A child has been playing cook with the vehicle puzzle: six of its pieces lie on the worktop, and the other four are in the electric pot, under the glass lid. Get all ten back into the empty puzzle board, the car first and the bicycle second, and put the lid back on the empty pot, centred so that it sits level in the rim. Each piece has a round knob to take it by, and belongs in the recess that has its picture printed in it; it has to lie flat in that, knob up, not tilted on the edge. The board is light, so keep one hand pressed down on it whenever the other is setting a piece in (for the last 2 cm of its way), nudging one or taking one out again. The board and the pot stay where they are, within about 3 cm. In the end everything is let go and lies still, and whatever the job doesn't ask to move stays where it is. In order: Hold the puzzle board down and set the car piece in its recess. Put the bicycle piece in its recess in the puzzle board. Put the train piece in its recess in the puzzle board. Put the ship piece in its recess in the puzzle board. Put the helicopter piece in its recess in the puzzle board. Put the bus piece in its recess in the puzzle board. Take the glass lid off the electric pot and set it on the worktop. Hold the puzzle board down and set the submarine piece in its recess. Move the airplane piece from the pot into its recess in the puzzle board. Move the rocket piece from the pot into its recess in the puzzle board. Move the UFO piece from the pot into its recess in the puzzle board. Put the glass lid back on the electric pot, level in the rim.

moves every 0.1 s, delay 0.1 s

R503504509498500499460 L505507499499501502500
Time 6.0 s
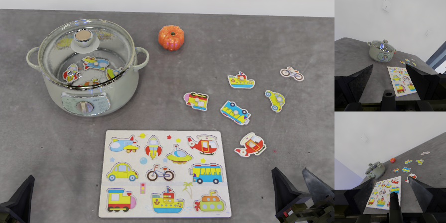C556 R559633309465514593581554522089 L439630304531516594590463477088

R506508517496500498460 L511514499498501503500
R508510525493499495460 L514522499494502508500
R508511530490498493468 L513524500492502512500
R506505524493498494481 L509519501493501511500
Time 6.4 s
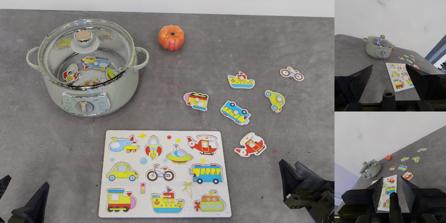C556 R562638316467526591583553515038 L444636303535523591590466474088

R507506524492499493493 L510519500494502512460
R509509529489499492500 L513521500493504513460
R508509524491499493500 L511517500495504511460
R509510524491499493500 L511516500495505511460
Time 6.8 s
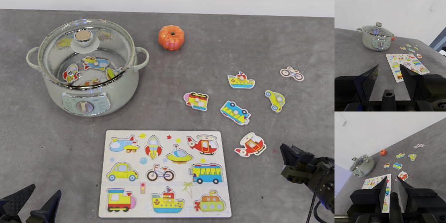C556 R565643326468541585587548509025 L450645302536538585593477471049

R511513528488499493500 L515519500494507512463
R509512523490500494500 L513516500495506510479
R509513523489500493500 L514514501496506509500
R511514528487499492500 L517517501495508510500
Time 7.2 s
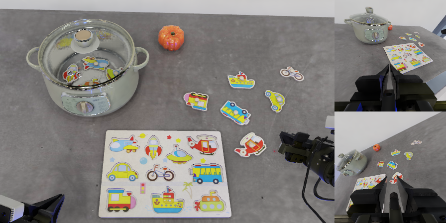C556 R568647336471555578591542504025 L455653302537551578593486465002

R509512523489499493500 L514514501496507508500
R509514521488499493500 L514514501496508508500
R511516526486499493500 L518518500494510509500
R509515521488499494500 L515515500495509507505
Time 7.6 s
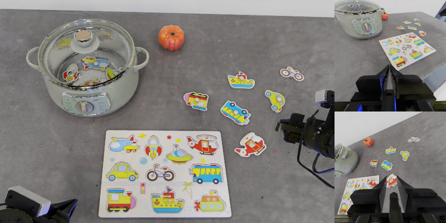C556 R571652346476569568594534499025 L460660301537562569590494457001

R509516521488499494500 L515515500496510506505
R510517526486499493500 L518520500495512507500
R509515521488499494500 L515517499495511506500
R509515519487499494500 L512514500496510504500
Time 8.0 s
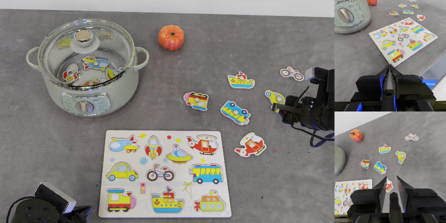C556 R575657356481580557596526496025 L466669300538572558584498446001

R510517525485499493500 L510515501496510504500
R508516519487499494500 L508513501497508504500
R508518517486498494500 L505504502500504501500
R510518523484498493500 L503499502
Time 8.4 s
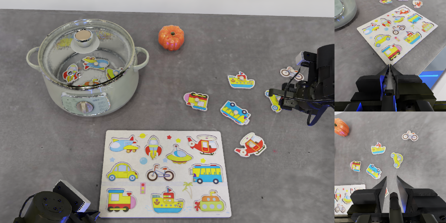C556 R578661365487589544598518494025 L468674300540577549579499438001

R508517518486499494500 L502499501
R507518512486499495500
R507516513487499495500
R506518512488499495500
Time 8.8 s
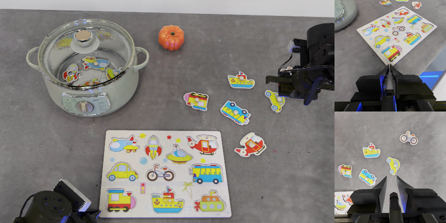C556 R582665374493595530599509493025 L469674301540577550578499438001

R504516508489499496500
R502511502493499498500
R502511499493499498500
R502512502494499498500
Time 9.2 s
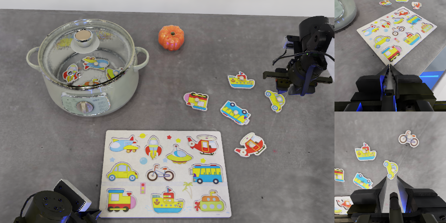C556 R583669378497598521600505494025 L469674301540577550578499438002

R502514502493500498500
R501513501494500498500
R501512500494500498500
R501512500494499498500
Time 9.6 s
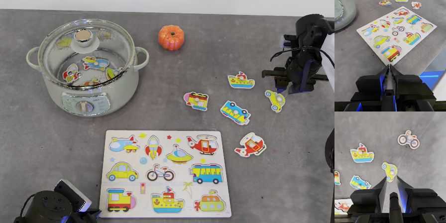C556 R584671380499599516600502494025 L469674301541577550578499437002

R501513500494499499500
R500511498495500499500
R500508496496500499500
R500506497
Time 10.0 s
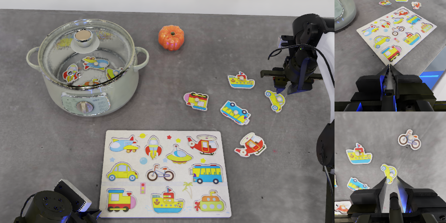C556 R585673381500599513600501495025 L469674301541577550578499437002

R499506498
R499507497
R499506497
R499507497
R499506497
R500506498
R500506498
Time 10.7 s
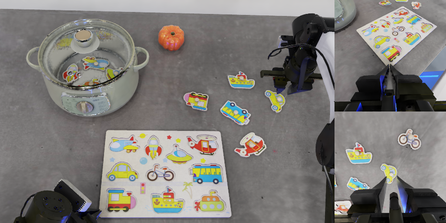C556 R584673381500599512600501495025 L469674301541577550578499437002

R499507498
R499507497
R500507497
R500507497
R500506498
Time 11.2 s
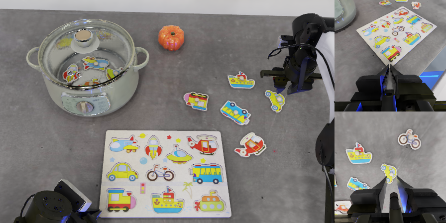C556 R584673381500599512600501495025 L469674301541577550578499437002

R500506498
R500506498
R500506498
R500506498
R500506498
R500506498
R500506498
R500506498
R500506498
R500506498
R499505498
R499504498
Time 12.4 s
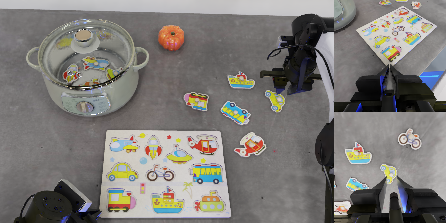C556 R585674381500599512600500495025 L469674301541577550578499437002

R499504498
R500503498
R500503499
R500503498
R500512498 L501506501
R500520499497501500500 L502512502
R500517501 L501512502
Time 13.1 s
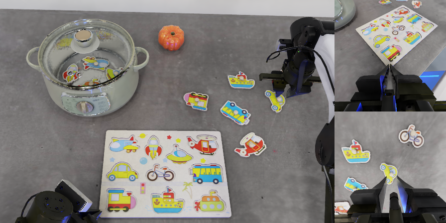C556 R584676381500599510600500495025 L469676301540577549578499437002

R500514500 L501508503
R499513500 L501506502
R499513500 L501505502
R499512498499500500494 L500505500
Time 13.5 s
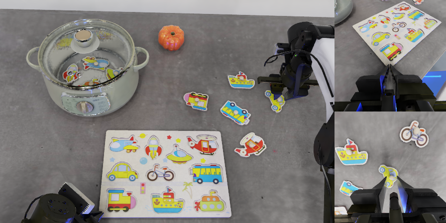C556 R584680381500600510600500494025 L470679301541576550578499437002

R499510497498500500494 L498507498
R499509498498500500492 L497507497
R499509497498500500495 L496507496498500503500
R499509497497500500490 L494509493496500504500
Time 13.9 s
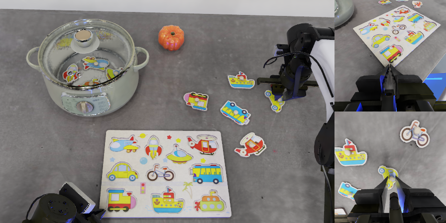C556 R585681381500599510600500494017 L471679302542574552578499437002

R499509497497500500491 L492511492495500505500
R499509496497500501495 L490512490494500505500
R499509495497500501495 L488514487493500506500
R497494495498498500495 L487517485492500507500
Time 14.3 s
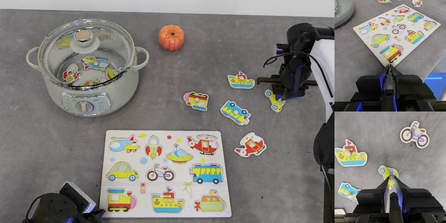C556 R585681381501599510600500494012 L470679302542575551578499437002

R496480495498496500490 L485519483491500508500
R496482497499497500490 L486519484491500508500
R484488491498494500490 L485520483491500508500
R473491484497489500490 L484522482490500508500
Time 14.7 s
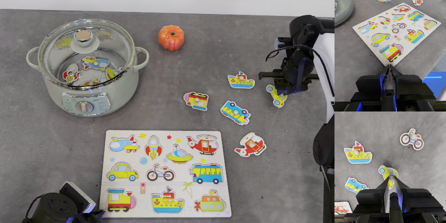C556 R584675381500599510600500498012 L470679302541576550578499437002

R467485484499487500490 L483523481490500509500
R467489485500487500490 L483522481490500509500
R468497485500487500490 L484522482491500508500
R466500484499487500490 L484522481491500508500
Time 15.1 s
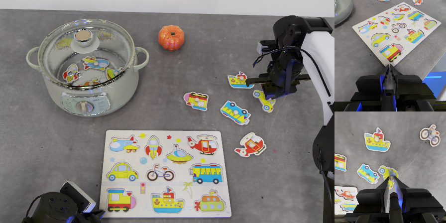C556 R572671374499600508599500514012 L470679302541576550578499437002

R464499485500487500490 L484522482491500508500
R465499484500487500490 L484522482491499509500
R466500484500488500490 L484522482491500509500
R466501484500488500490 L483522482490499508500
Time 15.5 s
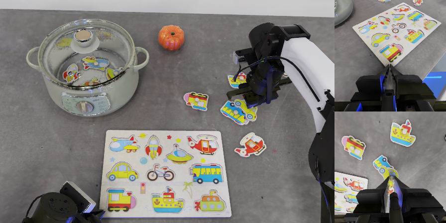C556 R559671367498600506595500530012 L470679302541576550578500437002

R466500484500487500490 L484521481490499508500
R466500484500487500490 L484522481490500508500
R466500483500487500490 L483522482490499508500
R466500483500487500490 L484522481490500508500
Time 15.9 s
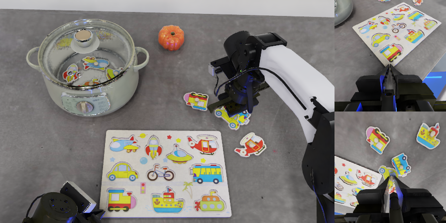C556 R545671360497600506589500546012 L470679302541576550578500437002

R466500483500488500490 L484522481490500508500
R466500483501488500490 L484522481491499508500
R466500483500487500490 L484522481491499508500
R466500483500487500490 L483522482490499508500
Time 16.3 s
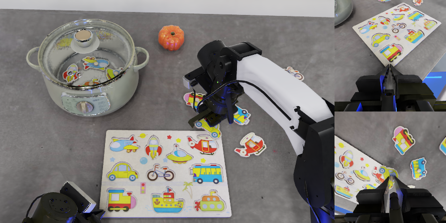C556 R532671354496600505580500560012 L470679302541576550578500437002

R466500482500488500490 L483522482490500508500
R466500482500488501490 L484522481490500508500
R466499483500487501490 L484522481490500508500
R467499483500487500490 L484522481490500509500
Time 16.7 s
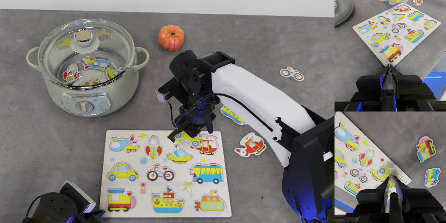C556 R519671347495600505569500572012 L470679302541576550578499437002

R466500482500487500490 L484522481490500509500
R466502481499488500490 L483522482491499508500
R466503481499488500490 L483522482491499508500
R467502481499488500490 L484522481491500508500
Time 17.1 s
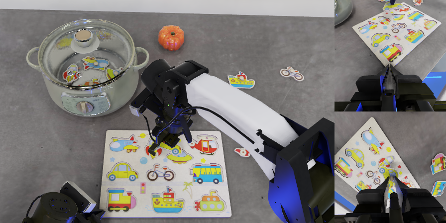C556 R506670341493600505556500583012 L470679302541576550578499437002

R467503481499487500490 L484521481490500508500
R467503481499487499490 L483522481490499508500
R470504482499488499490 L483522481490500509500
R476504484499490499490 L484522481490500508500
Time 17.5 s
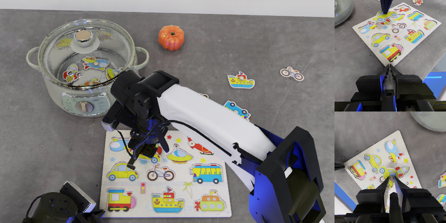C556 R492670334491600505541499591012 L470679302541576550578499437002

R482504488499493500490 L484522481490500508500
R489503492499495500490 L484522481491499508500
R490505493499496499490 L483522481491500508500
R491508493499497499490 L483522482490499508500
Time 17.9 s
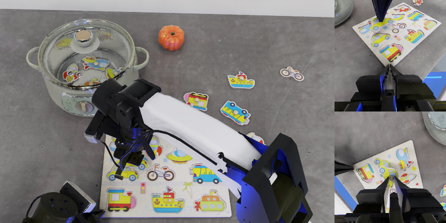C556 R486671330491599504533499594012 L470679302541576550578499437002

R492509493499497499490 L484522481490500509500
R493508495 L484522481490500509500
R494507496499498500490 L483522482490499508500
R493506495499498500490 L483522482491499508500
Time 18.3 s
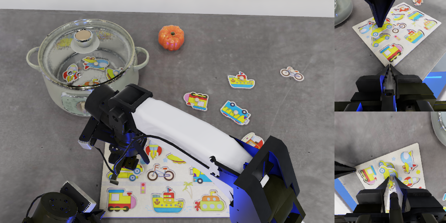C556 R483673328491600503530499595012 L470679302541576550578499437002

R493506495499497500490 L484522481491500508500
R493507495 L484522481490500508500
R495505497 L483522481490499508500
R497503498 L483522481490500509500
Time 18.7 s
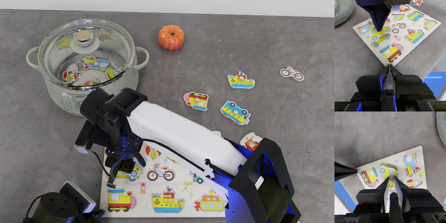C556 R481674327491600503528499596012 L470679302541576550578499437002

R499502498 L484522481490500509500
R499503498 L483522481490499508500
R499503498 L483522481491499508500
R499503498 L484522481491500508500
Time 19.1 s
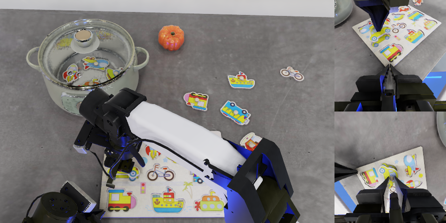C556 R481674327491600503528499596012 L470679302541576550578499437002

R499503498 L483522481490500508500
R499503498 L483522481490499509500
R499502498 L484522481490500509500
R500501498 L483522481490499509500
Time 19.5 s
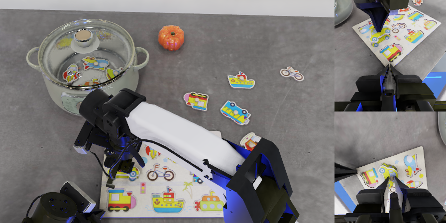C556 R481674327491600503528500596012 L470679302541576550578499437002

L483522481490499508500
L483522482491499508500
L483522481491500508500
L484522481490500508500
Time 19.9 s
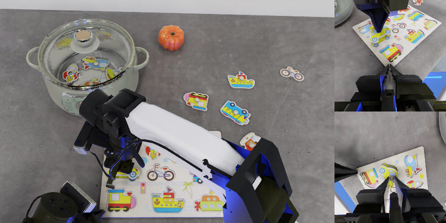C556 R481675327491600502528500596012 L470679302541576550578500437002

L484522481490500508500
L483522481490499508500
L484522481490499508500
R499502501500499498490 L484522481490500508500
R498505501500499497490 L483522481490500508500
R500509501499499495490 L484522481490499508500
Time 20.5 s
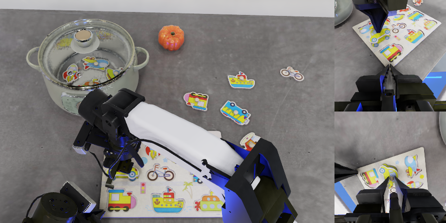C556 R480675327491600502527500596012 L470679302541576550578499437002

R502510502499499494490 L484522481490500509500
R502509502499499493490 L483522482491499509500
R502506501499500495490 L483522482491499508500
R503504499499500497490 L483522482491499508500
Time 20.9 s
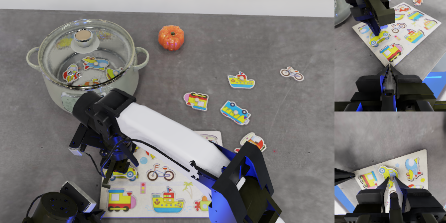C556 R479678328496600501526500597012 L470679302541576550578500437002

R503502501 L484522481490500508500
R502501501 L484522481490500508500
R502501501 L483522481490499508500
R502502501 L483522481490499508500
R502501501 L483522481490500508500
R503501501 L483522481490500508500
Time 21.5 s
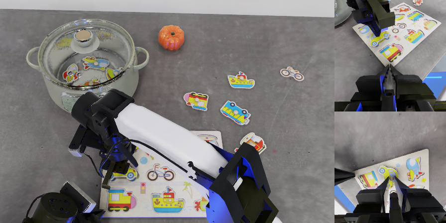C556 R479678328497600500525500597012 L470679302541576550578499437002

R502501501 L484522481490500509500
R502502501 L483522481491499509500
R502502501 L483522481491499509500
R502502501 L483522482490499508500
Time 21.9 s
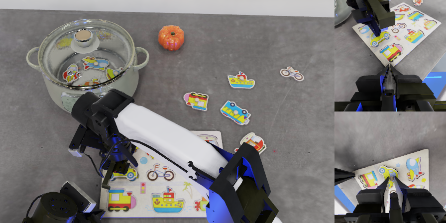C556 R479678328497600500525500597012 L470679302541576550578500437002

R502502501 L483522481490499508500
R502502501 L484522481490500508500
R502502501 L483522481490500508500
R502501501 L483522481490499508500
L483522481490499508500
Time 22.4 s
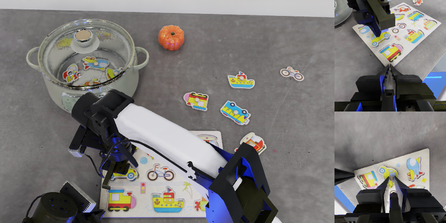C556 R479678328498600500525500597012 L470679302541576550578499437002

L483522481491499509500
L483522481490500509500
L483522482490499508500
L483522481490499508500
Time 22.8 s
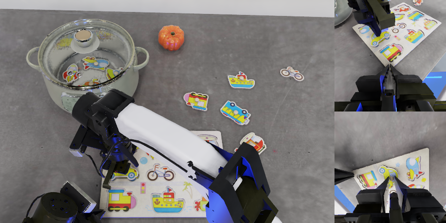C556 R480678328498600500526500597012 L470679302541576550578500437002

L483522481491500508500
L483522481491500508500
L484522481490499508500
L483522481490499509500
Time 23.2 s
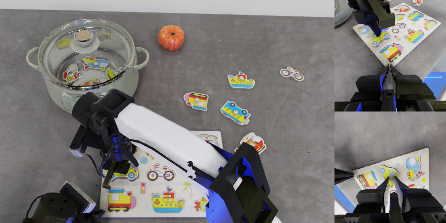C556 R480678328498600500526500597012 L470679302541576550578500437002

L483522481490499509500
R501502500 L483522481490500508500
R502505500 L483522481490500508500
R501506500 L483522481490499508500
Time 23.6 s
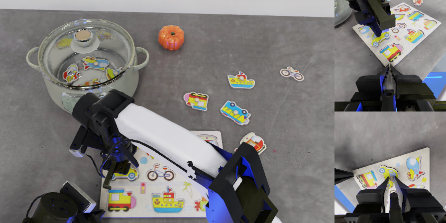C556 R480679327499600500526500597012 L470679302541576550578500437002

R500505500 L484522481490499508500
R500503500 L483522481490499509500
R501503500 L483522481491500509500
R501503500 L483522481491500508500
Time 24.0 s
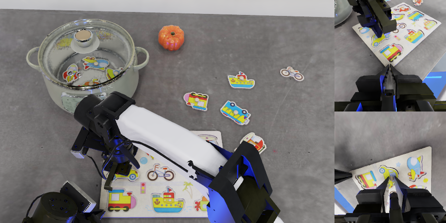C556 R480680328498600500526500597012 L470679302541576550578499437002

R501503500 L483522482490499508500
R501503500 L483522481490499508500
R501503500 L483522481490499509500
R501503500 L483522481490499508500
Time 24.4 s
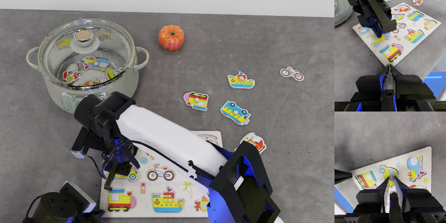C556 R480680328498600500526500597012 L470679302541576550578499437002

R501502500 L483522481490500508500
R501502500500500499514 L484522481490500508500
R501501500500500499513 L484522481491499509500
R500501500500500500509 L483522481491499509500
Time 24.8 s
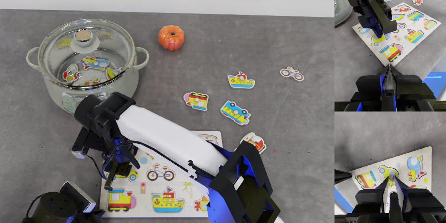C556 R480680328498600500526500597019 L470679302541576550578499437002

L483522482490499508500
R502488501501501500500 L483522481490500508500
R504477502501503500500 L484522481490500508500
R515474510503506501500 L483522481490499508500
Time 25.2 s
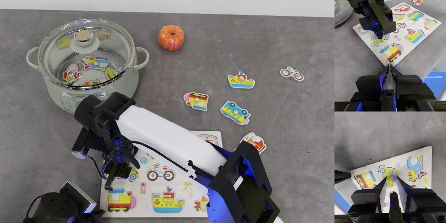C556 R481679328499600501526500596023 L470679302541576550578500437002

R525476516504509502500 L483522481490499508500
R529479521505510502500 L483522481490499508500
R528486523505510502500 L484522481490500508500
R528491522505509502500 L484522481490500508500
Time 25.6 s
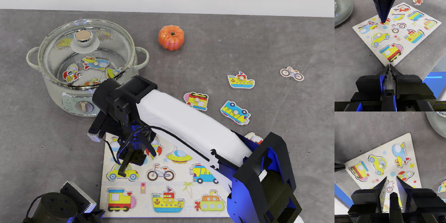C556 R491672334499600504536496593023 L470679302541576550578500437002

R529494522505509502500 L484522481490499508500
R517494515504506502500 L483522481490499508500
R517494515505506503500 L483522481490499508500
R522495517505507503500 L483522481490500508500
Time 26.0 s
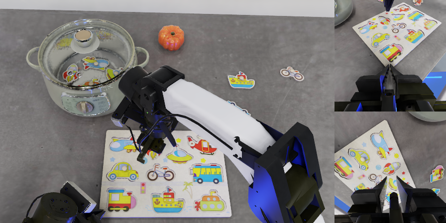C556 R501672340499600509545492589023 L470679302541576550578500437002

R529494524505509503500 L484522481490500508500
R518494518504506502500 L484522481490499508500
R517494515504505502500 L483522481490499508500
R521495516505506503500 L483522481491499508500
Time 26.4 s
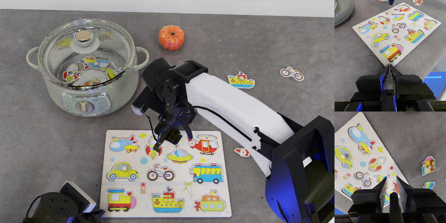C556 R511672347499599513554489584023 L470679302541576550578499437002

R530494523506509504500 L483522481491500509500
R518494517504506503500 L483522482490500509500
R516494516504505503500 L483522481490499509500
R520494517505506503500 L484522481490500508500
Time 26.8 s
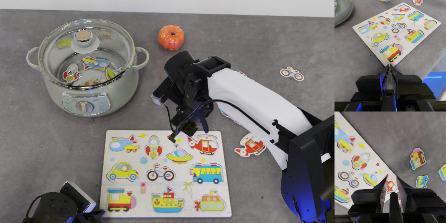C556 R520672353499598517561487578023 L470679302541576550578499437002

R530494523506508504500 L483522481490499508500
R519493517504505503500 L484522481491499508500
R516494516504504503500 L483522481491499508500
R519494518505505504500 L483521482490500508500
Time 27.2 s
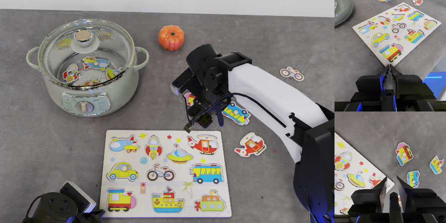C556 R530672360498598522568485571023 L470679302541576550578500437002

R529494523505508504500 L483522481490500508500
R519493516504506503500 L483522481490499509500
R516493515504505503500 L484522481491499509500
R519494519505505504500 L483522481490499509500
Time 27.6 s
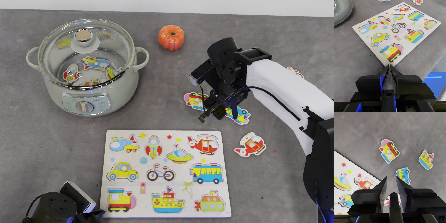C556 R539672366498597525575485565023 L470679302541576550578500437002

R529494524506508505500 L483522482490499508500
R519495517505505504500 L483522481490500508500
R516496516504505504500 L484522481490500508500
R519496519504505504500 L484522481490499508500
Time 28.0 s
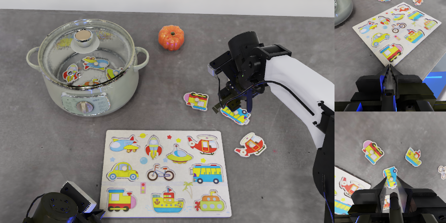C556 R549671373497595530581484557023 L470679302541576550578500437002

R529496524505508504500 L483522481490499508500
R518496517504505503500 L483522482490499508500
R516496516504505504500 L484522481491500508500
R519495520505505505500 L484522481490500508500
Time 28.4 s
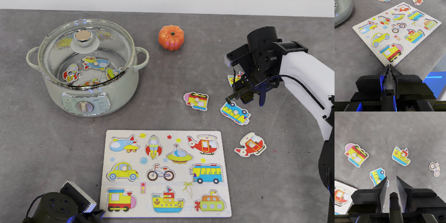C556 R558671379497594534585485550023 L470679302541576550578500437002

R529495524506508505500 L483522481490499508500
R519495517504506504500 L483522481490499508500
R516495516504505504500 L484522481490499508500
R519495520504505505500 L484522481490500508500
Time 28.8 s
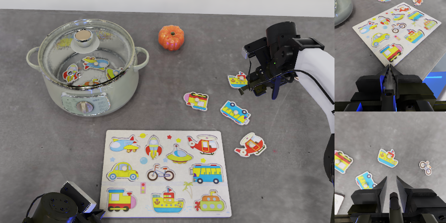C556 R568671385497592538590486541023 L470679302541576550578500437002

R529496523505508506500 L483522482490500508500
R520497515504506504500 L484522481490499508500
R517496515504505504500 L484522481491499508500
R519495521505505505500 L483522482491499508500
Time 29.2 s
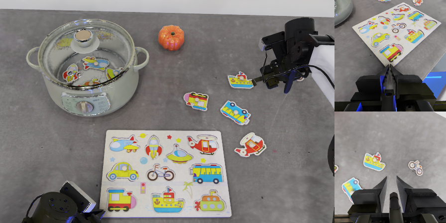C556 R577671392496591542594489533023 L470679302541576550578499437002

R529495523505507506500 L483522482490499508500
R521497514503505504500 L484522481490500508500
R517498514503505504500 L483522481490500508500
R516498517504505505500 L484522481490499508500
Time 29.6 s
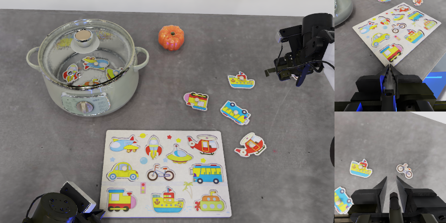C556 R587671399496589546596491525023 L470679302541576550578500437002

R520500517503505505500 L484522481490499509500
R520500513503505504500 L483522481490499509500
R509499508502503504500 L483522482490499508500
R503500508502502504500 L483522482490500508500
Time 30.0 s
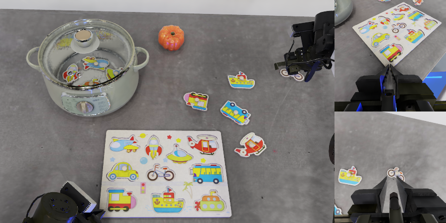C556 R595672404496587549598495518023 L470679302541576550578500437002

R503502507502502503500 L484522481490500508500
R504505506502502503500 L484522481491500508500
R505503507502502502500 L483522481491499508500
R504501508503501502500 L483522482491499508500
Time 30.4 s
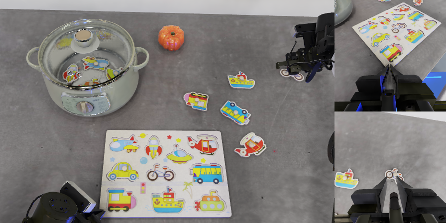C556 R597674406495586550599497515023 L470679302541576550578499437002

R503501506503501502500 L483522481490499509500
R502501506503501502500 L484522481490500509500
R503501507502501502500 L483522481490499509500
R501500505 L483522481490499508500
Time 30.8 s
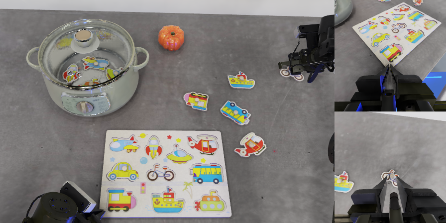C556 R599676407495585552599498513023 L470679302541576550578500437002

R498499502 L483522481490499508500
R498497502 L483522481490500508500
R498497502 L483522481491500508500
R498497502 L484522481491500508500
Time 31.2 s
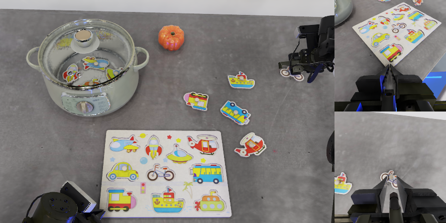C556 R600676408495586552599498513023 L470679302541576550578499437002

R497497502 L484522481490499509500
R497496502 L483522481490499509500
R498497502 L483522482490499508500
R498496502 L483522482490500508500
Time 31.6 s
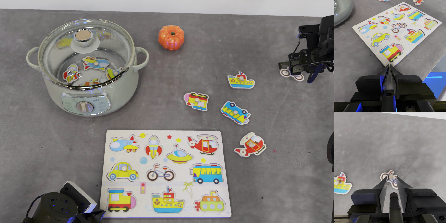C556 R600677408495586552599498513023 L470679302541576550578500437002

R498496503 L484522481491500508500
R498496503 L484522481491500508500
R497497502 L483522481491499508500
R497498501 L483522482490499508500
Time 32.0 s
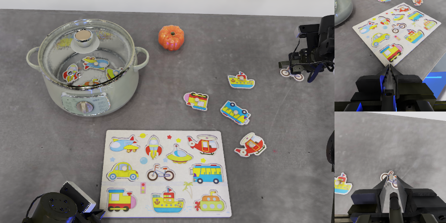C556 R600676408495585552599498513023 L470679302541576550578499437002

R498497502 L483522481490499509500
R498494504 L484522481490500509500
R498493503 L483522481490499508500
R498496502 L483522481490499508500
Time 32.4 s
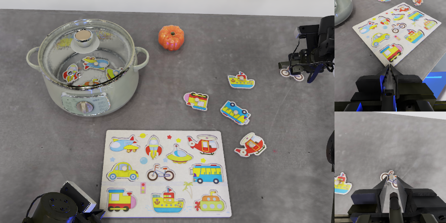C556 R600677408495586551599498513023 L470679302541576550578500437002

R498496502 L483522481490499508500
R497495503 L483522481490500508500
R498495503 L484522481491500508500
R498495503 L484522481491500508500
R498496502 L483522482491499509500
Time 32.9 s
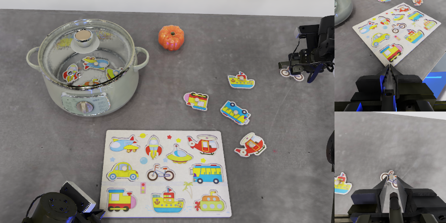C556 R600676408495585552599498513023 L470679302541576550578499437002

R497497502 L483522482490499509500
R497497502 L483522481490499509500
R498497502 L483522481490499508500
R498497502 L483522482490499508500
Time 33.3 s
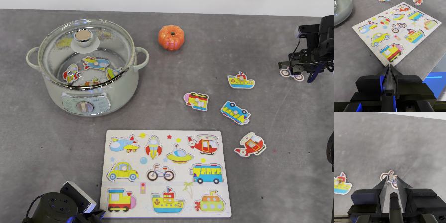C556 R600676408495586552599498513023 L470679302541576550578500437002

R498504502501500502500 L484522481490500508500
R498512503500500502500 L483522481490500508500
R498513504 L484522481490500508500
R498510503 L484522481491499508500
R498507501500500501496 L483522481491499509500
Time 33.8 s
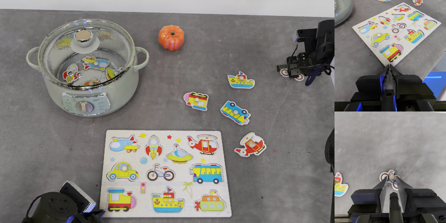C556 R600680408494586551599500513023 L470679302541576550578499437002

R498510497498501500500 L483522482490499508500
R498510496497501500493 L483522482490500508500
R498509496497501500494 L484522481490500508500
R499508496497500500500 L483522481490499509500
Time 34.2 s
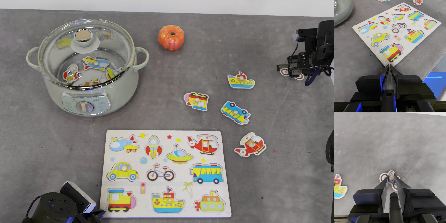C556 R599680409494585553599500513017 L470679302541576550578499437002

R499508496497500500500 L483522481490499509500
R499508496497500500500 L483522481490499508500
R499508496 L483522481491499508500
R499508496497500500492 L483522481491500508500
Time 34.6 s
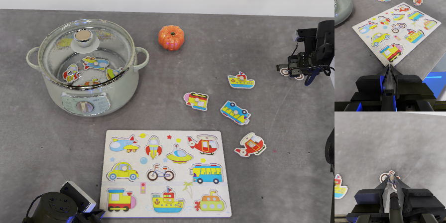C556 R599680409494585553599500512016 L470679302541576550578499437002

R499508496497500500492 L483522481490500509500
R499509496497500500495 L484522481490500509500
R499509496497500500495 L483522481490499509500
R499508496497500500495 L483522481491499508500
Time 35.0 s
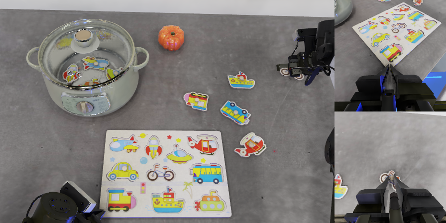C556 R599680409494585553599500512012 L470679302541576550578499437002

R498493495498500500490 L483522481490499508500
R497478495499499500490 L483522482490499508500
R487474487499498500490 L483522481490500508500
R477471484502497500490 L484522481490500508500
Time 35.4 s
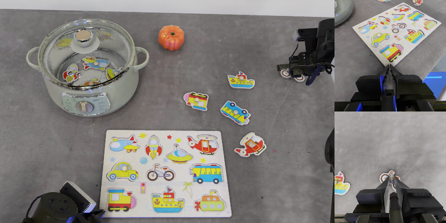C556 R599679406493587549599501512012 L470679302541576550578499437002

R471472486503496499490 L484522481490499509500
R469481486504496500490 L483522481491500509500
R470489482503497500490 L483522481491499508500
R471491482503497500490 L483522481490499508500
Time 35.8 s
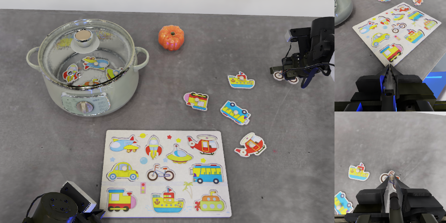C556 R589673398491587548598501517012 L470679302541576550578500437002

R469490483503497500490 L483522481490499508500
R469490483503497500490 L483522481490500508500
R469491483503497500490 L484522481490500508500
R481491492503498500490 L484522481490499508500
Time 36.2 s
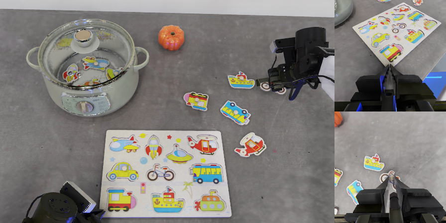C556 R577672388489587547598501522012 L470679302541576550578500437002

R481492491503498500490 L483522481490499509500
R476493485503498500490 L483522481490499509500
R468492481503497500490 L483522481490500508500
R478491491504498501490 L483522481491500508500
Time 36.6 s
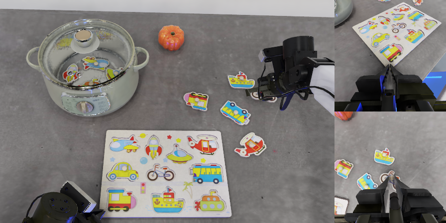C556 R569672381488588547597500525012 L470679302541576550578500437002

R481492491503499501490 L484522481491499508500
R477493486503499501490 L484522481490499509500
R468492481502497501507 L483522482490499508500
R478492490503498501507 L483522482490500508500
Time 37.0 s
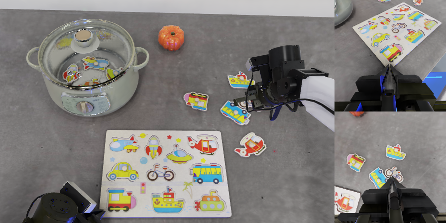C556 R560672374486587547596500528000 L470679302541576550578500437002

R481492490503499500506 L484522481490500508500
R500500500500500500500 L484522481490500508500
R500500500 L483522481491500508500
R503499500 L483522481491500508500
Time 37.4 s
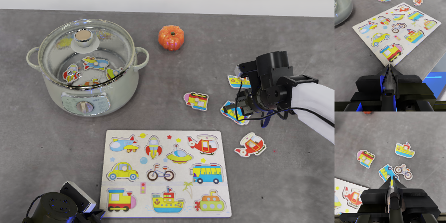C556 R556672371485588546595500530003 L470679302541576550578499437002

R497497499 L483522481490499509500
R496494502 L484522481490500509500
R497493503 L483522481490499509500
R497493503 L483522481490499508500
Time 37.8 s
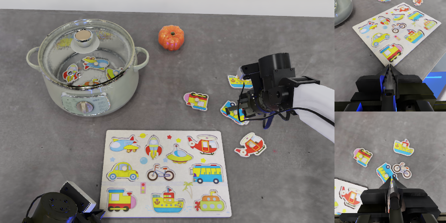C556 R557674370486588545596501529003 L470679302541576550578500437002

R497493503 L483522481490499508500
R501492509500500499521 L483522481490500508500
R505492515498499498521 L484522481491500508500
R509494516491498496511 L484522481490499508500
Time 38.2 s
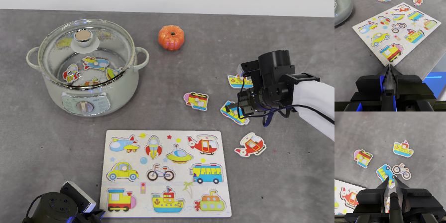C556 R557673372486588545596500530017 L470679302541576550578499437002

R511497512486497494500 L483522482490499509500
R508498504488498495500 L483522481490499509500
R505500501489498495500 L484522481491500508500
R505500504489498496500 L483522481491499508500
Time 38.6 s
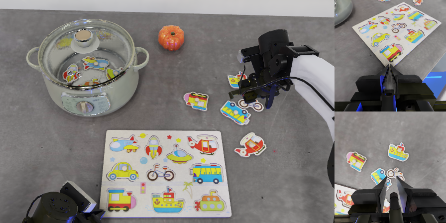C556 R560672377491594532595499532023 L470679302541576550578500437002

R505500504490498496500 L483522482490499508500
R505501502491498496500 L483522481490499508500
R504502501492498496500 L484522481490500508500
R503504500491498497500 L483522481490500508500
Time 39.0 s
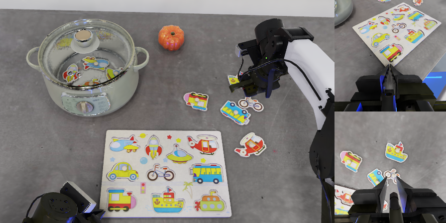C556 R562673380495598520594497534023 L470679302541576550578500437002

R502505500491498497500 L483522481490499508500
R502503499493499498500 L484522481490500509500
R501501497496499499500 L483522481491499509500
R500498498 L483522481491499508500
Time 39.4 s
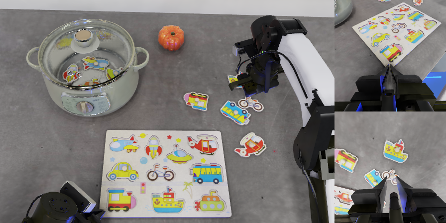C556 R563675380498599511593498535023 L470679302541576550578499437002

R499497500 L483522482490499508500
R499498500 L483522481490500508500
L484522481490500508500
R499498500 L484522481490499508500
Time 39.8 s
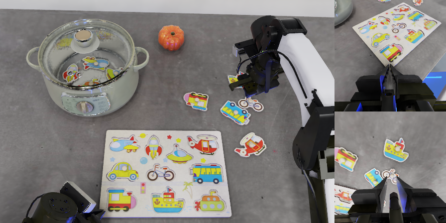C556 R563675380499599510593498536023 L470679302541576550578500437002

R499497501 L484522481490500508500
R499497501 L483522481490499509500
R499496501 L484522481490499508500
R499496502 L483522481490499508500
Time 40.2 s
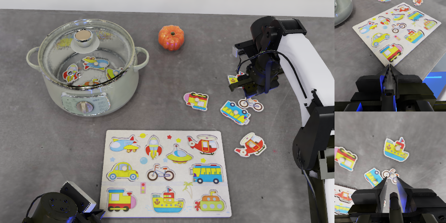C556 R563675380499600510593498536023 L470679302541576550578500437002

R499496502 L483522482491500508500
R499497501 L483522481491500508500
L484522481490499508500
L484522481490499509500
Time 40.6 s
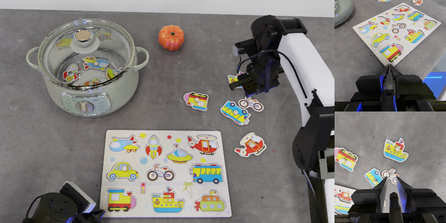C556 R563675380498599510593498536023 L470679302541576550578500437002

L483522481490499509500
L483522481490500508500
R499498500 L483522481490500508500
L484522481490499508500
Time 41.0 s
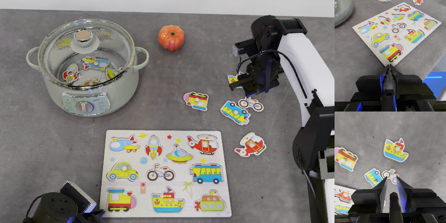C556 R563675380499599510593498536023 L470679302541576550578500437002

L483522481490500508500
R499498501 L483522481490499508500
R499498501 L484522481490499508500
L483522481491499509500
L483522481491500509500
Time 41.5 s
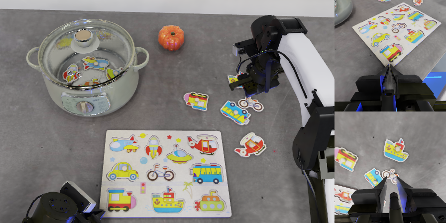C556 R563674380498599510593498536023 L470679302541576550578500437002

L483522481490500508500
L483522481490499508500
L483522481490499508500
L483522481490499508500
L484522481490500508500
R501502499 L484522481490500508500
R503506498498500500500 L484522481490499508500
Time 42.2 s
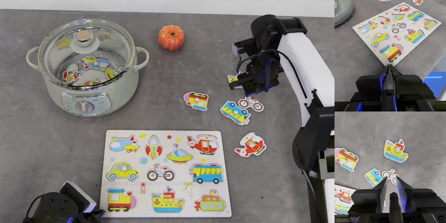C556 R563674380498599511593498536023 L470679302541576550578500437002

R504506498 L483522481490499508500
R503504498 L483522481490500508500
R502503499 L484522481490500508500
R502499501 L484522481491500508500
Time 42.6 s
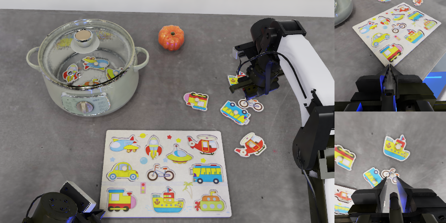C556 R564676379499600508593498536023 L470679302541576550578499437002

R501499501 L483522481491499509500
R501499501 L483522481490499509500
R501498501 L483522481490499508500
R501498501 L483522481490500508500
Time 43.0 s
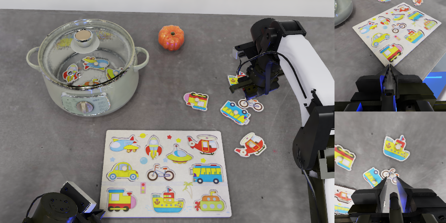C556 R564676379499600508593498536023 L470679302541576550578500437002

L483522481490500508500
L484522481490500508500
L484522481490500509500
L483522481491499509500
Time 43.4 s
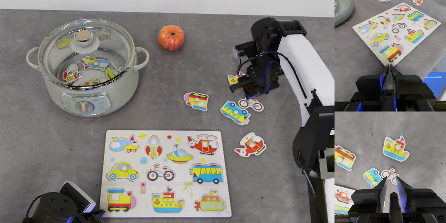C556 R564676379499600509593498536023 L470679302541576550578499437002

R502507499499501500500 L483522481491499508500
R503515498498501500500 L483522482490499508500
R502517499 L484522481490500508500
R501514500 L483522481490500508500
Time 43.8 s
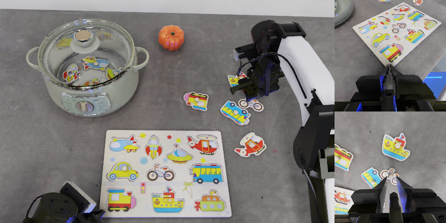C556 R564679379499600507593498536023 L470679302541576550578500437002

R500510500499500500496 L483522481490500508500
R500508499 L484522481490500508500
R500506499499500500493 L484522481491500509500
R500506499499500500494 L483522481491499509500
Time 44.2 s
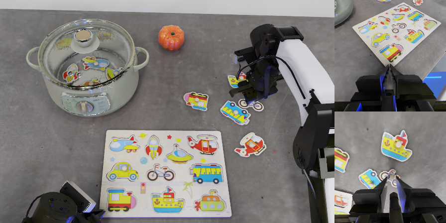C556 R564681379499600507593499536020 L470679302541576550578499437002

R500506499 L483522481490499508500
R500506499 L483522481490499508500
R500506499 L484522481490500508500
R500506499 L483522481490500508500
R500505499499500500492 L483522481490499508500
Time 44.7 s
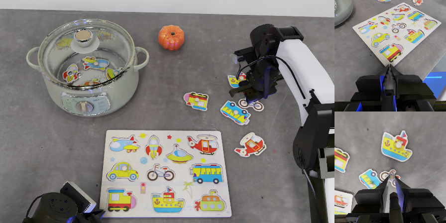C556 R564681379499600507593499536015 L470679302541576550578500437002

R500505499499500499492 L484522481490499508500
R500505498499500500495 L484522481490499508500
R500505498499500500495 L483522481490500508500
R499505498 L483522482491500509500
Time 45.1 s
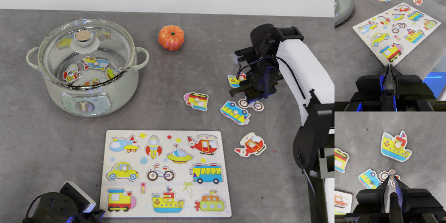C556 R564681379499600507593498536012 L470679302541576550578499437002

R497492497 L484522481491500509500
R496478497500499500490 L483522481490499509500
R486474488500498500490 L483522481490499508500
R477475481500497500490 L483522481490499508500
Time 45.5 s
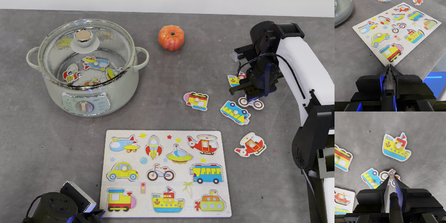C556 R563678378499600507593499536012 L470679302541576550578500437002

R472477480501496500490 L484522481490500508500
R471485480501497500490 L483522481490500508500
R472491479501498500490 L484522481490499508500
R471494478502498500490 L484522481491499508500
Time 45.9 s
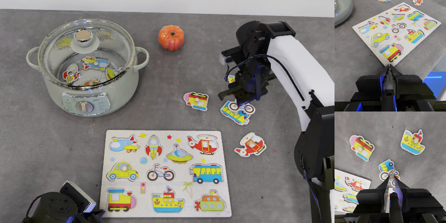C556 R553672369499600505591499542012 L470679302541576550578499437002

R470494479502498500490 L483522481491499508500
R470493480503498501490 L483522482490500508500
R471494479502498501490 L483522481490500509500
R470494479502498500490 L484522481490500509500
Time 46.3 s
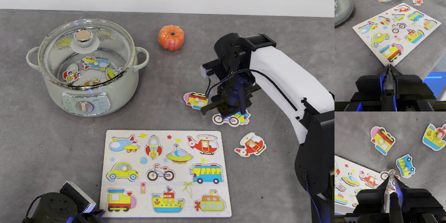C556 R542672359498600505589499545012 L470679302541576550578499437002

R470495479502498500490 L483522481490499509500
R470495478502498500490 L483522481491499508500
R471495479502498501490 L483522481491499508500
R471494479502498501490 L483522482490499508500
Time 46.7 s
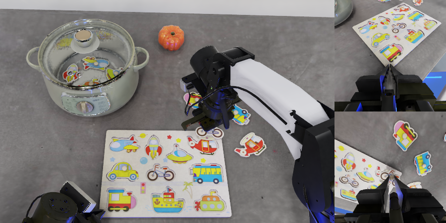C556 R531672350499600505587499549012 L470679302541576550578500437002

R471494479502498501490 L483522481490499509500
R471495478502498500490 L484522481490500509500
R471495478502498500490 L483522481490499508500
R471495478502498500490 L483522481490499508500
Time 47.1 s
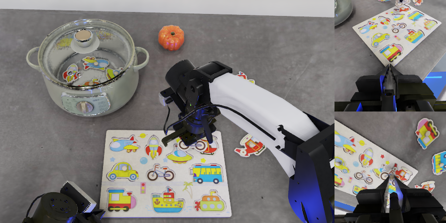C556 R519672341498600505584499553012 L470679302541576550578500437002

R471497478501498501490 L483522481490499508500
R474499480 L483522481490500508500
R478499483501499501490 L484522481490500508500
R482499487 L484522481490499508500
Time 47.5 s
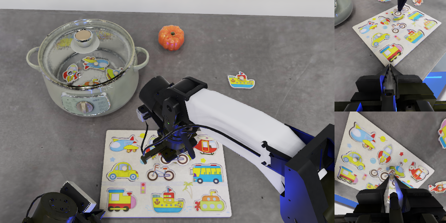C556 R509672332498600505582499557012 L470679302541576550578499437002

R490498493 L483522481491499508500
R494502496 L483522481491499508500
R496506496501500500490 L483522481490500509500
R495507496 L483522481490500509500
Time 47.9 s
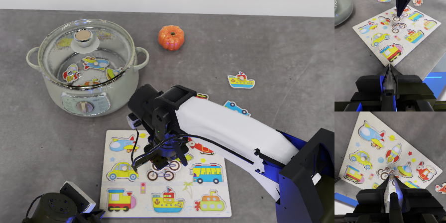C556 R505673329497600505582499557012 L470679302541576550578499437002

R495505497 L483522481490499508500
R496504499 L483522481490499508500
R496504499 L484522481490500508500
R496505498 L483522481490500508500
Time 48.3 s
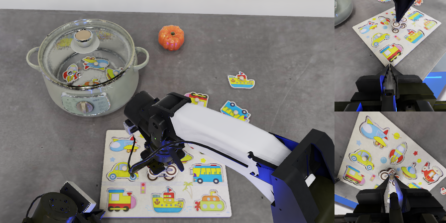C556 R503676327497600505582499558012 L470679302541576550578499437002

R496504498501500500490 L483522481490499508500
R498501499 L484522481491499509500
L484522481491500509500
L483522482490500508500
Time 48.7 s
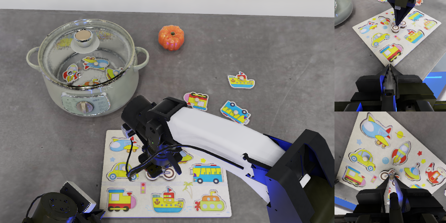C556 R502678326497600505581499558012 L470679302541576550578500437002

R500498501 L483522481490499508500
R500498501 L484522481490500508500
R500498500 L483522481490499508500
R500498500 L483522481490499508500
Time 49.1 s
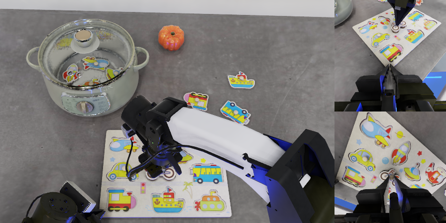C556 R502678326497600505581499558012 L470679302541576550578499437002

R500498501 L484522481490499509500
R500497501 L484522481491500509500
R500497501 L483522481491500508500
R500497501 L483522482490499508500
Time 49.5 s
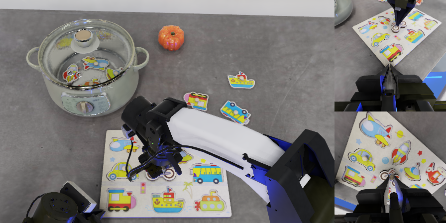C556 R502678326497600505581499558012 L470679302541576550578500437002

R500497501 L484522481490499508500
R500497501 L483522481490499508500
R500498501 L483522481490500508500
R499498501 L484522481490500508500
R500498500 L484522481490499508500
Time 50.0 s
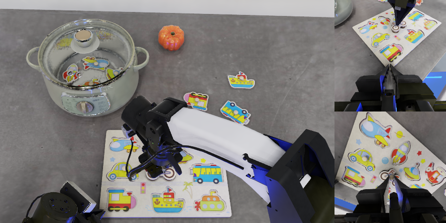C556 R502678326497600506581499558012 L470679302541576550578500437002

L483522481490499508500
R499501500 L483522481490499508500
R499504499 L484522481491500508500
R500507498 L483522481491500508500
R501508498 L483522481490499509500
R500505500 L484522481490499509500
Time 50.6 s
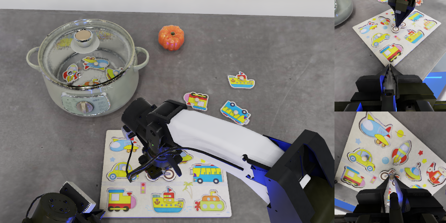C556 R502680326497600506581499558012 L470679302541576550578499437002

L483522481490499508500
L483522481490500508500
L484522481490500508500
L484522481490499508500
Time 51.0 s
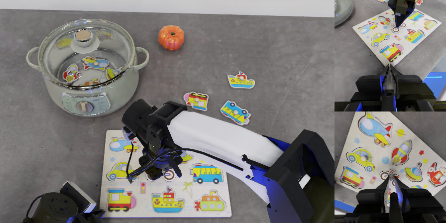C556 R502680326497600506581499558012 L470679302541576550578500437002

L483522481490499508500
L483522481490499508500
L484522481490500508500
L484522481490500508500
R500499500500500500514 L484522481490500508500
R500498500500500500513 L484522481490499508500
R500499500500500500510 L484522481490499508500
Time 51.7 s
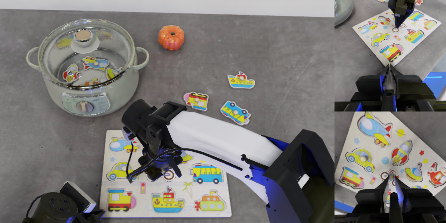C556 R502680326497600506582499558018 L470679302541576550578500437002

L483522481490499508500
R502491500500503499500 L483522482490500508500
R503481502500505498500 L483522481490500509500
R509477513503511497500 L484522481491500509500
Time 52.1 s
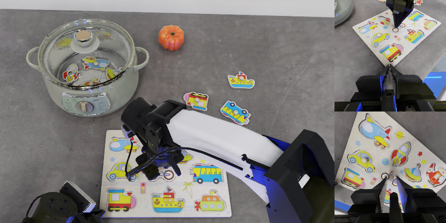C556 R501678327497600507583498556024 L470679302541576550578499437002

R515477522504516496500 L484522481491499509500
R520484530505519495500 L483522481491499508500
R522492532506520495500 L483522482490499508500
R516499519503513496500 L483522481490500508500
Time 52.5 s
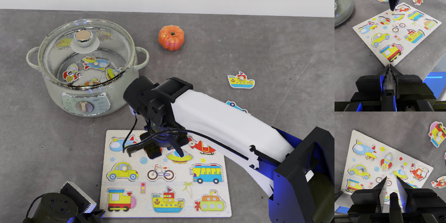C556 R505670337502599514592492539024 L470679302541576551578500437002

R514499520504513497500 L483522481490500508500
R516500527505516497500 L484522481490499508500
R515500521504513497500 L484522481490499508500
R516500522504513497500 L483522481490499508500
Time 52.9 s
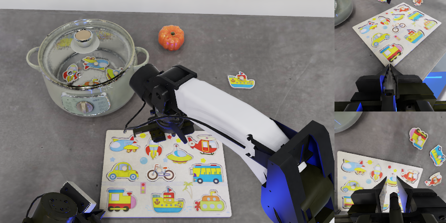C556 R510670346509598519597487521024 L470679302541576550578500437002

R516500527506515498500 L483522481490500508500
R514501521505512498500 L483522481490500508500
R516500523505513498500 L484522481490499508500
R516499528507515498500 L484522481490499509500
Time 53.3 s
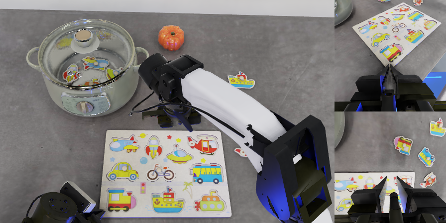C556 R515670355514596524599484504024 L470679302541576550578499437002

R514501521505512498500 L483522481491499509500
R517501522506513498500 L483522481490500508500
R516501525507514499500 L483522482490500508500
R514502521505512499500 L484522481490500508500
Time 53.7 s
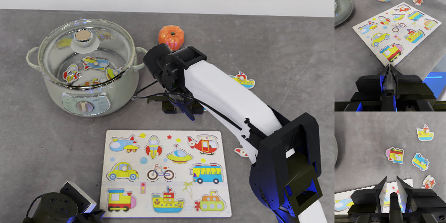C556 R519670364519594529598484487024 L470679302541576550578500437002

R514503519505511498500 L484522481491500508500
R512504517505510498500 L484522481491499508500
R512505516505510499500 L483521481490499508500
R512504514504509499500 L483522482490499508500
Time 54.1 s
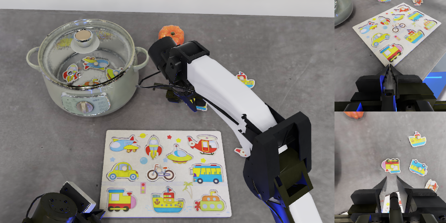C556 R523671373523591534595486472024 L470679302541576550578500437002

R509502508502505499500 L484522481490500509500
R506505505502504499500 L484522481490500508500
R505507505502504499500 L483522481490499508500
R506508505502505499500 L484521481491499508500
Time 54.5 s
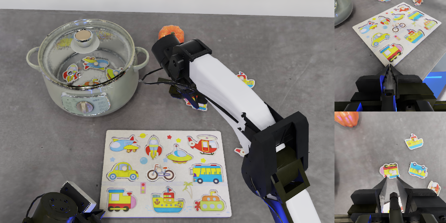C556 R525672376526590535593487465024 L470679302541576550578500437002

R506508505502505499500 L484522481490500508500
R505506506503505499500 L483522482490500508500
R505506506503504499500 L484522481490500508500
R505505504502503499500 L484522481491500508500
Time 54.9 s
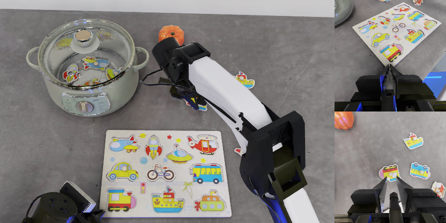C556 R526675378528589536591488460024 L470679302541576550578499437002

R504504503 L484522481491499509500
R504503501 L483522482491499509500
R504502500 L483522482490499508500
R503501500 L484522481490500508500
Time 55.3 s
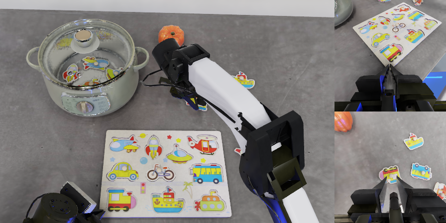C556 R526676378528589537590489459024 L470679302541576551578500437002

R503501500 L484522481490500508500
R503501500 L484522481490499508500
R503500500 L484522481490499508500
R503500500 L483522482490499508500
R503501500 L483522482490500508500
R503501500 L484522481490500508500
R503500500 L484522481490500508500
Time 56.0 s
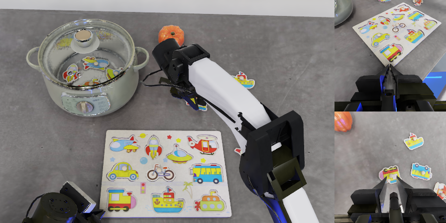C556 R526676378528589537590489458024 L470679302541576550578500437002

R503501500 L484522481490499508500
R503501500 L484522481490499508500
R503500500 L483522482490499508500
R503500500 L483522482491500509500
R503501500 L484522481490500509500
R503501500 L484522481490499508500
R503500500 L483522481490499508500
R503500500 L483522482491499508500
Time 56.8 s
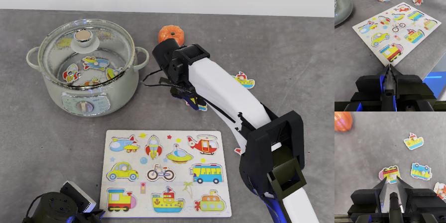C556 R526676378528589537590489458024 L470679302541576550578499437002

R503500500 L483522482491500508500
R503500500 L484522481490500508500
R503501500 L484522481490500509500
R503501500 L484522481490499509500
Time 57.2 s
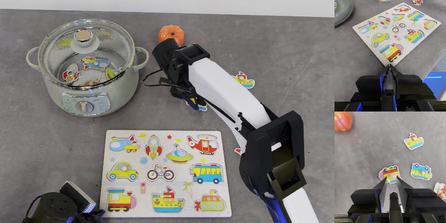C556 R526676378528588537590489458024 L470679302541576550578499437002

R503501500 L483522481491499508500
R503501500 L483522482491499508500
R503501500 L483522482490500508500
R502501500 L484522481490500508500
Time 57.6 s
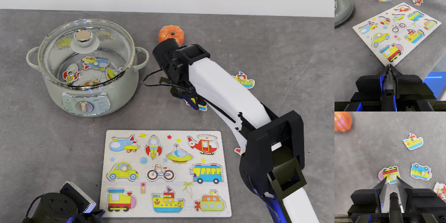C556 R526676379528588537590489458024 L470679302541576550578500437002

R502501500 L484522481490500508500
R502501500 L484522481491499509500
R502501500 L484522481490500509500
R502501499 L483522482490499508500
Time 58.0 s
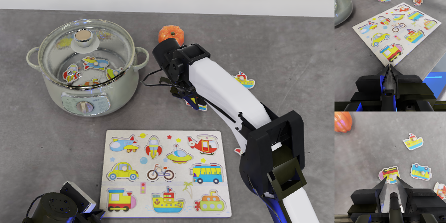C556 R526676379528588537590489458024 L470679302541576550578500437002

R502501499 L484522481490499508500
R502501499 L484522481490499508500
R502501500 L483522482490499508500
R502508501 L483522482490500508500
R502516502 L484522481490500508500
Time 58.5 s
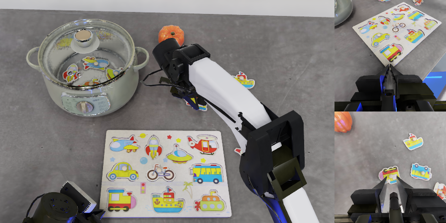C556 R526676379528588537590489458024 L470679302541576550578500437002

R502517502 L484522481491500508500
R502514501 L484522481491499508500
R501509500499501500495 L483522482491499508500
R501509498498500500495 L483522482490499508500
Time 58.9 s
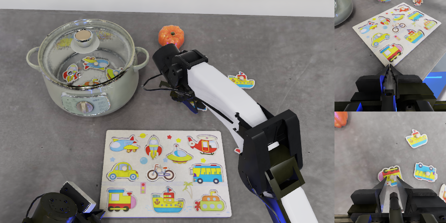C556 R526680379529588537590488458023 L470679302541576550578500437002

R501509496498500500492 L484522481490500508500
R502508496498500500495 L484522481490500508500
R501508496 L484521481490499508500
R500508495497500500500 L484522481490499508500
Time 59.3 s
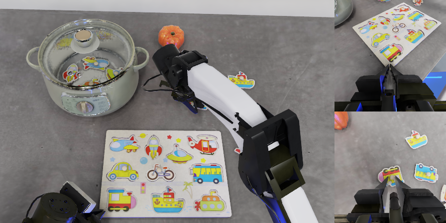C556 R527680380529588538590489457016 L470679302541576550578500437002

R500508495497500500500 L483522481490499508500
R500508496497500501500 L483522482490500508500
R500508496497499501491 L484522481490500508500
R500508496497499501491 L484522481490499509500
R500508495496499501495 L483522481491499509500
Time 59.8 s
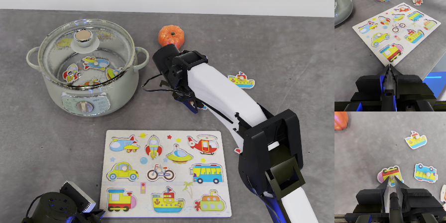C556 R527680380530587539590489457012 L470679302541576550578499437002

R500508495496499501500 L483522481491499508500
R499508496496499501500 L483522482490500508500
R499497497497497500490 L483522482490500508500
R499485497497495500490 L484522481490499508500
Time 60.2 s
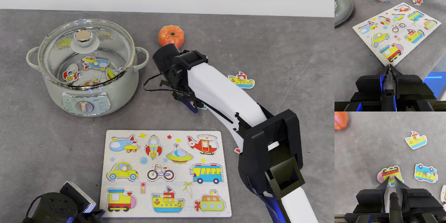C556 R527680380529588538590489457012 L470679302541576550578499437002

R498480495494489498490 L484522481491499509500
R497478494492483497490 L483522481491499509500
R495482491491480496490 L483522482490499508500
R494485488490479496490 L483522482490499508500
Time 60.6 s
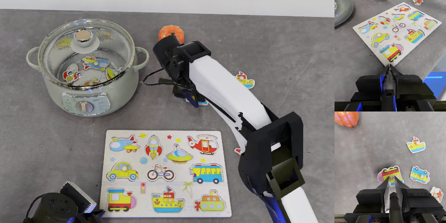C556 R526674379526589536594484471012 L470679302541576550578500437002

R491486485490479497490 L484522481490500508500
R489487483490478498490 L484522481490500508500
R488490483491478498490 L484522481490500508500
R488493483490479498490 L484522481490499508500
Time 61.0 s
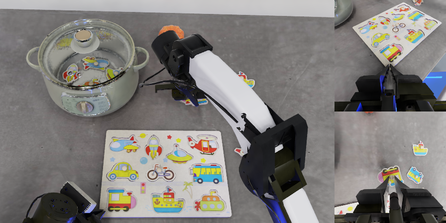C556 R523669374522592531597478498012 L470679302541576550578500437002

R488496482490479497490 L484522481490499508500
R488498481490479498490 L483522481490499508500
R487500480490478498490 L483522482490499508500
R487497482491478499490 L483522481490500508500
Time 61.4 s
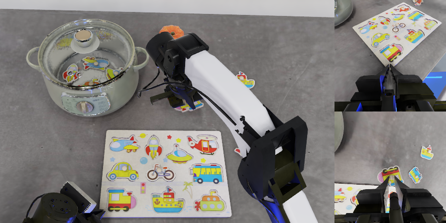C556 R519668368518595525594476526012 L470679302541576550578500437002

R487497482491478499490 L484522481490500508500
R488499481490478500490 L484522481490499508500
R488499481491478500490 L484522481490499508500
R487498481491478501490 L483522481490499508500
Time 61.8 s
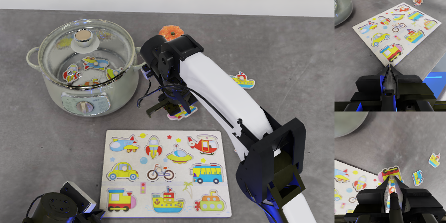C556 R515668362513597519583478552012 L470679302541576550578500437002

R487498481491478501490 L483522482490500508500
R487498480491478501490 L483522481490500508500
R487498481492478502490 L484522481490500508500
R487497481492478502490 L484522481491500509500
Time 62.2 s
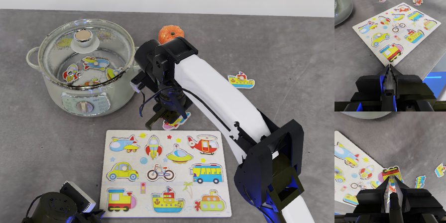C556 R511668356510599512566484573012 L470679302541576550578499437002

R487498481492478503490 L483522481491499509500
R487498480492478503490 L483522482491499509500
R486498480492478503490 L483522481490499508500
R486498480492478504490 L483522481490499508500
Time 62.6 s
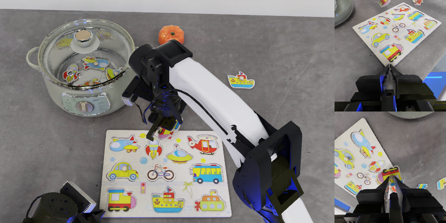C556 R507668350506600506545492589012 L470679302541576550578500437002

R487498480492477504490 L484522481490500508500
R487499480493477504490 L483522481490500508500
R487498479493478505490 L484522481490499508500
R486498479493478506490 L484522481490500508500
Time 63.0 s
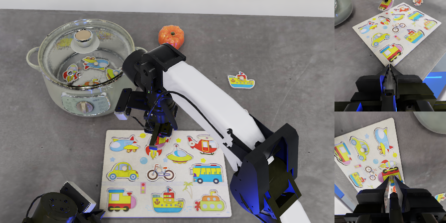C556 R502668344502600499519501598012 L470679302541576550578500437002

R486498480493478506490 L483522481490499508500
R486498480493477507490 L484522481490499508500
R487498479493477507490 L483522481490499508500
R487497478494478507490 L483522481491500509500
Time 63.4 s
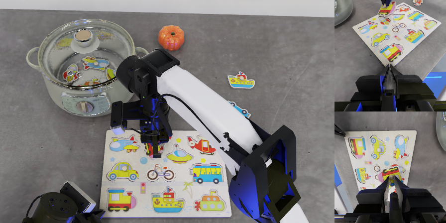C556 R498668338498600492492508599012 L470679302541576550578499437002

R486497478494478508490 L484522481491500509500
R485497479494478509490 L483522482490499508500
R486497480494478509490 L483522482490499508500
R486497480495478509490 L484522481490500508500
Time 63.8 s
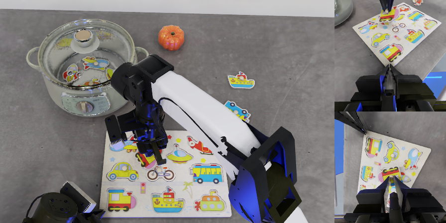C556 R494668332494599485465512593012 L470679302541576550578500437002

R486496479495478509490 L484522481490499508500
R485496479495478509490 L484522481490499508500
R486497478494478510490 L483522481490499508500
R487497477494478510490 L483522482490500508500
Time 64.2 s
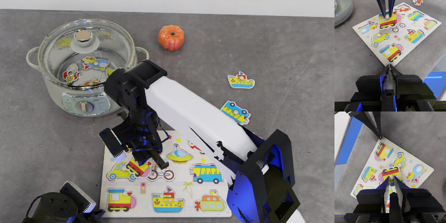C556 R489668326490597479441511580012 L470679302541576550578500437002

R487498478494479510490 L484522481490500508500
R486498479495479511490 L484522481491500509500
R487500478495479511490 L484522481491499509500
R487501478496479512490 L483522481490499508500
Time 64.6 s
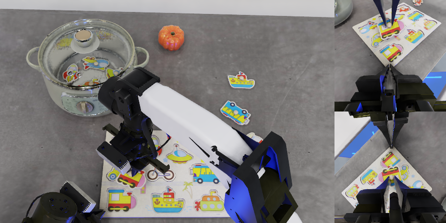C556 R485669319487595471421508561012 L470679302541576550578500437002

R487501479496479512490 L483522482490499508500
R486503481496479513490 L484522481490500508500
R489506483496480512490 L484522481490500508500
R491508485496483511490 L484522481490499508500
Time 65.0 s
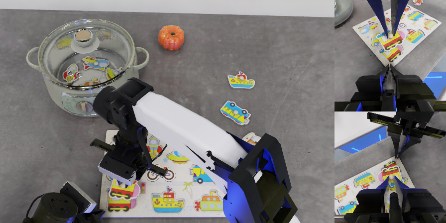C556 R481671313484592465408498539012 L470679302541576550578500437002

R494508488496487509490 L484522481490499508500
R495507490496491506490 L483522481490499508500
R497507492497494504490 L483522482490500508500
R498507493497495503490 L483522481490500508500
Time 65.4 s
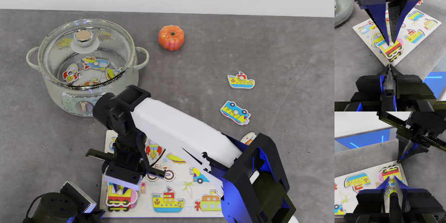C556 R479674311481591462404491525012 L470679302541576550578500437002

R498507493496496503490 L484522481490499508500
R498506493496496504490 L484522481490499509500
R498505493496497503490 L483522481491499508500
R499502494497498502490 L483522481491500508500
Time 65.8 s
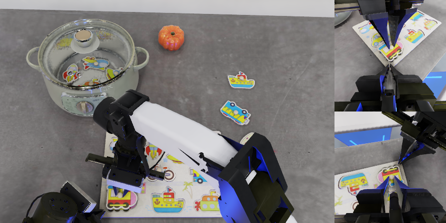C556 R479677310481590461403489521012 L470679302541576550578500437002

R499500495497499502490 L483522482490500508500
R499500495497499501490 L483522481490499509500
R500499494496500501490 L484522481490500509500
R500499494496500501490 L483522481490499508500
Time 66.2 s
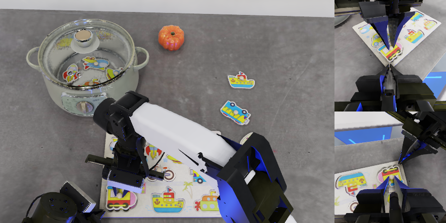C556 R478678311481590461403488520012 L470679302541576550578499437002

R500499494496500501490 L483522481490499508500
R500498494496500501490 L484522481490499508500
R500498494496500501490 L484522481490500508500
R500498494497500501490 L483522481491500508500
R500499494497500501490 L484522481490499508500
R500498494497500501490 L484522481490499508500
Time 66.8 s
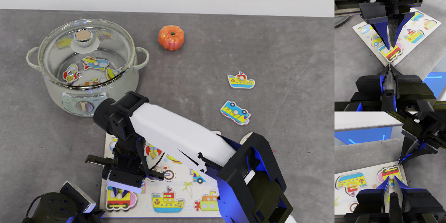C556 R478678310481590460403488520012 L470679302541576550578500437002

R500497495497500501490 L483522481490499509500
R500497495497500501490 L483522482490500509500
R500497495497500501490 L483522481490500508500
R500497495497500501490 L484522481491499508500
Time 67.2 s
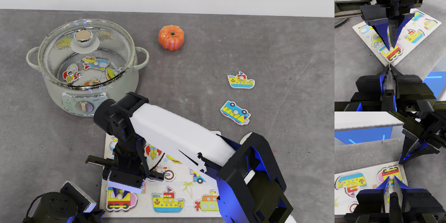C556 R479678310481590460403488520012 L470679302541576550578500437002

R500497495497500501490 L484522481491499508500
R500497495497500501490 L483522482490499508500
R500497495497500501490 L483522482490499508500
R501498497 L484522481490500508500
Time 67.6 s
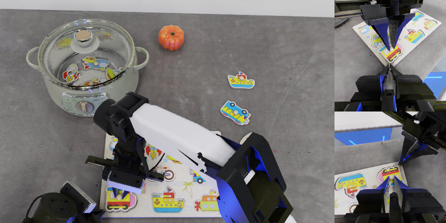C556 R478678310480589459403488520012 L470679302541576550578500437002

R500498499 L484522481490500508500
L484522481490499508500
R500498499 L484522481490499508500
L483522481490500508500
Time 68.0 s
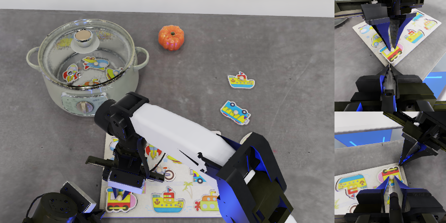C556 R479678309480589458403488520012 L470679302541576550578500437002

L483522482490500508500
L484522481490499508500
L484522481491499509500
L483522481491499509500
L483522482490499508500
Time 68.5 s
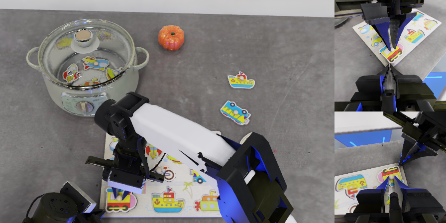C556 R478678309480588458403488520012 L470679302541576550578500437002

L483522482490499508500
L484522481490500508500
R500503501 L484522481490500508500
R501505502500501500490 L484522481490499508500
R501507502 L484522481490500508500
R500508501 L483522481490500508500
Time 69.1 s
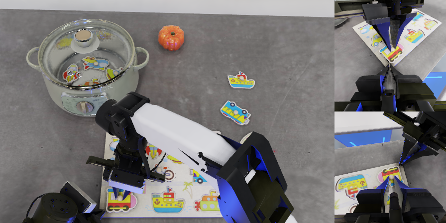C556 R479678309480588457403488520012 L470679302541576550578500437002

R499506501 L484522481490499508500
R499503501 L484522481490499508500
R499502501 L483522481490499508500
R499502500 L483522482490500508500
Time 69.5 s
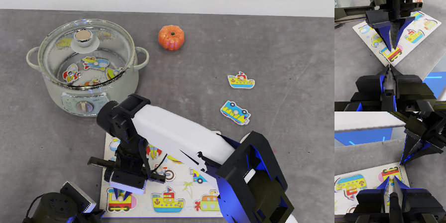C556 R479680309480588458403488521012 L470679302541576550578500437002

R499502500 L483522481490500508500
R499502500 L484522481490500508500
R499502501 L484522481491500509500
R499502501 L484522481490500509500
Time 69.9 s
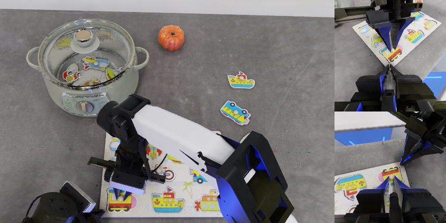C556 R479680309480588458403488521012 L470679302541576550578499437002

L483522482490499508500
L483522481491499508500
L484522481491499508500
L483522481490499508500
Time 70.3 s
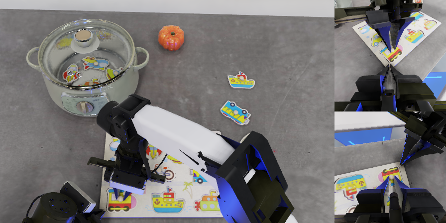C556 R479680309479588458403487521012 L470679302541576550578500437002

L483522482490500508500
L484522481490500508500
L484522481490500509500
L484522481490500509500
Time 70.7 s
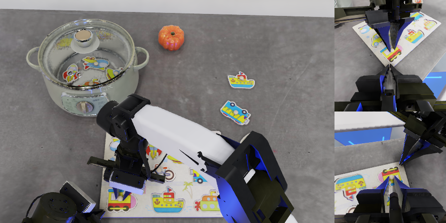C556 R479680309479588458403487521012 L470679302541576550578499437002

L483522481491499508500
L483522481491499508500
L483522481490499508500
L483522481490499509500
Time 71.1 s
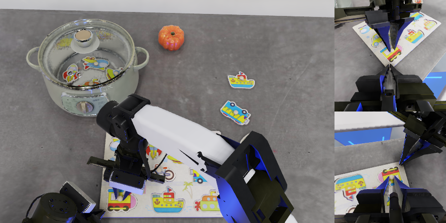C556 R479680309479588458403487521012 L470679302541576550578500437002

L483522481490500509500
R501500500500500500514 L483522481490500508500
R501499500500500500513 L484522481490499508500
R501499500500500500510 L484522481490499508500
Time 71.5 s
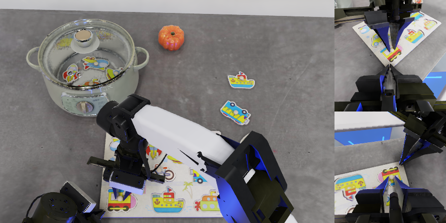C556 R478680310479588458403487521018 L470679302541576550578500437002

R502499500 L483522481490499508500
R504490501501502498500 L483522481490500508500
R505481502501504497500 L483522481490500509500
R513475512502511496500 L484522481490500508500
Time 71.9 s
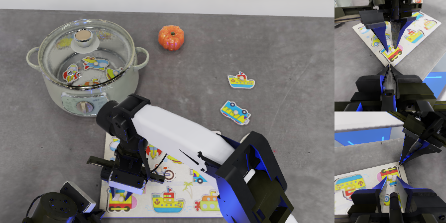C556 R479679310479588458403488522024 L470679302541576550578499437002

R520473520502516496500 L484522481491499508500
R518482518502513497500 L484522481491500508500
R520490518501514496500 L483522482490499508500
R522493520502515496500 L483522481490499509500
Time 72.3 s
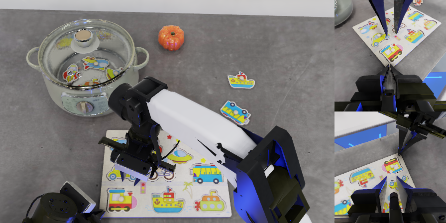C556 R485673317477591464408491537024 L470679302541576550578500437002

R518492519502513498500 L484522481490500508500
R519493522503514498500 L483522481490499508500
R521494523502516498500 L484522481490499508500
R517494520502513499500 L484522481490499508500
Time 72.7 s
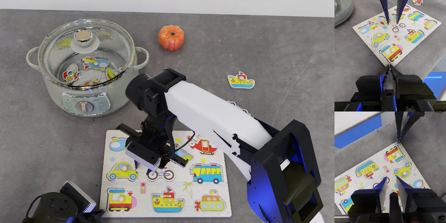C556 R492672324476592471415495553024 L470679302541576550578500437002

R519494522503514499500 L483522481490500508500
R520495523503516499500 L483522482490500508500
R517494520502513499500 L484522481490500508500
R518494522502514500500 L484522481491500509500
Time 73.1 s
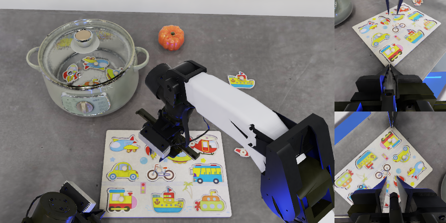C556 R500672333473594478427495568024 L470679302541576550578499437002

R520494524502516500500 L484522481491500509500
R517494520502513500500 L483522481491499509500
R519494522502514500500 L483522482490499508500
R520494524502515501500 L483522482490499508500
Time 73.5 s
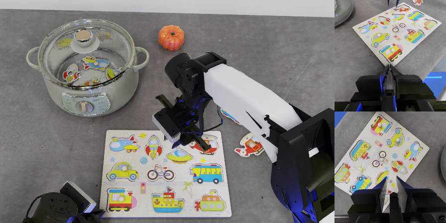C556 R507672342472595484440495580024 L470679302541576550578500437002

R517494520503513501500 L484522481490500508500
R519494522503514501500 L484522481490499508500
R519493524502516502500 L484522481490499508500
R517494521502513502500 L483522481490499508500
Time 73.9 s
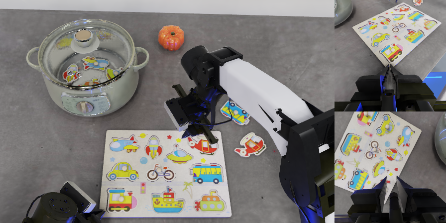C556 R515672350470595492455494589024 L470679302541576550578500437002

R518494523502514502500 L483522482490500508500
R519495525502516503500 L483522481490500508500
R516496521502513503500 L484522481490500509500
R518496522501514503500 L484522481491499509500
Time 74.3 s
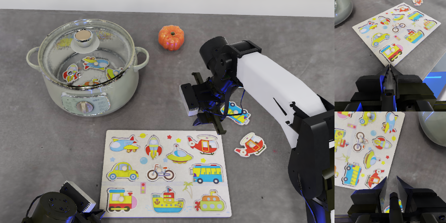C556 R523671359467595500473491596024 L470679302541576550578499437002

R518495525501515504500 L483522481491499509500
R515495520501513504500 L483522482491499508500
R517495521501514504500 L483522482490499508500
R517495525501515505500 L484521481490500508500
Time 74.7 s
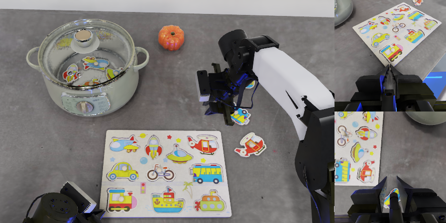C556 R531672367466594506491491599024 L470679302541576550578500437002

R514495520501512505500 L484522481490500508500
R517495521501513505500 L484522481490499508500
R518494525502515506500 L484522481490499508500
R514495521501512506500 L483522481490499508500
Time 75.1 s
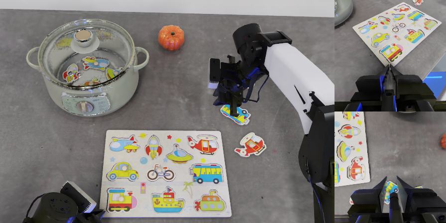C556 R538671375464593513509490599024 L470679302541576550578500437002

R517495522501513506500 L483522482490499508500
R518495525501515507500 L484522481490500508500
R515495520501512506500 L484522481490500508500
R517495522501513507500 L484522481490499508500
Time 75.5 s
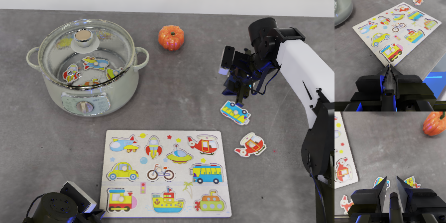C556 R545672383462590520528491596024 L470679302541576550578500437002

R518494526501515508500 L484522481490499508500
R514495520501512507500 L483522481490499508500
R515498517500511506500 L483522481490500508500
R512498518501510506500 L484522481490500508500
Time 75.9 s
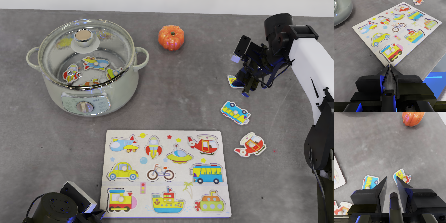C556 R553672391461588527544493589024 L470679302541576550578500437002

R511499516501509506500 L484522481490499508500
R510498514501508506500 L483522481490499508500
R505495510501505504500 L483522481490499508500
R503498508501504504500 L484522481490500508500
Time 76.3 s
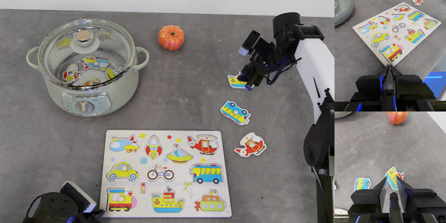C556 R558673397459586531554496584024 L470679302541576550578500437002

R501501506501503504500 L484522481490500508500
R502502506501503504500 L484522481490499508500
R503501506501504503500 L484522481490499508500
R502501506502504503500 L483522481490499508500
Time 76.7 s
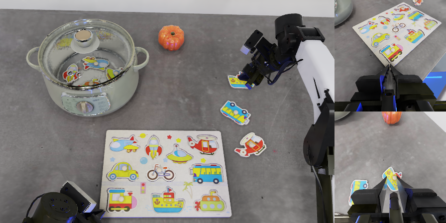C556 R559675398458585532558498581024 L470679302541576550578500437002

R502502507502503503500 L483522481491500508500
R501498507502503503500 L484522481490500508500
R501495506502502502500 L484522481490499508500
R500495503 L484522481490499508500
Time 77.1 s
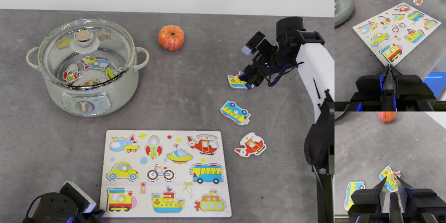C556 R560677400458584534562499578024 L470679302541576550578500437002

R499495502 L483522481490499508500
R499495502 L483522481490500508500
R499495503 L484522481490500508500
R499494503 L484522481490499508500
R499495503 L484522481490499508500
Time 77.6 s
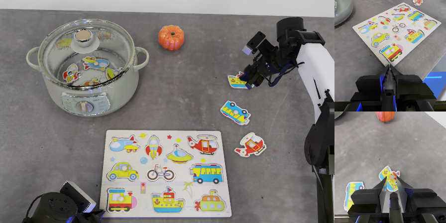C556 R560677400458584534563499578024 L470679302541576550578500437002

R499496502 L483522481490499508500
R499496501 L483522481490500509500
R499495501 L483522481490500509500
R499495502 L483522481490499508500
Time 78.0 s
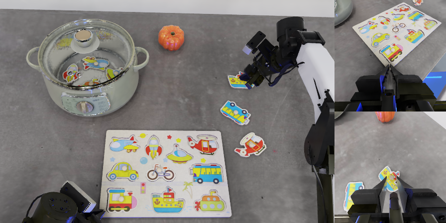C556 R560677400458584534563499578024 L470679302541576550578500437002

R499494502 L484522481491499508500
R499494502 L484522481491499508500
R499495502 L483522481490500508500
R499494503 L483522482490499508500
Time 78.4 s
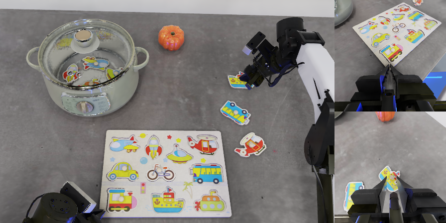C556 R560677400458584534563500578024 L470679302541576550578500437002

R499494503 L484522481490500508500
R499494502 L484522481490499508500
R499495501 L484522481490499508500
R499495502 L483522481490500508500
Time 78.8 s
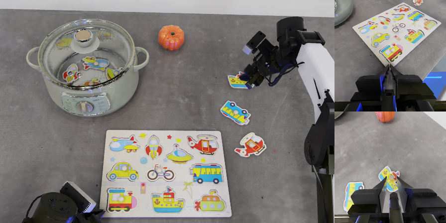C556 R560677400458584534563499578024 L470679302541576550578500437002

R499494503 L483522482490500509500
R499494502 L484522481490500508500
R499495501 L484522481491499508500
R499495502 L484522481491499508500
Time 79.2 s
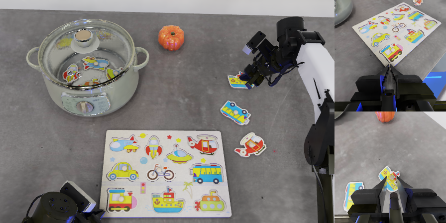C556 R560677400458584534563499578024 L470679302541576550578499437002

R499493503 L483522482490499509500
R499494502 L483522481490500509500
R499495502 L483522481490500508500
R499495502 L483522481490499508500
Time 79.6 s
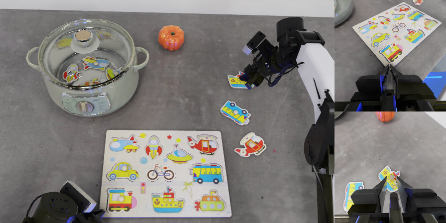C556 R560677400458584534563499578024 L470679302541576550578500437002

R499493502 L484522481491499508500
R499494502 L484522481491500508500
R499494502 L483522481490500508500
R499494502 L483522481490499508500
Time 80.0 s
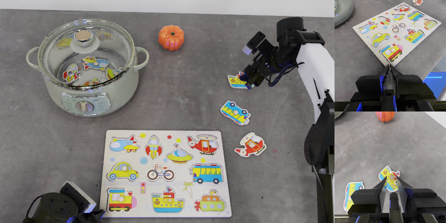C556 R560677400458584534563499578024 L470679302541576550578500437002

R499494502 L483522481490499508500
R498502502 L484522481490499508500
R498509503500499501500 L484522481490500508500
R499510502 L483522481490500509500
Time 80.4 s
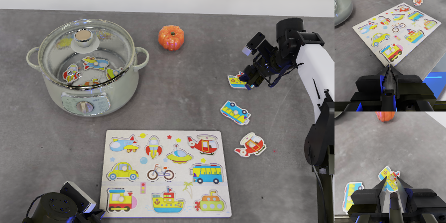C556 R560678400458584534563499578024 L470679302541576550578500437002

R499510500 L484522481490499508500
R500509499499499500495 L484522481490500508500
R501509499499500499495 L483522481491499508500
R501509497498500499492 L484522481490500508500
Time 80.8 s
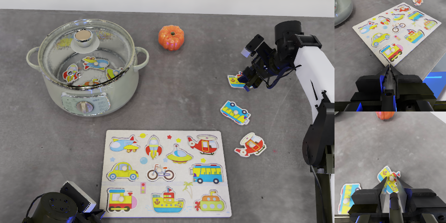C556 R560680401457584534562500578021 L470679302541576550578500437002

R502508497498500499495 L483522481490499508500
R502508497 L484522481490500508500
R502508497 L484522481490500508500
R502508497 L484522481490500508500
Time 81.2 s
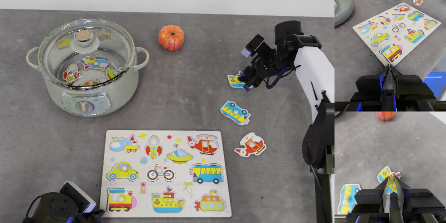C556 R559680401457583534562500578016 L470679302541576550578500437002

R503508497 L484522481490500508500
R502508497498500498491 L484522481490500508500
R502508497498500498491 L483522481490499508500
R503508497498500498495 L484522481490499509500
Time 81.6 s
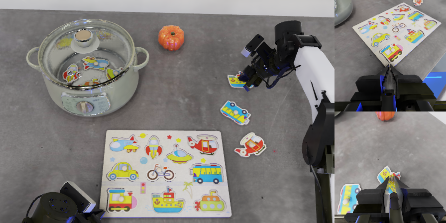C556 R559680401456583534562500578012 L470679302541576550578499437002

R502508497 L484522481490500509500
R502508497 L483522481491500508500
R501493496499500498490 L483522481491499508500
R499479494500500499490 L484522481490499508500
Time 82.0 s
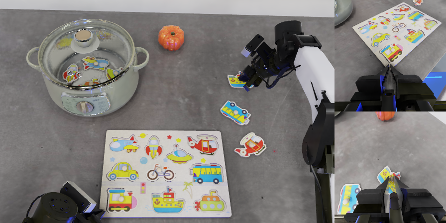C556 R559680401457583534562500578012 L470679302541576550578500437002

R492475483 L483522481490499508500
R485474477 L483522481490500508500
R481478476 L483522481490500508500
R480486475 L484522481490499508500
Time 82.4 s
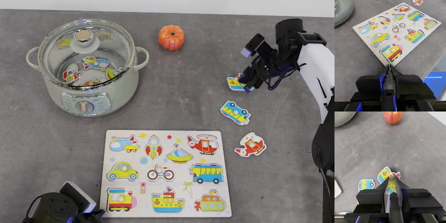C556 R556673393457584532562502579012 L470679302541576550578500437002

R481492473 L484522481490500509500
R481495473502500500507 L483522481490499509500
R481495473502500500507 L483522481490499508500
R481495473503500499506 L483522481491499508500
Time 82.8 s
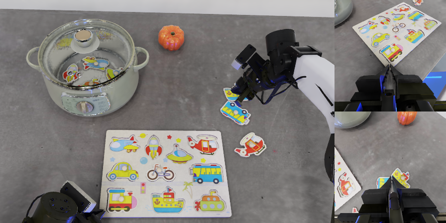C556 R549672380456584531561502579002 L470679302541576550578500437002

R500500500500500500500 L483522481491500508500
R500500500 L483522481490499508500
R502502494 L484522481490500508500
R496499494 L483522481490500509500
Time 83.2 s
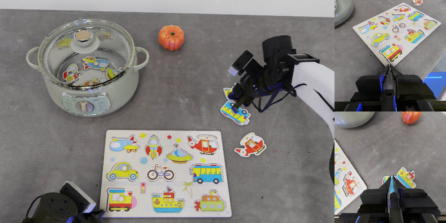C556 R547672376456585531562503579003 L470679302541576550578500437002

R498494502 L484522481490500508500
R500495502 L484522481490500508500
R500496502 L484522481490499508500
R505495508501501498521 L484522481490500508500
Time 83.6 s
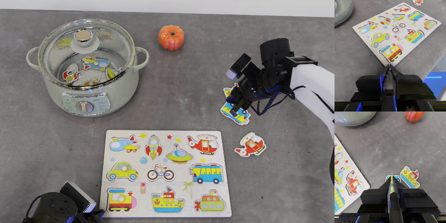C556 R546673375456585530561504579003 L470679302541576550578500437002

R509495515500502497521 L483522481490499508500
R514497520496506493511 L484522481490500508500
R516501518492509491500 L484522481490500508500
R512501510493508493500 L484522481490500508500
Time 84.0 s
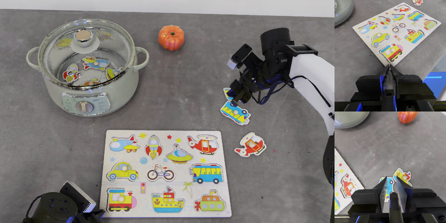C556 R549671382462587531565501576023 L470679302541576550578500437002

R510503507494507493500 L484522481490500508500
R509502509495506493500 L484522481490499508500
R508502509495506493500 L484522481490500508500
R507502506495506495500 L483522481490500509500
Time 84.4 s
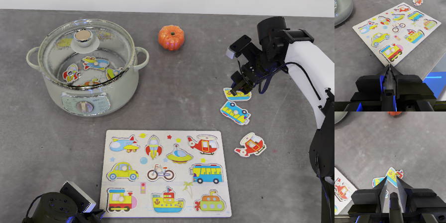C556 R552671386472592528571500570023 L470679302541576550578499437002

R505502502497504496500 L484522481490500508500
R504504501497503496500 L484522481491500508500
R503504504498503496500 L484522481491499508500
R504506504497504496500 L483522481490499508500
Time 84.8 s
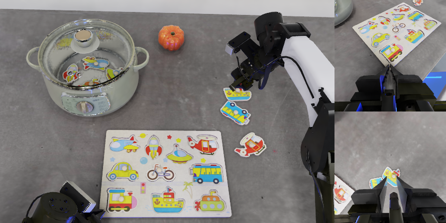C556 R554672388478594526575499566023 L470679302541576550578499437002

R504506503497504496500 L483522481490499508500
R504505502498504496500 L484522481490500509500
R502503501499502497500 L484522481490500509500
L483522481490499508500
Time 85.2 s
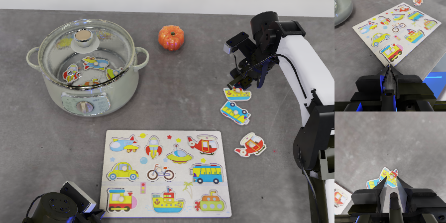C556 R555674389483596524578498563023 L470679302541576550578500437002

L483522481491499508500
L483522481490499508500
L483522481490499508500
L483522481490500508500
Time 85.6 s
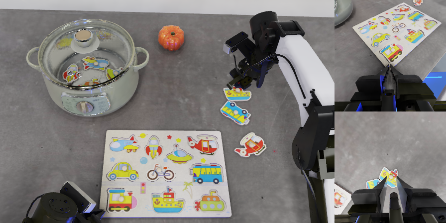C556 R555674390484596524578498563023 L470679302541576550578500437002

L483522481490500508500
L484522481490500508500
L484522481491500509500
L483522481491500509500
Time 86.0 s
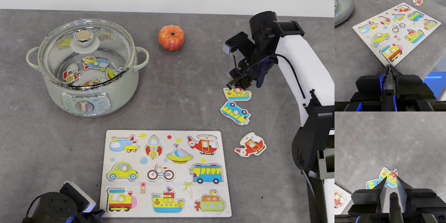C556 R555674390484596524578497563023 L470679302541576550578499437002

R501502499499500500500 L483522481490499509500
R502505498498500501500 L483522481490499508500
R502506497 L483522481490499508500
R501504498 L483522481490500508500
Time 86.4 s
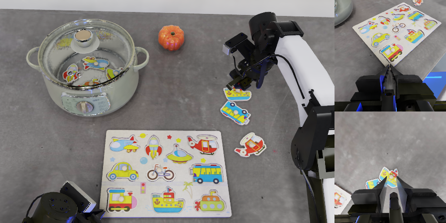C556 R556675389484596523578498563023 L470679302541576550578500437002

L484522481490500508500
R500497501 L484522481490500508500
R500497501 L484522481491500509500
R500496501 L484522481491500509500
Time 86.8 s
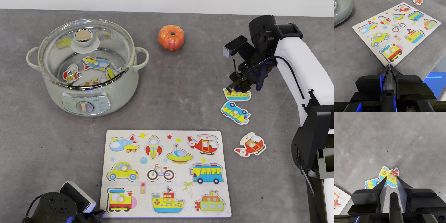C556 R556677388484596521578499563023 L470679302541576550578499437002

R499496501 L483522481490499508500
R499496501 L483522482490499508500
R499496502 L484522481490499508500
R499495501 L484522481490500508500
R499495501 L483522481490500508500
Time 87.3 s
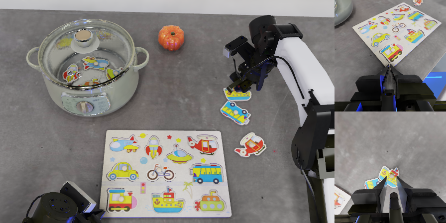C556 R556677389484596522578499563023 L470679302541576550578500437002

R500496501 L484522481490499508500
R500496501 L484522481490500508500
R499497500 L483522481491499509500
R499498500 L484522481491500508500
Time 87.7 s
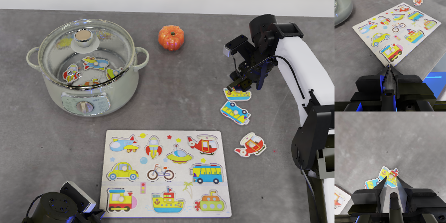C556 R556676389484596522578498563023 L470679302541576550578499437002

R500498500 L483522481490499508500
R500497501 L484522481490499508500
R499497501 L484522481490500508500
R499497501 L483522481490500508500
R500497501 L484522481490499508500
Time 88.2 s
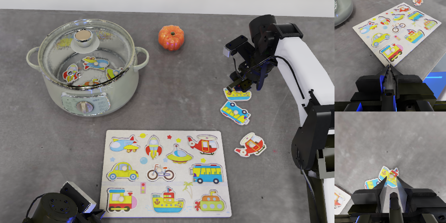C556 R556677389484596522578499563023 L470679302541576550578500437002

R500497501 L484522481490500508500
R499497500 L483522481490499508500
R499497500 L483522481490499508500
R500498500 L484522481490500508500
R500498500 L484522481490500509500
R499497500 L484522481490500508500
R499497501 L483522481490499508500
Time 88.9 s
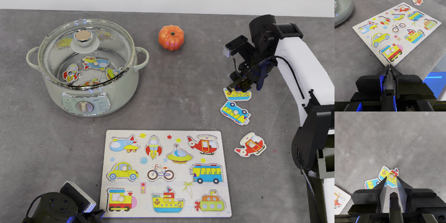C556 R556677389484596522578499563023 L470679302541576550578500437002

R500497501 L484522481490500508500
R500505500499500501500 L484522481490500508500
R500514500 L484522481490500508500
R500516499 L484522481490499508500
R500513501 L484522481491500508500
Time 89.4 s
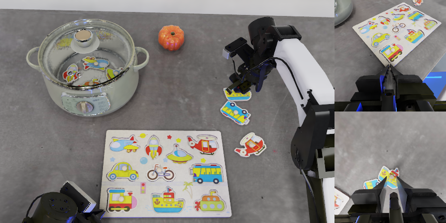C556 R556679388484597521578499563023 L470679302541576550578500437002

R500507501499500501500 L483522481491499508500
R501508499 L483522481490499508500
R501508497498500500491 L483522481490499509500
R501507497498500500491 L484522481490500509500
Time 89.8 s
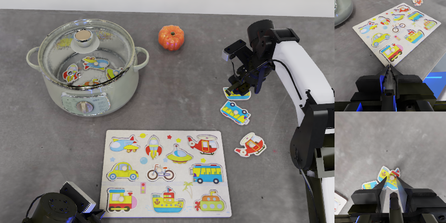C556 R556681389484596521578500563022 L470679302541576550578500437002

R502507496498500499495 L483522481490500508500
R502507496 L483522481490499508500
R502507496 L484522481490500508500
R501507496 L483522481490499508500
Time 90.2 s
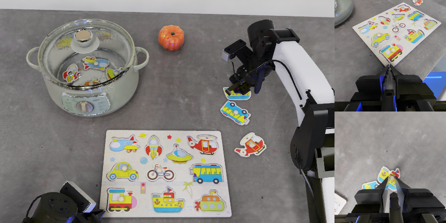C556 R556681389483596521578499563016 L470679302541576550578500437002

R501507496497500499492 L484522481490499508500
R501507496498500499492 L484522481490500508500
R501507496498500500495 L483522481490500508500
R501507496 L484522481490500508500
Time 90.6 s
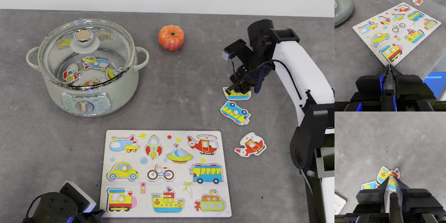C556 R556681390484596522578499563012 L470679302541576550578499437002

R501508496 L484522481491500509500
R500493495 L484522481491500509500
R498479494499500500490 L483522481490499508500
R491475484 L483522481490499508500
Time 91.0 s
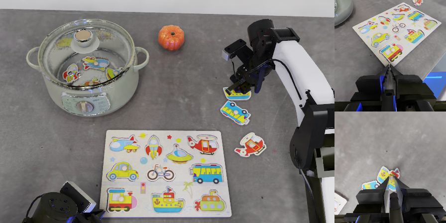C556 R556680389484597520578500563012 L470679302541576550578500437002

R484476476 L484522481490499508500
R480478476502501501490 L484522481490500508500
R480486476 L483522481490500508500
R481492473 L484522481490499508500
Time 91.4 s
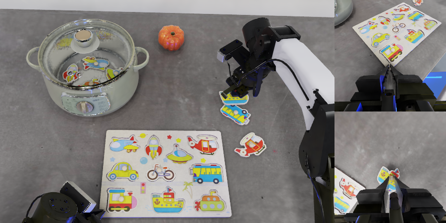C556 R550672379484597519578501563012 L470679302541576550578500437002

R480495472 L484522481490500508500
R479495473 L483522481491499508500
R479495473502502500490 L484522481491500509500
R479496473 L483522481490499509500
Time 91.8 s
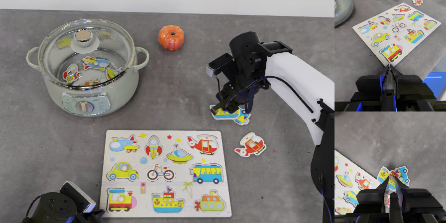C556 R543672366484597519578501562012 L470679302541576550578499437002

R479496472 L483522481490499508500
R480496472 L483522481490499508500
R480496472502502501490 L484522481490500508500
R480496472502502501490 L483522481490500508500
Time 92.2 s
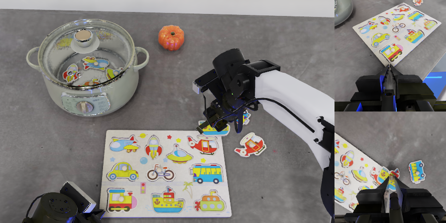C556 R535672353485597519579501562012 L470679302541576550578500437002

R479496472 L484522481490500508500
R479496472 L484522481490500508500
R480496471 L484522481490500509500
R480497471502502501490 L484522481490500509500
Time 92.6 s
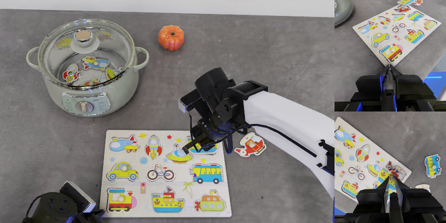C556 R526672341485597519579501561012 L470679302541576550578499437002

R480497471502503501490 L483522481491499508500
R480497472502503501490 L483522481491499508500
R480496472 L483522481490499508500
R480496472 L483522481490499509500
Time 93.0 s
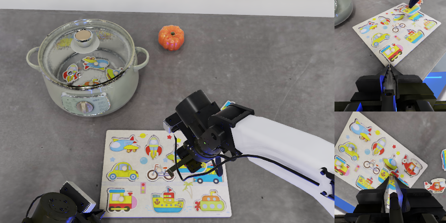C556 R519672328485597519580500560012 L470679302541576550578499437002

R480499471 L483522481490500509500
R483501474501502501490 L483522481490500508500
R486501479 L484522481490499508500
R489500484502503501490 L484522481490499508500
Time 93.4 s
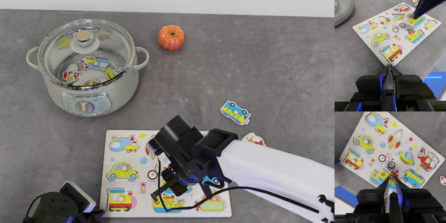C556 R511673317485597519580501560012 L470679302541576550578499437002

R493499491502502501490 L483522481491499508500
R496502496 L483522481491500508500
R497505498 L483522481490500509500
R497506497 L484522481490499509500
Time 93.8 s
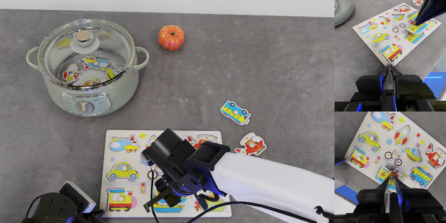C556 R509674312485597520581501559012 L470679302541576550578499437002

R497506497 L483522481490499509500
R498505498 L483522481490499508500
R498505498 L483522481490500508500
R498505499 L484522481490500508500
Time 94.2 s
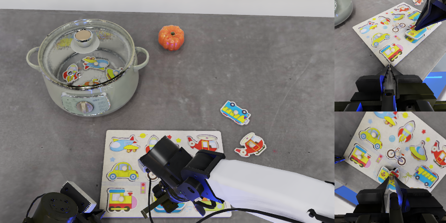C556 R507677311484597520581501559012 L470679302541576550578500437002

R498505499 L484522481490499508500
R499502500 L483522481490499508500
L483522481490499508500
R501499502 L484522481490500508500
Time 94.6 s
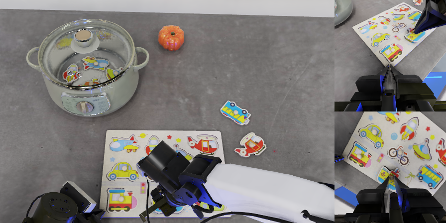C556 R507678310484597520581501559012 L470679302541576550578500437002

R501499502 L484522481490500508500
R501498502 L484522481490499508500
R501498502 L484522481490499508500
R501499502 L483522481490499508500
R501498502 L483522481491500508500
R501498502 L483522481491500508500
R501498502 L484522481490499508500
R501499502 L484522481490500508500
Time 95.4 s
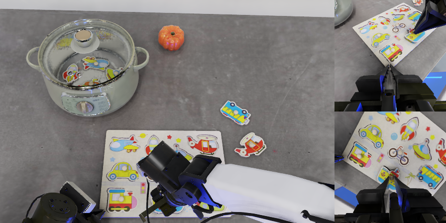C556 R507679310484597520581501559012 L470679302541576550578500437002

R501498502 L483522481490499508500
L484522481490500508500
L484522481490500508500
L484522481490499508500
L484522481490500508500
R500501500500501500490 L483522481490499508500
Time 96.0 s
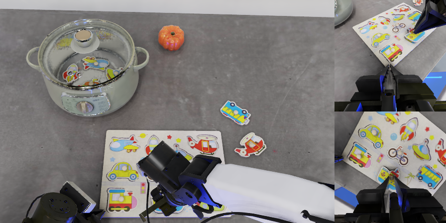C556 R507678310485597521581500559012 L470679302541576550578500437002

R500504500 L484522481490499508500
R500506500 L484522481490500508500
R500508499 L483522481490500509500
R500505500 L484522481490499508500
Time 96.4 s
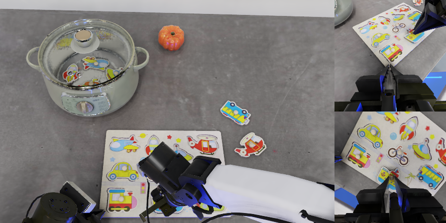C556 R507680310485597521581501558012 L470679302541576550578500437002

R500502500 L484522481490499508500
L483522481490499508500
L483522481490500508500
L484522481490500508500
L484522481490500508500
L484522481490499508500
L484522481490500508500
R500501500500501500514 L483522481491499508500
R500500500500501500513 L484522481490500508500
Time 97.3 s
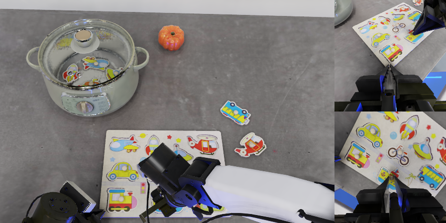C556 R507680310485597521582501558013 L470679302541576550578499437002

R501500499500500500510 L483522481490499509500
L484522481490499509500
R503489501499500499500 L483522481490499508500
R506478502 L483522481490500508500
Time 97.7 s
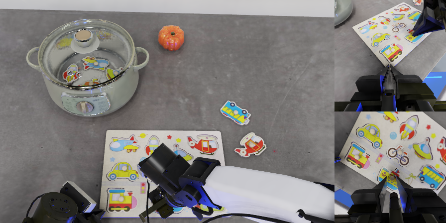C556 R507680310485597521582501557024 L470679302541576550578500437002

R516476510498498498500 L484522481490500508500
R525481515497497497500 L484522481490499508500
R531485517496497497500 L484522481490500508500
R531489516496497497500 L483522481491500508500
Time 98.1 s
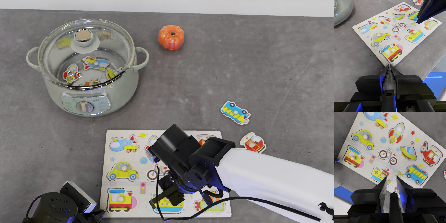C556 R514673315488597519582499557024 L470679302541576550578500437002

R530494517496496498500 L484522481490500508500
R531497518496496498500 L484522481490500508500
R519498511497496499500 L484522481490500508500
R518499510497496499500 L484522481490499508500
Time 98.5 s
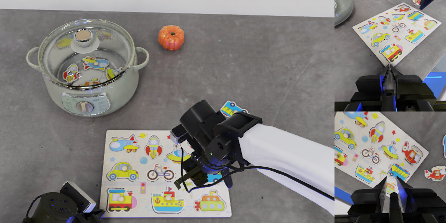C556 R526671323491598515581498558024 L470679302541576550578500437002

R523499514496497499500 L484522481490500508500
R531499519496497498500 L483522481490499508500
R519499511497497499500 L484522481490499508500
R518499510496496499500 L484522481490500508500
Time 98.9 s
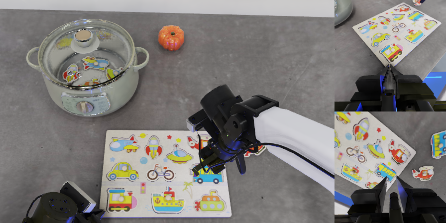C556 R535671329494599511580498560024 L470679302541576550578500437002

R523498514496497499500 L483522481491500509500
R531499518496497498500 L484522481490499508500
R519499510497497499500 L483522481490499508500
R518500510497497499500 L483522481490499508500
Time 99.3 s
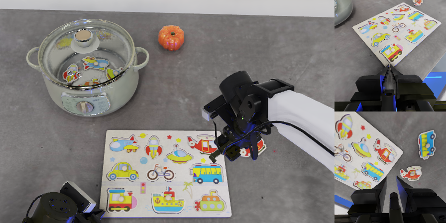C556 R544671336496600508579498561024 L470679302541576550578499437002

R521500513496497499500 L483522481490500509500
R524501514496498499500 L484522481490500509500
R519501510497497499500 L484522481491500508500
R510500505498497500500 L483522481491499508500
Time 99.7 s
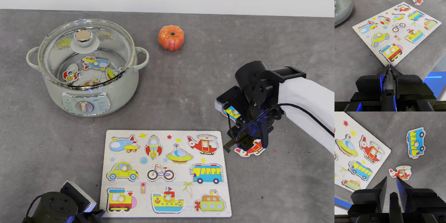C556 R553672341498600505578498563024 L470679302541576550578499437002

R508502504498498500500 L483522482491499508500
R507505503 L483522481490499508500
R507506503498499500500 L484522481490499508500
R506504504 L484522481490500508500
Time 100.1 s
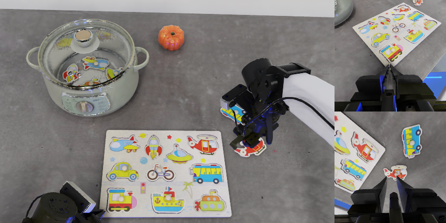C556 R556673343499600503577499564024 L470679302541576550578500437002

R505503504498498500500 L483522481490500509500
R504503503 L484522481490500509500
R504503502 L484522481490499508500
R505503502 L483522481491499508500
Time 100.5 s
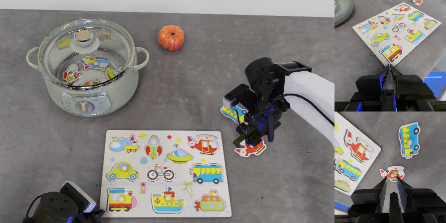C556 R558675345500600502576499564024 L470679302541576550578500437002

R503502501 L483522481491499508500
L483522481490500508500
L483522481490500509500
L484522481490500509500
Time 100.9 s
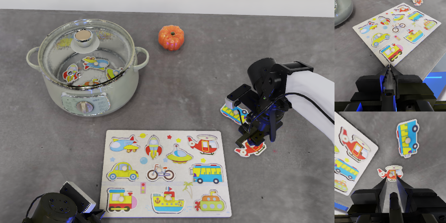C556 R560676345500600501576499564024 L470679302541576550578500437002

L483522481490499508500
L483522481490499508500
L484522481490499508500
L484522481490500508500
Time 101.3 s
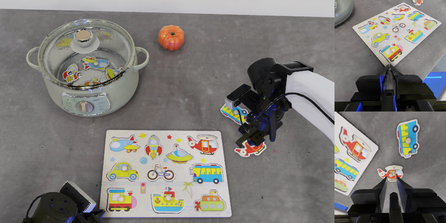C556 R560676345500600501576499565024 L470679302541576550578500437002

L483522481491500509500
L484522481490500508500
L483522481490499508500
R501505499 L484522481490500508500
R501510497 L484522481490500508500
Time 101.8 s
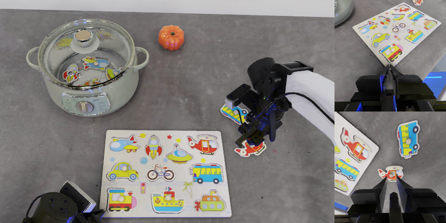C556 R560676345499600501576500565024 L470679302541576550578499437002

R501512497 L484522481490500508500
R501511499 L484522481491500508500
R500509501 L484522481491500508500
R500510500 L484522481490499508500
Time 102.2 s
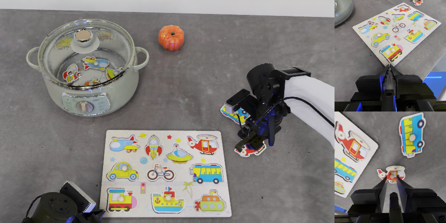C556 R560679344499600500576500565024 L470679302541576550578499437002

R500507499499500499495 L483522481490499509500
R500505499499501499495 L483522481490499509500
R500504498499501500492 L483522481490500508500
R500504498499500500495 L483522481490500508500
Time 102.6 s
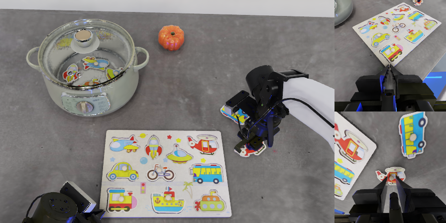C556 R560681345500600500576500565019 L470679302541576550578500437002

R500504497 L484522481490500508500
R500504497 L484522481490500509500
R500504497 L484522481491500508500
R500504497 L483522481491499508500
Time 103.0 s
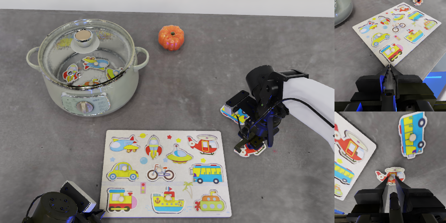C556 R560681345500600501576500565016 L470679302541576550578499437002

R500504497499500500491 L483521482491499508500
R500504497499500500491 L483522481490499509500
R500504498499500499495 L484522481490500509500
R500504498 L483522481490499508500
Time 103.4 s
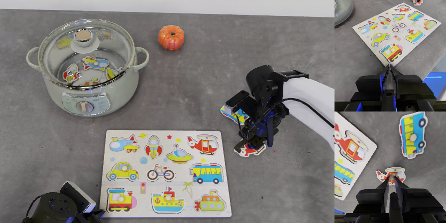C556 R560681345499600500576500565012 L470679302541576550578500437002

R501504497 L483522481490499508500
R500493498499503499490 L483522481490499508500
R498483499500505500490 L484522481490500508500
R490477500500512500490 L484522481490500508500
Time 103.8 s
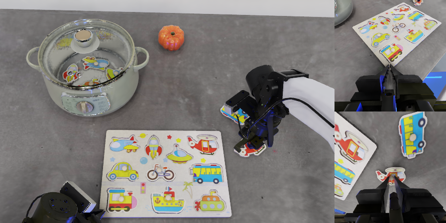C556 R560680345499600500577500564012 L470679302541576550578500437002

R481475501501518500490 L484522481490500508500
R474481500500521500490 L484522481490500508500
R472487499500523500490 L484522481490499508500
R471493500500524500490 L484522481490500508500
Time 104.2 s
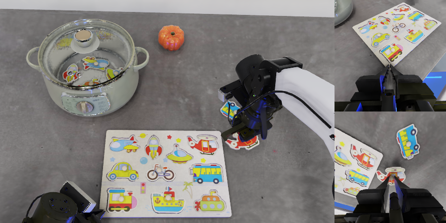C556 R552673345499600501588500547012 L470679302541576550578500437002

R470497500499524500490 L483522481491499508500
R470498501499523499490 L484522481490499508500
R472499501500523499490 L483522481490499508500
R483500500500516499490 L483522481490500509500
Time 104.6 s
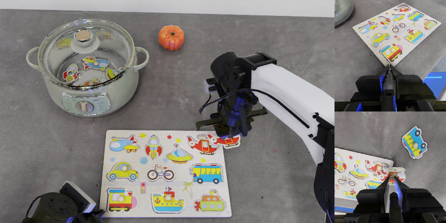C556 R540672345499600500598501521012 L470679302541576550578499437002

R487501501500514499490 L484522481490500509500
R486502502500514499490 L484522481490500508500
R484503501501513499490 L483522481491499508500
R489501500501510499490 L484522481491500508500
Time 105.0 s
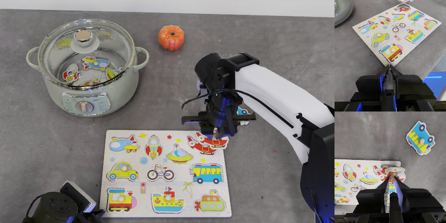C556 R533673345499600500600501504012 L470679302541576550578499437002

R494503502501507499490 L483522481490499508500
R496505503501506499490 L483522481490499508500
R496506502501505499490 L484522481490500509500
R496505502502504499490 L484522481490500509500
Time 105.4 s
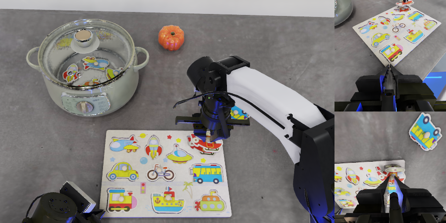C556 R531675344499600499600501496012 L470679302541576550578499437002

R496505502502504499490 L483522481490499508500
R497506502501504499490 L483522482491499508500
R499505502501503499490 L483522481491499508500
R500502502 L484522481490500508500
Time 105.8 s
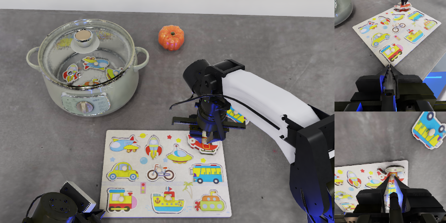C556 R529677344499600499600501491012 L470679302541576550578499437002

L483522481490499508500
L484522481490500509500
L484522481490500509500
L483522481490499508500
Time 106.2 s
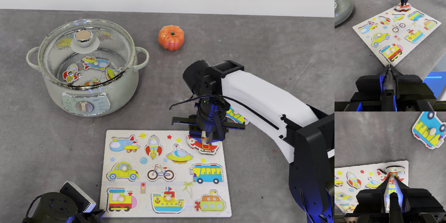C556 R529678344499600500600501491012 L470679302541576550578499437002

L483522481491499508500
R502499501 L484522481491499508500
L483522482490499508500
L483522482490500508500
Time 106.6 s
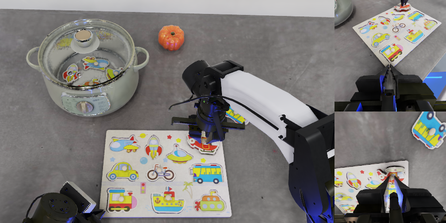C556 R529678345499600500600501490012 L470679302541576550578500437002

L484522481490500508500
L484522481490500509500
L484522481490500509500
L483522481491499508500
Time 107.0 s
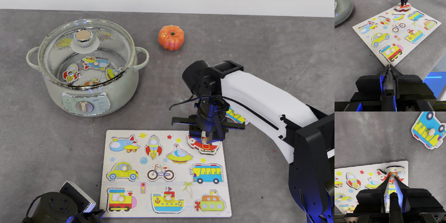C556 R529678345500600500600500490012 L470679302541576550578499437002

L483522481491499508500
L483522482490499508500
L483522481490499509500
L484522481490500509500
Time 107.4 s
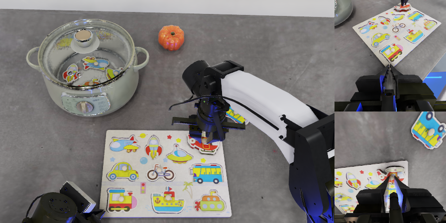C556 R529678345500600500600500490012 L470679302541576550578499437002

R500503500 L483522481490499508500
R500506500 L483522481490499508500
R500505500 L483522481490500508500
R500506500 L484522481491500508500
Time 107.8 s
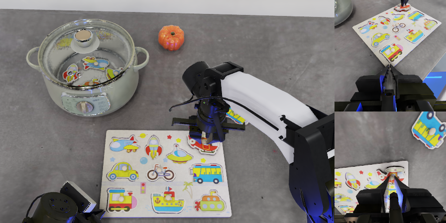C556 R529678345500600501600500490012 L470679302541576550578500437002

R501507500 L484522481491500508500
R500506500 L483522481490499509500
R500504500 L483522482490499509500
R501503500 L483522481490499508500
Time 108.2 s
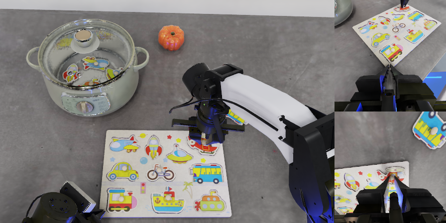C556 R529679345499600501600501490012 L470679302541576550578499437002

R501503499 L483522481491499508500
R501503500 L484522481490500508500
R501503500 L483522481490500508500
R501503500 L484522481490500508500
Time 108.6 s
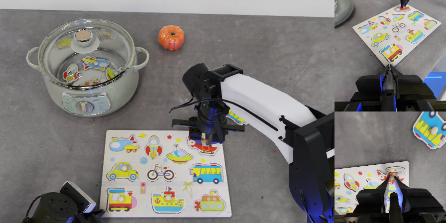C556 R529680345500600501600501490012 L470679302541576550578499437002

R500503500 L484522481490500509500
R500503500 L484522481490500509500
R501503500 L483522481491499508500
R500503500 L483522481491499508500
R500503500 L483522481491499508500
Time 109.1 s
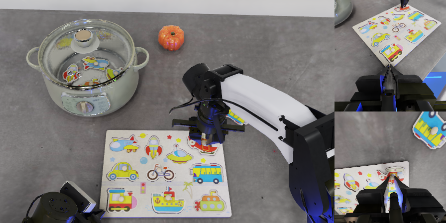C556 R529680345500600501600501490012 L470679302541576550578499437002

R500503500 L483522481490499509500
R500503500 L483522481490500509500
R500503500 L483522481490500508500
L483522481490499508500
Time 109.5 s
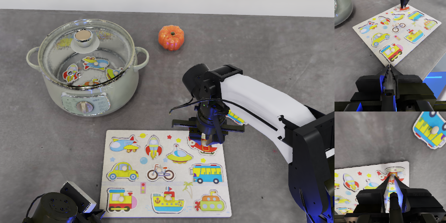C556 R529680344500600501600500490012 L470679302541576550578500437002

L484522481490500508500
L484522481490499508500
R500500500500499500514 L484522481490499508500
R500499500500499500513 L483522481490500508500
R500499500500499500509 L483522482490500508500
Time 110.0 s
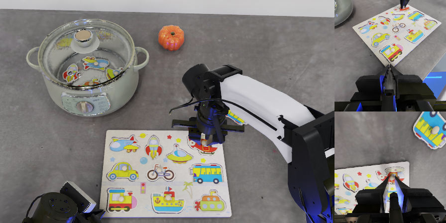C556 R529680345500600501600500490019 L470679302541576550578500437002

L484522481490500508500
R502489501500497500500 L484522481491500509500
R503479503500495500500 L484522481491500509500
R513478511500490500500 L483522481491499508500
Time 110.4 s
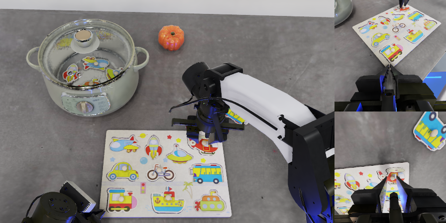C556 R529678346499600501600501493023 L470679302541576550578499437002

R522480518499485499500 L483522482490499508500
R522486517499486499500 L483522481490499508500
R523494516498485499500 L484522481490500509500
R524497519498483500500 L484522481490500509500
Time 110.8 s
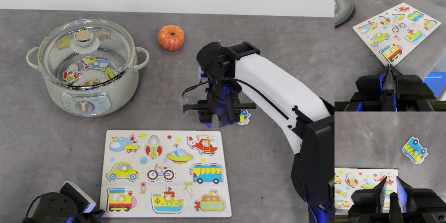C556 R536671353500600502600500507023 L470679302541576550578500437002

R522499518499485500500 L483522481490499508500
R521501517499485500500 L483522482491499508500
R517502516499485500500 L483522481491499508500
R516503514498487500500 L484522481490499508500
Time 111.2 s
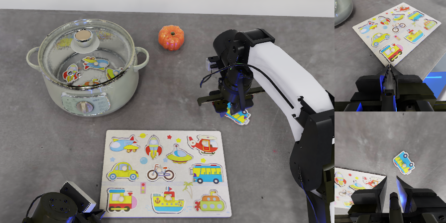C556 R544671362500600502597499525023 L470679302541576550578500437002

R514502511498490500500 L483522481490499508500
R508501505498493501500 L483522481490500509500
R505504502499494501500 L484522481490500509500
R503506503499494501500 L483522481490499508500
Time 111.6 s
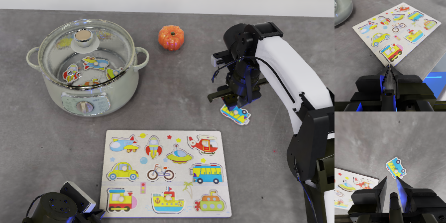C556 R549672367501600501593499535023 L470679302541576550578500437002

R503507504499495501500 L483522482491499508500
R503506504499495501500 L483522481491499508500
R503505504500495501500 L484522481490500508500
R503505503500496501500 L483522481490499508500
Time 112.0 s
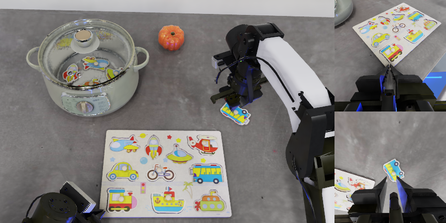C556 R551674368501600501591499541023 L470679302541576550578500437002

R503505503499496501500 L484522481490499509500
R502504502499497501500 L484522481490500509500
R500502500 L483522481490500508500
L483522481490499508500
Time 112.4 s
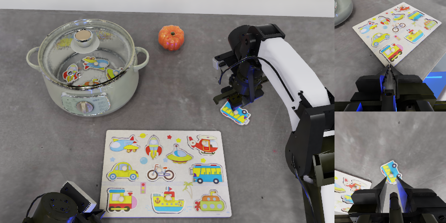C556 R553676370501600501590499544023 L470679302541576550578500437002

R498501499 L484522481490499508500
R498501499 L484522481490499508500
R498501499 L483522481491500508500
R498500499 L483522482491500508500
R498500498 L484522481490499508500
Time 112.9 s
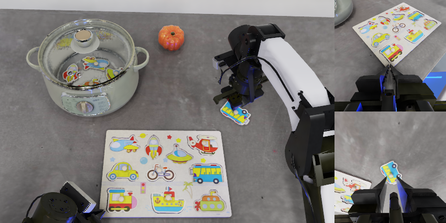C556 R553676370501600501589499545023 L470679302541576550578500437002

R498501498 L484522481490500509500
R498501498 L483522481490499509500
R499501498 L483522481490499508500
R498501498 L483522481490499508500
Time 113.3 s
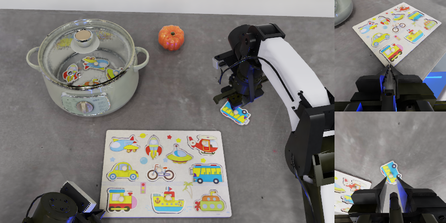C556 R553676370501600501589499545023 L470679302541576550578500437002

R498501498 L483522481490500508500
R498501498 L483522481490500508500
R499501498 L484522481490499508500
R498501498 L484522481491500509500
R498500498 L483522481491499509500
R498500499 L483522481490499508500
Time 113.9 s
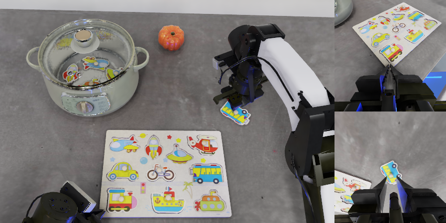C556 R553676370501600501589499545023 L470679302541576550578500437002

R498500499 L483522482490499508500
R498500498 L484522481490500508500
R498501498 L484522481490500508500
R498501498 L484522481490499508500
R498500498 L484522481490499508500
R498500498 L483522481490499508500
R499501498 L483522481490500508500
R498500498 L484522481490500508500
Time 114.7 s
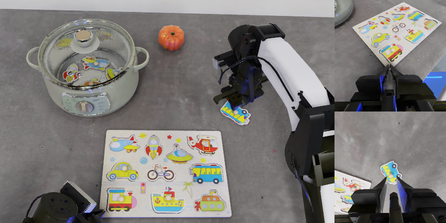C556 R553676370501600501589499545023 L470679302541576550578500437002

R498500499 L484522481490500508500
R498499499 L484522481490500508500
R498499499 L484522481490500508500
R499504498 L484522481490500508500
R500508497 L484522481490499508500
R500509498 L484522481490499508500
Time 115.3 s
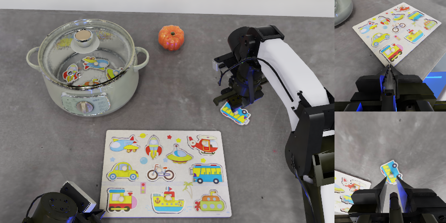C556 R553678369501600499589499545023 L470679302541576550578500437002

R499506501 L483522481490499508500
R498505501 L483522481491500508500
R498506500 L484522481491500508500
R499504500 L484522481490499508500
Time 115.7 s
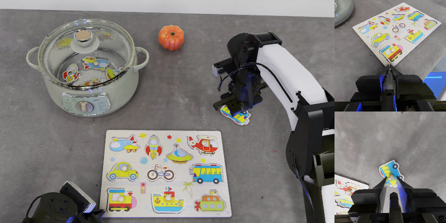C556 R553681369501600500589499545023 L470679302541576550578500437002

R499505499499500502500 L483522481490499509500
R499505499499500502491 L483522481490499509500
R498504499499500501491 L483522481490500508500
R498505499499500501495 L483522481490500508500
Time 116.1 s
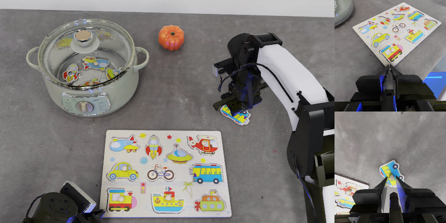C556 R553681369501600500589499545018 L470679302541576550578500437002

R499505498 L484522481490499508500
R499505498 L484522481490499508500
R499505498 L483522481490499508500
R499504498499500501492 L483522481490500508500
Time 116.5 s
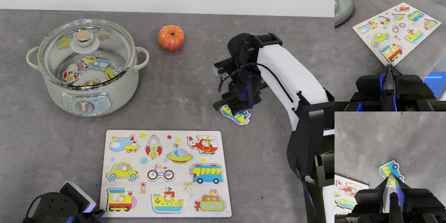C556 R553681369501600500589499545016 L470679302541576550578500437002

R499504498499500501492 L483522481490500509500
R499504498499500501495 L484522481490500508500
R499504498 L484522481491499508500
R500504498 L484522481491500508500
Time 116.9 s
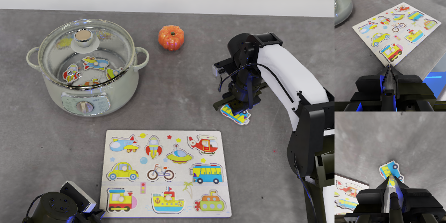C556 R553681369501600501589499545012 L470679302541576550578499437002

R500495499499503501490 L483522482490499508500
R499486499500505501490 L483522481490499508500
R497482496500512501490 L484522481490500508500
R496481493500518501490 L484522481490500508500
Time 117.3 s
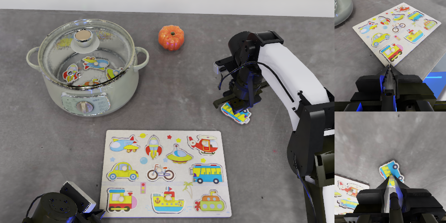C556 R553679369501600501591499541012 L470679302541576550578500437002

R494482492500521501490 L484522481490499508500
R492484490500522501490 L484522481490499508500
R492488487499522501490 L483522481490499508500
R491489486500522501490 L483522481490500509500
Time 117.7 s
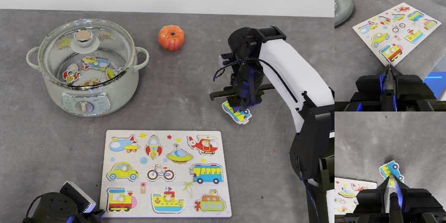C556 R552674366501600501599499516012 L470679302541576550578500437002

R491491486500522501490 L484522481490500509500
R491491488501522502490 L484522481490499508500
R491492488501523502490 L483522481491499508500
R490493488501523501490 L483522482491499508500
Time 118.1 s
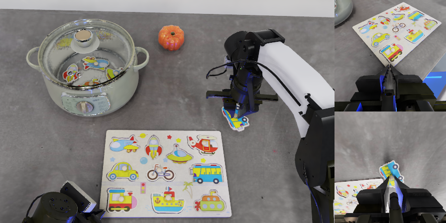C556 R549672360501600499599499489012 L470679302541576550578500437002

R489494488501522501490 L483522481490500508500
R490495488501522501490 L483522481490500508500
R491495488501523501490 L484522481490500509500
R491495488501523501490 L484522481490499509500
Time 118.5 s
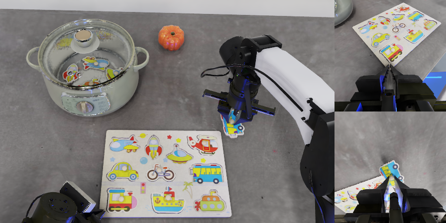C556 R546672355501600499593499463012 L470679302541576550578499437002

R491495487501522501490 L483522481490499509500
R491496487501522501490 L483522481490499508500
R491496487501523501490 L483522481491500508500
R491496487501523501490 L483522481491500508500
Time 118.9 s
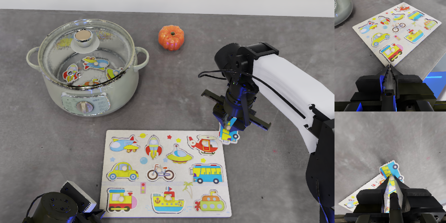C556 R543672350500600500579500439012 L470679302541576550578500437002

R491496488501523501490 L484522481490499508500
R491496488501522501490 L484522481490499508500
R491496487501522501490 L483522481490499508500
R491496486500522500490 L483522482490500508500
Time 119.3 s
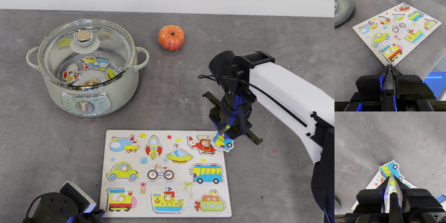C556 R540672345500600500559500419012 L470679302541576550578500437002

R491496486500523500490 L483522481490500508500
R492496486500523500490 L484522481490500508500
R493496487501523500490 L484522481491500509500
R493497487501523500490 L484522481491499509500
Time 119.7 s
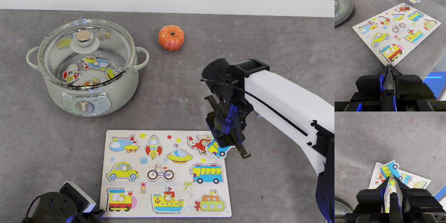C556 R536671339500600500535500406012 L470679302541576550578499437002

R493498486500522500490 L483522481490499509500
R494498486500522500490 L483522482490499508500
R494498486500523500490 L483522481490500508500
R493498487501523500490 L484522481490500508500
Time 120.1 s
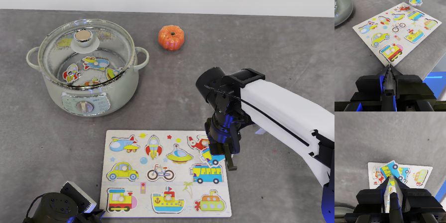C556 R533672334500600500508500400012 L470679302541576550578500437002

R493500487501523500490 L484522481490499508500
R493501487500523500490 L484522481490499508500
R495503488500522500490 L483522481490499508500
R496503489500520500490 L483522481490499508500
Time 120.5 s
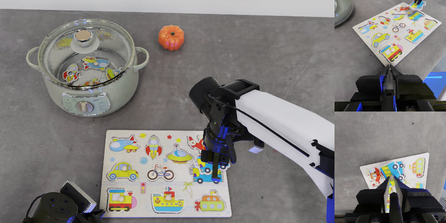C556 R530673330500600500481500402012 L470679302541576550578500437002

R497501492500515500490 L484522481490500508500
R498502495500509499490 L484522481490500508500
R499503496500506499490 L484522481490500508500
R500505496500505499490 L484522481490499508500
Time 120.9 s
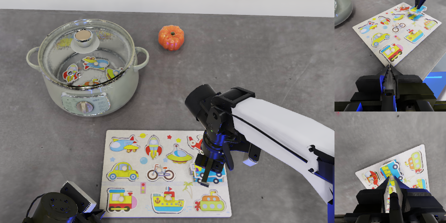C556 R529675327499600500465500406012 L470679302541576550578500437002

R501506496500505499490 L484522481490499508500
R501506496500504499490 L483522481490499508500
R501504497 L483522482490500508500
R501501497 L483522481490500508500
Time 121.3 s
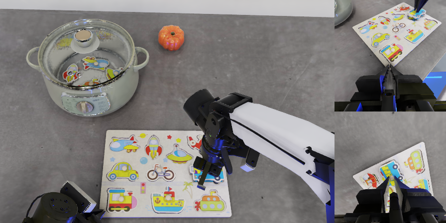C556 R529677327500600501460501408012 L470679302541576550578500437002

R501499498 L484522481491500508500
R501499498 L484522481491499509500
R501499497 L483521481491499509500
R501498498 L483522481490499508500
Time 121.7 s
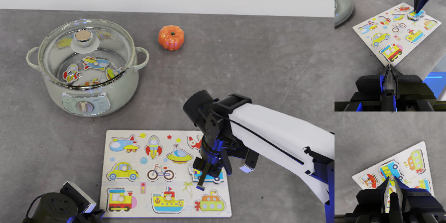C556 R528678327500600501459501409012 L470679302541576550578500437002

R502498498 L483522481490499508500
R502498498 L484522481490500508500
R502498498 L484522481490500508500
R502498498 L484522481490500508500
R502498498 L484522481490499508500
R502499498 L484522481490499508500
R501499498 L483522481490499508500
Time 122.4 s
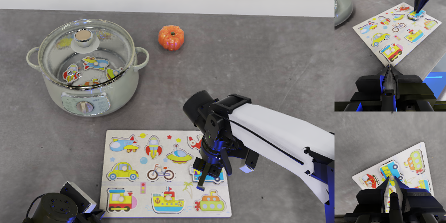C556 R529678326500600501459501409012 L470679302541576550578500437002

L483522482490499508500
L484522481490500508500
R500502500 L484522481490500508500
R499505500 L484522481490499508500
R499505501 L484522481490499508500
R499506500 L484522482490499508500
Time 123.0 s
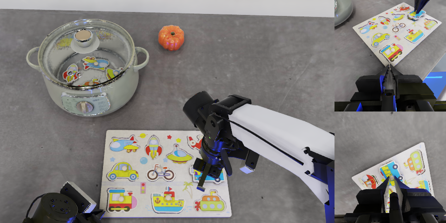C556 R529678326500600501459501409012 L470679302541576550578500437002

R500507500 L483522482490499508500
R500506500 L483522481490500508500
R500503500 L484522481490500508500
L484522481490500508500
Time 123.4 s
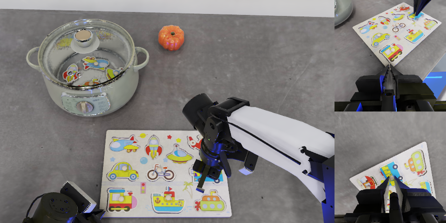C556 R529680326500600501459501409012 L470679302541576550578500437002

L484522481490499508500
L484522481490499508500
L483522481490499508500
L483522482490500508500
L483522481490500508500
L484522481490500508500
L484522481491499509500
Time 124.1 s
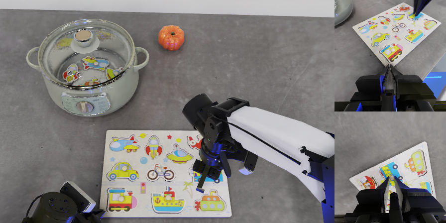C556 R529680326500600501459501409012 L470679302541576550578499437002

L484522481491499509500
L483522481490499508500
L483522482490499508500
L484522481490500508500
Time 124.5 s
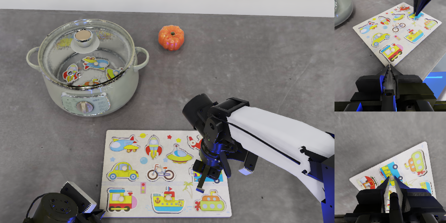C556 R529680326500600501459501409012 L470679302541576551578500437002

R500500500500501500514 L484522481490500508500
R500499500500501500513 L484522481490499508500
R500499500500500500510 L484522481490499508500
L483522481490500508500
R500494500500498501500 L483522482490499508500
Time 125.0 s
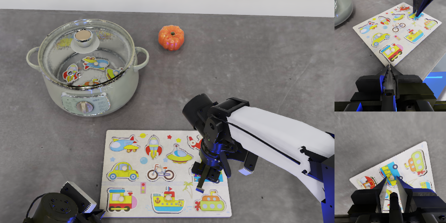C556 R529680326500600501459501409024 L470679302541576550578500437002

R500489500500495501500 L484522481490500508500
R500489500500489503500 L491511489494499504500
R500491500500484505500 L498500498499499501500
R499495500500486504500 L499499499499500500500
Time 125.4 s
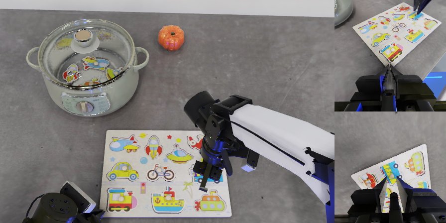C556 R529678326499600501467500406024 L470679302541576550578500437002

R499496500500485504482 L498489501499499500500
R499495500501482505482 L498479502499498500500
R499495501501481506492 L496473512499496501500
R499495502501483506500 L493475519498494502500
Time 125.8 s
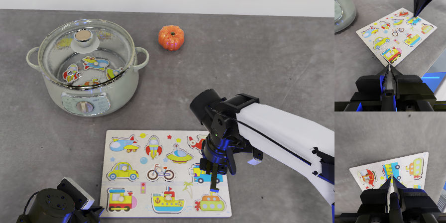C556 R529677326494600500486499401003 L470673303541576551578500438002

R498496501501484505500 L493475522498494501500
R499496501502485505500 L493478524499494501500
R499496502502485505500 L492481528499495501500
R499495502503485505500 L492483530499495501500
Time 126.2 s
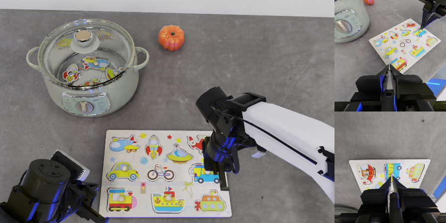C556 R530677326489599499506499400002 L468663313536576554583500445002

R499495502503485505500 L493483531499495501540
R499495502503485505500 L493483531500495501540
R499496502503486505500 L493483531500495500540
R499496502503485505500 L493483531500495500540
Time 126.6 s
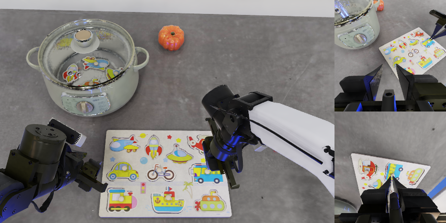C556 R530676327484599499523502403002 L465657325532577556587500451041

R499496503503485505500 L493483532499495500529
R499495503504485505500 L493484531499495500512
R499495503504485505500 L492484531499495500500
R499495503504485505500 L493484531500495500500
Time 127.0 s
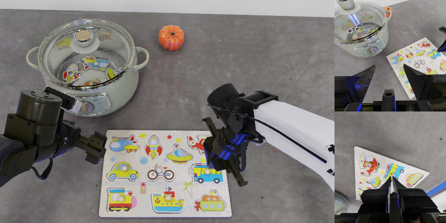C556 R530675327480598498540506408002 L462649338528576558590500457076

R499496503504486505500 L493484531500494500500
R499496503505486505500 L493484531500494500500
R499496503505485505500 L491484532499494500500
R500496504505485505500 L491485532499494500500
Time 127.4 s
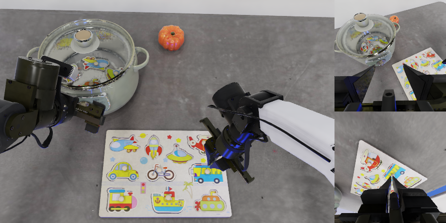C556 R531675327476597497555511417002 L460642351525575561593500462076

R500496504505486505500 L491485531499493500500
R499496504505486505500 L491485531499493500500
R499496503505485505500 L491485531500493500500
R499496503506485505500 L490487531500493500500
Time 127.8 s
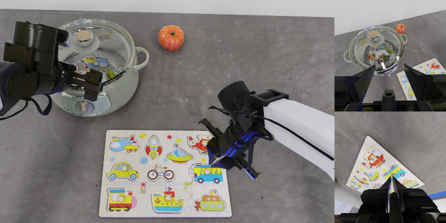C556 R531675328471596497567517428002 L458635364521574564595500469076

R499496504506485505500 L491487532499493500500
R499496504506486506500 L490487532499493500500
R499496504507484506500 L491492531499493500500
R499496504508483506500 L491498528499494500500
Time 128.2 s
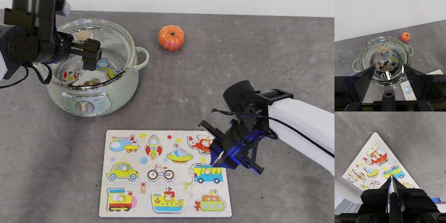C556 R532675328468594496577524442002 L455628377517573566597500475076

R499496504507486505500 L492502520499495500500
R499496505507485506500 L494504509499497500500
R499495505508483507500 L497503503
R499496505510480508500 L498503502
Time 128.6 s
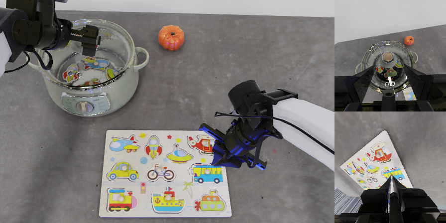C556 R533674328463593495585532459002 L453628383515573567598500479076

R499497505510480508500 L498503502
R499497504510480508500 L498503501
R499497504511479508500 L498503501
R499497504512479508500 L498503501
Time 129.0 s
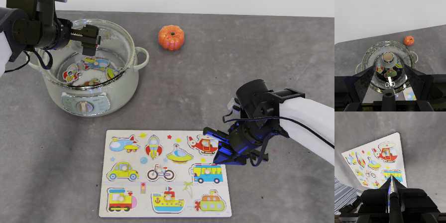C556 R534674329456590495589542483002 L453628383515573567598500479076

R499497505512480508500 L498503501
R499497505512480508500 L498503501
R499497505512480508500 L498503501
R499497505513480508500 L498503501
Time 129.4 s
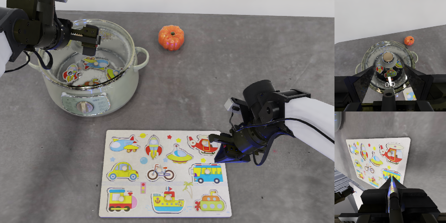C556 R534674330451587494586550510002 L453628383515573567598500479076

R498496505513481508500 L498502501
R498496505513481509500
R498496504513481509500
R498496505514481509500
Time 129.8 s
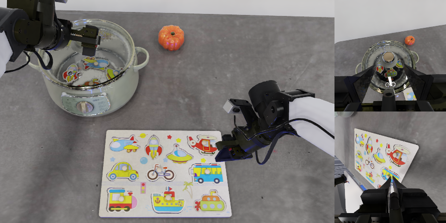C556 R535674331445583493577553536002 L453628384514573567598500480076

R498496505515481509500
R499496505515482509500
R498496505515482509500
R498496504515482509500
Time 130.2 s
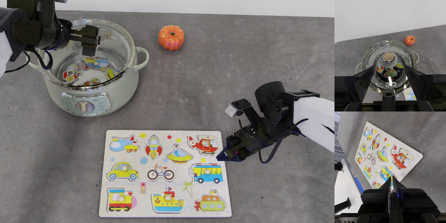C556 R536674332440580493562552559002 L453628384514573567598500480076

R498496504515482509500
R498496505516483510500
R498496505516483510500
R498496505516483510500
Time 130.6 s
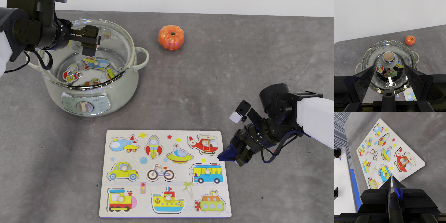C556 R536675333435575493543545578002 L453629384514573566598500480076

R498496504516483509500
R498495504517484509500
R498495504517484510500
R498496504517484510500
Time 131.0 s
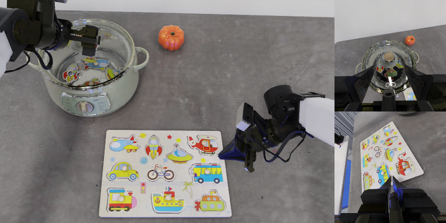C556 R537675334430571492523532592002 L453629384514573566598500480076

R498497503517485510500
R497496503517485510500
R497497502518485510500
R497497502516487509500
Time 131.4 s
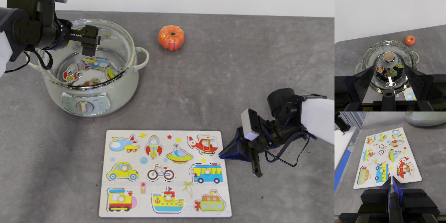C556 R537676335425566492502515599002 L453629384514573566598500480076

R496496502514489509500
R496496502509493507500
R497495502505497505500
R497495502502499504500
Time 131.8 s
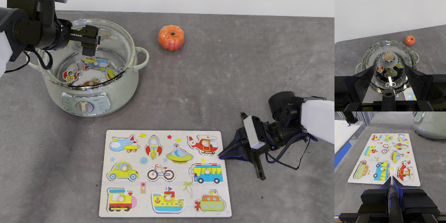C556 R537677335423563491490502599002 L453629384514573566598500480076

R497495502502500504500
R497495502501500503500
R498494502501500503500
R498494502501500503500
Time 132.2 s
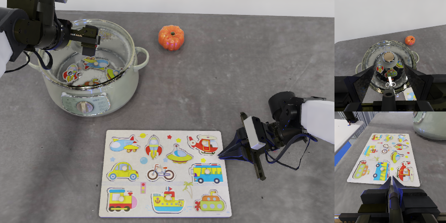C556 R537677335422562491489501599002 L453629384514573566598500480076

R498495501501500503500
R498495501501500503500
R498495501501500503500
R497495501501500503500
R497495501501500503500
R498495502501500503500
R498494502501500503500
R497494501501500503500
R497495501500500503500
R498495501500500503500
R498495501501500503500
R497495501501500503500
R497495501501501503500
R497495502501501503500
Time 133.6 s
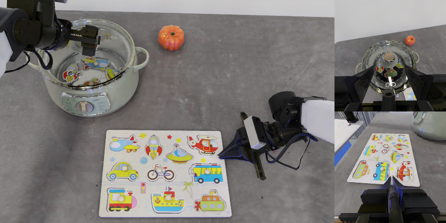C556 R537677335422562491489501599002 L453629384514573566598500480076

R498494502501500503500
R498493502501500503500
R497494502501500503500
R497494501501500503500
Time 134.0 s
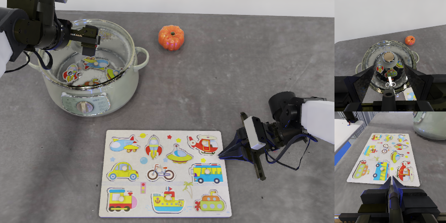C556 R537677335422562491489501599002 L453629384514573566598500480076

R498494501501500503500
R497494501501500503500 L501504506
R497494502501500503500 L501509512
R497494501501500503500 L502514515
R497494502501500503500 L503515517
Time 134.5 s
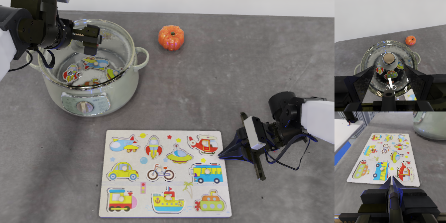C556 R537677335422562491489501599002 L453631386514574566598500480076

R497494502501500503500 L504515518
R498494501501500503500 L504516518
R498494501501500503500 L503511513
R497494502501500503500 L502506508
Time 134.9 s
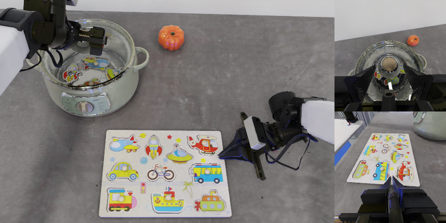C556 R537677335422562491489501599002 L454638392514574566598500480076

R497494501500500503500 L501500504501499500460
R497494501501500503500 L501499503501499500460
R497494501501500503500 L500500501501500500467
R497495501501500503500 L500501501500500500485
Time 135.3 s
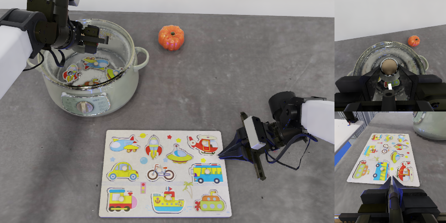C556 R537677335422562491489501599002 L454638394513574566598500481044

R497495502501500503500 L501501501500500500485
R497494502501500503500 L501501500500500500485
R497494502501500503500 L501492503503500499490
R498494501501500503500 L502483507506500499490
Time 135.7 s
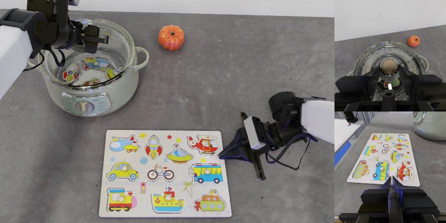C556 R537677335422562491489501599002 L454638394513574566598500481044

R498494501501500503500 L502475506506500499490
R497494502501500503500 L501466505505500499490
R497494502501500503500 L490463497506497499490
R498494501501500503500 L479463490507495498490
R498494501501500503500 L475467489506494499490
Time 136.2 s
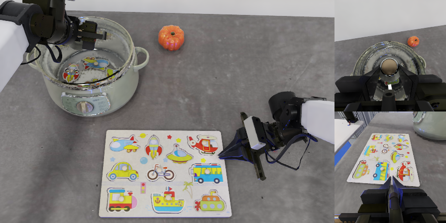C556 R537677335422562491489501599002 L452634391512575565598499482044

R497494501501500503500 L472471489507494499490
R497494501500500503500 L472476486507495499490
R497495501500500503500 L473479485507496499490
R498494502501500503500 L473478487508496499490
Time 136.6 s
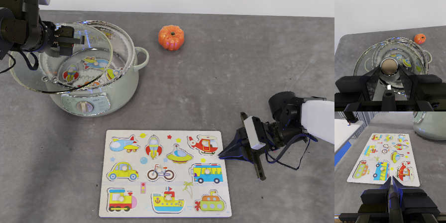C556 R537677335422562491489501599002 L440632383506577564600500491044

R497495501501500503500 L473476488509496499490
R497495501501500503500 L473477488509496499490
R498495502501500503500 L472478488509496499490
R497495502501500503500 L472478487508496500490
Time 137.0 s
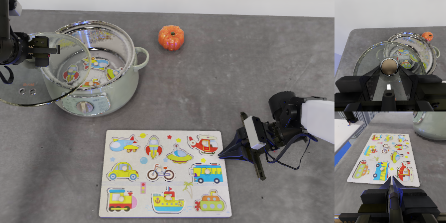C556 R537677335422562491489501599002 L429632374501577564600499498044

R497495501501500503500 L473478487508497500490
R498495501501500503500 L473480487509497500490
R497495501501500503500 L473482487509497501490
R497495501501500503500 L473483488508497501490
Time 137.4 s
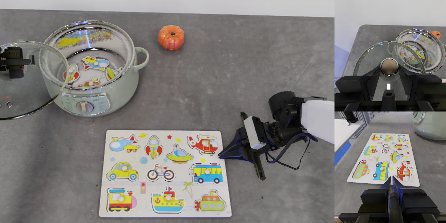C556 R537677335422562491489500599002 L417632365497577564600499505044

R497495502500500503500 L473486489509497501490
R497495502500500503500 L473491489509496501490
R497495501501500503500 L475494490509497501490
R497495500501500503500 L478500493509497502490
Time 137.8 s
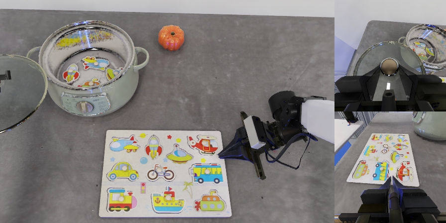C556 R537677335422562491489500599002 L406635356492577563599499513044

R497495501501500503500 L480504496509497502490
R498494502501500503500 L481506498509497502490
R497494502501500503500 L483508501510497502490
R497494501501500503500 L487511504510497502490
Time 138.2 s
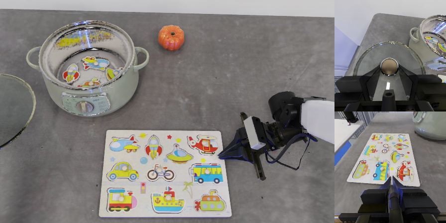C556 R537677335422562491489501599002 L399646350488577562598499519044

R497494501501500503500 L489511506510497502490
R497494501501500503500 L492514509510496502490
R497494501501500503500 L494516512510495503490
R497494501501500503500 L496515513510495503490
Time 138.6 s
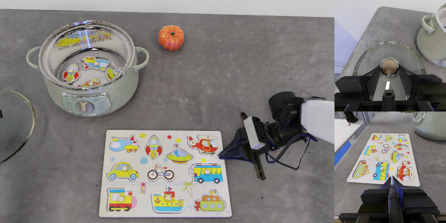C556 R537677335422562491489501599002 L396658347484577562597500525044

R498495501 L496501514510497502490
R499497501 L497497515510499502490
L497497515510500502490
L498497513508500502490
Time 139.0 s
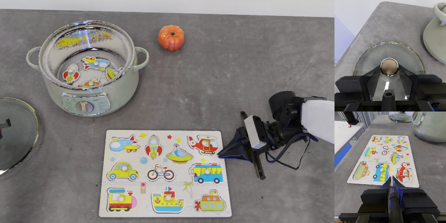C556 R536676335421561491489500599002 L396667348482575563596500528044

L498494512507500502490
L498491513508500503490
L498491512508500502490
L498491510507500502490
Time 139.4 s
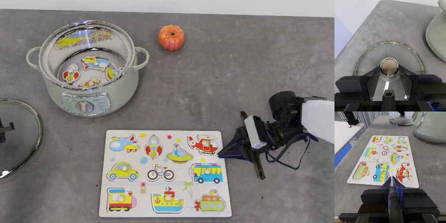C556 R536676335421560491489500599002 L396671348481575564596500528044

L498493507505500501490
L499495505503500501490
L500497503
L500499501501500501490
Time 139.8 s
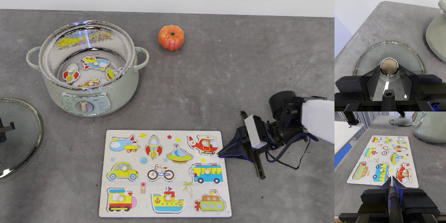C556 R536675335421560491489500599002 L395671349481574565596499529044

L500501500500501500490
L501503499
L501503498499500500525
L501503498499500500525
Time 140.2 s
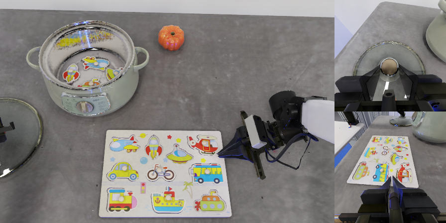C556 R536675335421560491489500599002 L395671349481573565596499529047

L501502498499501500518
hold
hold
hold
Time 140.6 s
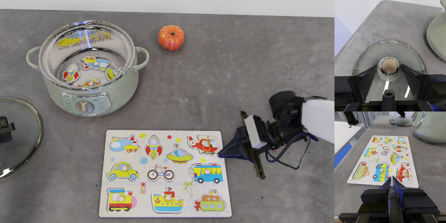C556 R536675335421560491489500599002 L395672349481574565596499529068

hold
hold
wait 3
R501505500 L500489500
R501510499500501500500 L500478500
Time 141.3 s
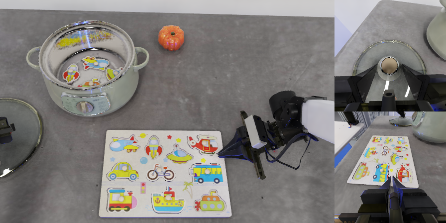C556 R536675335421560492489500599002 L395672348481574564596500528068

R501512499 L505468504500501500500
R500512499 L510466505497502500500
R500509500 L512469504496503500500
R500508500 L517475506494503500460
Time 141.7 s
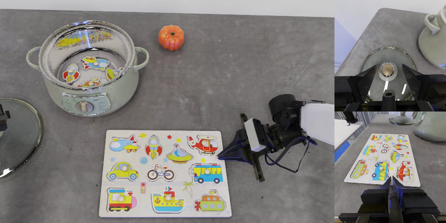C556 R536678335421560492490499599002 L397659351483574565597500526068

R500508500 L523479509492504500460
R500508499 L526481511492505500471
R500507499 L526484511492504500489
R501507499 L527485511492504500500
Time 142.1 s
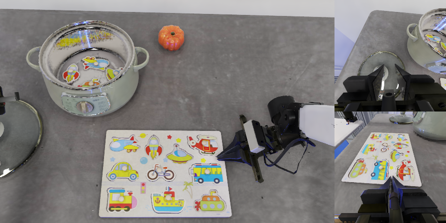C556 R536680335420560493490498599002 L406649356487579560598502518027

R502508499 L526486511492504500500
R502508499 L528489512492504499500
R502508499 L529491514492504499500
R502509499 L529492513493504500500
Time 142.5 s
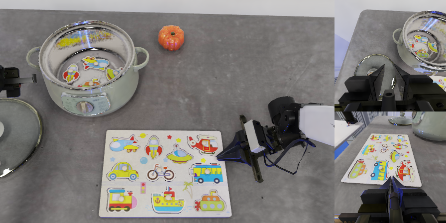C556 R536680335419558493490499599002 L417643362492584554599502511025

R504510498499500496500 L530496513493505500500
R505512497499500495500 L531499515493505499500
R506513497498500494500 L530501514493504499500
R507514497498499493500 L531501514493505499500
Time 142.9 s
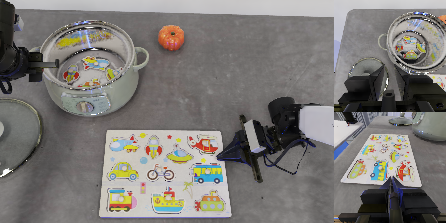C556 R536680335419558493490499600002 L429641369497588548600502503025

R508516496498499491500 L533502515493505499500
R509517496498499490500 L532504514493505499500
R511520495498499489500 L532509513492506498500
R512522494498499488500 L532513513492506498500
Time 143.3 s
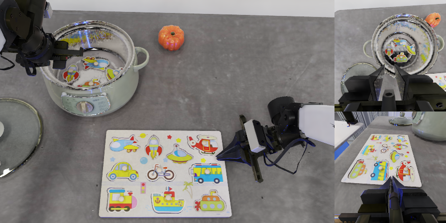C556 R536680335419558492490499599002 L441641376501591542600501495025

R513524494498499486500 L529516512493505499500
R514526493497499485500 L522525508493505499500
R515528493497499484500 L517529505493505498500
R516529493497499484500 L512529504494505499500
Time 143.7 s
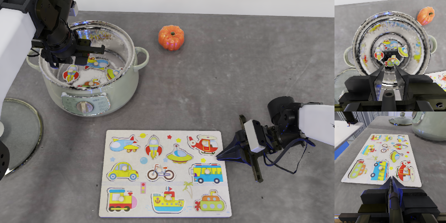C556 R536680335419558492490499599002 L451647381507594535599498488025

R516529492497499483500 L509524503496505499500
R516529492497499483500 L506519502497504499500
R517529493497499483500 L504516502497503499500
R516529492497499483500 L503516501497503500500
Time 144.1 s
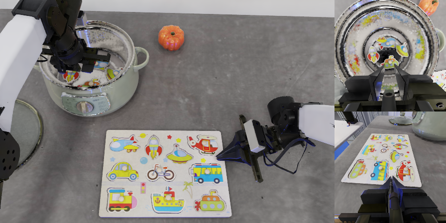C556 R536680335419559492490499599002 L453655382510595529598495483025

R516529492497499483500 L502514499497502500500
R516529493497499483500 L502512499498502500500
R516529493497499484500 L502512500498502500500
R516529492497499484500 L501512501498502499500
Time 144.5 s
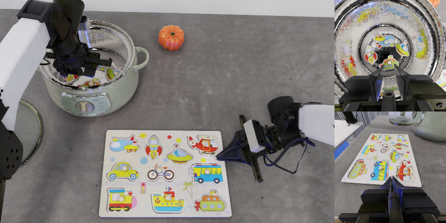C556 R536680335420559492490499599002 L454658382511596527598495480025

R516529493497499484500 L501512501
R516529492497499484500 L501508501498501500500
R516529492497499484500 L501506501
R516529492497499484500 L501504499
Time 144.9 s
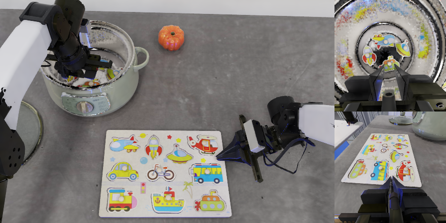C556 R536680335420559492490499599002 L454661383512596525598494479025

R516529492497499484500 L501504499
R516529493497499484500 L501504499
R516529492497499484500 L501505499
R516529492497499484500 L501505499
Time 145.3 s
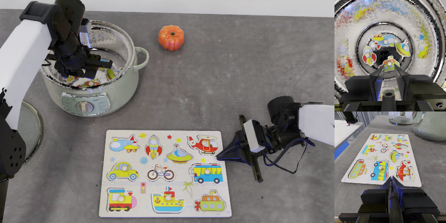C556 R536680335420559492490499599002 L454661382511596525598494479025

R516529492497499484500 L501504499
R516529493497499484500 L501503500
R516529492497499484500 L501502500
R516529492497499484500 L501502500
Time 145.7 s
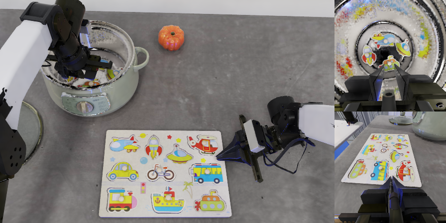C556 R536680335420559492490499599002 L454661382511596524598494479025

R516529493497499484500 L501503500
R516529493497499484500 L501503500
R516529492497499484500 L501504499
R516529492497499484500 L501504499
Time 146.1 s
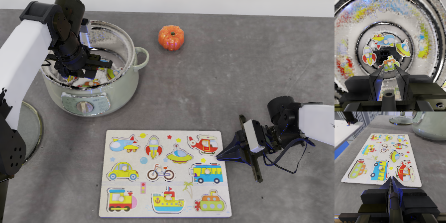C556 R536680335420559492490499599002 L454661382511596525598494479025

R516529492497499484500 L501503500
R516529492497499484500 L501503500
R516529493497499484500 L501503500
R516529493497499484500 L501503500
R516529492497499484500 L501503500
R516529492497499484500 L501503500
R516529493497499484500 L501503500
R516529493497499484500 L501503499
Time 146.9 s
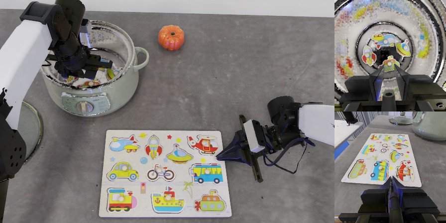C556 R536680335420559492490499599002 L454661383511596525598494479025

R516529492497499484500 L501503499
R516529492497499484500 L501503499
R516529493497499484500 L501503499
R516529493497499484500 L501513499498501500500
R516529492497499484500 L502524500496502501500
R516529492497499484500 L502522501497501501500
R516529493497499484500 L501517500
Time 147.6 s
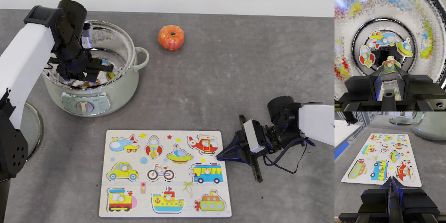C556 R536680335420559492490499599002 L454666382511597522597494478025

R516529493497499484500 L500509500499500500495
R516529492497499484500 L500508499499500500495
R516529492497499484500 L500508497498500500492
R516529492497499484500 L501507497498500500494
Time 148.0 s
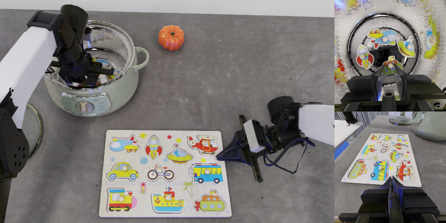C556 R536680335420559492490499599002 L454668383511597522597494478020

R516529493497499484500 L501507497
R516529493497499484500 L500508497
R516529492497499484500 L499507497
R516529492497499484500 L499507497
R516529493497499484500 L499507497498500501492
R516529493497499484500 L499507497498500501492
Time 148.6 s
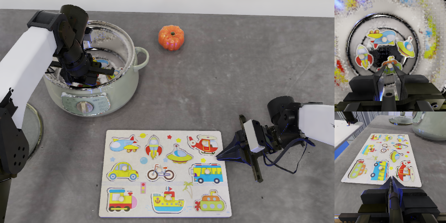C556 R536680335420559492490499599002 L454668383512597522597493478014

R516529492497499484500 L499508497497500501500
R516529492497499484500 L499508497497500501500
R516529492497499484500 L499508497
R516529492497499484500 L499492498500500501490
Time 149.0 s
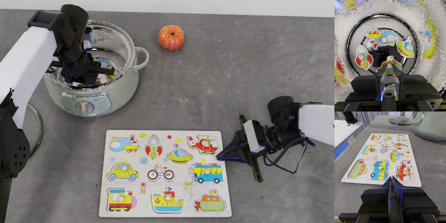C556 R536680335420559492490499599002 L455668383512597521597493478012

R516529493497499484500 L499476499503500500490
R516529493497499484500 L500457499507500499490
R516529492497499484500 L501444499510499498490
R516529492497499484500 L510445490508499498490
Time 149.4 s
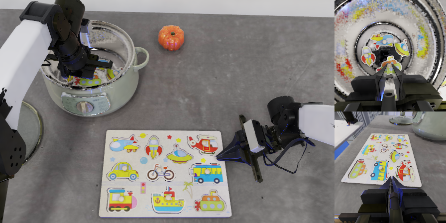C556 R536680335420559492490499599002 L454658382513596526597493477012

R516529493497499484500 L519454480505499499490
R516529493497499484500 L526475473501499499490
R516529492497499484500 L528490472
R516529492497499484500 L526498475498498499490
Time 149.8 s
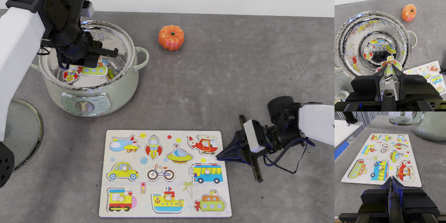C556 R536680335420559492490499599002 L462642375515593532597492476012

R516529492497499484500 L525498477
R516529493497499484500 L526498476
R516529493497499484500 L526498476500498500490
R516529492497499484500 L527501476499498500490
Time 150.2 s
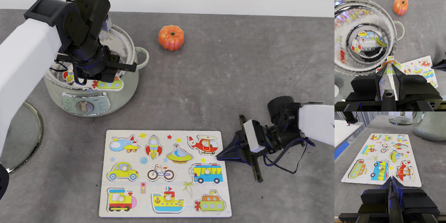C556 R536680335420559492490499599002 L472642365516594530597491477012

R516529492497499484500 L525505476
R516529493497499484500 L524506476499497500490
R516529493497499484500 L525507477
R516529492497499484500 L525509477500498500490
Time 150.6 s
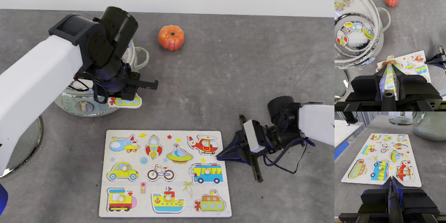C556 R536680335420559492490499599002 L483644355515595527597491477012

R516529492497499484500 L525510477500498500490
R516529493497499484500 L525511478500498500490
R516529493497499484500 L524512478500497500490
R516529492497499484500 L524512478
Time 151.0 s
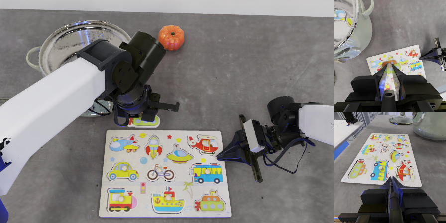C556 R536680335420559492490499599002 L493649345515596525597491477012

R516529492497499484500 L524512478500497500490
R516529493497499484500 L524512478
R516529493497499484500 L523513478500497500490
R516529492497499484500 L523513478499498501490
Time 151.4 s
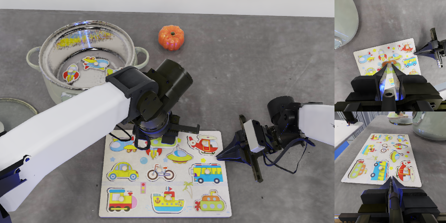C556 R536680335420559492490499599002 L503655335515596524597490478012

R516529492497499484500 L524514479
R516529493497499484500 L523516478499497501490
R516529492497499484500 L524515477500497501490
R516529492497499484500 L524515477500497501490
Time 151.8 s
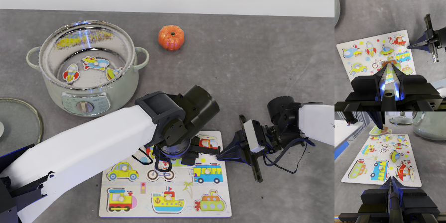C556 R536680335420559492490499599002 L513660326515596522597490479012

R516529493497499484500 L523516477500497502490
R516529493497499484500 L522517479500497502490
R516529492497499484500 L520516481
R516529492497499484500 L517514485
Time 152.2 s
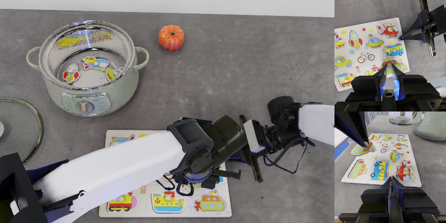C556 R536680335420559492490499599002 L522666316513597521598491480012

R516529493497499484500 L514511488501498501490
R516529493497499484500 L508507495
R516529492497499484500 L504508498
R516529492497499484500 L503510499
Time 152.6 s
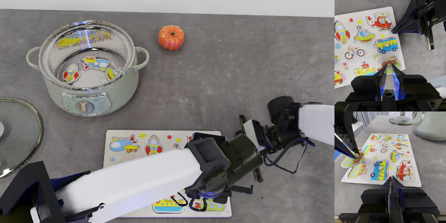C556 R536680335420559492490499599002 L528670312513597520598491480012

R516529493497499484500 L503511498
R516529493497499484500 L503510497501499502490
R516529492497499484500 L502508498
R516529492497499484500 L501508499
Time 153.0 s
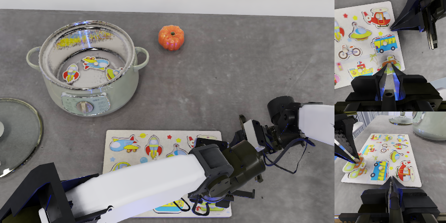C556 R536680335420559492490499599002 L529673310512597520598492481012

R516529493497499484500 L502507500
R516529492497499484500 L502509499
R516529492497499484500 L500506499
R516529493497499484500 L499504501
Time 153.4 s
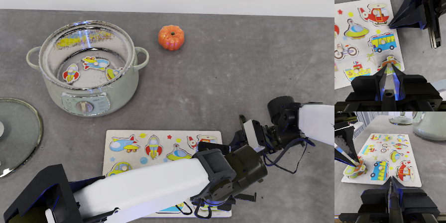C556 R536680335420559492490499599002 L530675310512597520598492481012

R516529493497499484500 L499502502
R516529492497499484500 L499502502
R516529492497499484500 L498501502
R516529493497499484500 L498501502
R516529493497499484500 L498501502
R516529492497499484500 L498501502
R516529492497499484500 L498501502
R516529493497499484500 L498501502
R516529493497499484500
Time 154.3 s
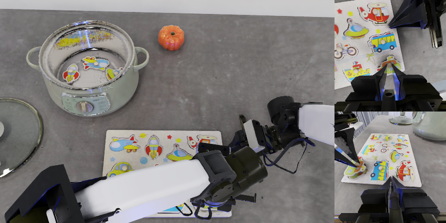C556 R536680335420559492490499599002 L530676310512597521598492481012

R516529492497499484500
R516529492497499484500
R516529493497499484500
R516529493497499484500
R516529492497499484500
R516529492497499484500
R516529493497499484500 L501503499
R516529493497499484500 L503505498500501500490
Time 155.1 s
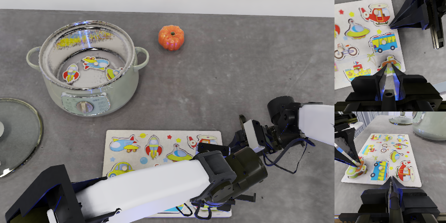C556 R536680335420559492490499599002 L530676310511597521598493482012

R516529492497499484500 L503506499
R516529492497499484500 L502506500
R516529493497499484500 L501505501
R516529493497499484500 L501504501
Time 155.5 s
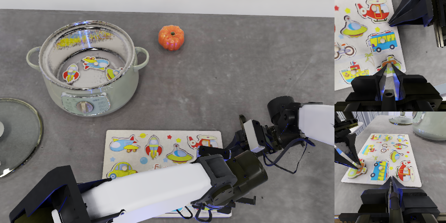C556 R536680335420559492490499599002 L530679309511597521598493481012

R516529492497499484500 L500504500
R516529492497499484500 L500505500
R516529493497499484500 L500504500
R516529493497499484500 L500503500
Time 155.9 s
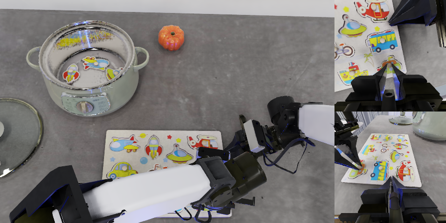C556 R536680335420559492490499599002 L530680310511597522598493481012

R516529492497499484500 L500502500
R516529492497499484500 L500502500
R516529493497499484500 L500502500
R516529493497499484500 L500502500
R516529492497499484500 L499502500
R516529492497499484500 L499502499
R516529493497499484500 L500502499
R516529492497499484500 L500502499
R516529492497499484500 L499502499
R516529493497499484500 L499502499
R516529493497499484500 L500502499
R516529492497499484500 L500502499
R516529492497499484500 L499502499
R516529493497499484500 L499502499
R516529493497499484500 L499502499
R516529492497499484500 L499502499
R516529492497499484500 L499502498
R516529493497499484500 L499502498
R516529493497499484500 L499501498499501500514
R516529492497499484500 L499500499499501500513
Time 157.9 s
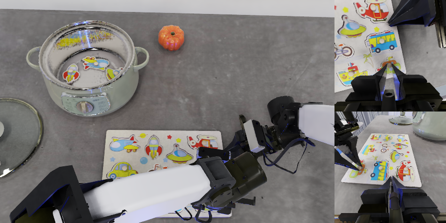C556 R536680335420559492490499599002 L531680310512597522598492481013

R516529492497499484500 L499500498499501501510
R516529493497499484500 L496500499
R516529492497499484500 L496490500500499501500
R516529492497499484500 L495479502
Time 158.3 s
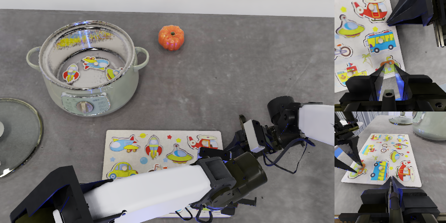C556 R536680335420559492490499599002 L531680309512597521598492480023

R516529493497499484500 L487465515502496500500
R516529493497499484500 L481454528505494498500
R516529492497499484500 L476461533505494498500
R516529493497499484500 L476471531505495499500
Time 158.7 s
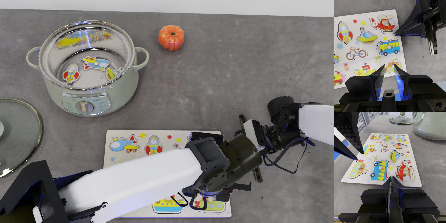C556 R536680335420559492490499599002 L525669315511597524599492485023

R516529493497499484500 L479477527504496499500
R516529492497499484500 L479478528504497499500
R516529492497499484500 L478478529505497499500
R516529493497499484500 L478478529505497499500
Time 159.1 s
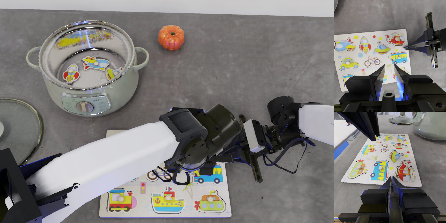C556 R536680335420559492490499599002 L517662326510596528599492491023

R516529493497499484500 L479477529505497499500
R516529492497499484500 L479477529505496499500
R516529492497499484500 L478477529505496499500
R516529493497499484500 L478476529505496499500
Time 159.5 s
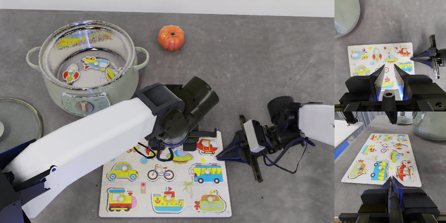C556 R536680335420559492490499599002 L508656336509594532600492496023

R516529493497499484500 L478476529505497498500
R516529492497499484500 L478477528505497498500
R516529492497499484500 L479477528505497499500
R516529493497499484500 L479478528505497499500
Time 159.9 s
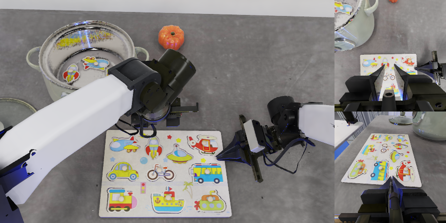C556 R536680335420559492490499599002 L499650347508593537600491501023

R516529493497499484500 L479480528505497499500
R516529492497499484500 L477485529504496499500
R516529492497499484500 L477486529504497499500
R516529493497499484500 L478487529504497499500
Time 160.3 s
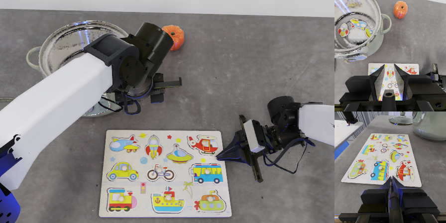C556 R536680335420559492490499599002 L490644358507590542599490506023

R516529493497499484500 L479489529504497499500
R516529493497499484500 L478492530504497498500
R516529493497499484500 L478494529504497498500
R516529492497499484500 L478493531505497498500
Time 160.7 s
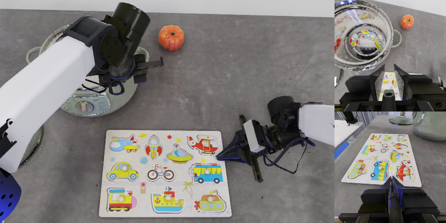C556 R536680335420559492490499599002 L481642369505589546599489511023

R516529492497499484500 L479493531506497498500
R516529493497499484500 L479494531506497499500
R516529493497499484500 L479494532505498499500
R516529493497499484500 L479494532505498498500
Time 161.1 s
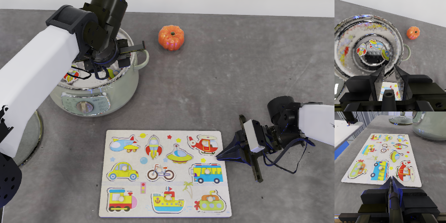C556 R536680335420559492490499599002 L471642380503586550598487516023

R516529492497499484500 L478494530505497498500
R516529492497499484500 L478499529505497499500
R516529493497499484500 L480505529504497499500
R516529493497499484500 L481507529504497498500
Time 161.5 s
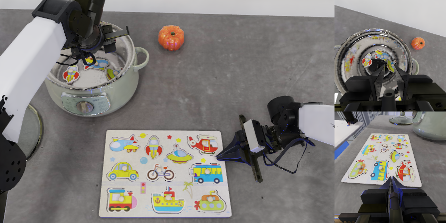C556 R536680335420559492490499599002 L462643391501584554597485520023

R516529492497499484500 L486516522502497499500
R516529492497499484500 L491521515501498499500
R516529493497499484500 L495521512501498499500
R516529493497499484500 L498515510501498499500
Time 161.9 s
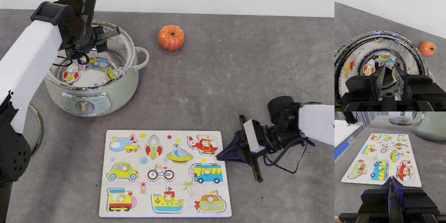C556 R536680335420559492490499599002 L456652398499584554596485524023

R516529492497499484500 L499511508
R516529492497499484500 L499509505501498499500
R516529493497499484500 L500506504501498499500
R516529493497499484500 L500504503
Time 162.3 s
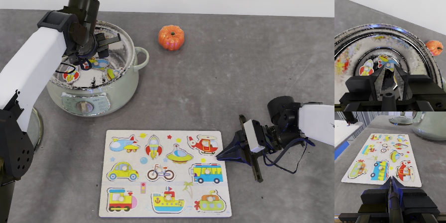C556 R536680335420559492490499599002 L455659399499585553595485526023

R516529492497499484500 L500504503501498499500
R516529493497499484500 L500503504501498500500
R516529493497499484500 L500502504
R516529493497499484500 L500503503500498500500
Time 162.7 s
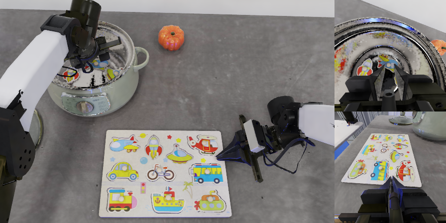C556 R536680335420559492490499599002 L455662400498585552595485528023

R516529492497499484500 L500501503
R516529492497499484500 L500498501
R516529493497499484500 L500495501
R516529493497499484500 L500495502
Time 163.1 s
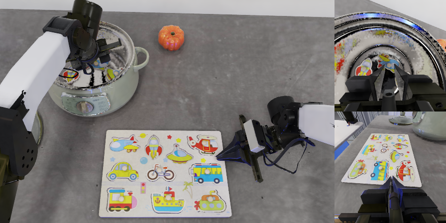C556 R536680335420559492490499599002 L455664400498586551595486529023

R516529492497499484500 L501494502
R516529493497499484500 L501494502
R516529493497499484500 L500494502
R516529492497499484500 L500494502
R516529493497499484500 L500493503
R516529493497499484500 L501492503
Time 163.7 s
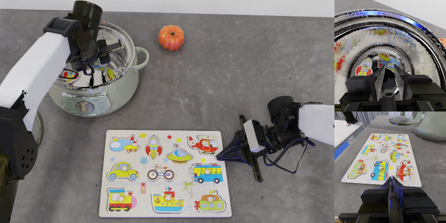C556 R536680335420559492490499599002 L455664399498586550595486529023

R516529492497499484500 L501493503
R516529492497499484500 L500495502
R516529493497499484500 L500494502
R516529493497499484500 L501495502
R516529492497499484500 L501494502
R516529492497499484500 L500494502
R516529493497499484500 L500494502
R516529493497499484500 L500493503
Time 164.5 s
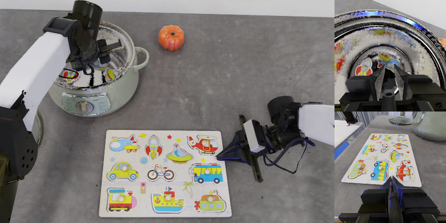C556 R536680335420559492490499599002 L455664399497586550595486529023

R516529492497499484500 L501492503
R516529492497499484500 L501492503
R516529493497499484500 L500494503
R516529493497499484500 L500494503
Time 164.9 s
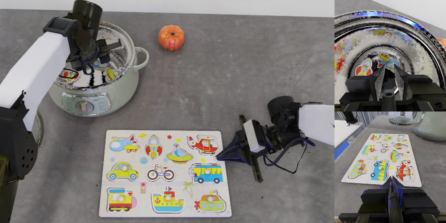C556 R536680335420559492490499599002 L455664400498586551595486529023

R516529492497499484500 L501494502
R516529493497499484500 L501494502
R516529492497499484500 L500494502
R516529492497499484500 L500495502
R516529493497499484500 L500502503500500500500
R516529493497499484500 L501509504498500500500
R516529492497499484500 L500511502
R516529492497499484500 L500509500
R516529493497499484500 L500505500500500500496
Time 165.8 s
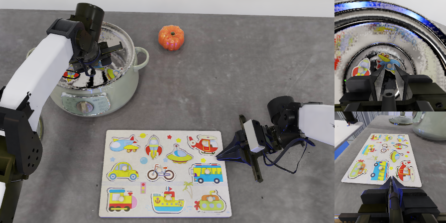C556 R536680335420559492490499599002 L455667400497587549595487529023

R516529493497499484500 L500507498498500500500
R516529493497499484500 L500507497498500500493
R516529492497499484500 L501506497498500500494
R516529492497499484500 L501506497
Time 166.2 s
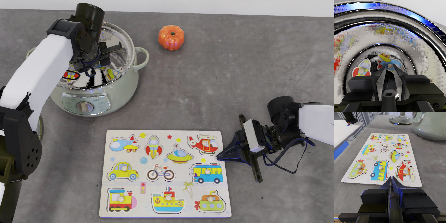C556 R536680335420559492490499599002 L455668401496587549595488530017

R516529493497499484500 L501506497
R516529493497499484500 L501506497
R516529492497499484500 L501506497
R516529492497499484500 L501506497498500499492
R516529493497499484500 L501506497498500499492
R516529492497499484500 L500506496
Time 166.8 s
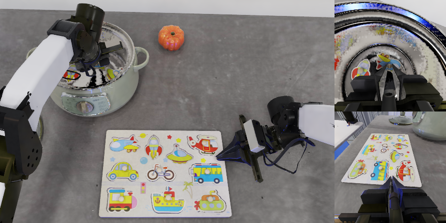C556 R536680335420559492490499599002 L455668401497587550595487529012

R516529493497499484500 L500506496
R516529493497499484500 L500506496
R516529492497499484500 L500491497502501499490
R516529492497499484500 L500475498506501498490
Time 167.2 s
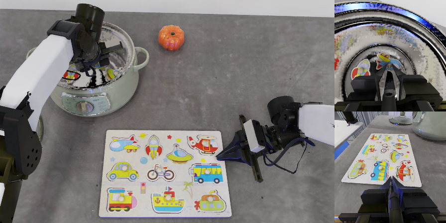C556 R536680335420559492490499599002 L455668401497586550595487529012

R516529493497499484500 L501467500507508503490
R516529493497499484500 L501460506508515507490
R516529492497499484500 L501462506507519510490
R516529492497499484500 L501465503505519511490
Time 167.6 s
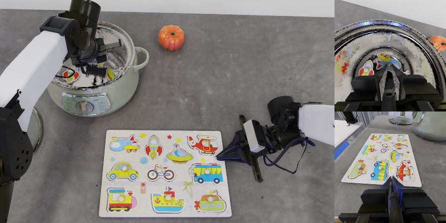C556 R536680335420559492490499599002 L455660400499584554598491518012

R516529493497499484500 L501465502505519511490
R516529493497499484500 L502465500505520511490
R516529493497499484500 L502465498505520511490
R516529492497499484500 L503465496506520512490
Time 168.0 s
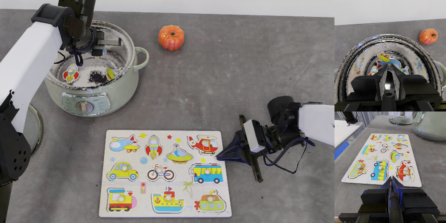C556 R536680335420559492490499599002 L455651399500583556600504494012

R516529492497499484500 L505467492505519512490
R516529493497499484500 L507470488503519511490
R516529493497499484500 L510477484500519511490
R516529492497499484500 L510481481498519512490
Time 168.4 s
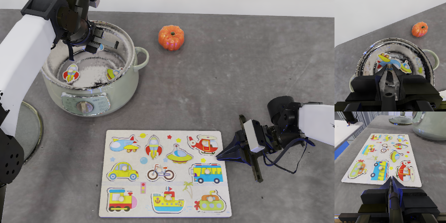C556 R536680335420559492490499599002 L456642395501582557594519471012

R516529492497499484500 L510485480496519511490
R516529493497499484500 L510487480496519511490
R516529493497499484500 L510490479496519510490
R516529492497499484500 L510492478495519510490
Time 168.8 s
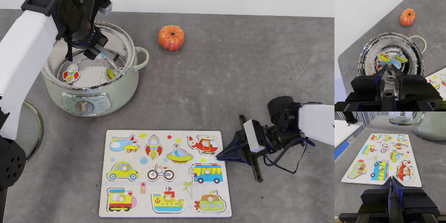C556 R536680335420559492490499599002 L460640388501587549581528449012

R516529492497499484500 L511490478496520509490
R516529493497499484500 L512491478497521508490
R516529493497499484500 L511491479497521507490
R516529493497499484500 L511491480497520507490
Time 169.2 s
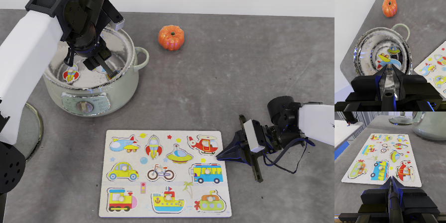C556 R536680335420559492490499599002 L463641379501591541562532428012

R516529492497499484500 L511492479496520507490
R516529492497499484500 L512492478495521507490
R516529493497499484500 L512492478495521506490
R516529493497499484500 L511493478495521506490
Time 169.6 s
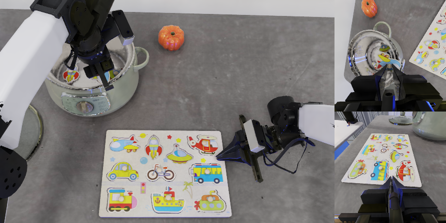C556 R536680335420559492490499599002 L467640371501594533539530413012

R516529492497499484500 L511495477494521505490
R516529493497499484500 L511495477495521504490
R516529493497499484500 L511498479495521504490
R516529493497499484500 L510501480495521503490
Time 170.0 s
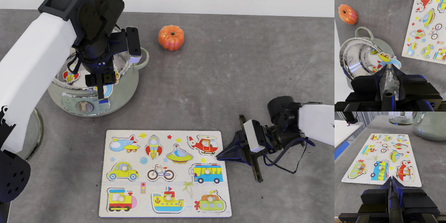C556 R536680335420559492490499599002 L470641363500597524513524404012

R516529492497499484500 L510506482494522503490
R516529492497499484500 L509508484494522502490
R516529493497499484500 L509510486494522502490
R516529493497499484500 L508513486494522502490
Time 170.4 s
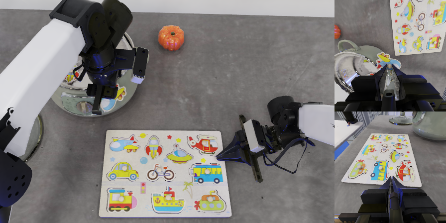C556 R536680335420559492490499599002 L472646356499599514487514402012

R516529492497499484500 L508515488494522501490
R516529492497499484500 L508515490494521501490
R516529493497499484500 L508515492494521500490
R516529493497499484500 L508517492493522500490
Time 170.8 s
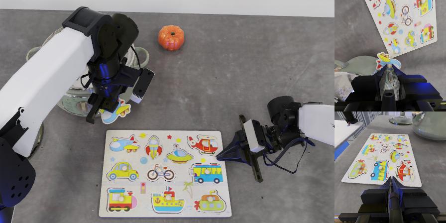C556 R536680335420559492490499599002 L474653352498600506462504408012

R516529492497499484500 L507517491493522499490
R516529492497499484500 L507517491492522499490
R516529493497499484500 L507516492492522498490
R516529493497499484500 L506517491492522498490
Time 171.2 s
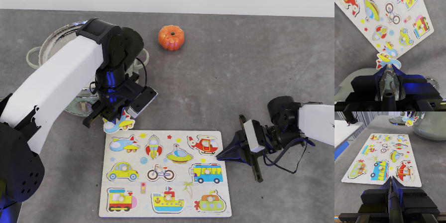C556 R536680335420559492490499599002 L475661349497600496439495421012

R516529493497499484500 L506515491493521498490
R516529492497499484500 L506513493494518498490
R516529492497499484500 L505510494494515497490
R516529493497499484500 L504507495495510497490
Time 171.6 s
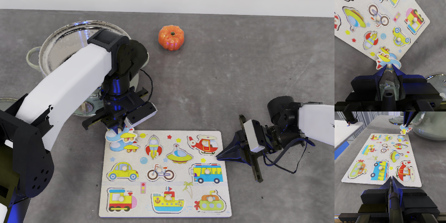C556 R536680335420559492490499599002 L476669347496599488422489438012

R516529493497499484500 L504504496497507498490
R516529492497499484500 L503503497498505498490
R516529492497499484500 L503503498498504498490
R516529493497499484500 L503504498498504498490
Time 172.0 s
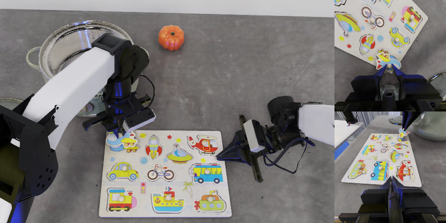C556 R536680335420559492490499599002 L476672346495599485417487445012

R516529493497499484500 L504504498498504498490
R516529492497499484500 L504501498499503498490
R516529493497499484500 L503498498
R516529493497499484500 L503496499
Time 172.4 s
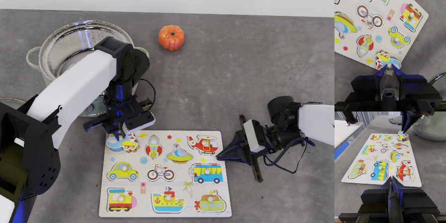C556 R536680335420559492490499599002 L476674346495598483416487448012

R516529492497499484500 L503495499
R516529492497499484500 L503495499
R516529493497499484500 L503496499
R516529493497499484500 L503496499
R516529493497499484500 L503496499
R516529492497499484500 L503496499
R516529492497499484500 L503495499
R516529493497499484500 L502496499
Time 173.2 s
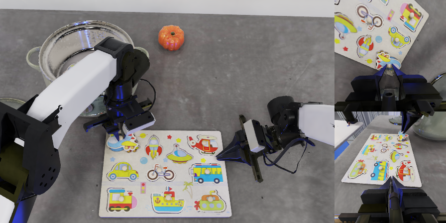C556 R536680335420559492490499599002 L477674346495598483415487449012

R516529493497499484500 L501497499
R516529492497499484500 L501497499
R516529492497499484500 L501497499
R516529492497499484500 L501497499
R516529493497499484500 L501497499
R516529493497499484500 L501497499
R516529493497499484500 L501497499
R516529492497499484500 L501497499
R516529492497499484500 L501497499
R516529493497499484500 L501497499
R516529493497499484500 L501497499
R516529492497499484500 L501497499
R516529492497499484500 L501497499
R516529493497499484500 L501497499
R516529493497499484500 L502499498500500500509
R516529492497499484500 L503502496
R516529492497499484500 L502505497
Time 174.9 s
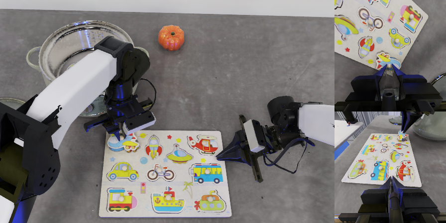C556 R536680335420559492490499599002 L477674345496598483415487449012

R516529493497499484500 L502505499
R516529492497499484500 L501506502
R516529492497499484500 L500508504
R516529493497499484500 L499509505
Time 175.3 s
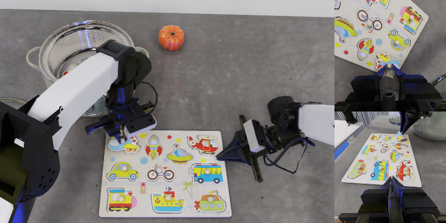C556 R536680335420559492490499599002 L478675344496598483415488450012

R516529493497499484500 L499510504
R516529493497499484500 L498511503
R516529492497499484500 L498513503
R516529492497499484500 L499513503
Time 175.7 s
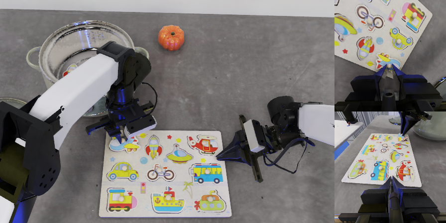C556 R536680335420559492490499599002 L478677345496598483415488449012

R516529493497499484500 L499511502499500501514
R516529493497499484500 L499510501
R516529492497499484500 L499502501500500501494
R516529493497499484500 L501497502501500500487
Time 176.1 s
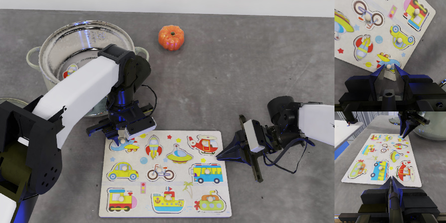C556 R536680335420559492490499599002 L477679345496598482415487449022

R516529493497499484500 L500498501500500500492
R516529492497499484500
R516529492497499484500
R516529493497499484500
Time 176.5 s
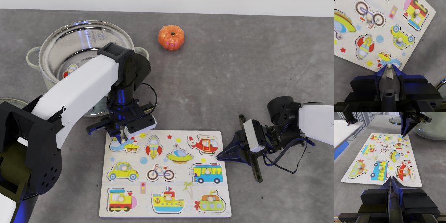C556 R536680335420559492490499599002 L478678346496598483415488449013

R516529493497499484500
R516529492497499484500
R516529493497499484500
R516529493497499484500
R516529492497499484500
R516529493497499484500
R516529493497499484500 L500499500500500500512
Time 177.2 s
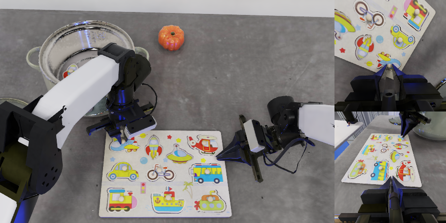C556 R536680335420559492490499599002 L477679346496598482415487449013

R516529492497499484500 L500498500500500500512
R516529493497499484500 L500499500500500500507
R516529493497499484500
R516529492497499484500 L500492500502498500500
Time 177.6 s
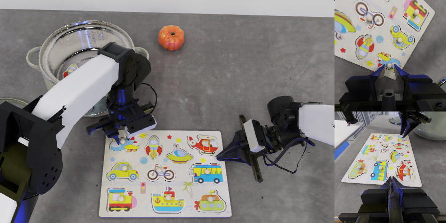C556 R536680335420559492490499599002 L477678346496598482415487449024

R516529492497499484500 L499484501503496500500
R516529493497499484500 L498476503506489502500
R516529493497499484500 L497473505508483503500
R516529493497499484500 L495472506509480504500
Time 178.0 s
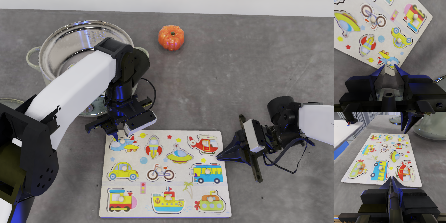C556 R536680335420559492490499599002 L477673346496599486419489442024

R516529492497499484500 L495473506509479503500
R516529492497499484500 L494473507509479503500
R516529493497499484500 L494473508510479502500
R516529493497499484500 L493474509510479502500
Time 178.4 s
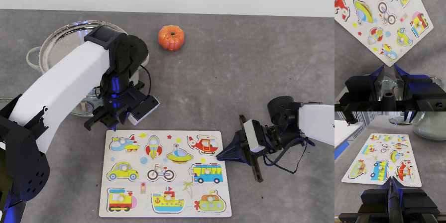C556 R536680335420559492490499599002 L475663348495600495436493423024

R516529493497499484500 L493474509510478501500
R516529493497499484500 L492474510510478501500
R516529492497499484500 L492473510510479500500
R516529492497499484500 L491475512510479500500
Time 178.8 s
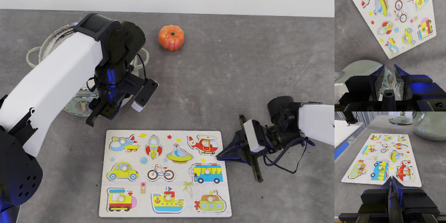C556 R536680335420559492490499599002 L473654351493600505457501410024

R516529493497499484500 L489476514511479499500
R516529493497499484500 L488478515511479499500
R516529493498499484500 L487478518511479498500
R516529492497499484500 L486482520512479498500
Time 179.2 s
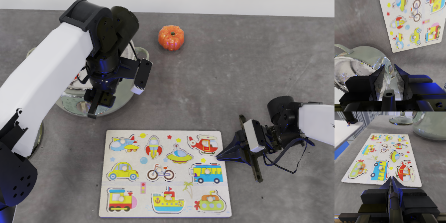C556 R536680335420559492490499599002 L470646356491599515480512403024

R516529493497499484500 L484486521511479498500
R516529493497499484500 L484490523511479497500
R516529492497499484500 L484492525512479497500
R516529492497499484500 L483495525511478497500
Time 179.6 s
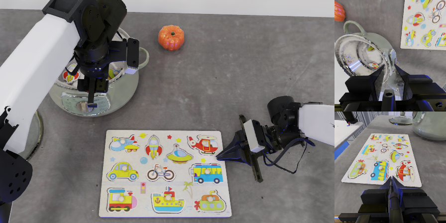C556 R536680335420559492490499599002 L464642362488597523505524403024

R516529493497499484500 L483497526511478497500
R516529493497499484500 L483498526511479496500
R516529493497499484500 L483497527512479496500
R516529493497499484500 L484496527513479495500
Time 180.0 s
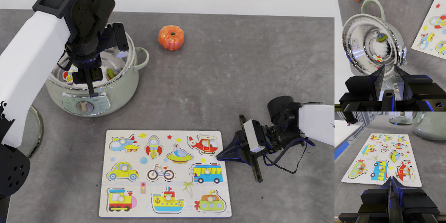C556 R536680335420559492490499599002 L457642370484594530530533411024

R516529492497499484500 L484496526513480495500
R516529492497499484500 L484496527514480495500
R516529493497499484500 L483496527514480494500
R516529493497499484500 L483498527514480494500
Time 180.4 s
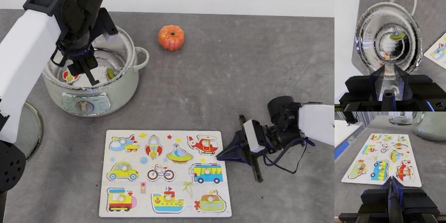C556 R536680335420559492490499599002 L451642378481591538551542425024

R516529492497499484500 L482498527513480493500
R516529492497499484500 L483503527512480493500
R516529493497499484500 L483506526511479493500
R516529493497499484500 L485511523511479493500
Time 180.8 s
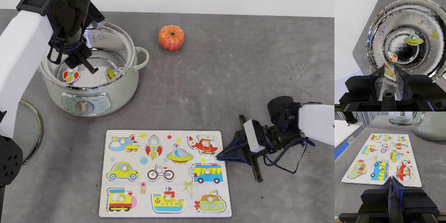C556 R536680335420559492490499599002 L445644386478587544570545445024

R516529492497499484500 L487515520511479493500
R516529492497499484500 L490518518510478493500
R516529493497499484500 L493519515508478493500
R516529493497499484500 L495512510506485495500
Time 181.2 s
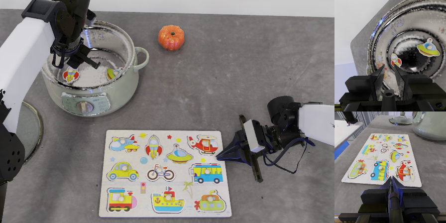C556 R536680335420559492490499599002 L441652391474586544584543467024

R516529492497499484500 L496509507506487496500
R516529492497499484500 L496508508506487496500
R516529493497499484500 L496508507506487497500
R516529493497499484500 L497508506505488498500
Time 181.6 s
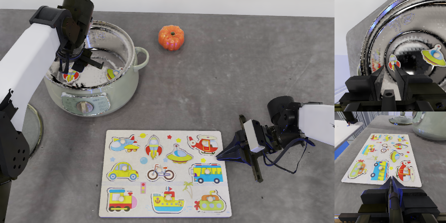C556 R536680335420559492490499599002 L440658392472586542590539481024

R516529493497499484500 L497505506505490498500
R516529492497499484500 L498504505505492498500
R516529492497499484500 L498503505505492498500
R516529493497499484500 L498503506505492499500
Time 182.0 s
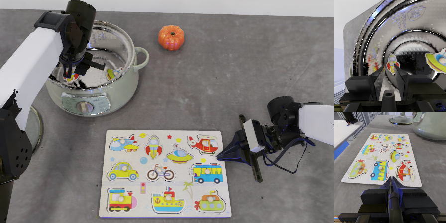C556 R536680335420559492490499599002 L439662392470586540593536491024

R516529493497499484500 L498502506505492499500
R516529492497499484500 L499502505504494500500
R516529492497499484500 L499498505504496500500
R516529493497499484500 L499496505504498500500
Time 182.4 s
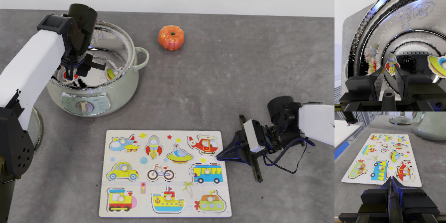C556 R536680335420559492490499599002 L439664392469586540594535497024

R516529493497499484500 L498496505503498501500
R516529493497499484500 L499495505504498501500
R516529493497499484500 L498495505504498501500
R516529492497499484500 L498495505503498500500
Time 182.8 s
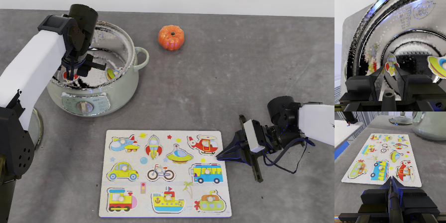C556 R536680335420559492490499599002 L439664392468586539594535498024

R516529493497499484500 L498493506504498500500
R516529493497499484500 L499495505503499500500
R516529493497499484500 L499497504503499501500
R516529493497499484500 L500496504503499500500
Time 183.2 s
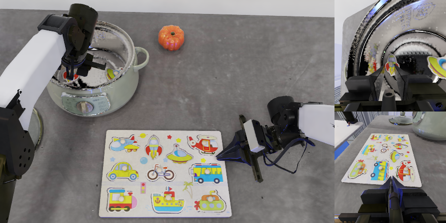C556 R536680335420559492490499599002 L439664392469586540594535498024

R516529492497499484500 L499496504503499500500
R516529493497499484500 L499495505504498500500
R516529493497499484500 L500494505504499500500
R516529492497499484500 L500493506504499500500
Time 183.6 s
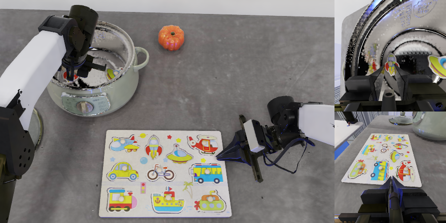C556 R536680335420559492490499599002 L439665392468587539594535497024

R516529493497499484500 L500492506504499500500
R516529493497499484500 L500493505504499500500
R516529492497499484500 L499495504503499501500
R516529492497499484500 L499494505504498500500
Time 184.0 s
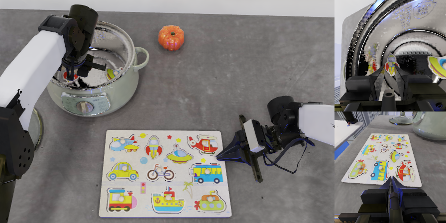C556 R536680335420559492490499599002 L439665392469586539594535498024

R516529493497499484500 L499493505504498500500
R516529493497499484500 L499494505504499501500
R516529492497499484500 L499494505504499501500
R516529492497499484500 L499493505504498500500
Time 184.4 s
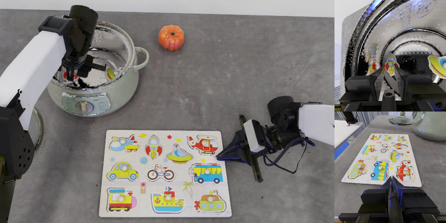C556 R536680335420559492490499599002 L439665392469586539594535498024

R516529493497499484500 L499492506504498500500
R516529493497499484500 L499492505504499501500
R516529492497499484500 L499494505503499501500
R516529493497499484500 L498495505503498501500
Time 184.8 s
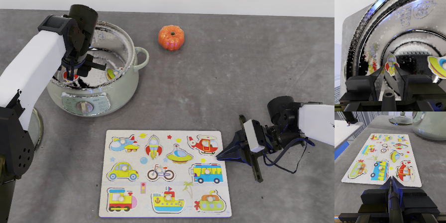C556 R536680335420559492490499599002 L439664392469586540594535498024

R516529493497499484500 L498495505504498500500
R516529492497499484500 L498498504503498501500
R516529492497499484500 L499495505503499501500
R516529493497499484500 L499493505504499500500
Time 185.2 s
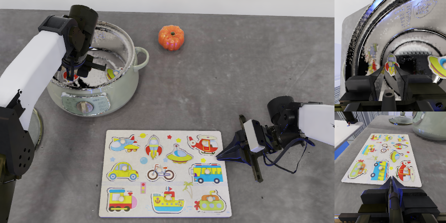C556 R536680335420559492490499599002 L439664392469586540594535498024

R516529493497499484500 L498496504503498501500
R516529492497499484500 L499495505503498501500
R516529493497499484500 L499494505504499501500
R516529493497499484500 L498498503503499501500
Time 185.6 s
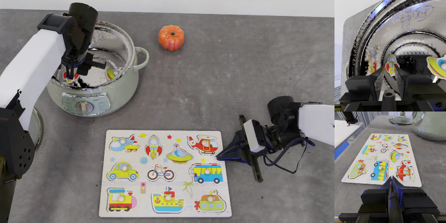C556 R536680335420559492490499599002 L439664392469586540594535498024

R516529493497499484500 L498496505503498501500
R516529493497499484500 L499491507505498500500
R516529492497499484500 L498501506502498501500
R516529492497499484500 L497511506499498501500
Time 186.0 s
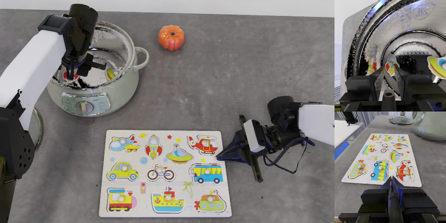C556 R536680335420559492490499599002 L439664393469586540594535498024

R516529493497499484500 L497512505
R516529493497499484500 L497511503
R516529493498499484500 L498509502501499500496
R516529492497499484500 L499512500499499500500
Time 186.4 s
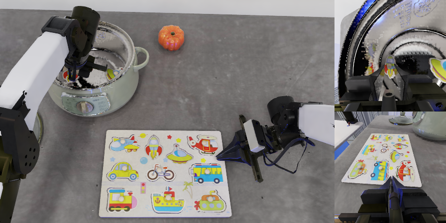C556 R536680335420559492490499599002 L439667394468586539593536498023

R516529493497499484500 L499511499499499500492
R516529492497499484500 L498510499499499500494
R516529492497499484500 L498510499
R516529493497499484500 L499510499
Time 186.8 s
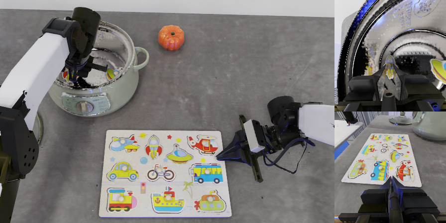C556 R536680335420559492490499599002 L439667394467586540593537498016

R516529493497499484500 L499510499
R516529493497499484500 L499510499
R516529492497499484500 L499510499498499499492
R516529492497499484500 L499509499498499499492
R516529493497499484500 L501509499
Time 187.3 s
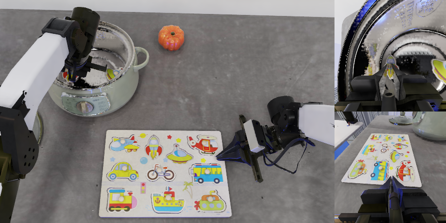C556 R536680335420559492490499599002 L439667394467586539593537498012

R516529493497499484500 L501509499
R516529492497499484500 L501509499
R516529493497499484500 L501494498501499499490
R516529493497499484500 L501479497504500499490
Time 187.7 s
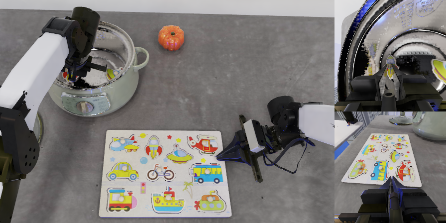C556 R536680335420559492490499599002 L439667394467586539593537498012

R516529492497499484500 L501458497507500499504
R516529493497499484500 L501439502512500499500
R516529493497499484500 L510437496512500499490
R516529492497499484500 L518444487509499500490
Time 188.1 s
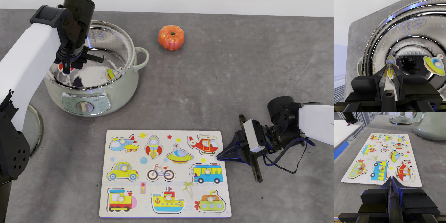C556 R536680335420559492490499599002 L439653391469584544594535499012

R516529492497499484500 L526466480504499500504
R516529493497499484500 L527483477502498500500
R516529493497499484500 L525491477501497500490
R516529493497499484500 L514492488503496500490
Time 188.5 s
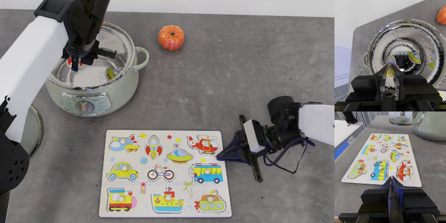C556 R536680335420559492490499599002 L450643383471584546594534498012

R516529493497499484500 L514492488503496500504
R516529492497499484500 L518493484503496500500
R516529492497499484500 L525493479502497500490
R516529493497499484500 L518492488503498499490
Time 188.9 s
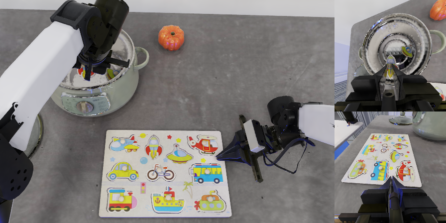C556 R536680335420559492490499599002 L458643376470585544594534499012

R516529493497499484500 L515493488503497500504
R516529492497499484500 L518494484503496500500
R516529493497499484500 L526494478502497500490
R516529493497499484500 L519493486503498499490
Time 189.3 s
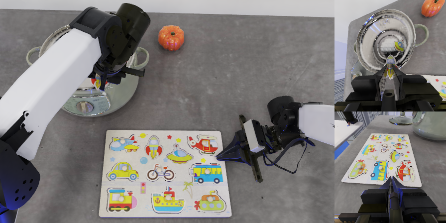C556 R536680335420559492490499599002 L467643369470585542594534498012

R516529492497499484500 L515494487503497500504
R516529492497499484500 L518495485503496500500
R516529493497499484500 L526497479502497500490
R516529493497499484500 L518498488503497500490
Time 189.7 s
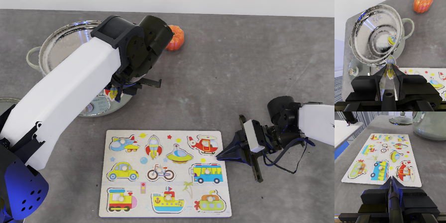C556 R536680335420559492490499599002 L476643361470586541594533499012

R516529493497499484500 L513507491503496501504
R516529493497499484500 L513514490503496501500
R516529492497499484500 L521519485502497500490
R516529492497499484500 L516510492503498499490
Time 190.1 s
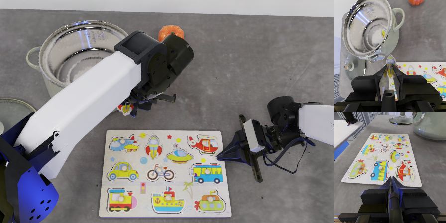C556 R536680335420559492490499599002 L483647354468587539594535499012

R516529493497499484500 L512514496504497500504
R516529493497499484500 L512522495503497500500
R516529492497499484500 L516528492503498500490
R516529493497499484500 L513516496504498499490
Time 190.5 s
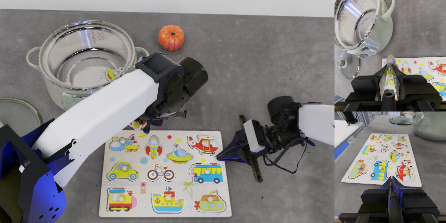C556 R536680335420559492490499599002 L488656350467587537594535500012

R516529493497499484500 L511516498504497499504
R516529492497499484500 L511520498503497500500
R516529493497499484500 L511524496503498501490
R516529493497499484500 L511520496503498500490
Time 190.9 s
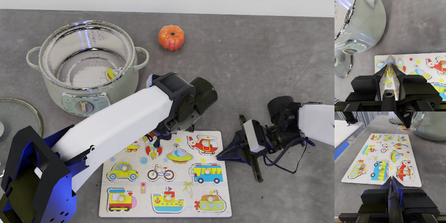C556 R536680335420559492490499599002 L493665346467587536593536500012

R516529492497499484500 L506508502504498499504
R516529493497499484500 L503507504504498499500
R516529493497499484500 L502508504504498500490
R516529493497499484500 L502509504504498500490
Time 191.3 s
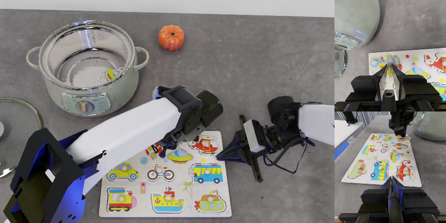C556 R536680335420559492490499599002 L495670344467587535593536500012

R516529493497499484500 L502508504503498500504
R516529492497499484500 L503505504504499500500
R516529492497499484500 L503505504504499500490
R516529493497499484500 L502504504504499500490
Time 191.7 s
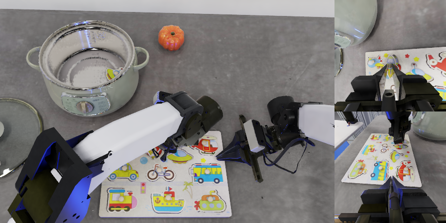C556 R536680335420559492490499599002 L495674344466587535593536501012

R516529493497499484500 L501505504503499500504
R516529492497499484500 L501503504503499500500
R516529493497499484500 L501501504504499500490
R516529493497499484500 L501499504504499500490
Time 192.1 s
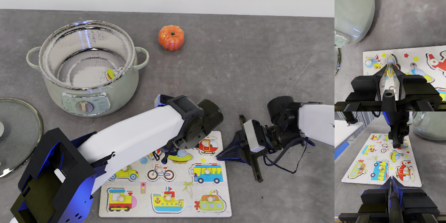C556 R536680335420559492490499599002 L496676344466587535593536501012

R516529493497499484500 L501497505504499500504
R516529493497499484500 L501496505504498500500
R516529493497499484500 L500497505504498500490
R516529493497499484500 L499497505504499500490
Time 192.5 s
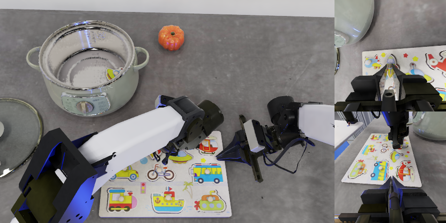C556 R536680335420559492490499599002 L496677344466587535593536501012

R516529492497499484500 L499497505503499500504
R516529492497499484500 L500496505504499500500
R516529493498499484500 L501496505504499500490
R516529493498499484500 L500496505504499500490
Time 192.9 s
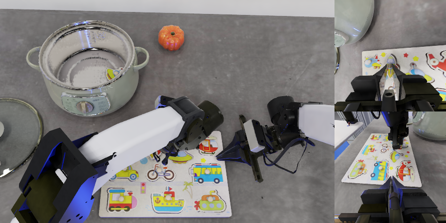C556 R536680335420559492490499599002 L496677343466587535593536501012

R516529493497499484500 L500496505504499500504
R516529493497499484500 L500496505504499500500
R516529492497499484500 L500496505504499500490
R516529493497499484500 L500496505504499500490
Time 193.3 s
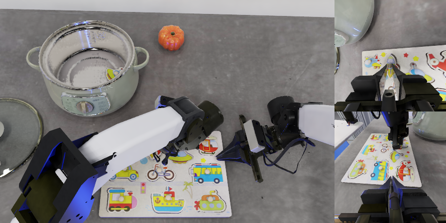C556 R536680335420559492490499599002 L496677344466587535593536501012

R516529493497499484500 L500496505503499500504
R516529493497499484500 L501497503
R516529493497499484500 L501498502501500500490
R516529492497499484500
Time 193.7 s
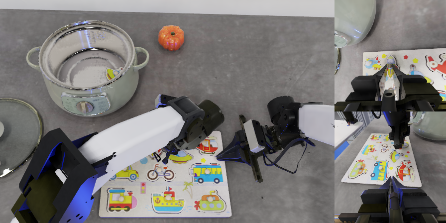C556 R536680335420559492490499599002 L496676345466586537593536503012

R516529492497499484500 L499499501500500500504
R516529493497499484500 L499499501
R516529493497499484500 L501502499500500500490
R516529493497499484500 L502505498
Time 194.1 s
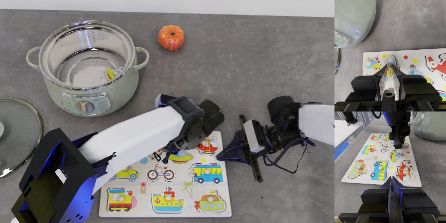C556 R536680335420559492490499599002 L496676345466586537593536503012

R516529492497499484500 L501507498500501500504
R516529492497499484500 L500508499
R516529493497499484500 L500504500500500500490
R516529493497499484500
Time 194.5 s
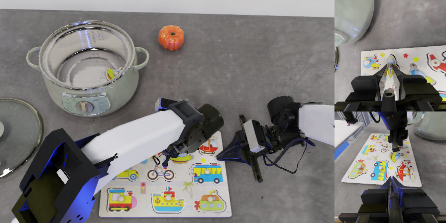C556 R536680335420559492490499599002 L496678344465586537593536502012

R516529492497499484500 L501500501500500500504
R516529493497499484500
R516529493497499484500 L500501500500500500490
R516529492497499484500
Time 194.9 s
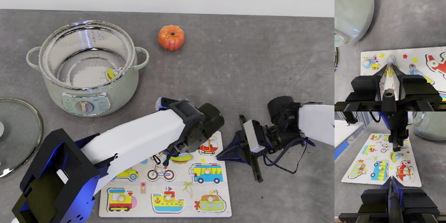C556 R536680335420559492490499599002 L497678344466586537593536503012

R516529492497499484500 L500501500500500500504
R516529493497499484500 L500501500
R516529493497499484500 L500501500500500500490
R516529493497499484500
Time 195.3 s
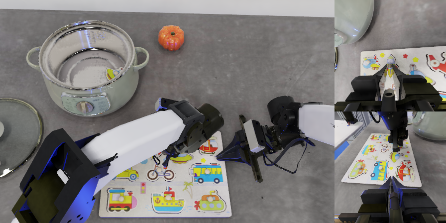C556 R536680335420559492490499599002 L496678344466586537593536503012

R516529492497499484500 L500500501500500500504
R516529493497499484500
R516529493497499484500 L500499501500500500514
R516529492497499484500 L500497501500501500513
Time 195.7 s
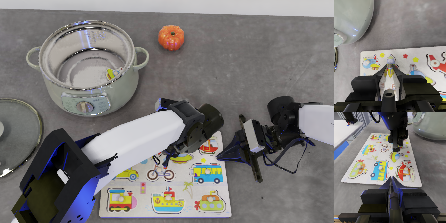C556 R536680335420559492490499599002 L496678344466586537593536503014

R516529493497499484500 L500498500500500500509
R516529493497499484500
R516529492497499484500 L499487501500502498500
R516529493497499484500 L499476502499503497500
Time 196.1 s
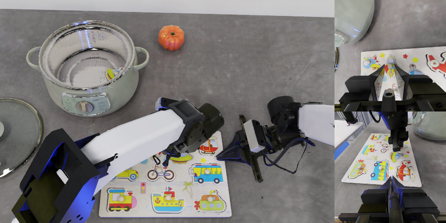C556 R536680335420559492490499599002 L496678344466586537593536502024

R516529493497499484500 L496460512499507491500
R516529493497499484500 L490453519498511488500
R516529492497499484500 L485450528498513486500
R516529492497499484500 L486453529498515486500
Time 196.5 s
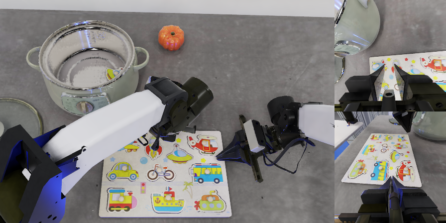C556 R536680335420559492490499599002 L493662349479590539597525494024

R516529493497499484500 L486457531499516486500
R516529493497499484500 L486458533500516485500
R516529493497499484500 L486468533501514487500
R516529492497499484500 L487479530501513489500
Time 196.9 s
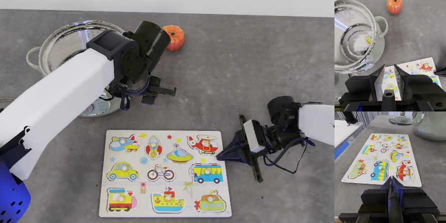C556 R536680335420559492490499599002 L486646362502591541598507479024

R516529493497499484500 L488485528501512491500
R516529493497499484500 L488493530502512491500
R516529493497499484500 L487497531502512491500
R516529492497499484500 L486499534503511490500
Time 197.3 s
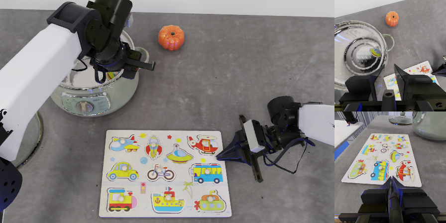C556 R536680335420559492490499599002 L479641373518589541595496468024

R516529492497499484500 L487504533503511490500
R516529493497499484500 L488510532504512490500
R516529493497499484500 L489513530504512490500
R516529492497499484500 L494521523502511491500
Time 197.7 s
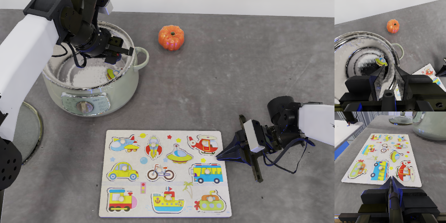C556 R536680335420559492490499599002 L472644386533585541590486458024

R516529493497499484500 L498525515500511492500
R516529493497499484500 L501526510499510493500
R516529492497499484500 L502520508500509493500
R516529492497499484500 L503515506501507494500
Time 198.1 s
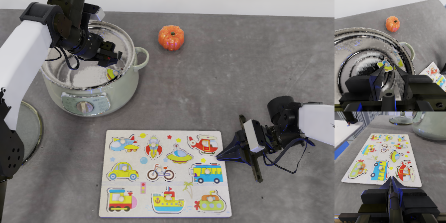C556 R536680335420559492490499599002 L469654391544583536583478449024

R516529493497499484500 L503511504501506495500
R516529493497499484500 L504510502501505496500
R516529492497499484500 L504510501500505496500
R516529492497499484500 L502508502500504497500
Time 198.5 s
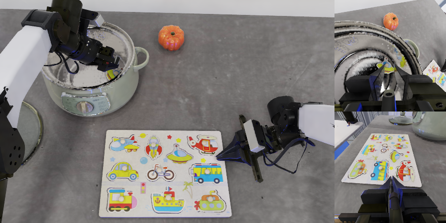C556 R536680335420559492490499599002 L470659392549581533580474445024

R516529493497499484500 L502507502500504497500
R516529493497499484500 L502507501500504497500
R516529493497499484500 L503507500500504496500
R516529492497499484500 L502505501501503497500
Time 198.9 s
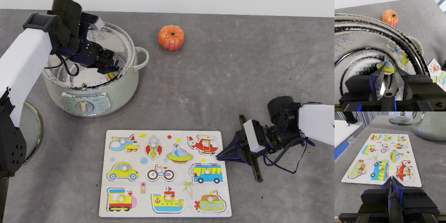C556 R536680335420559492490499599002 L470662392551580531578472444024

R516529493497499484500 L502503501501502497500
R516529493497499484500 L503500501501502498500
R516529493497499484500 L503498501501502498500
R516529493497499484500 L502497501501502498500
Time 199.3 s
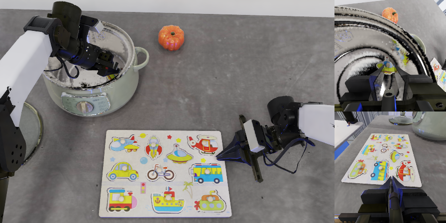C556 R536680335420559492490499599002 L470663392552580530577472443024

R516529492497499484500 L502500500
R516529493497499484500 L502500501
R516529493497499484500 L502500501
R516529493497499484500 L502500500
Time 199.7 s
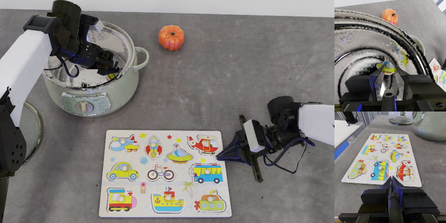C556 R536680335420559492490499599002 L470663392552580531577472443024

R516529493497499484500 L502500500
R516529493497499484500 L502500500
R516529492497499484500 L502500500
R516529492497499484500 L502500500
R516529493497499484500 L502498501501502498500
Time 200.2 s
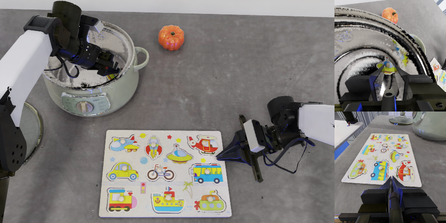C556 R536680335420559492490499599002 L470663392552580530577471443024

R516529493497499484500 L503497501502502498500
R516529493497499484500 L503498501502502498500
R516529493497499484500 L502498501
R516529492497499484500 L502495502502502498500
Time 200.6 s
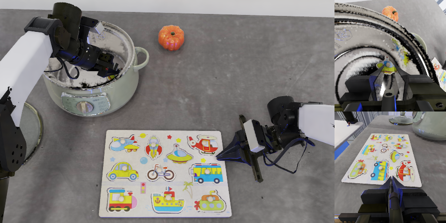C556 R536680335420559492490499599002 L470664391552580530577471443024

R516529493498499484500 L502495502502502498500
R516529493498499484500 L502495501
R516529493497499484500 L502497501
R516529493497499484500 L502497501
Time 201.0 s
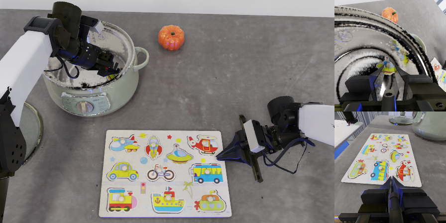C556 R536680335420559492490499599002 L470664392552580530577472443024

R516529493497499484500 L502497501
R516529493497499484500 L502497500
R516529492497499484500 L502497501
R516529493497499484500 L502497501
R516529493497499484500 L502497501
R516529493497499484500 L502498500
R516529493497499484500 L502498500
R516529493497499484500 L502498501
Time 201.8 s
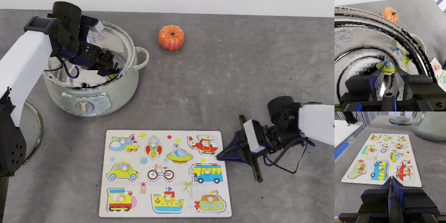C556 R536680335420559492490499599002 L470664392552580530577472443024

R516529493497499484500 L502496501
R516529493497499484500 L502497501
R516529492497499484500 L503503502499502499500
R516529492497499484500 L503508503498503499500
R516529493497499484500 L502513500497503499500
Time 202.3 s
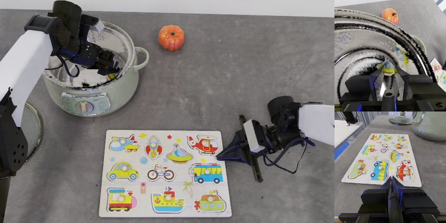C556 R536680335420559492490499599002 L470664393552580530577472443024

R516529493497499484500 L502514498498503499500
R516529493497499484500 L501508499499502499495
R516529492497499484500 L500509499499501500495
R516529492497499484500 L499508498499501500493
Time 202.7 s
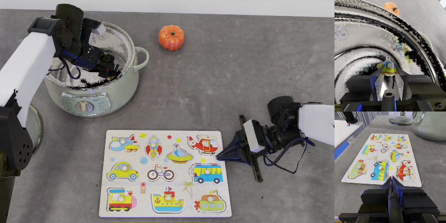C556 R536680335420559492490499599002 L470667393552581527576470442021

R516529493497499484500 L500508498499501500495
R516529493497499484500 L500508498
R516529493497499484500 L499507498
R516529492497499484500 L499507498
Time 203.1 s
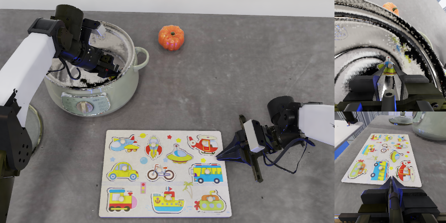C556 R536680335420559492490499599002 L470667393553580527576470442016

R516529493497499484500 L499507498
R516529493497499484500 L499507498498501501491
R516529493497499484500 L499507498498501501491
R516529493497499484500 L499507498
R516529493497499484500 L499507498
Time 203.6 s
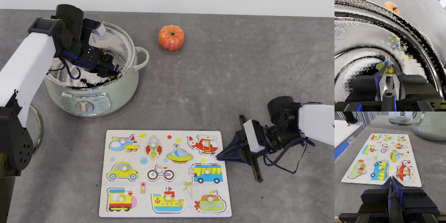C556 R536680335420559492490499599002 L470667393552581527576470442012

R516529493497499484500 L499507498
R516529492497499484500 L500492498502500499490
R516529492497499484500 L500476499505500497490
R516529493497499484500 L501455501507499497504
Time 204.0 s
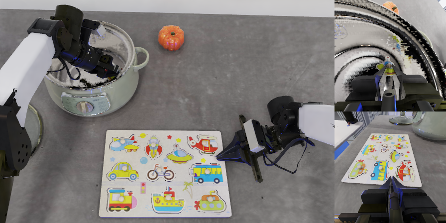C556 R536680335420559492490499599002 L470667392552581527576470442012

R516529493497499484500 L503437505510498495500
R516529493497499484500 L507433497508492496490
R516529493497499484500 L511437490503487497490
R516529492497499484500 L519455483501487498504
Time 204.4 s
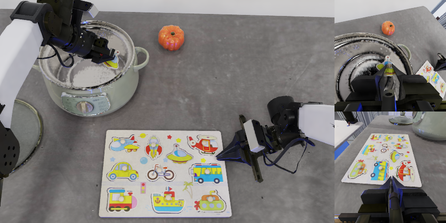C556 R536680335420559492490499599002 L470648391551578537579473445012

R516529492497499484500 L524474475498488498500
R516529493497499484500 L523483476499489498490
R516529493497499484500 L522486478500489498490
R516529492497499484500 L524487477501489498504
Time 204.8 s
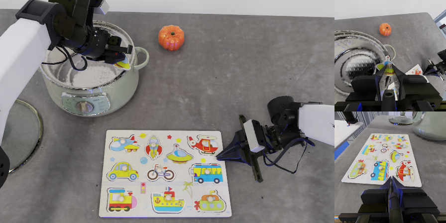C556 R536680335420559492490499599002 L478640381545580540586472458012

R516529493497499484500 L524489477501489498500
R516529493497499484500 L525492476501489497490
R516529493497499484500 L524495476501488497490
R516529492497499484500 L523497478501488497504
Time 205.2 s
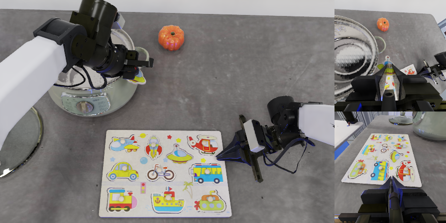C556 R536680335420559492490499599002 L487641370539581543591472470012

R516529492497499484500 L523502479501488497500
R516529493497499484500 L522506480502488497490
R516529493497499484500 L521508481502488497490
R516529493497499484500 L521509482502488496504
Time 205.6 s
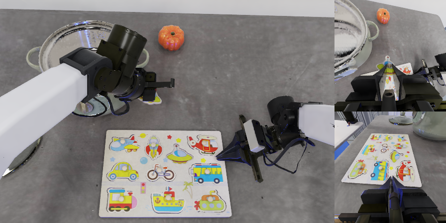C556 R536680335420559492490499599002 L495646359532583546595472484012

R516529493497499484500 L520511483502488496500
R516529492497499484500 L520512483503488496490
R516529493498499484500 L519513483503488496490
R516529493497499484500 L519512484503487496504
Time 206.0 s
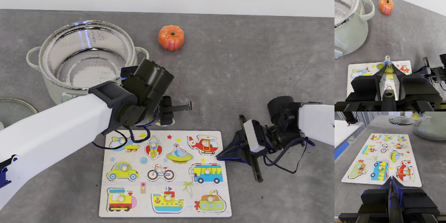C556 R536680335420559492490499599002 L502655350526583549596472496012

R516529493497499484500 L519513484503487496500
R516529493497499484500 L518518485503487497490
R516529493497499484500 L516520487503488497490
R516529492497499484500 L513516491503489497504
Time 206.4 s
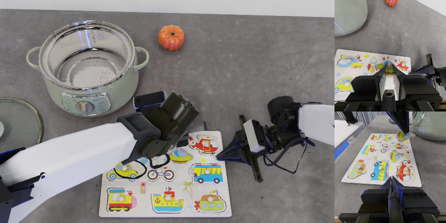C556 R536680335420559492490499599002 L509664343519582554596472509012

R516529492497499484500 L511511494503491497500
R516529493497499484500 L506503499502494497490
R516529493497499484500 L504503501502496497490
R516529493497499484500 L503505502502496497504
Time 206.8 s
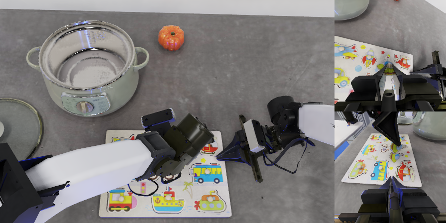C556 R536680335420559492490499599002 L512670339514582556594472517012

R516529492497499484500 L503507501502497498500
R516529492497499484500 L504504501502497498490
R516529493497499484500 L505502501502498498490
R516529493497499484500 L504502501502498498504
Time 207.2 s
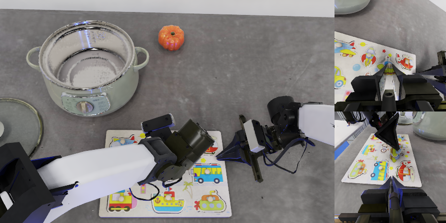C556 R536680335420559492490499599002 L512674339513582556594472520012

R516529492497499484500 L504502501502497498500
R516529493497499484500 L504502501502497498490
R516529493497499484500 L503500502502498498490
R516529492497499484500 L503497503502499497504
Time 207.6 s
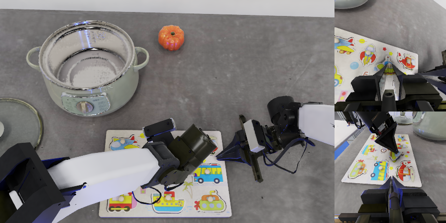C556 R536680335420559492490499599002 L512677338511582557593472522012

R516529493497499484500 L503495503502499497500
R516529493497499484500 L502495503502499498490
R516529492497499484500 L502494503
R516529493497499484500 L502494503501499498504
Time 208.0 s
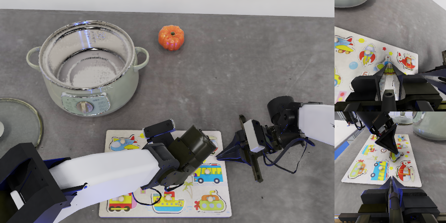C556 R536680335420559492490499599002 L513677338512581557593471522012

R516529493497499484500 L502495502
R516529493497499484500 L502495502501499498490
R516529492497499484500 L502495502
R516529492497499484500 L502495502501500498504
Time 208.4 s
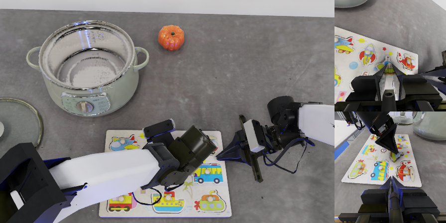C556 R536680335420559492490499599002 L513677338512581557593471522012

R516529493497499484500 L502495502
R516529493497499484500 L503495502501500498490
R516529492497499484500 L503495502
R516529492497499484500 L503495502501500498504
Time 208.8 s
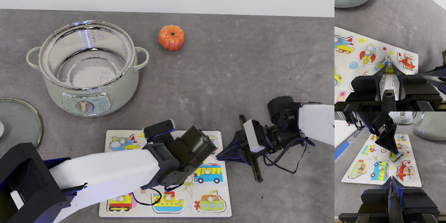C556 R536680335420559492490499599002 L513677338511581557593471522012

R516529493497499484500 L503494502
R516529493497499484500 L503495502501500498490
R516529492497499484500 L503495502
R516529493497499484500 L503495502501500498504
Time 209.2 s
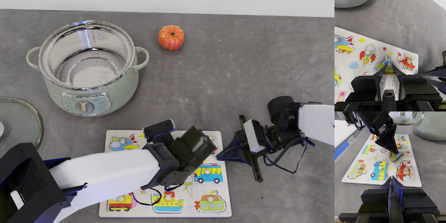C556 R536680335420559492490499599002 L513677338511581557593471522012

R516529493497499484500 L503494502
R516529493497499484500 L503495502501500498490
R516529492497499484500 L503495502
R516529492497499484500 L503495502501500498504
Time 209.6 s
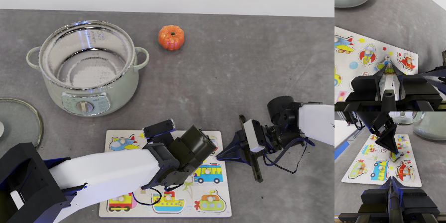C556 R536680335420559492490499599002 L513677338511581557593471522012

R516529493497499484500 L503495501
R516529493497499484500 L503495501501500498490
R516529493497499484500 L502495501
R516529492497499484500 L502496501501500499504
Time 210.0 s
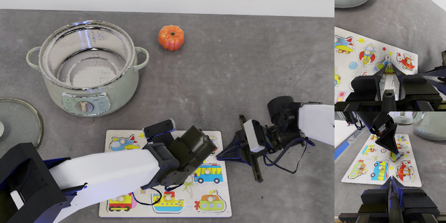C556 R536680335420559492490499599002 L513677338512581557593471522012

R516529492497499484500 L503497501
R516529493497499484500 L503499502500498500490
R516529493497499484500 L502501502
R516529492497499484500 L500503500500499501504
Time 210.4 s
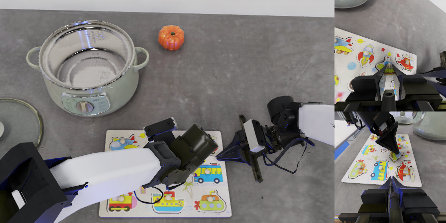C556 R536680335420559492490499599002 L514676339512581558593470523012

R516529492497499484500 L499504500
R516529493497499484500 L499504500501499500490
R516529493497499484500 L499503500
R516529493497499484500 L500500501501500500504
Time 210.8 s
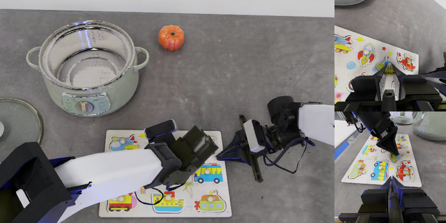C556 R536680335420559492490499599002 L513678339511581557593471523012

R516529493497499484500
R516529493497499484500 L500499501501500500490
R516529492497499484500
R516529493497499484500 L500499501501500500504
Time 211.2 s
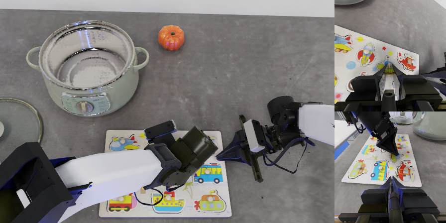C556 R536680335420559492490499599002 L513678339511581557593471523012

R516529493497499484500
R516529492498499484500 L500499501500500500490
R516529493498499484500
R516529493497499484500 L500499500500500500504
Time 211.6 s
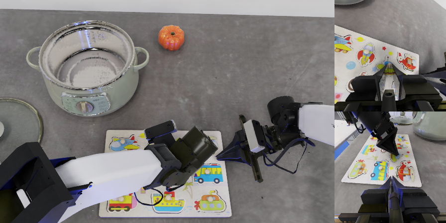C556 R536680335420559492490499599002 L513678339511581557593471523012

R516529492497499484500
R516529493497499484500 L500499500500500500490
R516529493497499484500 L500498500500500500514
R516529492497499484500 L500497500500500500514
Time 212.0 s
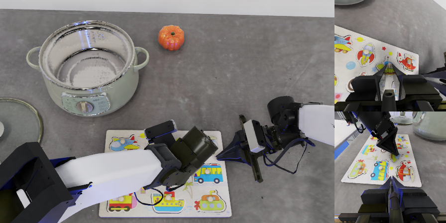C556 R536680335420559492490499599002 L513678339511581557593471523013

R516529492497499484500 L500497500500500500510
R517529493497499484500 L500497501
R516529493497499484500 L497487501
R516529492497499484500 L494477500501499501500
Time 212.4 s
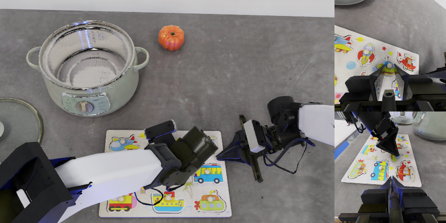C556 R536680335420559492490499599002 L513678339511581557593471523024

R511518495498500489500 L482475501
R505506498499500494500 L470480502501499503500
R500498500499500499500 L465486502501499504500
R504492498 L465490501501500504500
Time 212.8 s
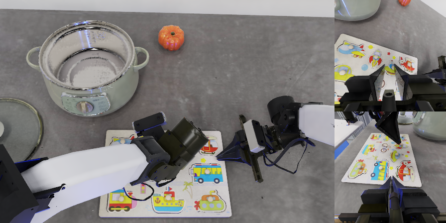C556 R536680335420560492489499599002 L506670339509581558593473524024

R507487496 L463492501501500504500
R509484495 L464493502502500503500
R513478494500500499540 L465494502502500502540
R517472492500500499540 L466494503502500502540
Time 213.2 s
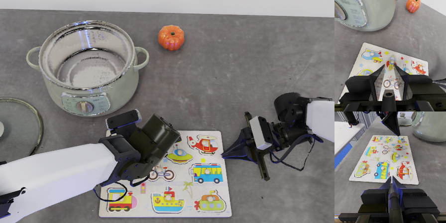C556 R539674334420560492490500599009 L491668338504580559594478525031

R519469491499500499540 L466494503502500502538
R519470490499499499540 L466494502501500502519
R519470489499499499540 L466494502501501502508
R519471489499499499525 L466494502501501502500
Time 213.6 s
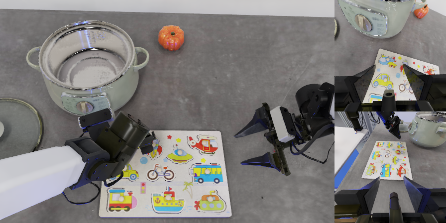C556 R546661333420559493491498600071 L476666339500580560595481526075

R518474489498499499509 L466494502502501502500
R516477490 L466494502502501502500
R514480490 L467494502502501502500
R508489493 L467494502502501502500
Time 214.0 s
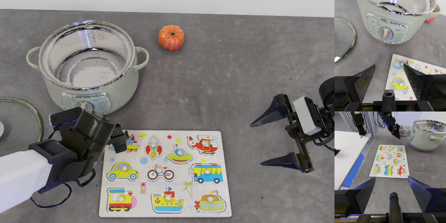C556 R552651331420559493491499600087 L462665339496579561595485526076

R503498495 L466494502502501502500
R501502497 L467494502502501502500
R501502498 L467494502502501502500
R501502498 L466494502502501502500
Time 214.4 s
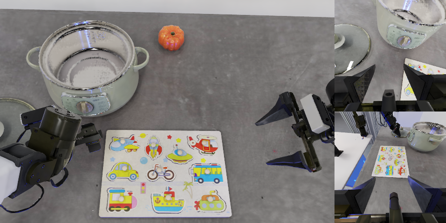C556 R554648330420559493490499600087 L448664339492578563595488527076

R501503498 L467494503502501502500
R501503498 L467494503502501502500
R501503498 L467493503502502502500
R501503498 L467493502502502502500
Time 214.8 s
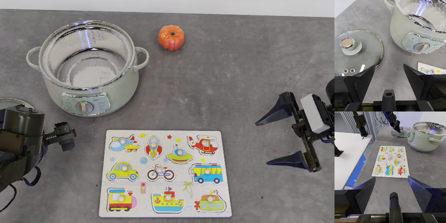C556 R554648330420559493490499600087 L433663339488577563595491528076

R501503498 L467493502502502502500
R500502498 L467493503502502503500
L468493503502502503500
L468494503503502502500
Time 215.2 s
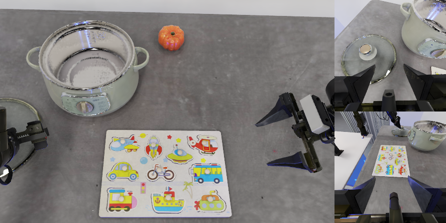C556 R554649329420560492490500599087 L419661339485576564596495529076

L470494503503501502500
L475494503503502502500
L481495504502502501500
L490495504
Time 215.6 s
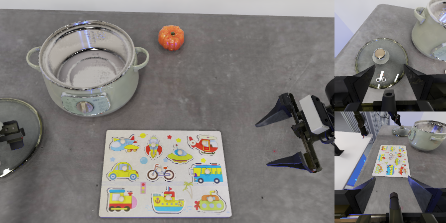C556 R554649329420560492490500599087 L406661339481574564595498530076

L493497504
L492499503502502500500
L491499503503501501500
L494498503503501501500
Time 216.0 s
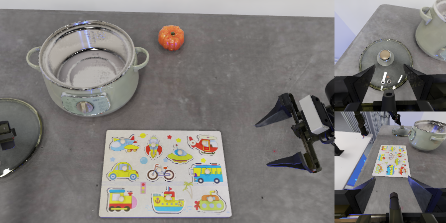C556 R554649329420560492490500599087 L402661339481574564596499529076

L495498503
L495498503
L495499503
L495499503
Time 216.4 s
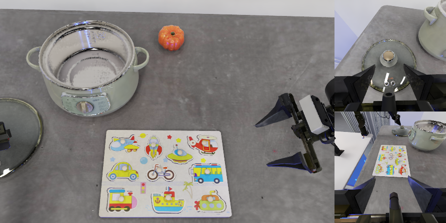C556 R554649329420560492490500599087 L399662339480573565596500530076

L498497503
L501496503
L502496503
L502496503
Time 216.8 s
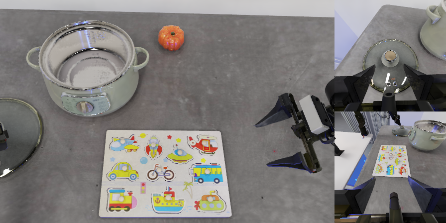C556 R554649329420560492490500599087 L398662339480574565596500529076

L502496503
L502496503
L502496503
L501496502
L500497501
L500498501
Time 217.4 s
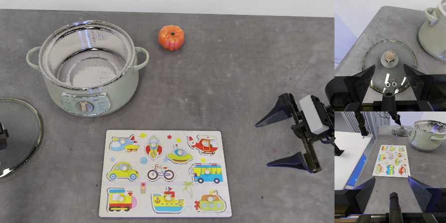C556 R554649329420560492490500599087 L398662339481573566596499529076

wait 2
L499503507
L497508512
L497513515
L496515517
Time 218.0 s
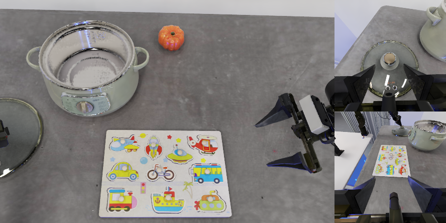C556 R554649329420560492490500599087 L397664342481573566596499529076

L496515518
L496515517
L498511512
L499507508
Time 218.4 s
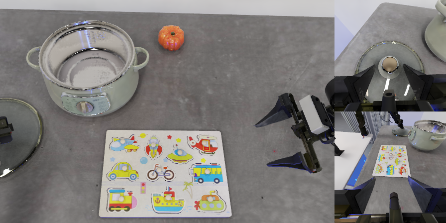C556 R554649329420560492490500599087 L395670348481573566596499529076

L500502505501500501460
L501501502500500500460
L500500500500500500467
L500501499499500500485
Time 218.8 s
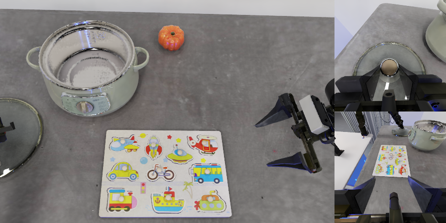C556 R554649329420560492490500599087 L395671350481572566596499528044

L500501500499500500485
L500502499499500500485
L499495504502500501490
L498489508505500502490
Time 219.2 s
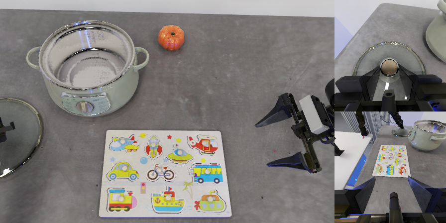C556 R554649329420560492490500599087 L395671350481572566596499528044

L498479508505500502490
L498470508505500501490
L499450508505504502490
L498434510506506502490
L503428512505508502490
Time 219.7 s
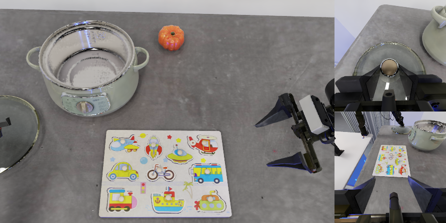C556 R554649329420560492490500599087 L395663349483573566597500526044

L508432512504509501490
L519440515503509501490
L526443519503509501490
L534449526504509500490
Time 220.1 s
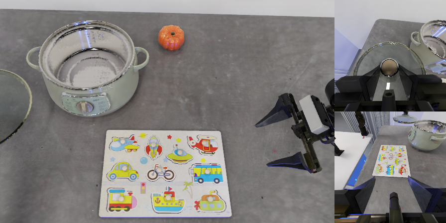C556 R554649329420560492490500599087 L399641353489573567599500517044

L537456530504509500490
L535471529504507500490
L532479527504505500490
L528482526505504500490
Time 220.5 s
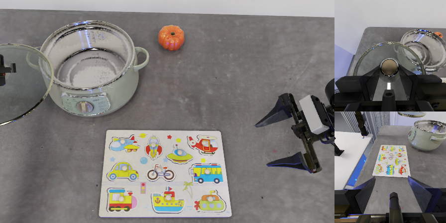C556 R554649329420560492490500599087 L413631363497574567600500504044

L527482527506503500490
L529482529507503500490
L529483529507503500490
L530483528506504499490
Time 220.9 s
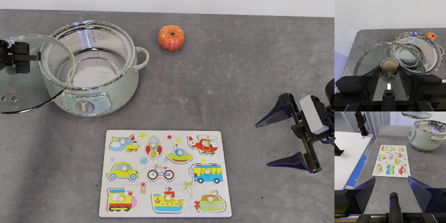C556 R554649329420560492490500599087 L424630371501574567600500498044

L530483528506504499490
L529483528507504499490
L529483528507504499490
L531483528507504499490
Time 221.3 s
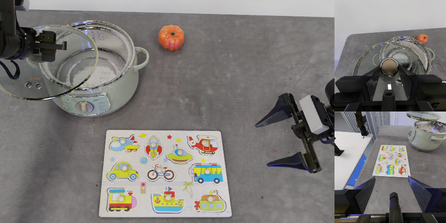C556 R554649329420560492490500599087 L436630380507574567600500491044

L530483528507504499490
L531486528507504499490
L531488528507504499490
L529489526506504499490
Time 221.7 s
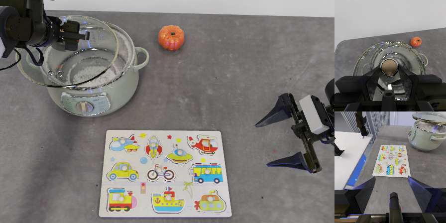C556 R554649329420560492490500599087 L447630389511573567599500484044

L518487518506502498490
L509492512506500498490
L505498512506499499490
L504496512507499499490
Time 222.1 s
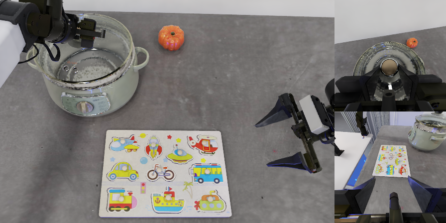C556 R554649329420560492490500599087 L453633393514573567598500480044

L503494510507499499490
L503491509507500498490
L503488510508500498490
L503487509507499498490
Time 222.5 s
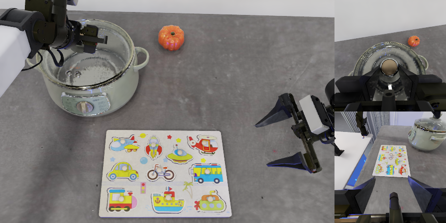C556 R554649329420560492490500599087 L454638393513573567598500481044

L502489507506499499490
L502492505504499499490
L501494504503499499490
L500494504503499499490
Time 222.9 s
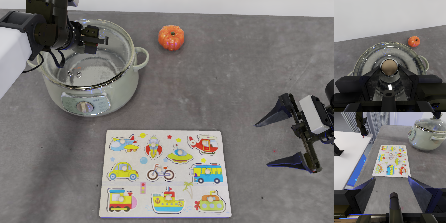C556 R554649329420560492490500599087 L454638394513573567598500481044

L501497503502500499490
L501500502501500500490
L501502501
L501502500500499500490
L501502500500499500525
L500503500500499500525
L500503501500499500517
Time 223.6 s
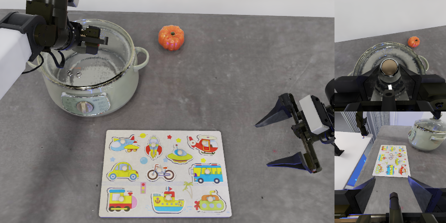C556 R554649329420560492490500599087 L454638394513572568598500481058

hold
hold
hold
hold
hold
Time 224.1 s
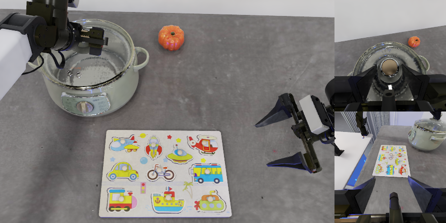C556 R554649329420560492490500599087 L454639394513572568598500481067

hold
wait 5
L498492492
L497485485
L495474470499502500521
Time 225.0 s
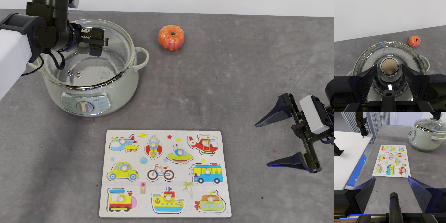C556 R554649329420560492490500599087 L453638393513572568598500481067

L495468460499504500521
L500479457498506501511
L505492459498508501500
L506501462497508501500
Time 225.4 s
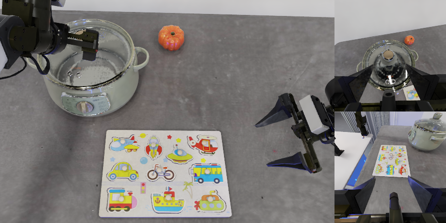C556 R554649329420560492490500599087 L452628379515573567598500478087

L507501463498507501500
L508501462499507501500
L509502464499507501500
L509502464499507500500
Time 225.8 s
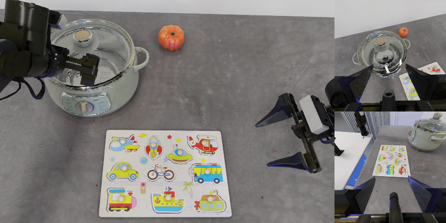C556 R554649329420560492490500599087 L455630365519575563595501470087

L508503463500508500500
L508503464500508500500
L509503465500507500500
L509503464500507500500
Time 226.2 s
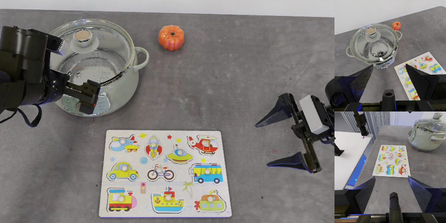C556 R554649329420560492490500599087 L458631351524576560593501463087

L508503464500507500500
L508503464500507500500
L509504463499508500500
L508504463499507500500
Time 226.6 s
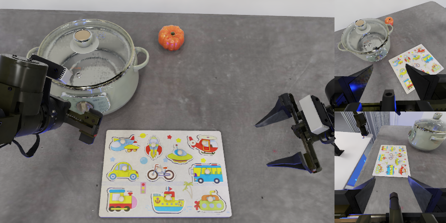C556 R554649329420560492490500599087 L462633337528577558590501455087

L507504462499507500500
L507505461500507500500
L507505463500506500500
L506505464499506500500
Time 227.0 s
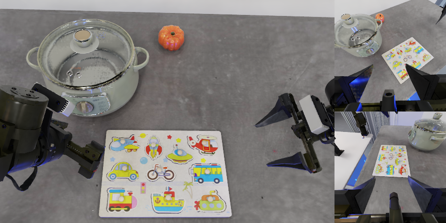C556 R554649329420560492490500599087 L466635323534577555585500447087

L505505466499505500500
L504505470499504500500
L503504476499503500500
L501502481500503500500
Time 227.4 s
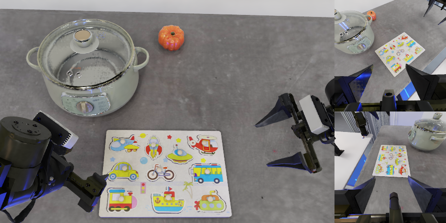C556 R554649329420560492490500599087 L469636311538577552581500441087

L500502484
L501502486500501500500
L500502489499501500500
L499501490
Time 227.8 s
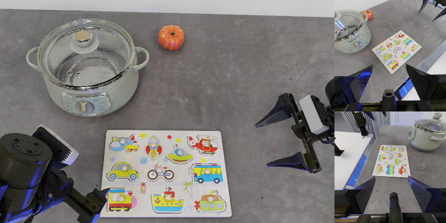C556 R554649329420560492490500599087 L470637306539577551579500439087

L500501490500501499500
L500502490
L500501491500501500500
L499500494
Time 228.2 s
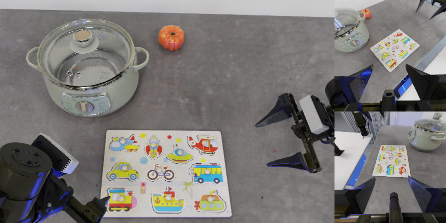C556 R554649329420560492490500599087 L470638303540577550578500438087

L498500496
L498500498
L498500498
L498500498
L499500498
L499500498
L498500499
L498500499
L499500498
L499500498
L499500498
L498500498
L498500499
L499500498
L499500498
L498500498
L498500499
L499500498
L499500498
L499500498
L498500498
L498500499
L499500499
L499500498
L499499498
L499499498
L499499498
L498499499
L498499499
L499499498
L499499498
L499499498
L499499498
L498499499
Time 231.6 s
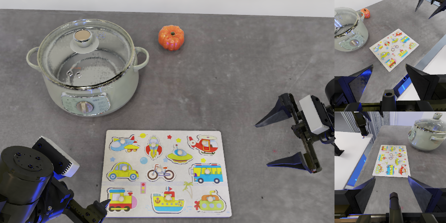C556 R554649329420560492490500599087 L471638302540577550578500437087

hold
hold
hold
hold
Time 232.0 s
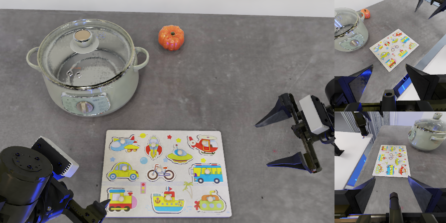C556 R554649329420560492490500599087 L471638302540577550578500437087

done
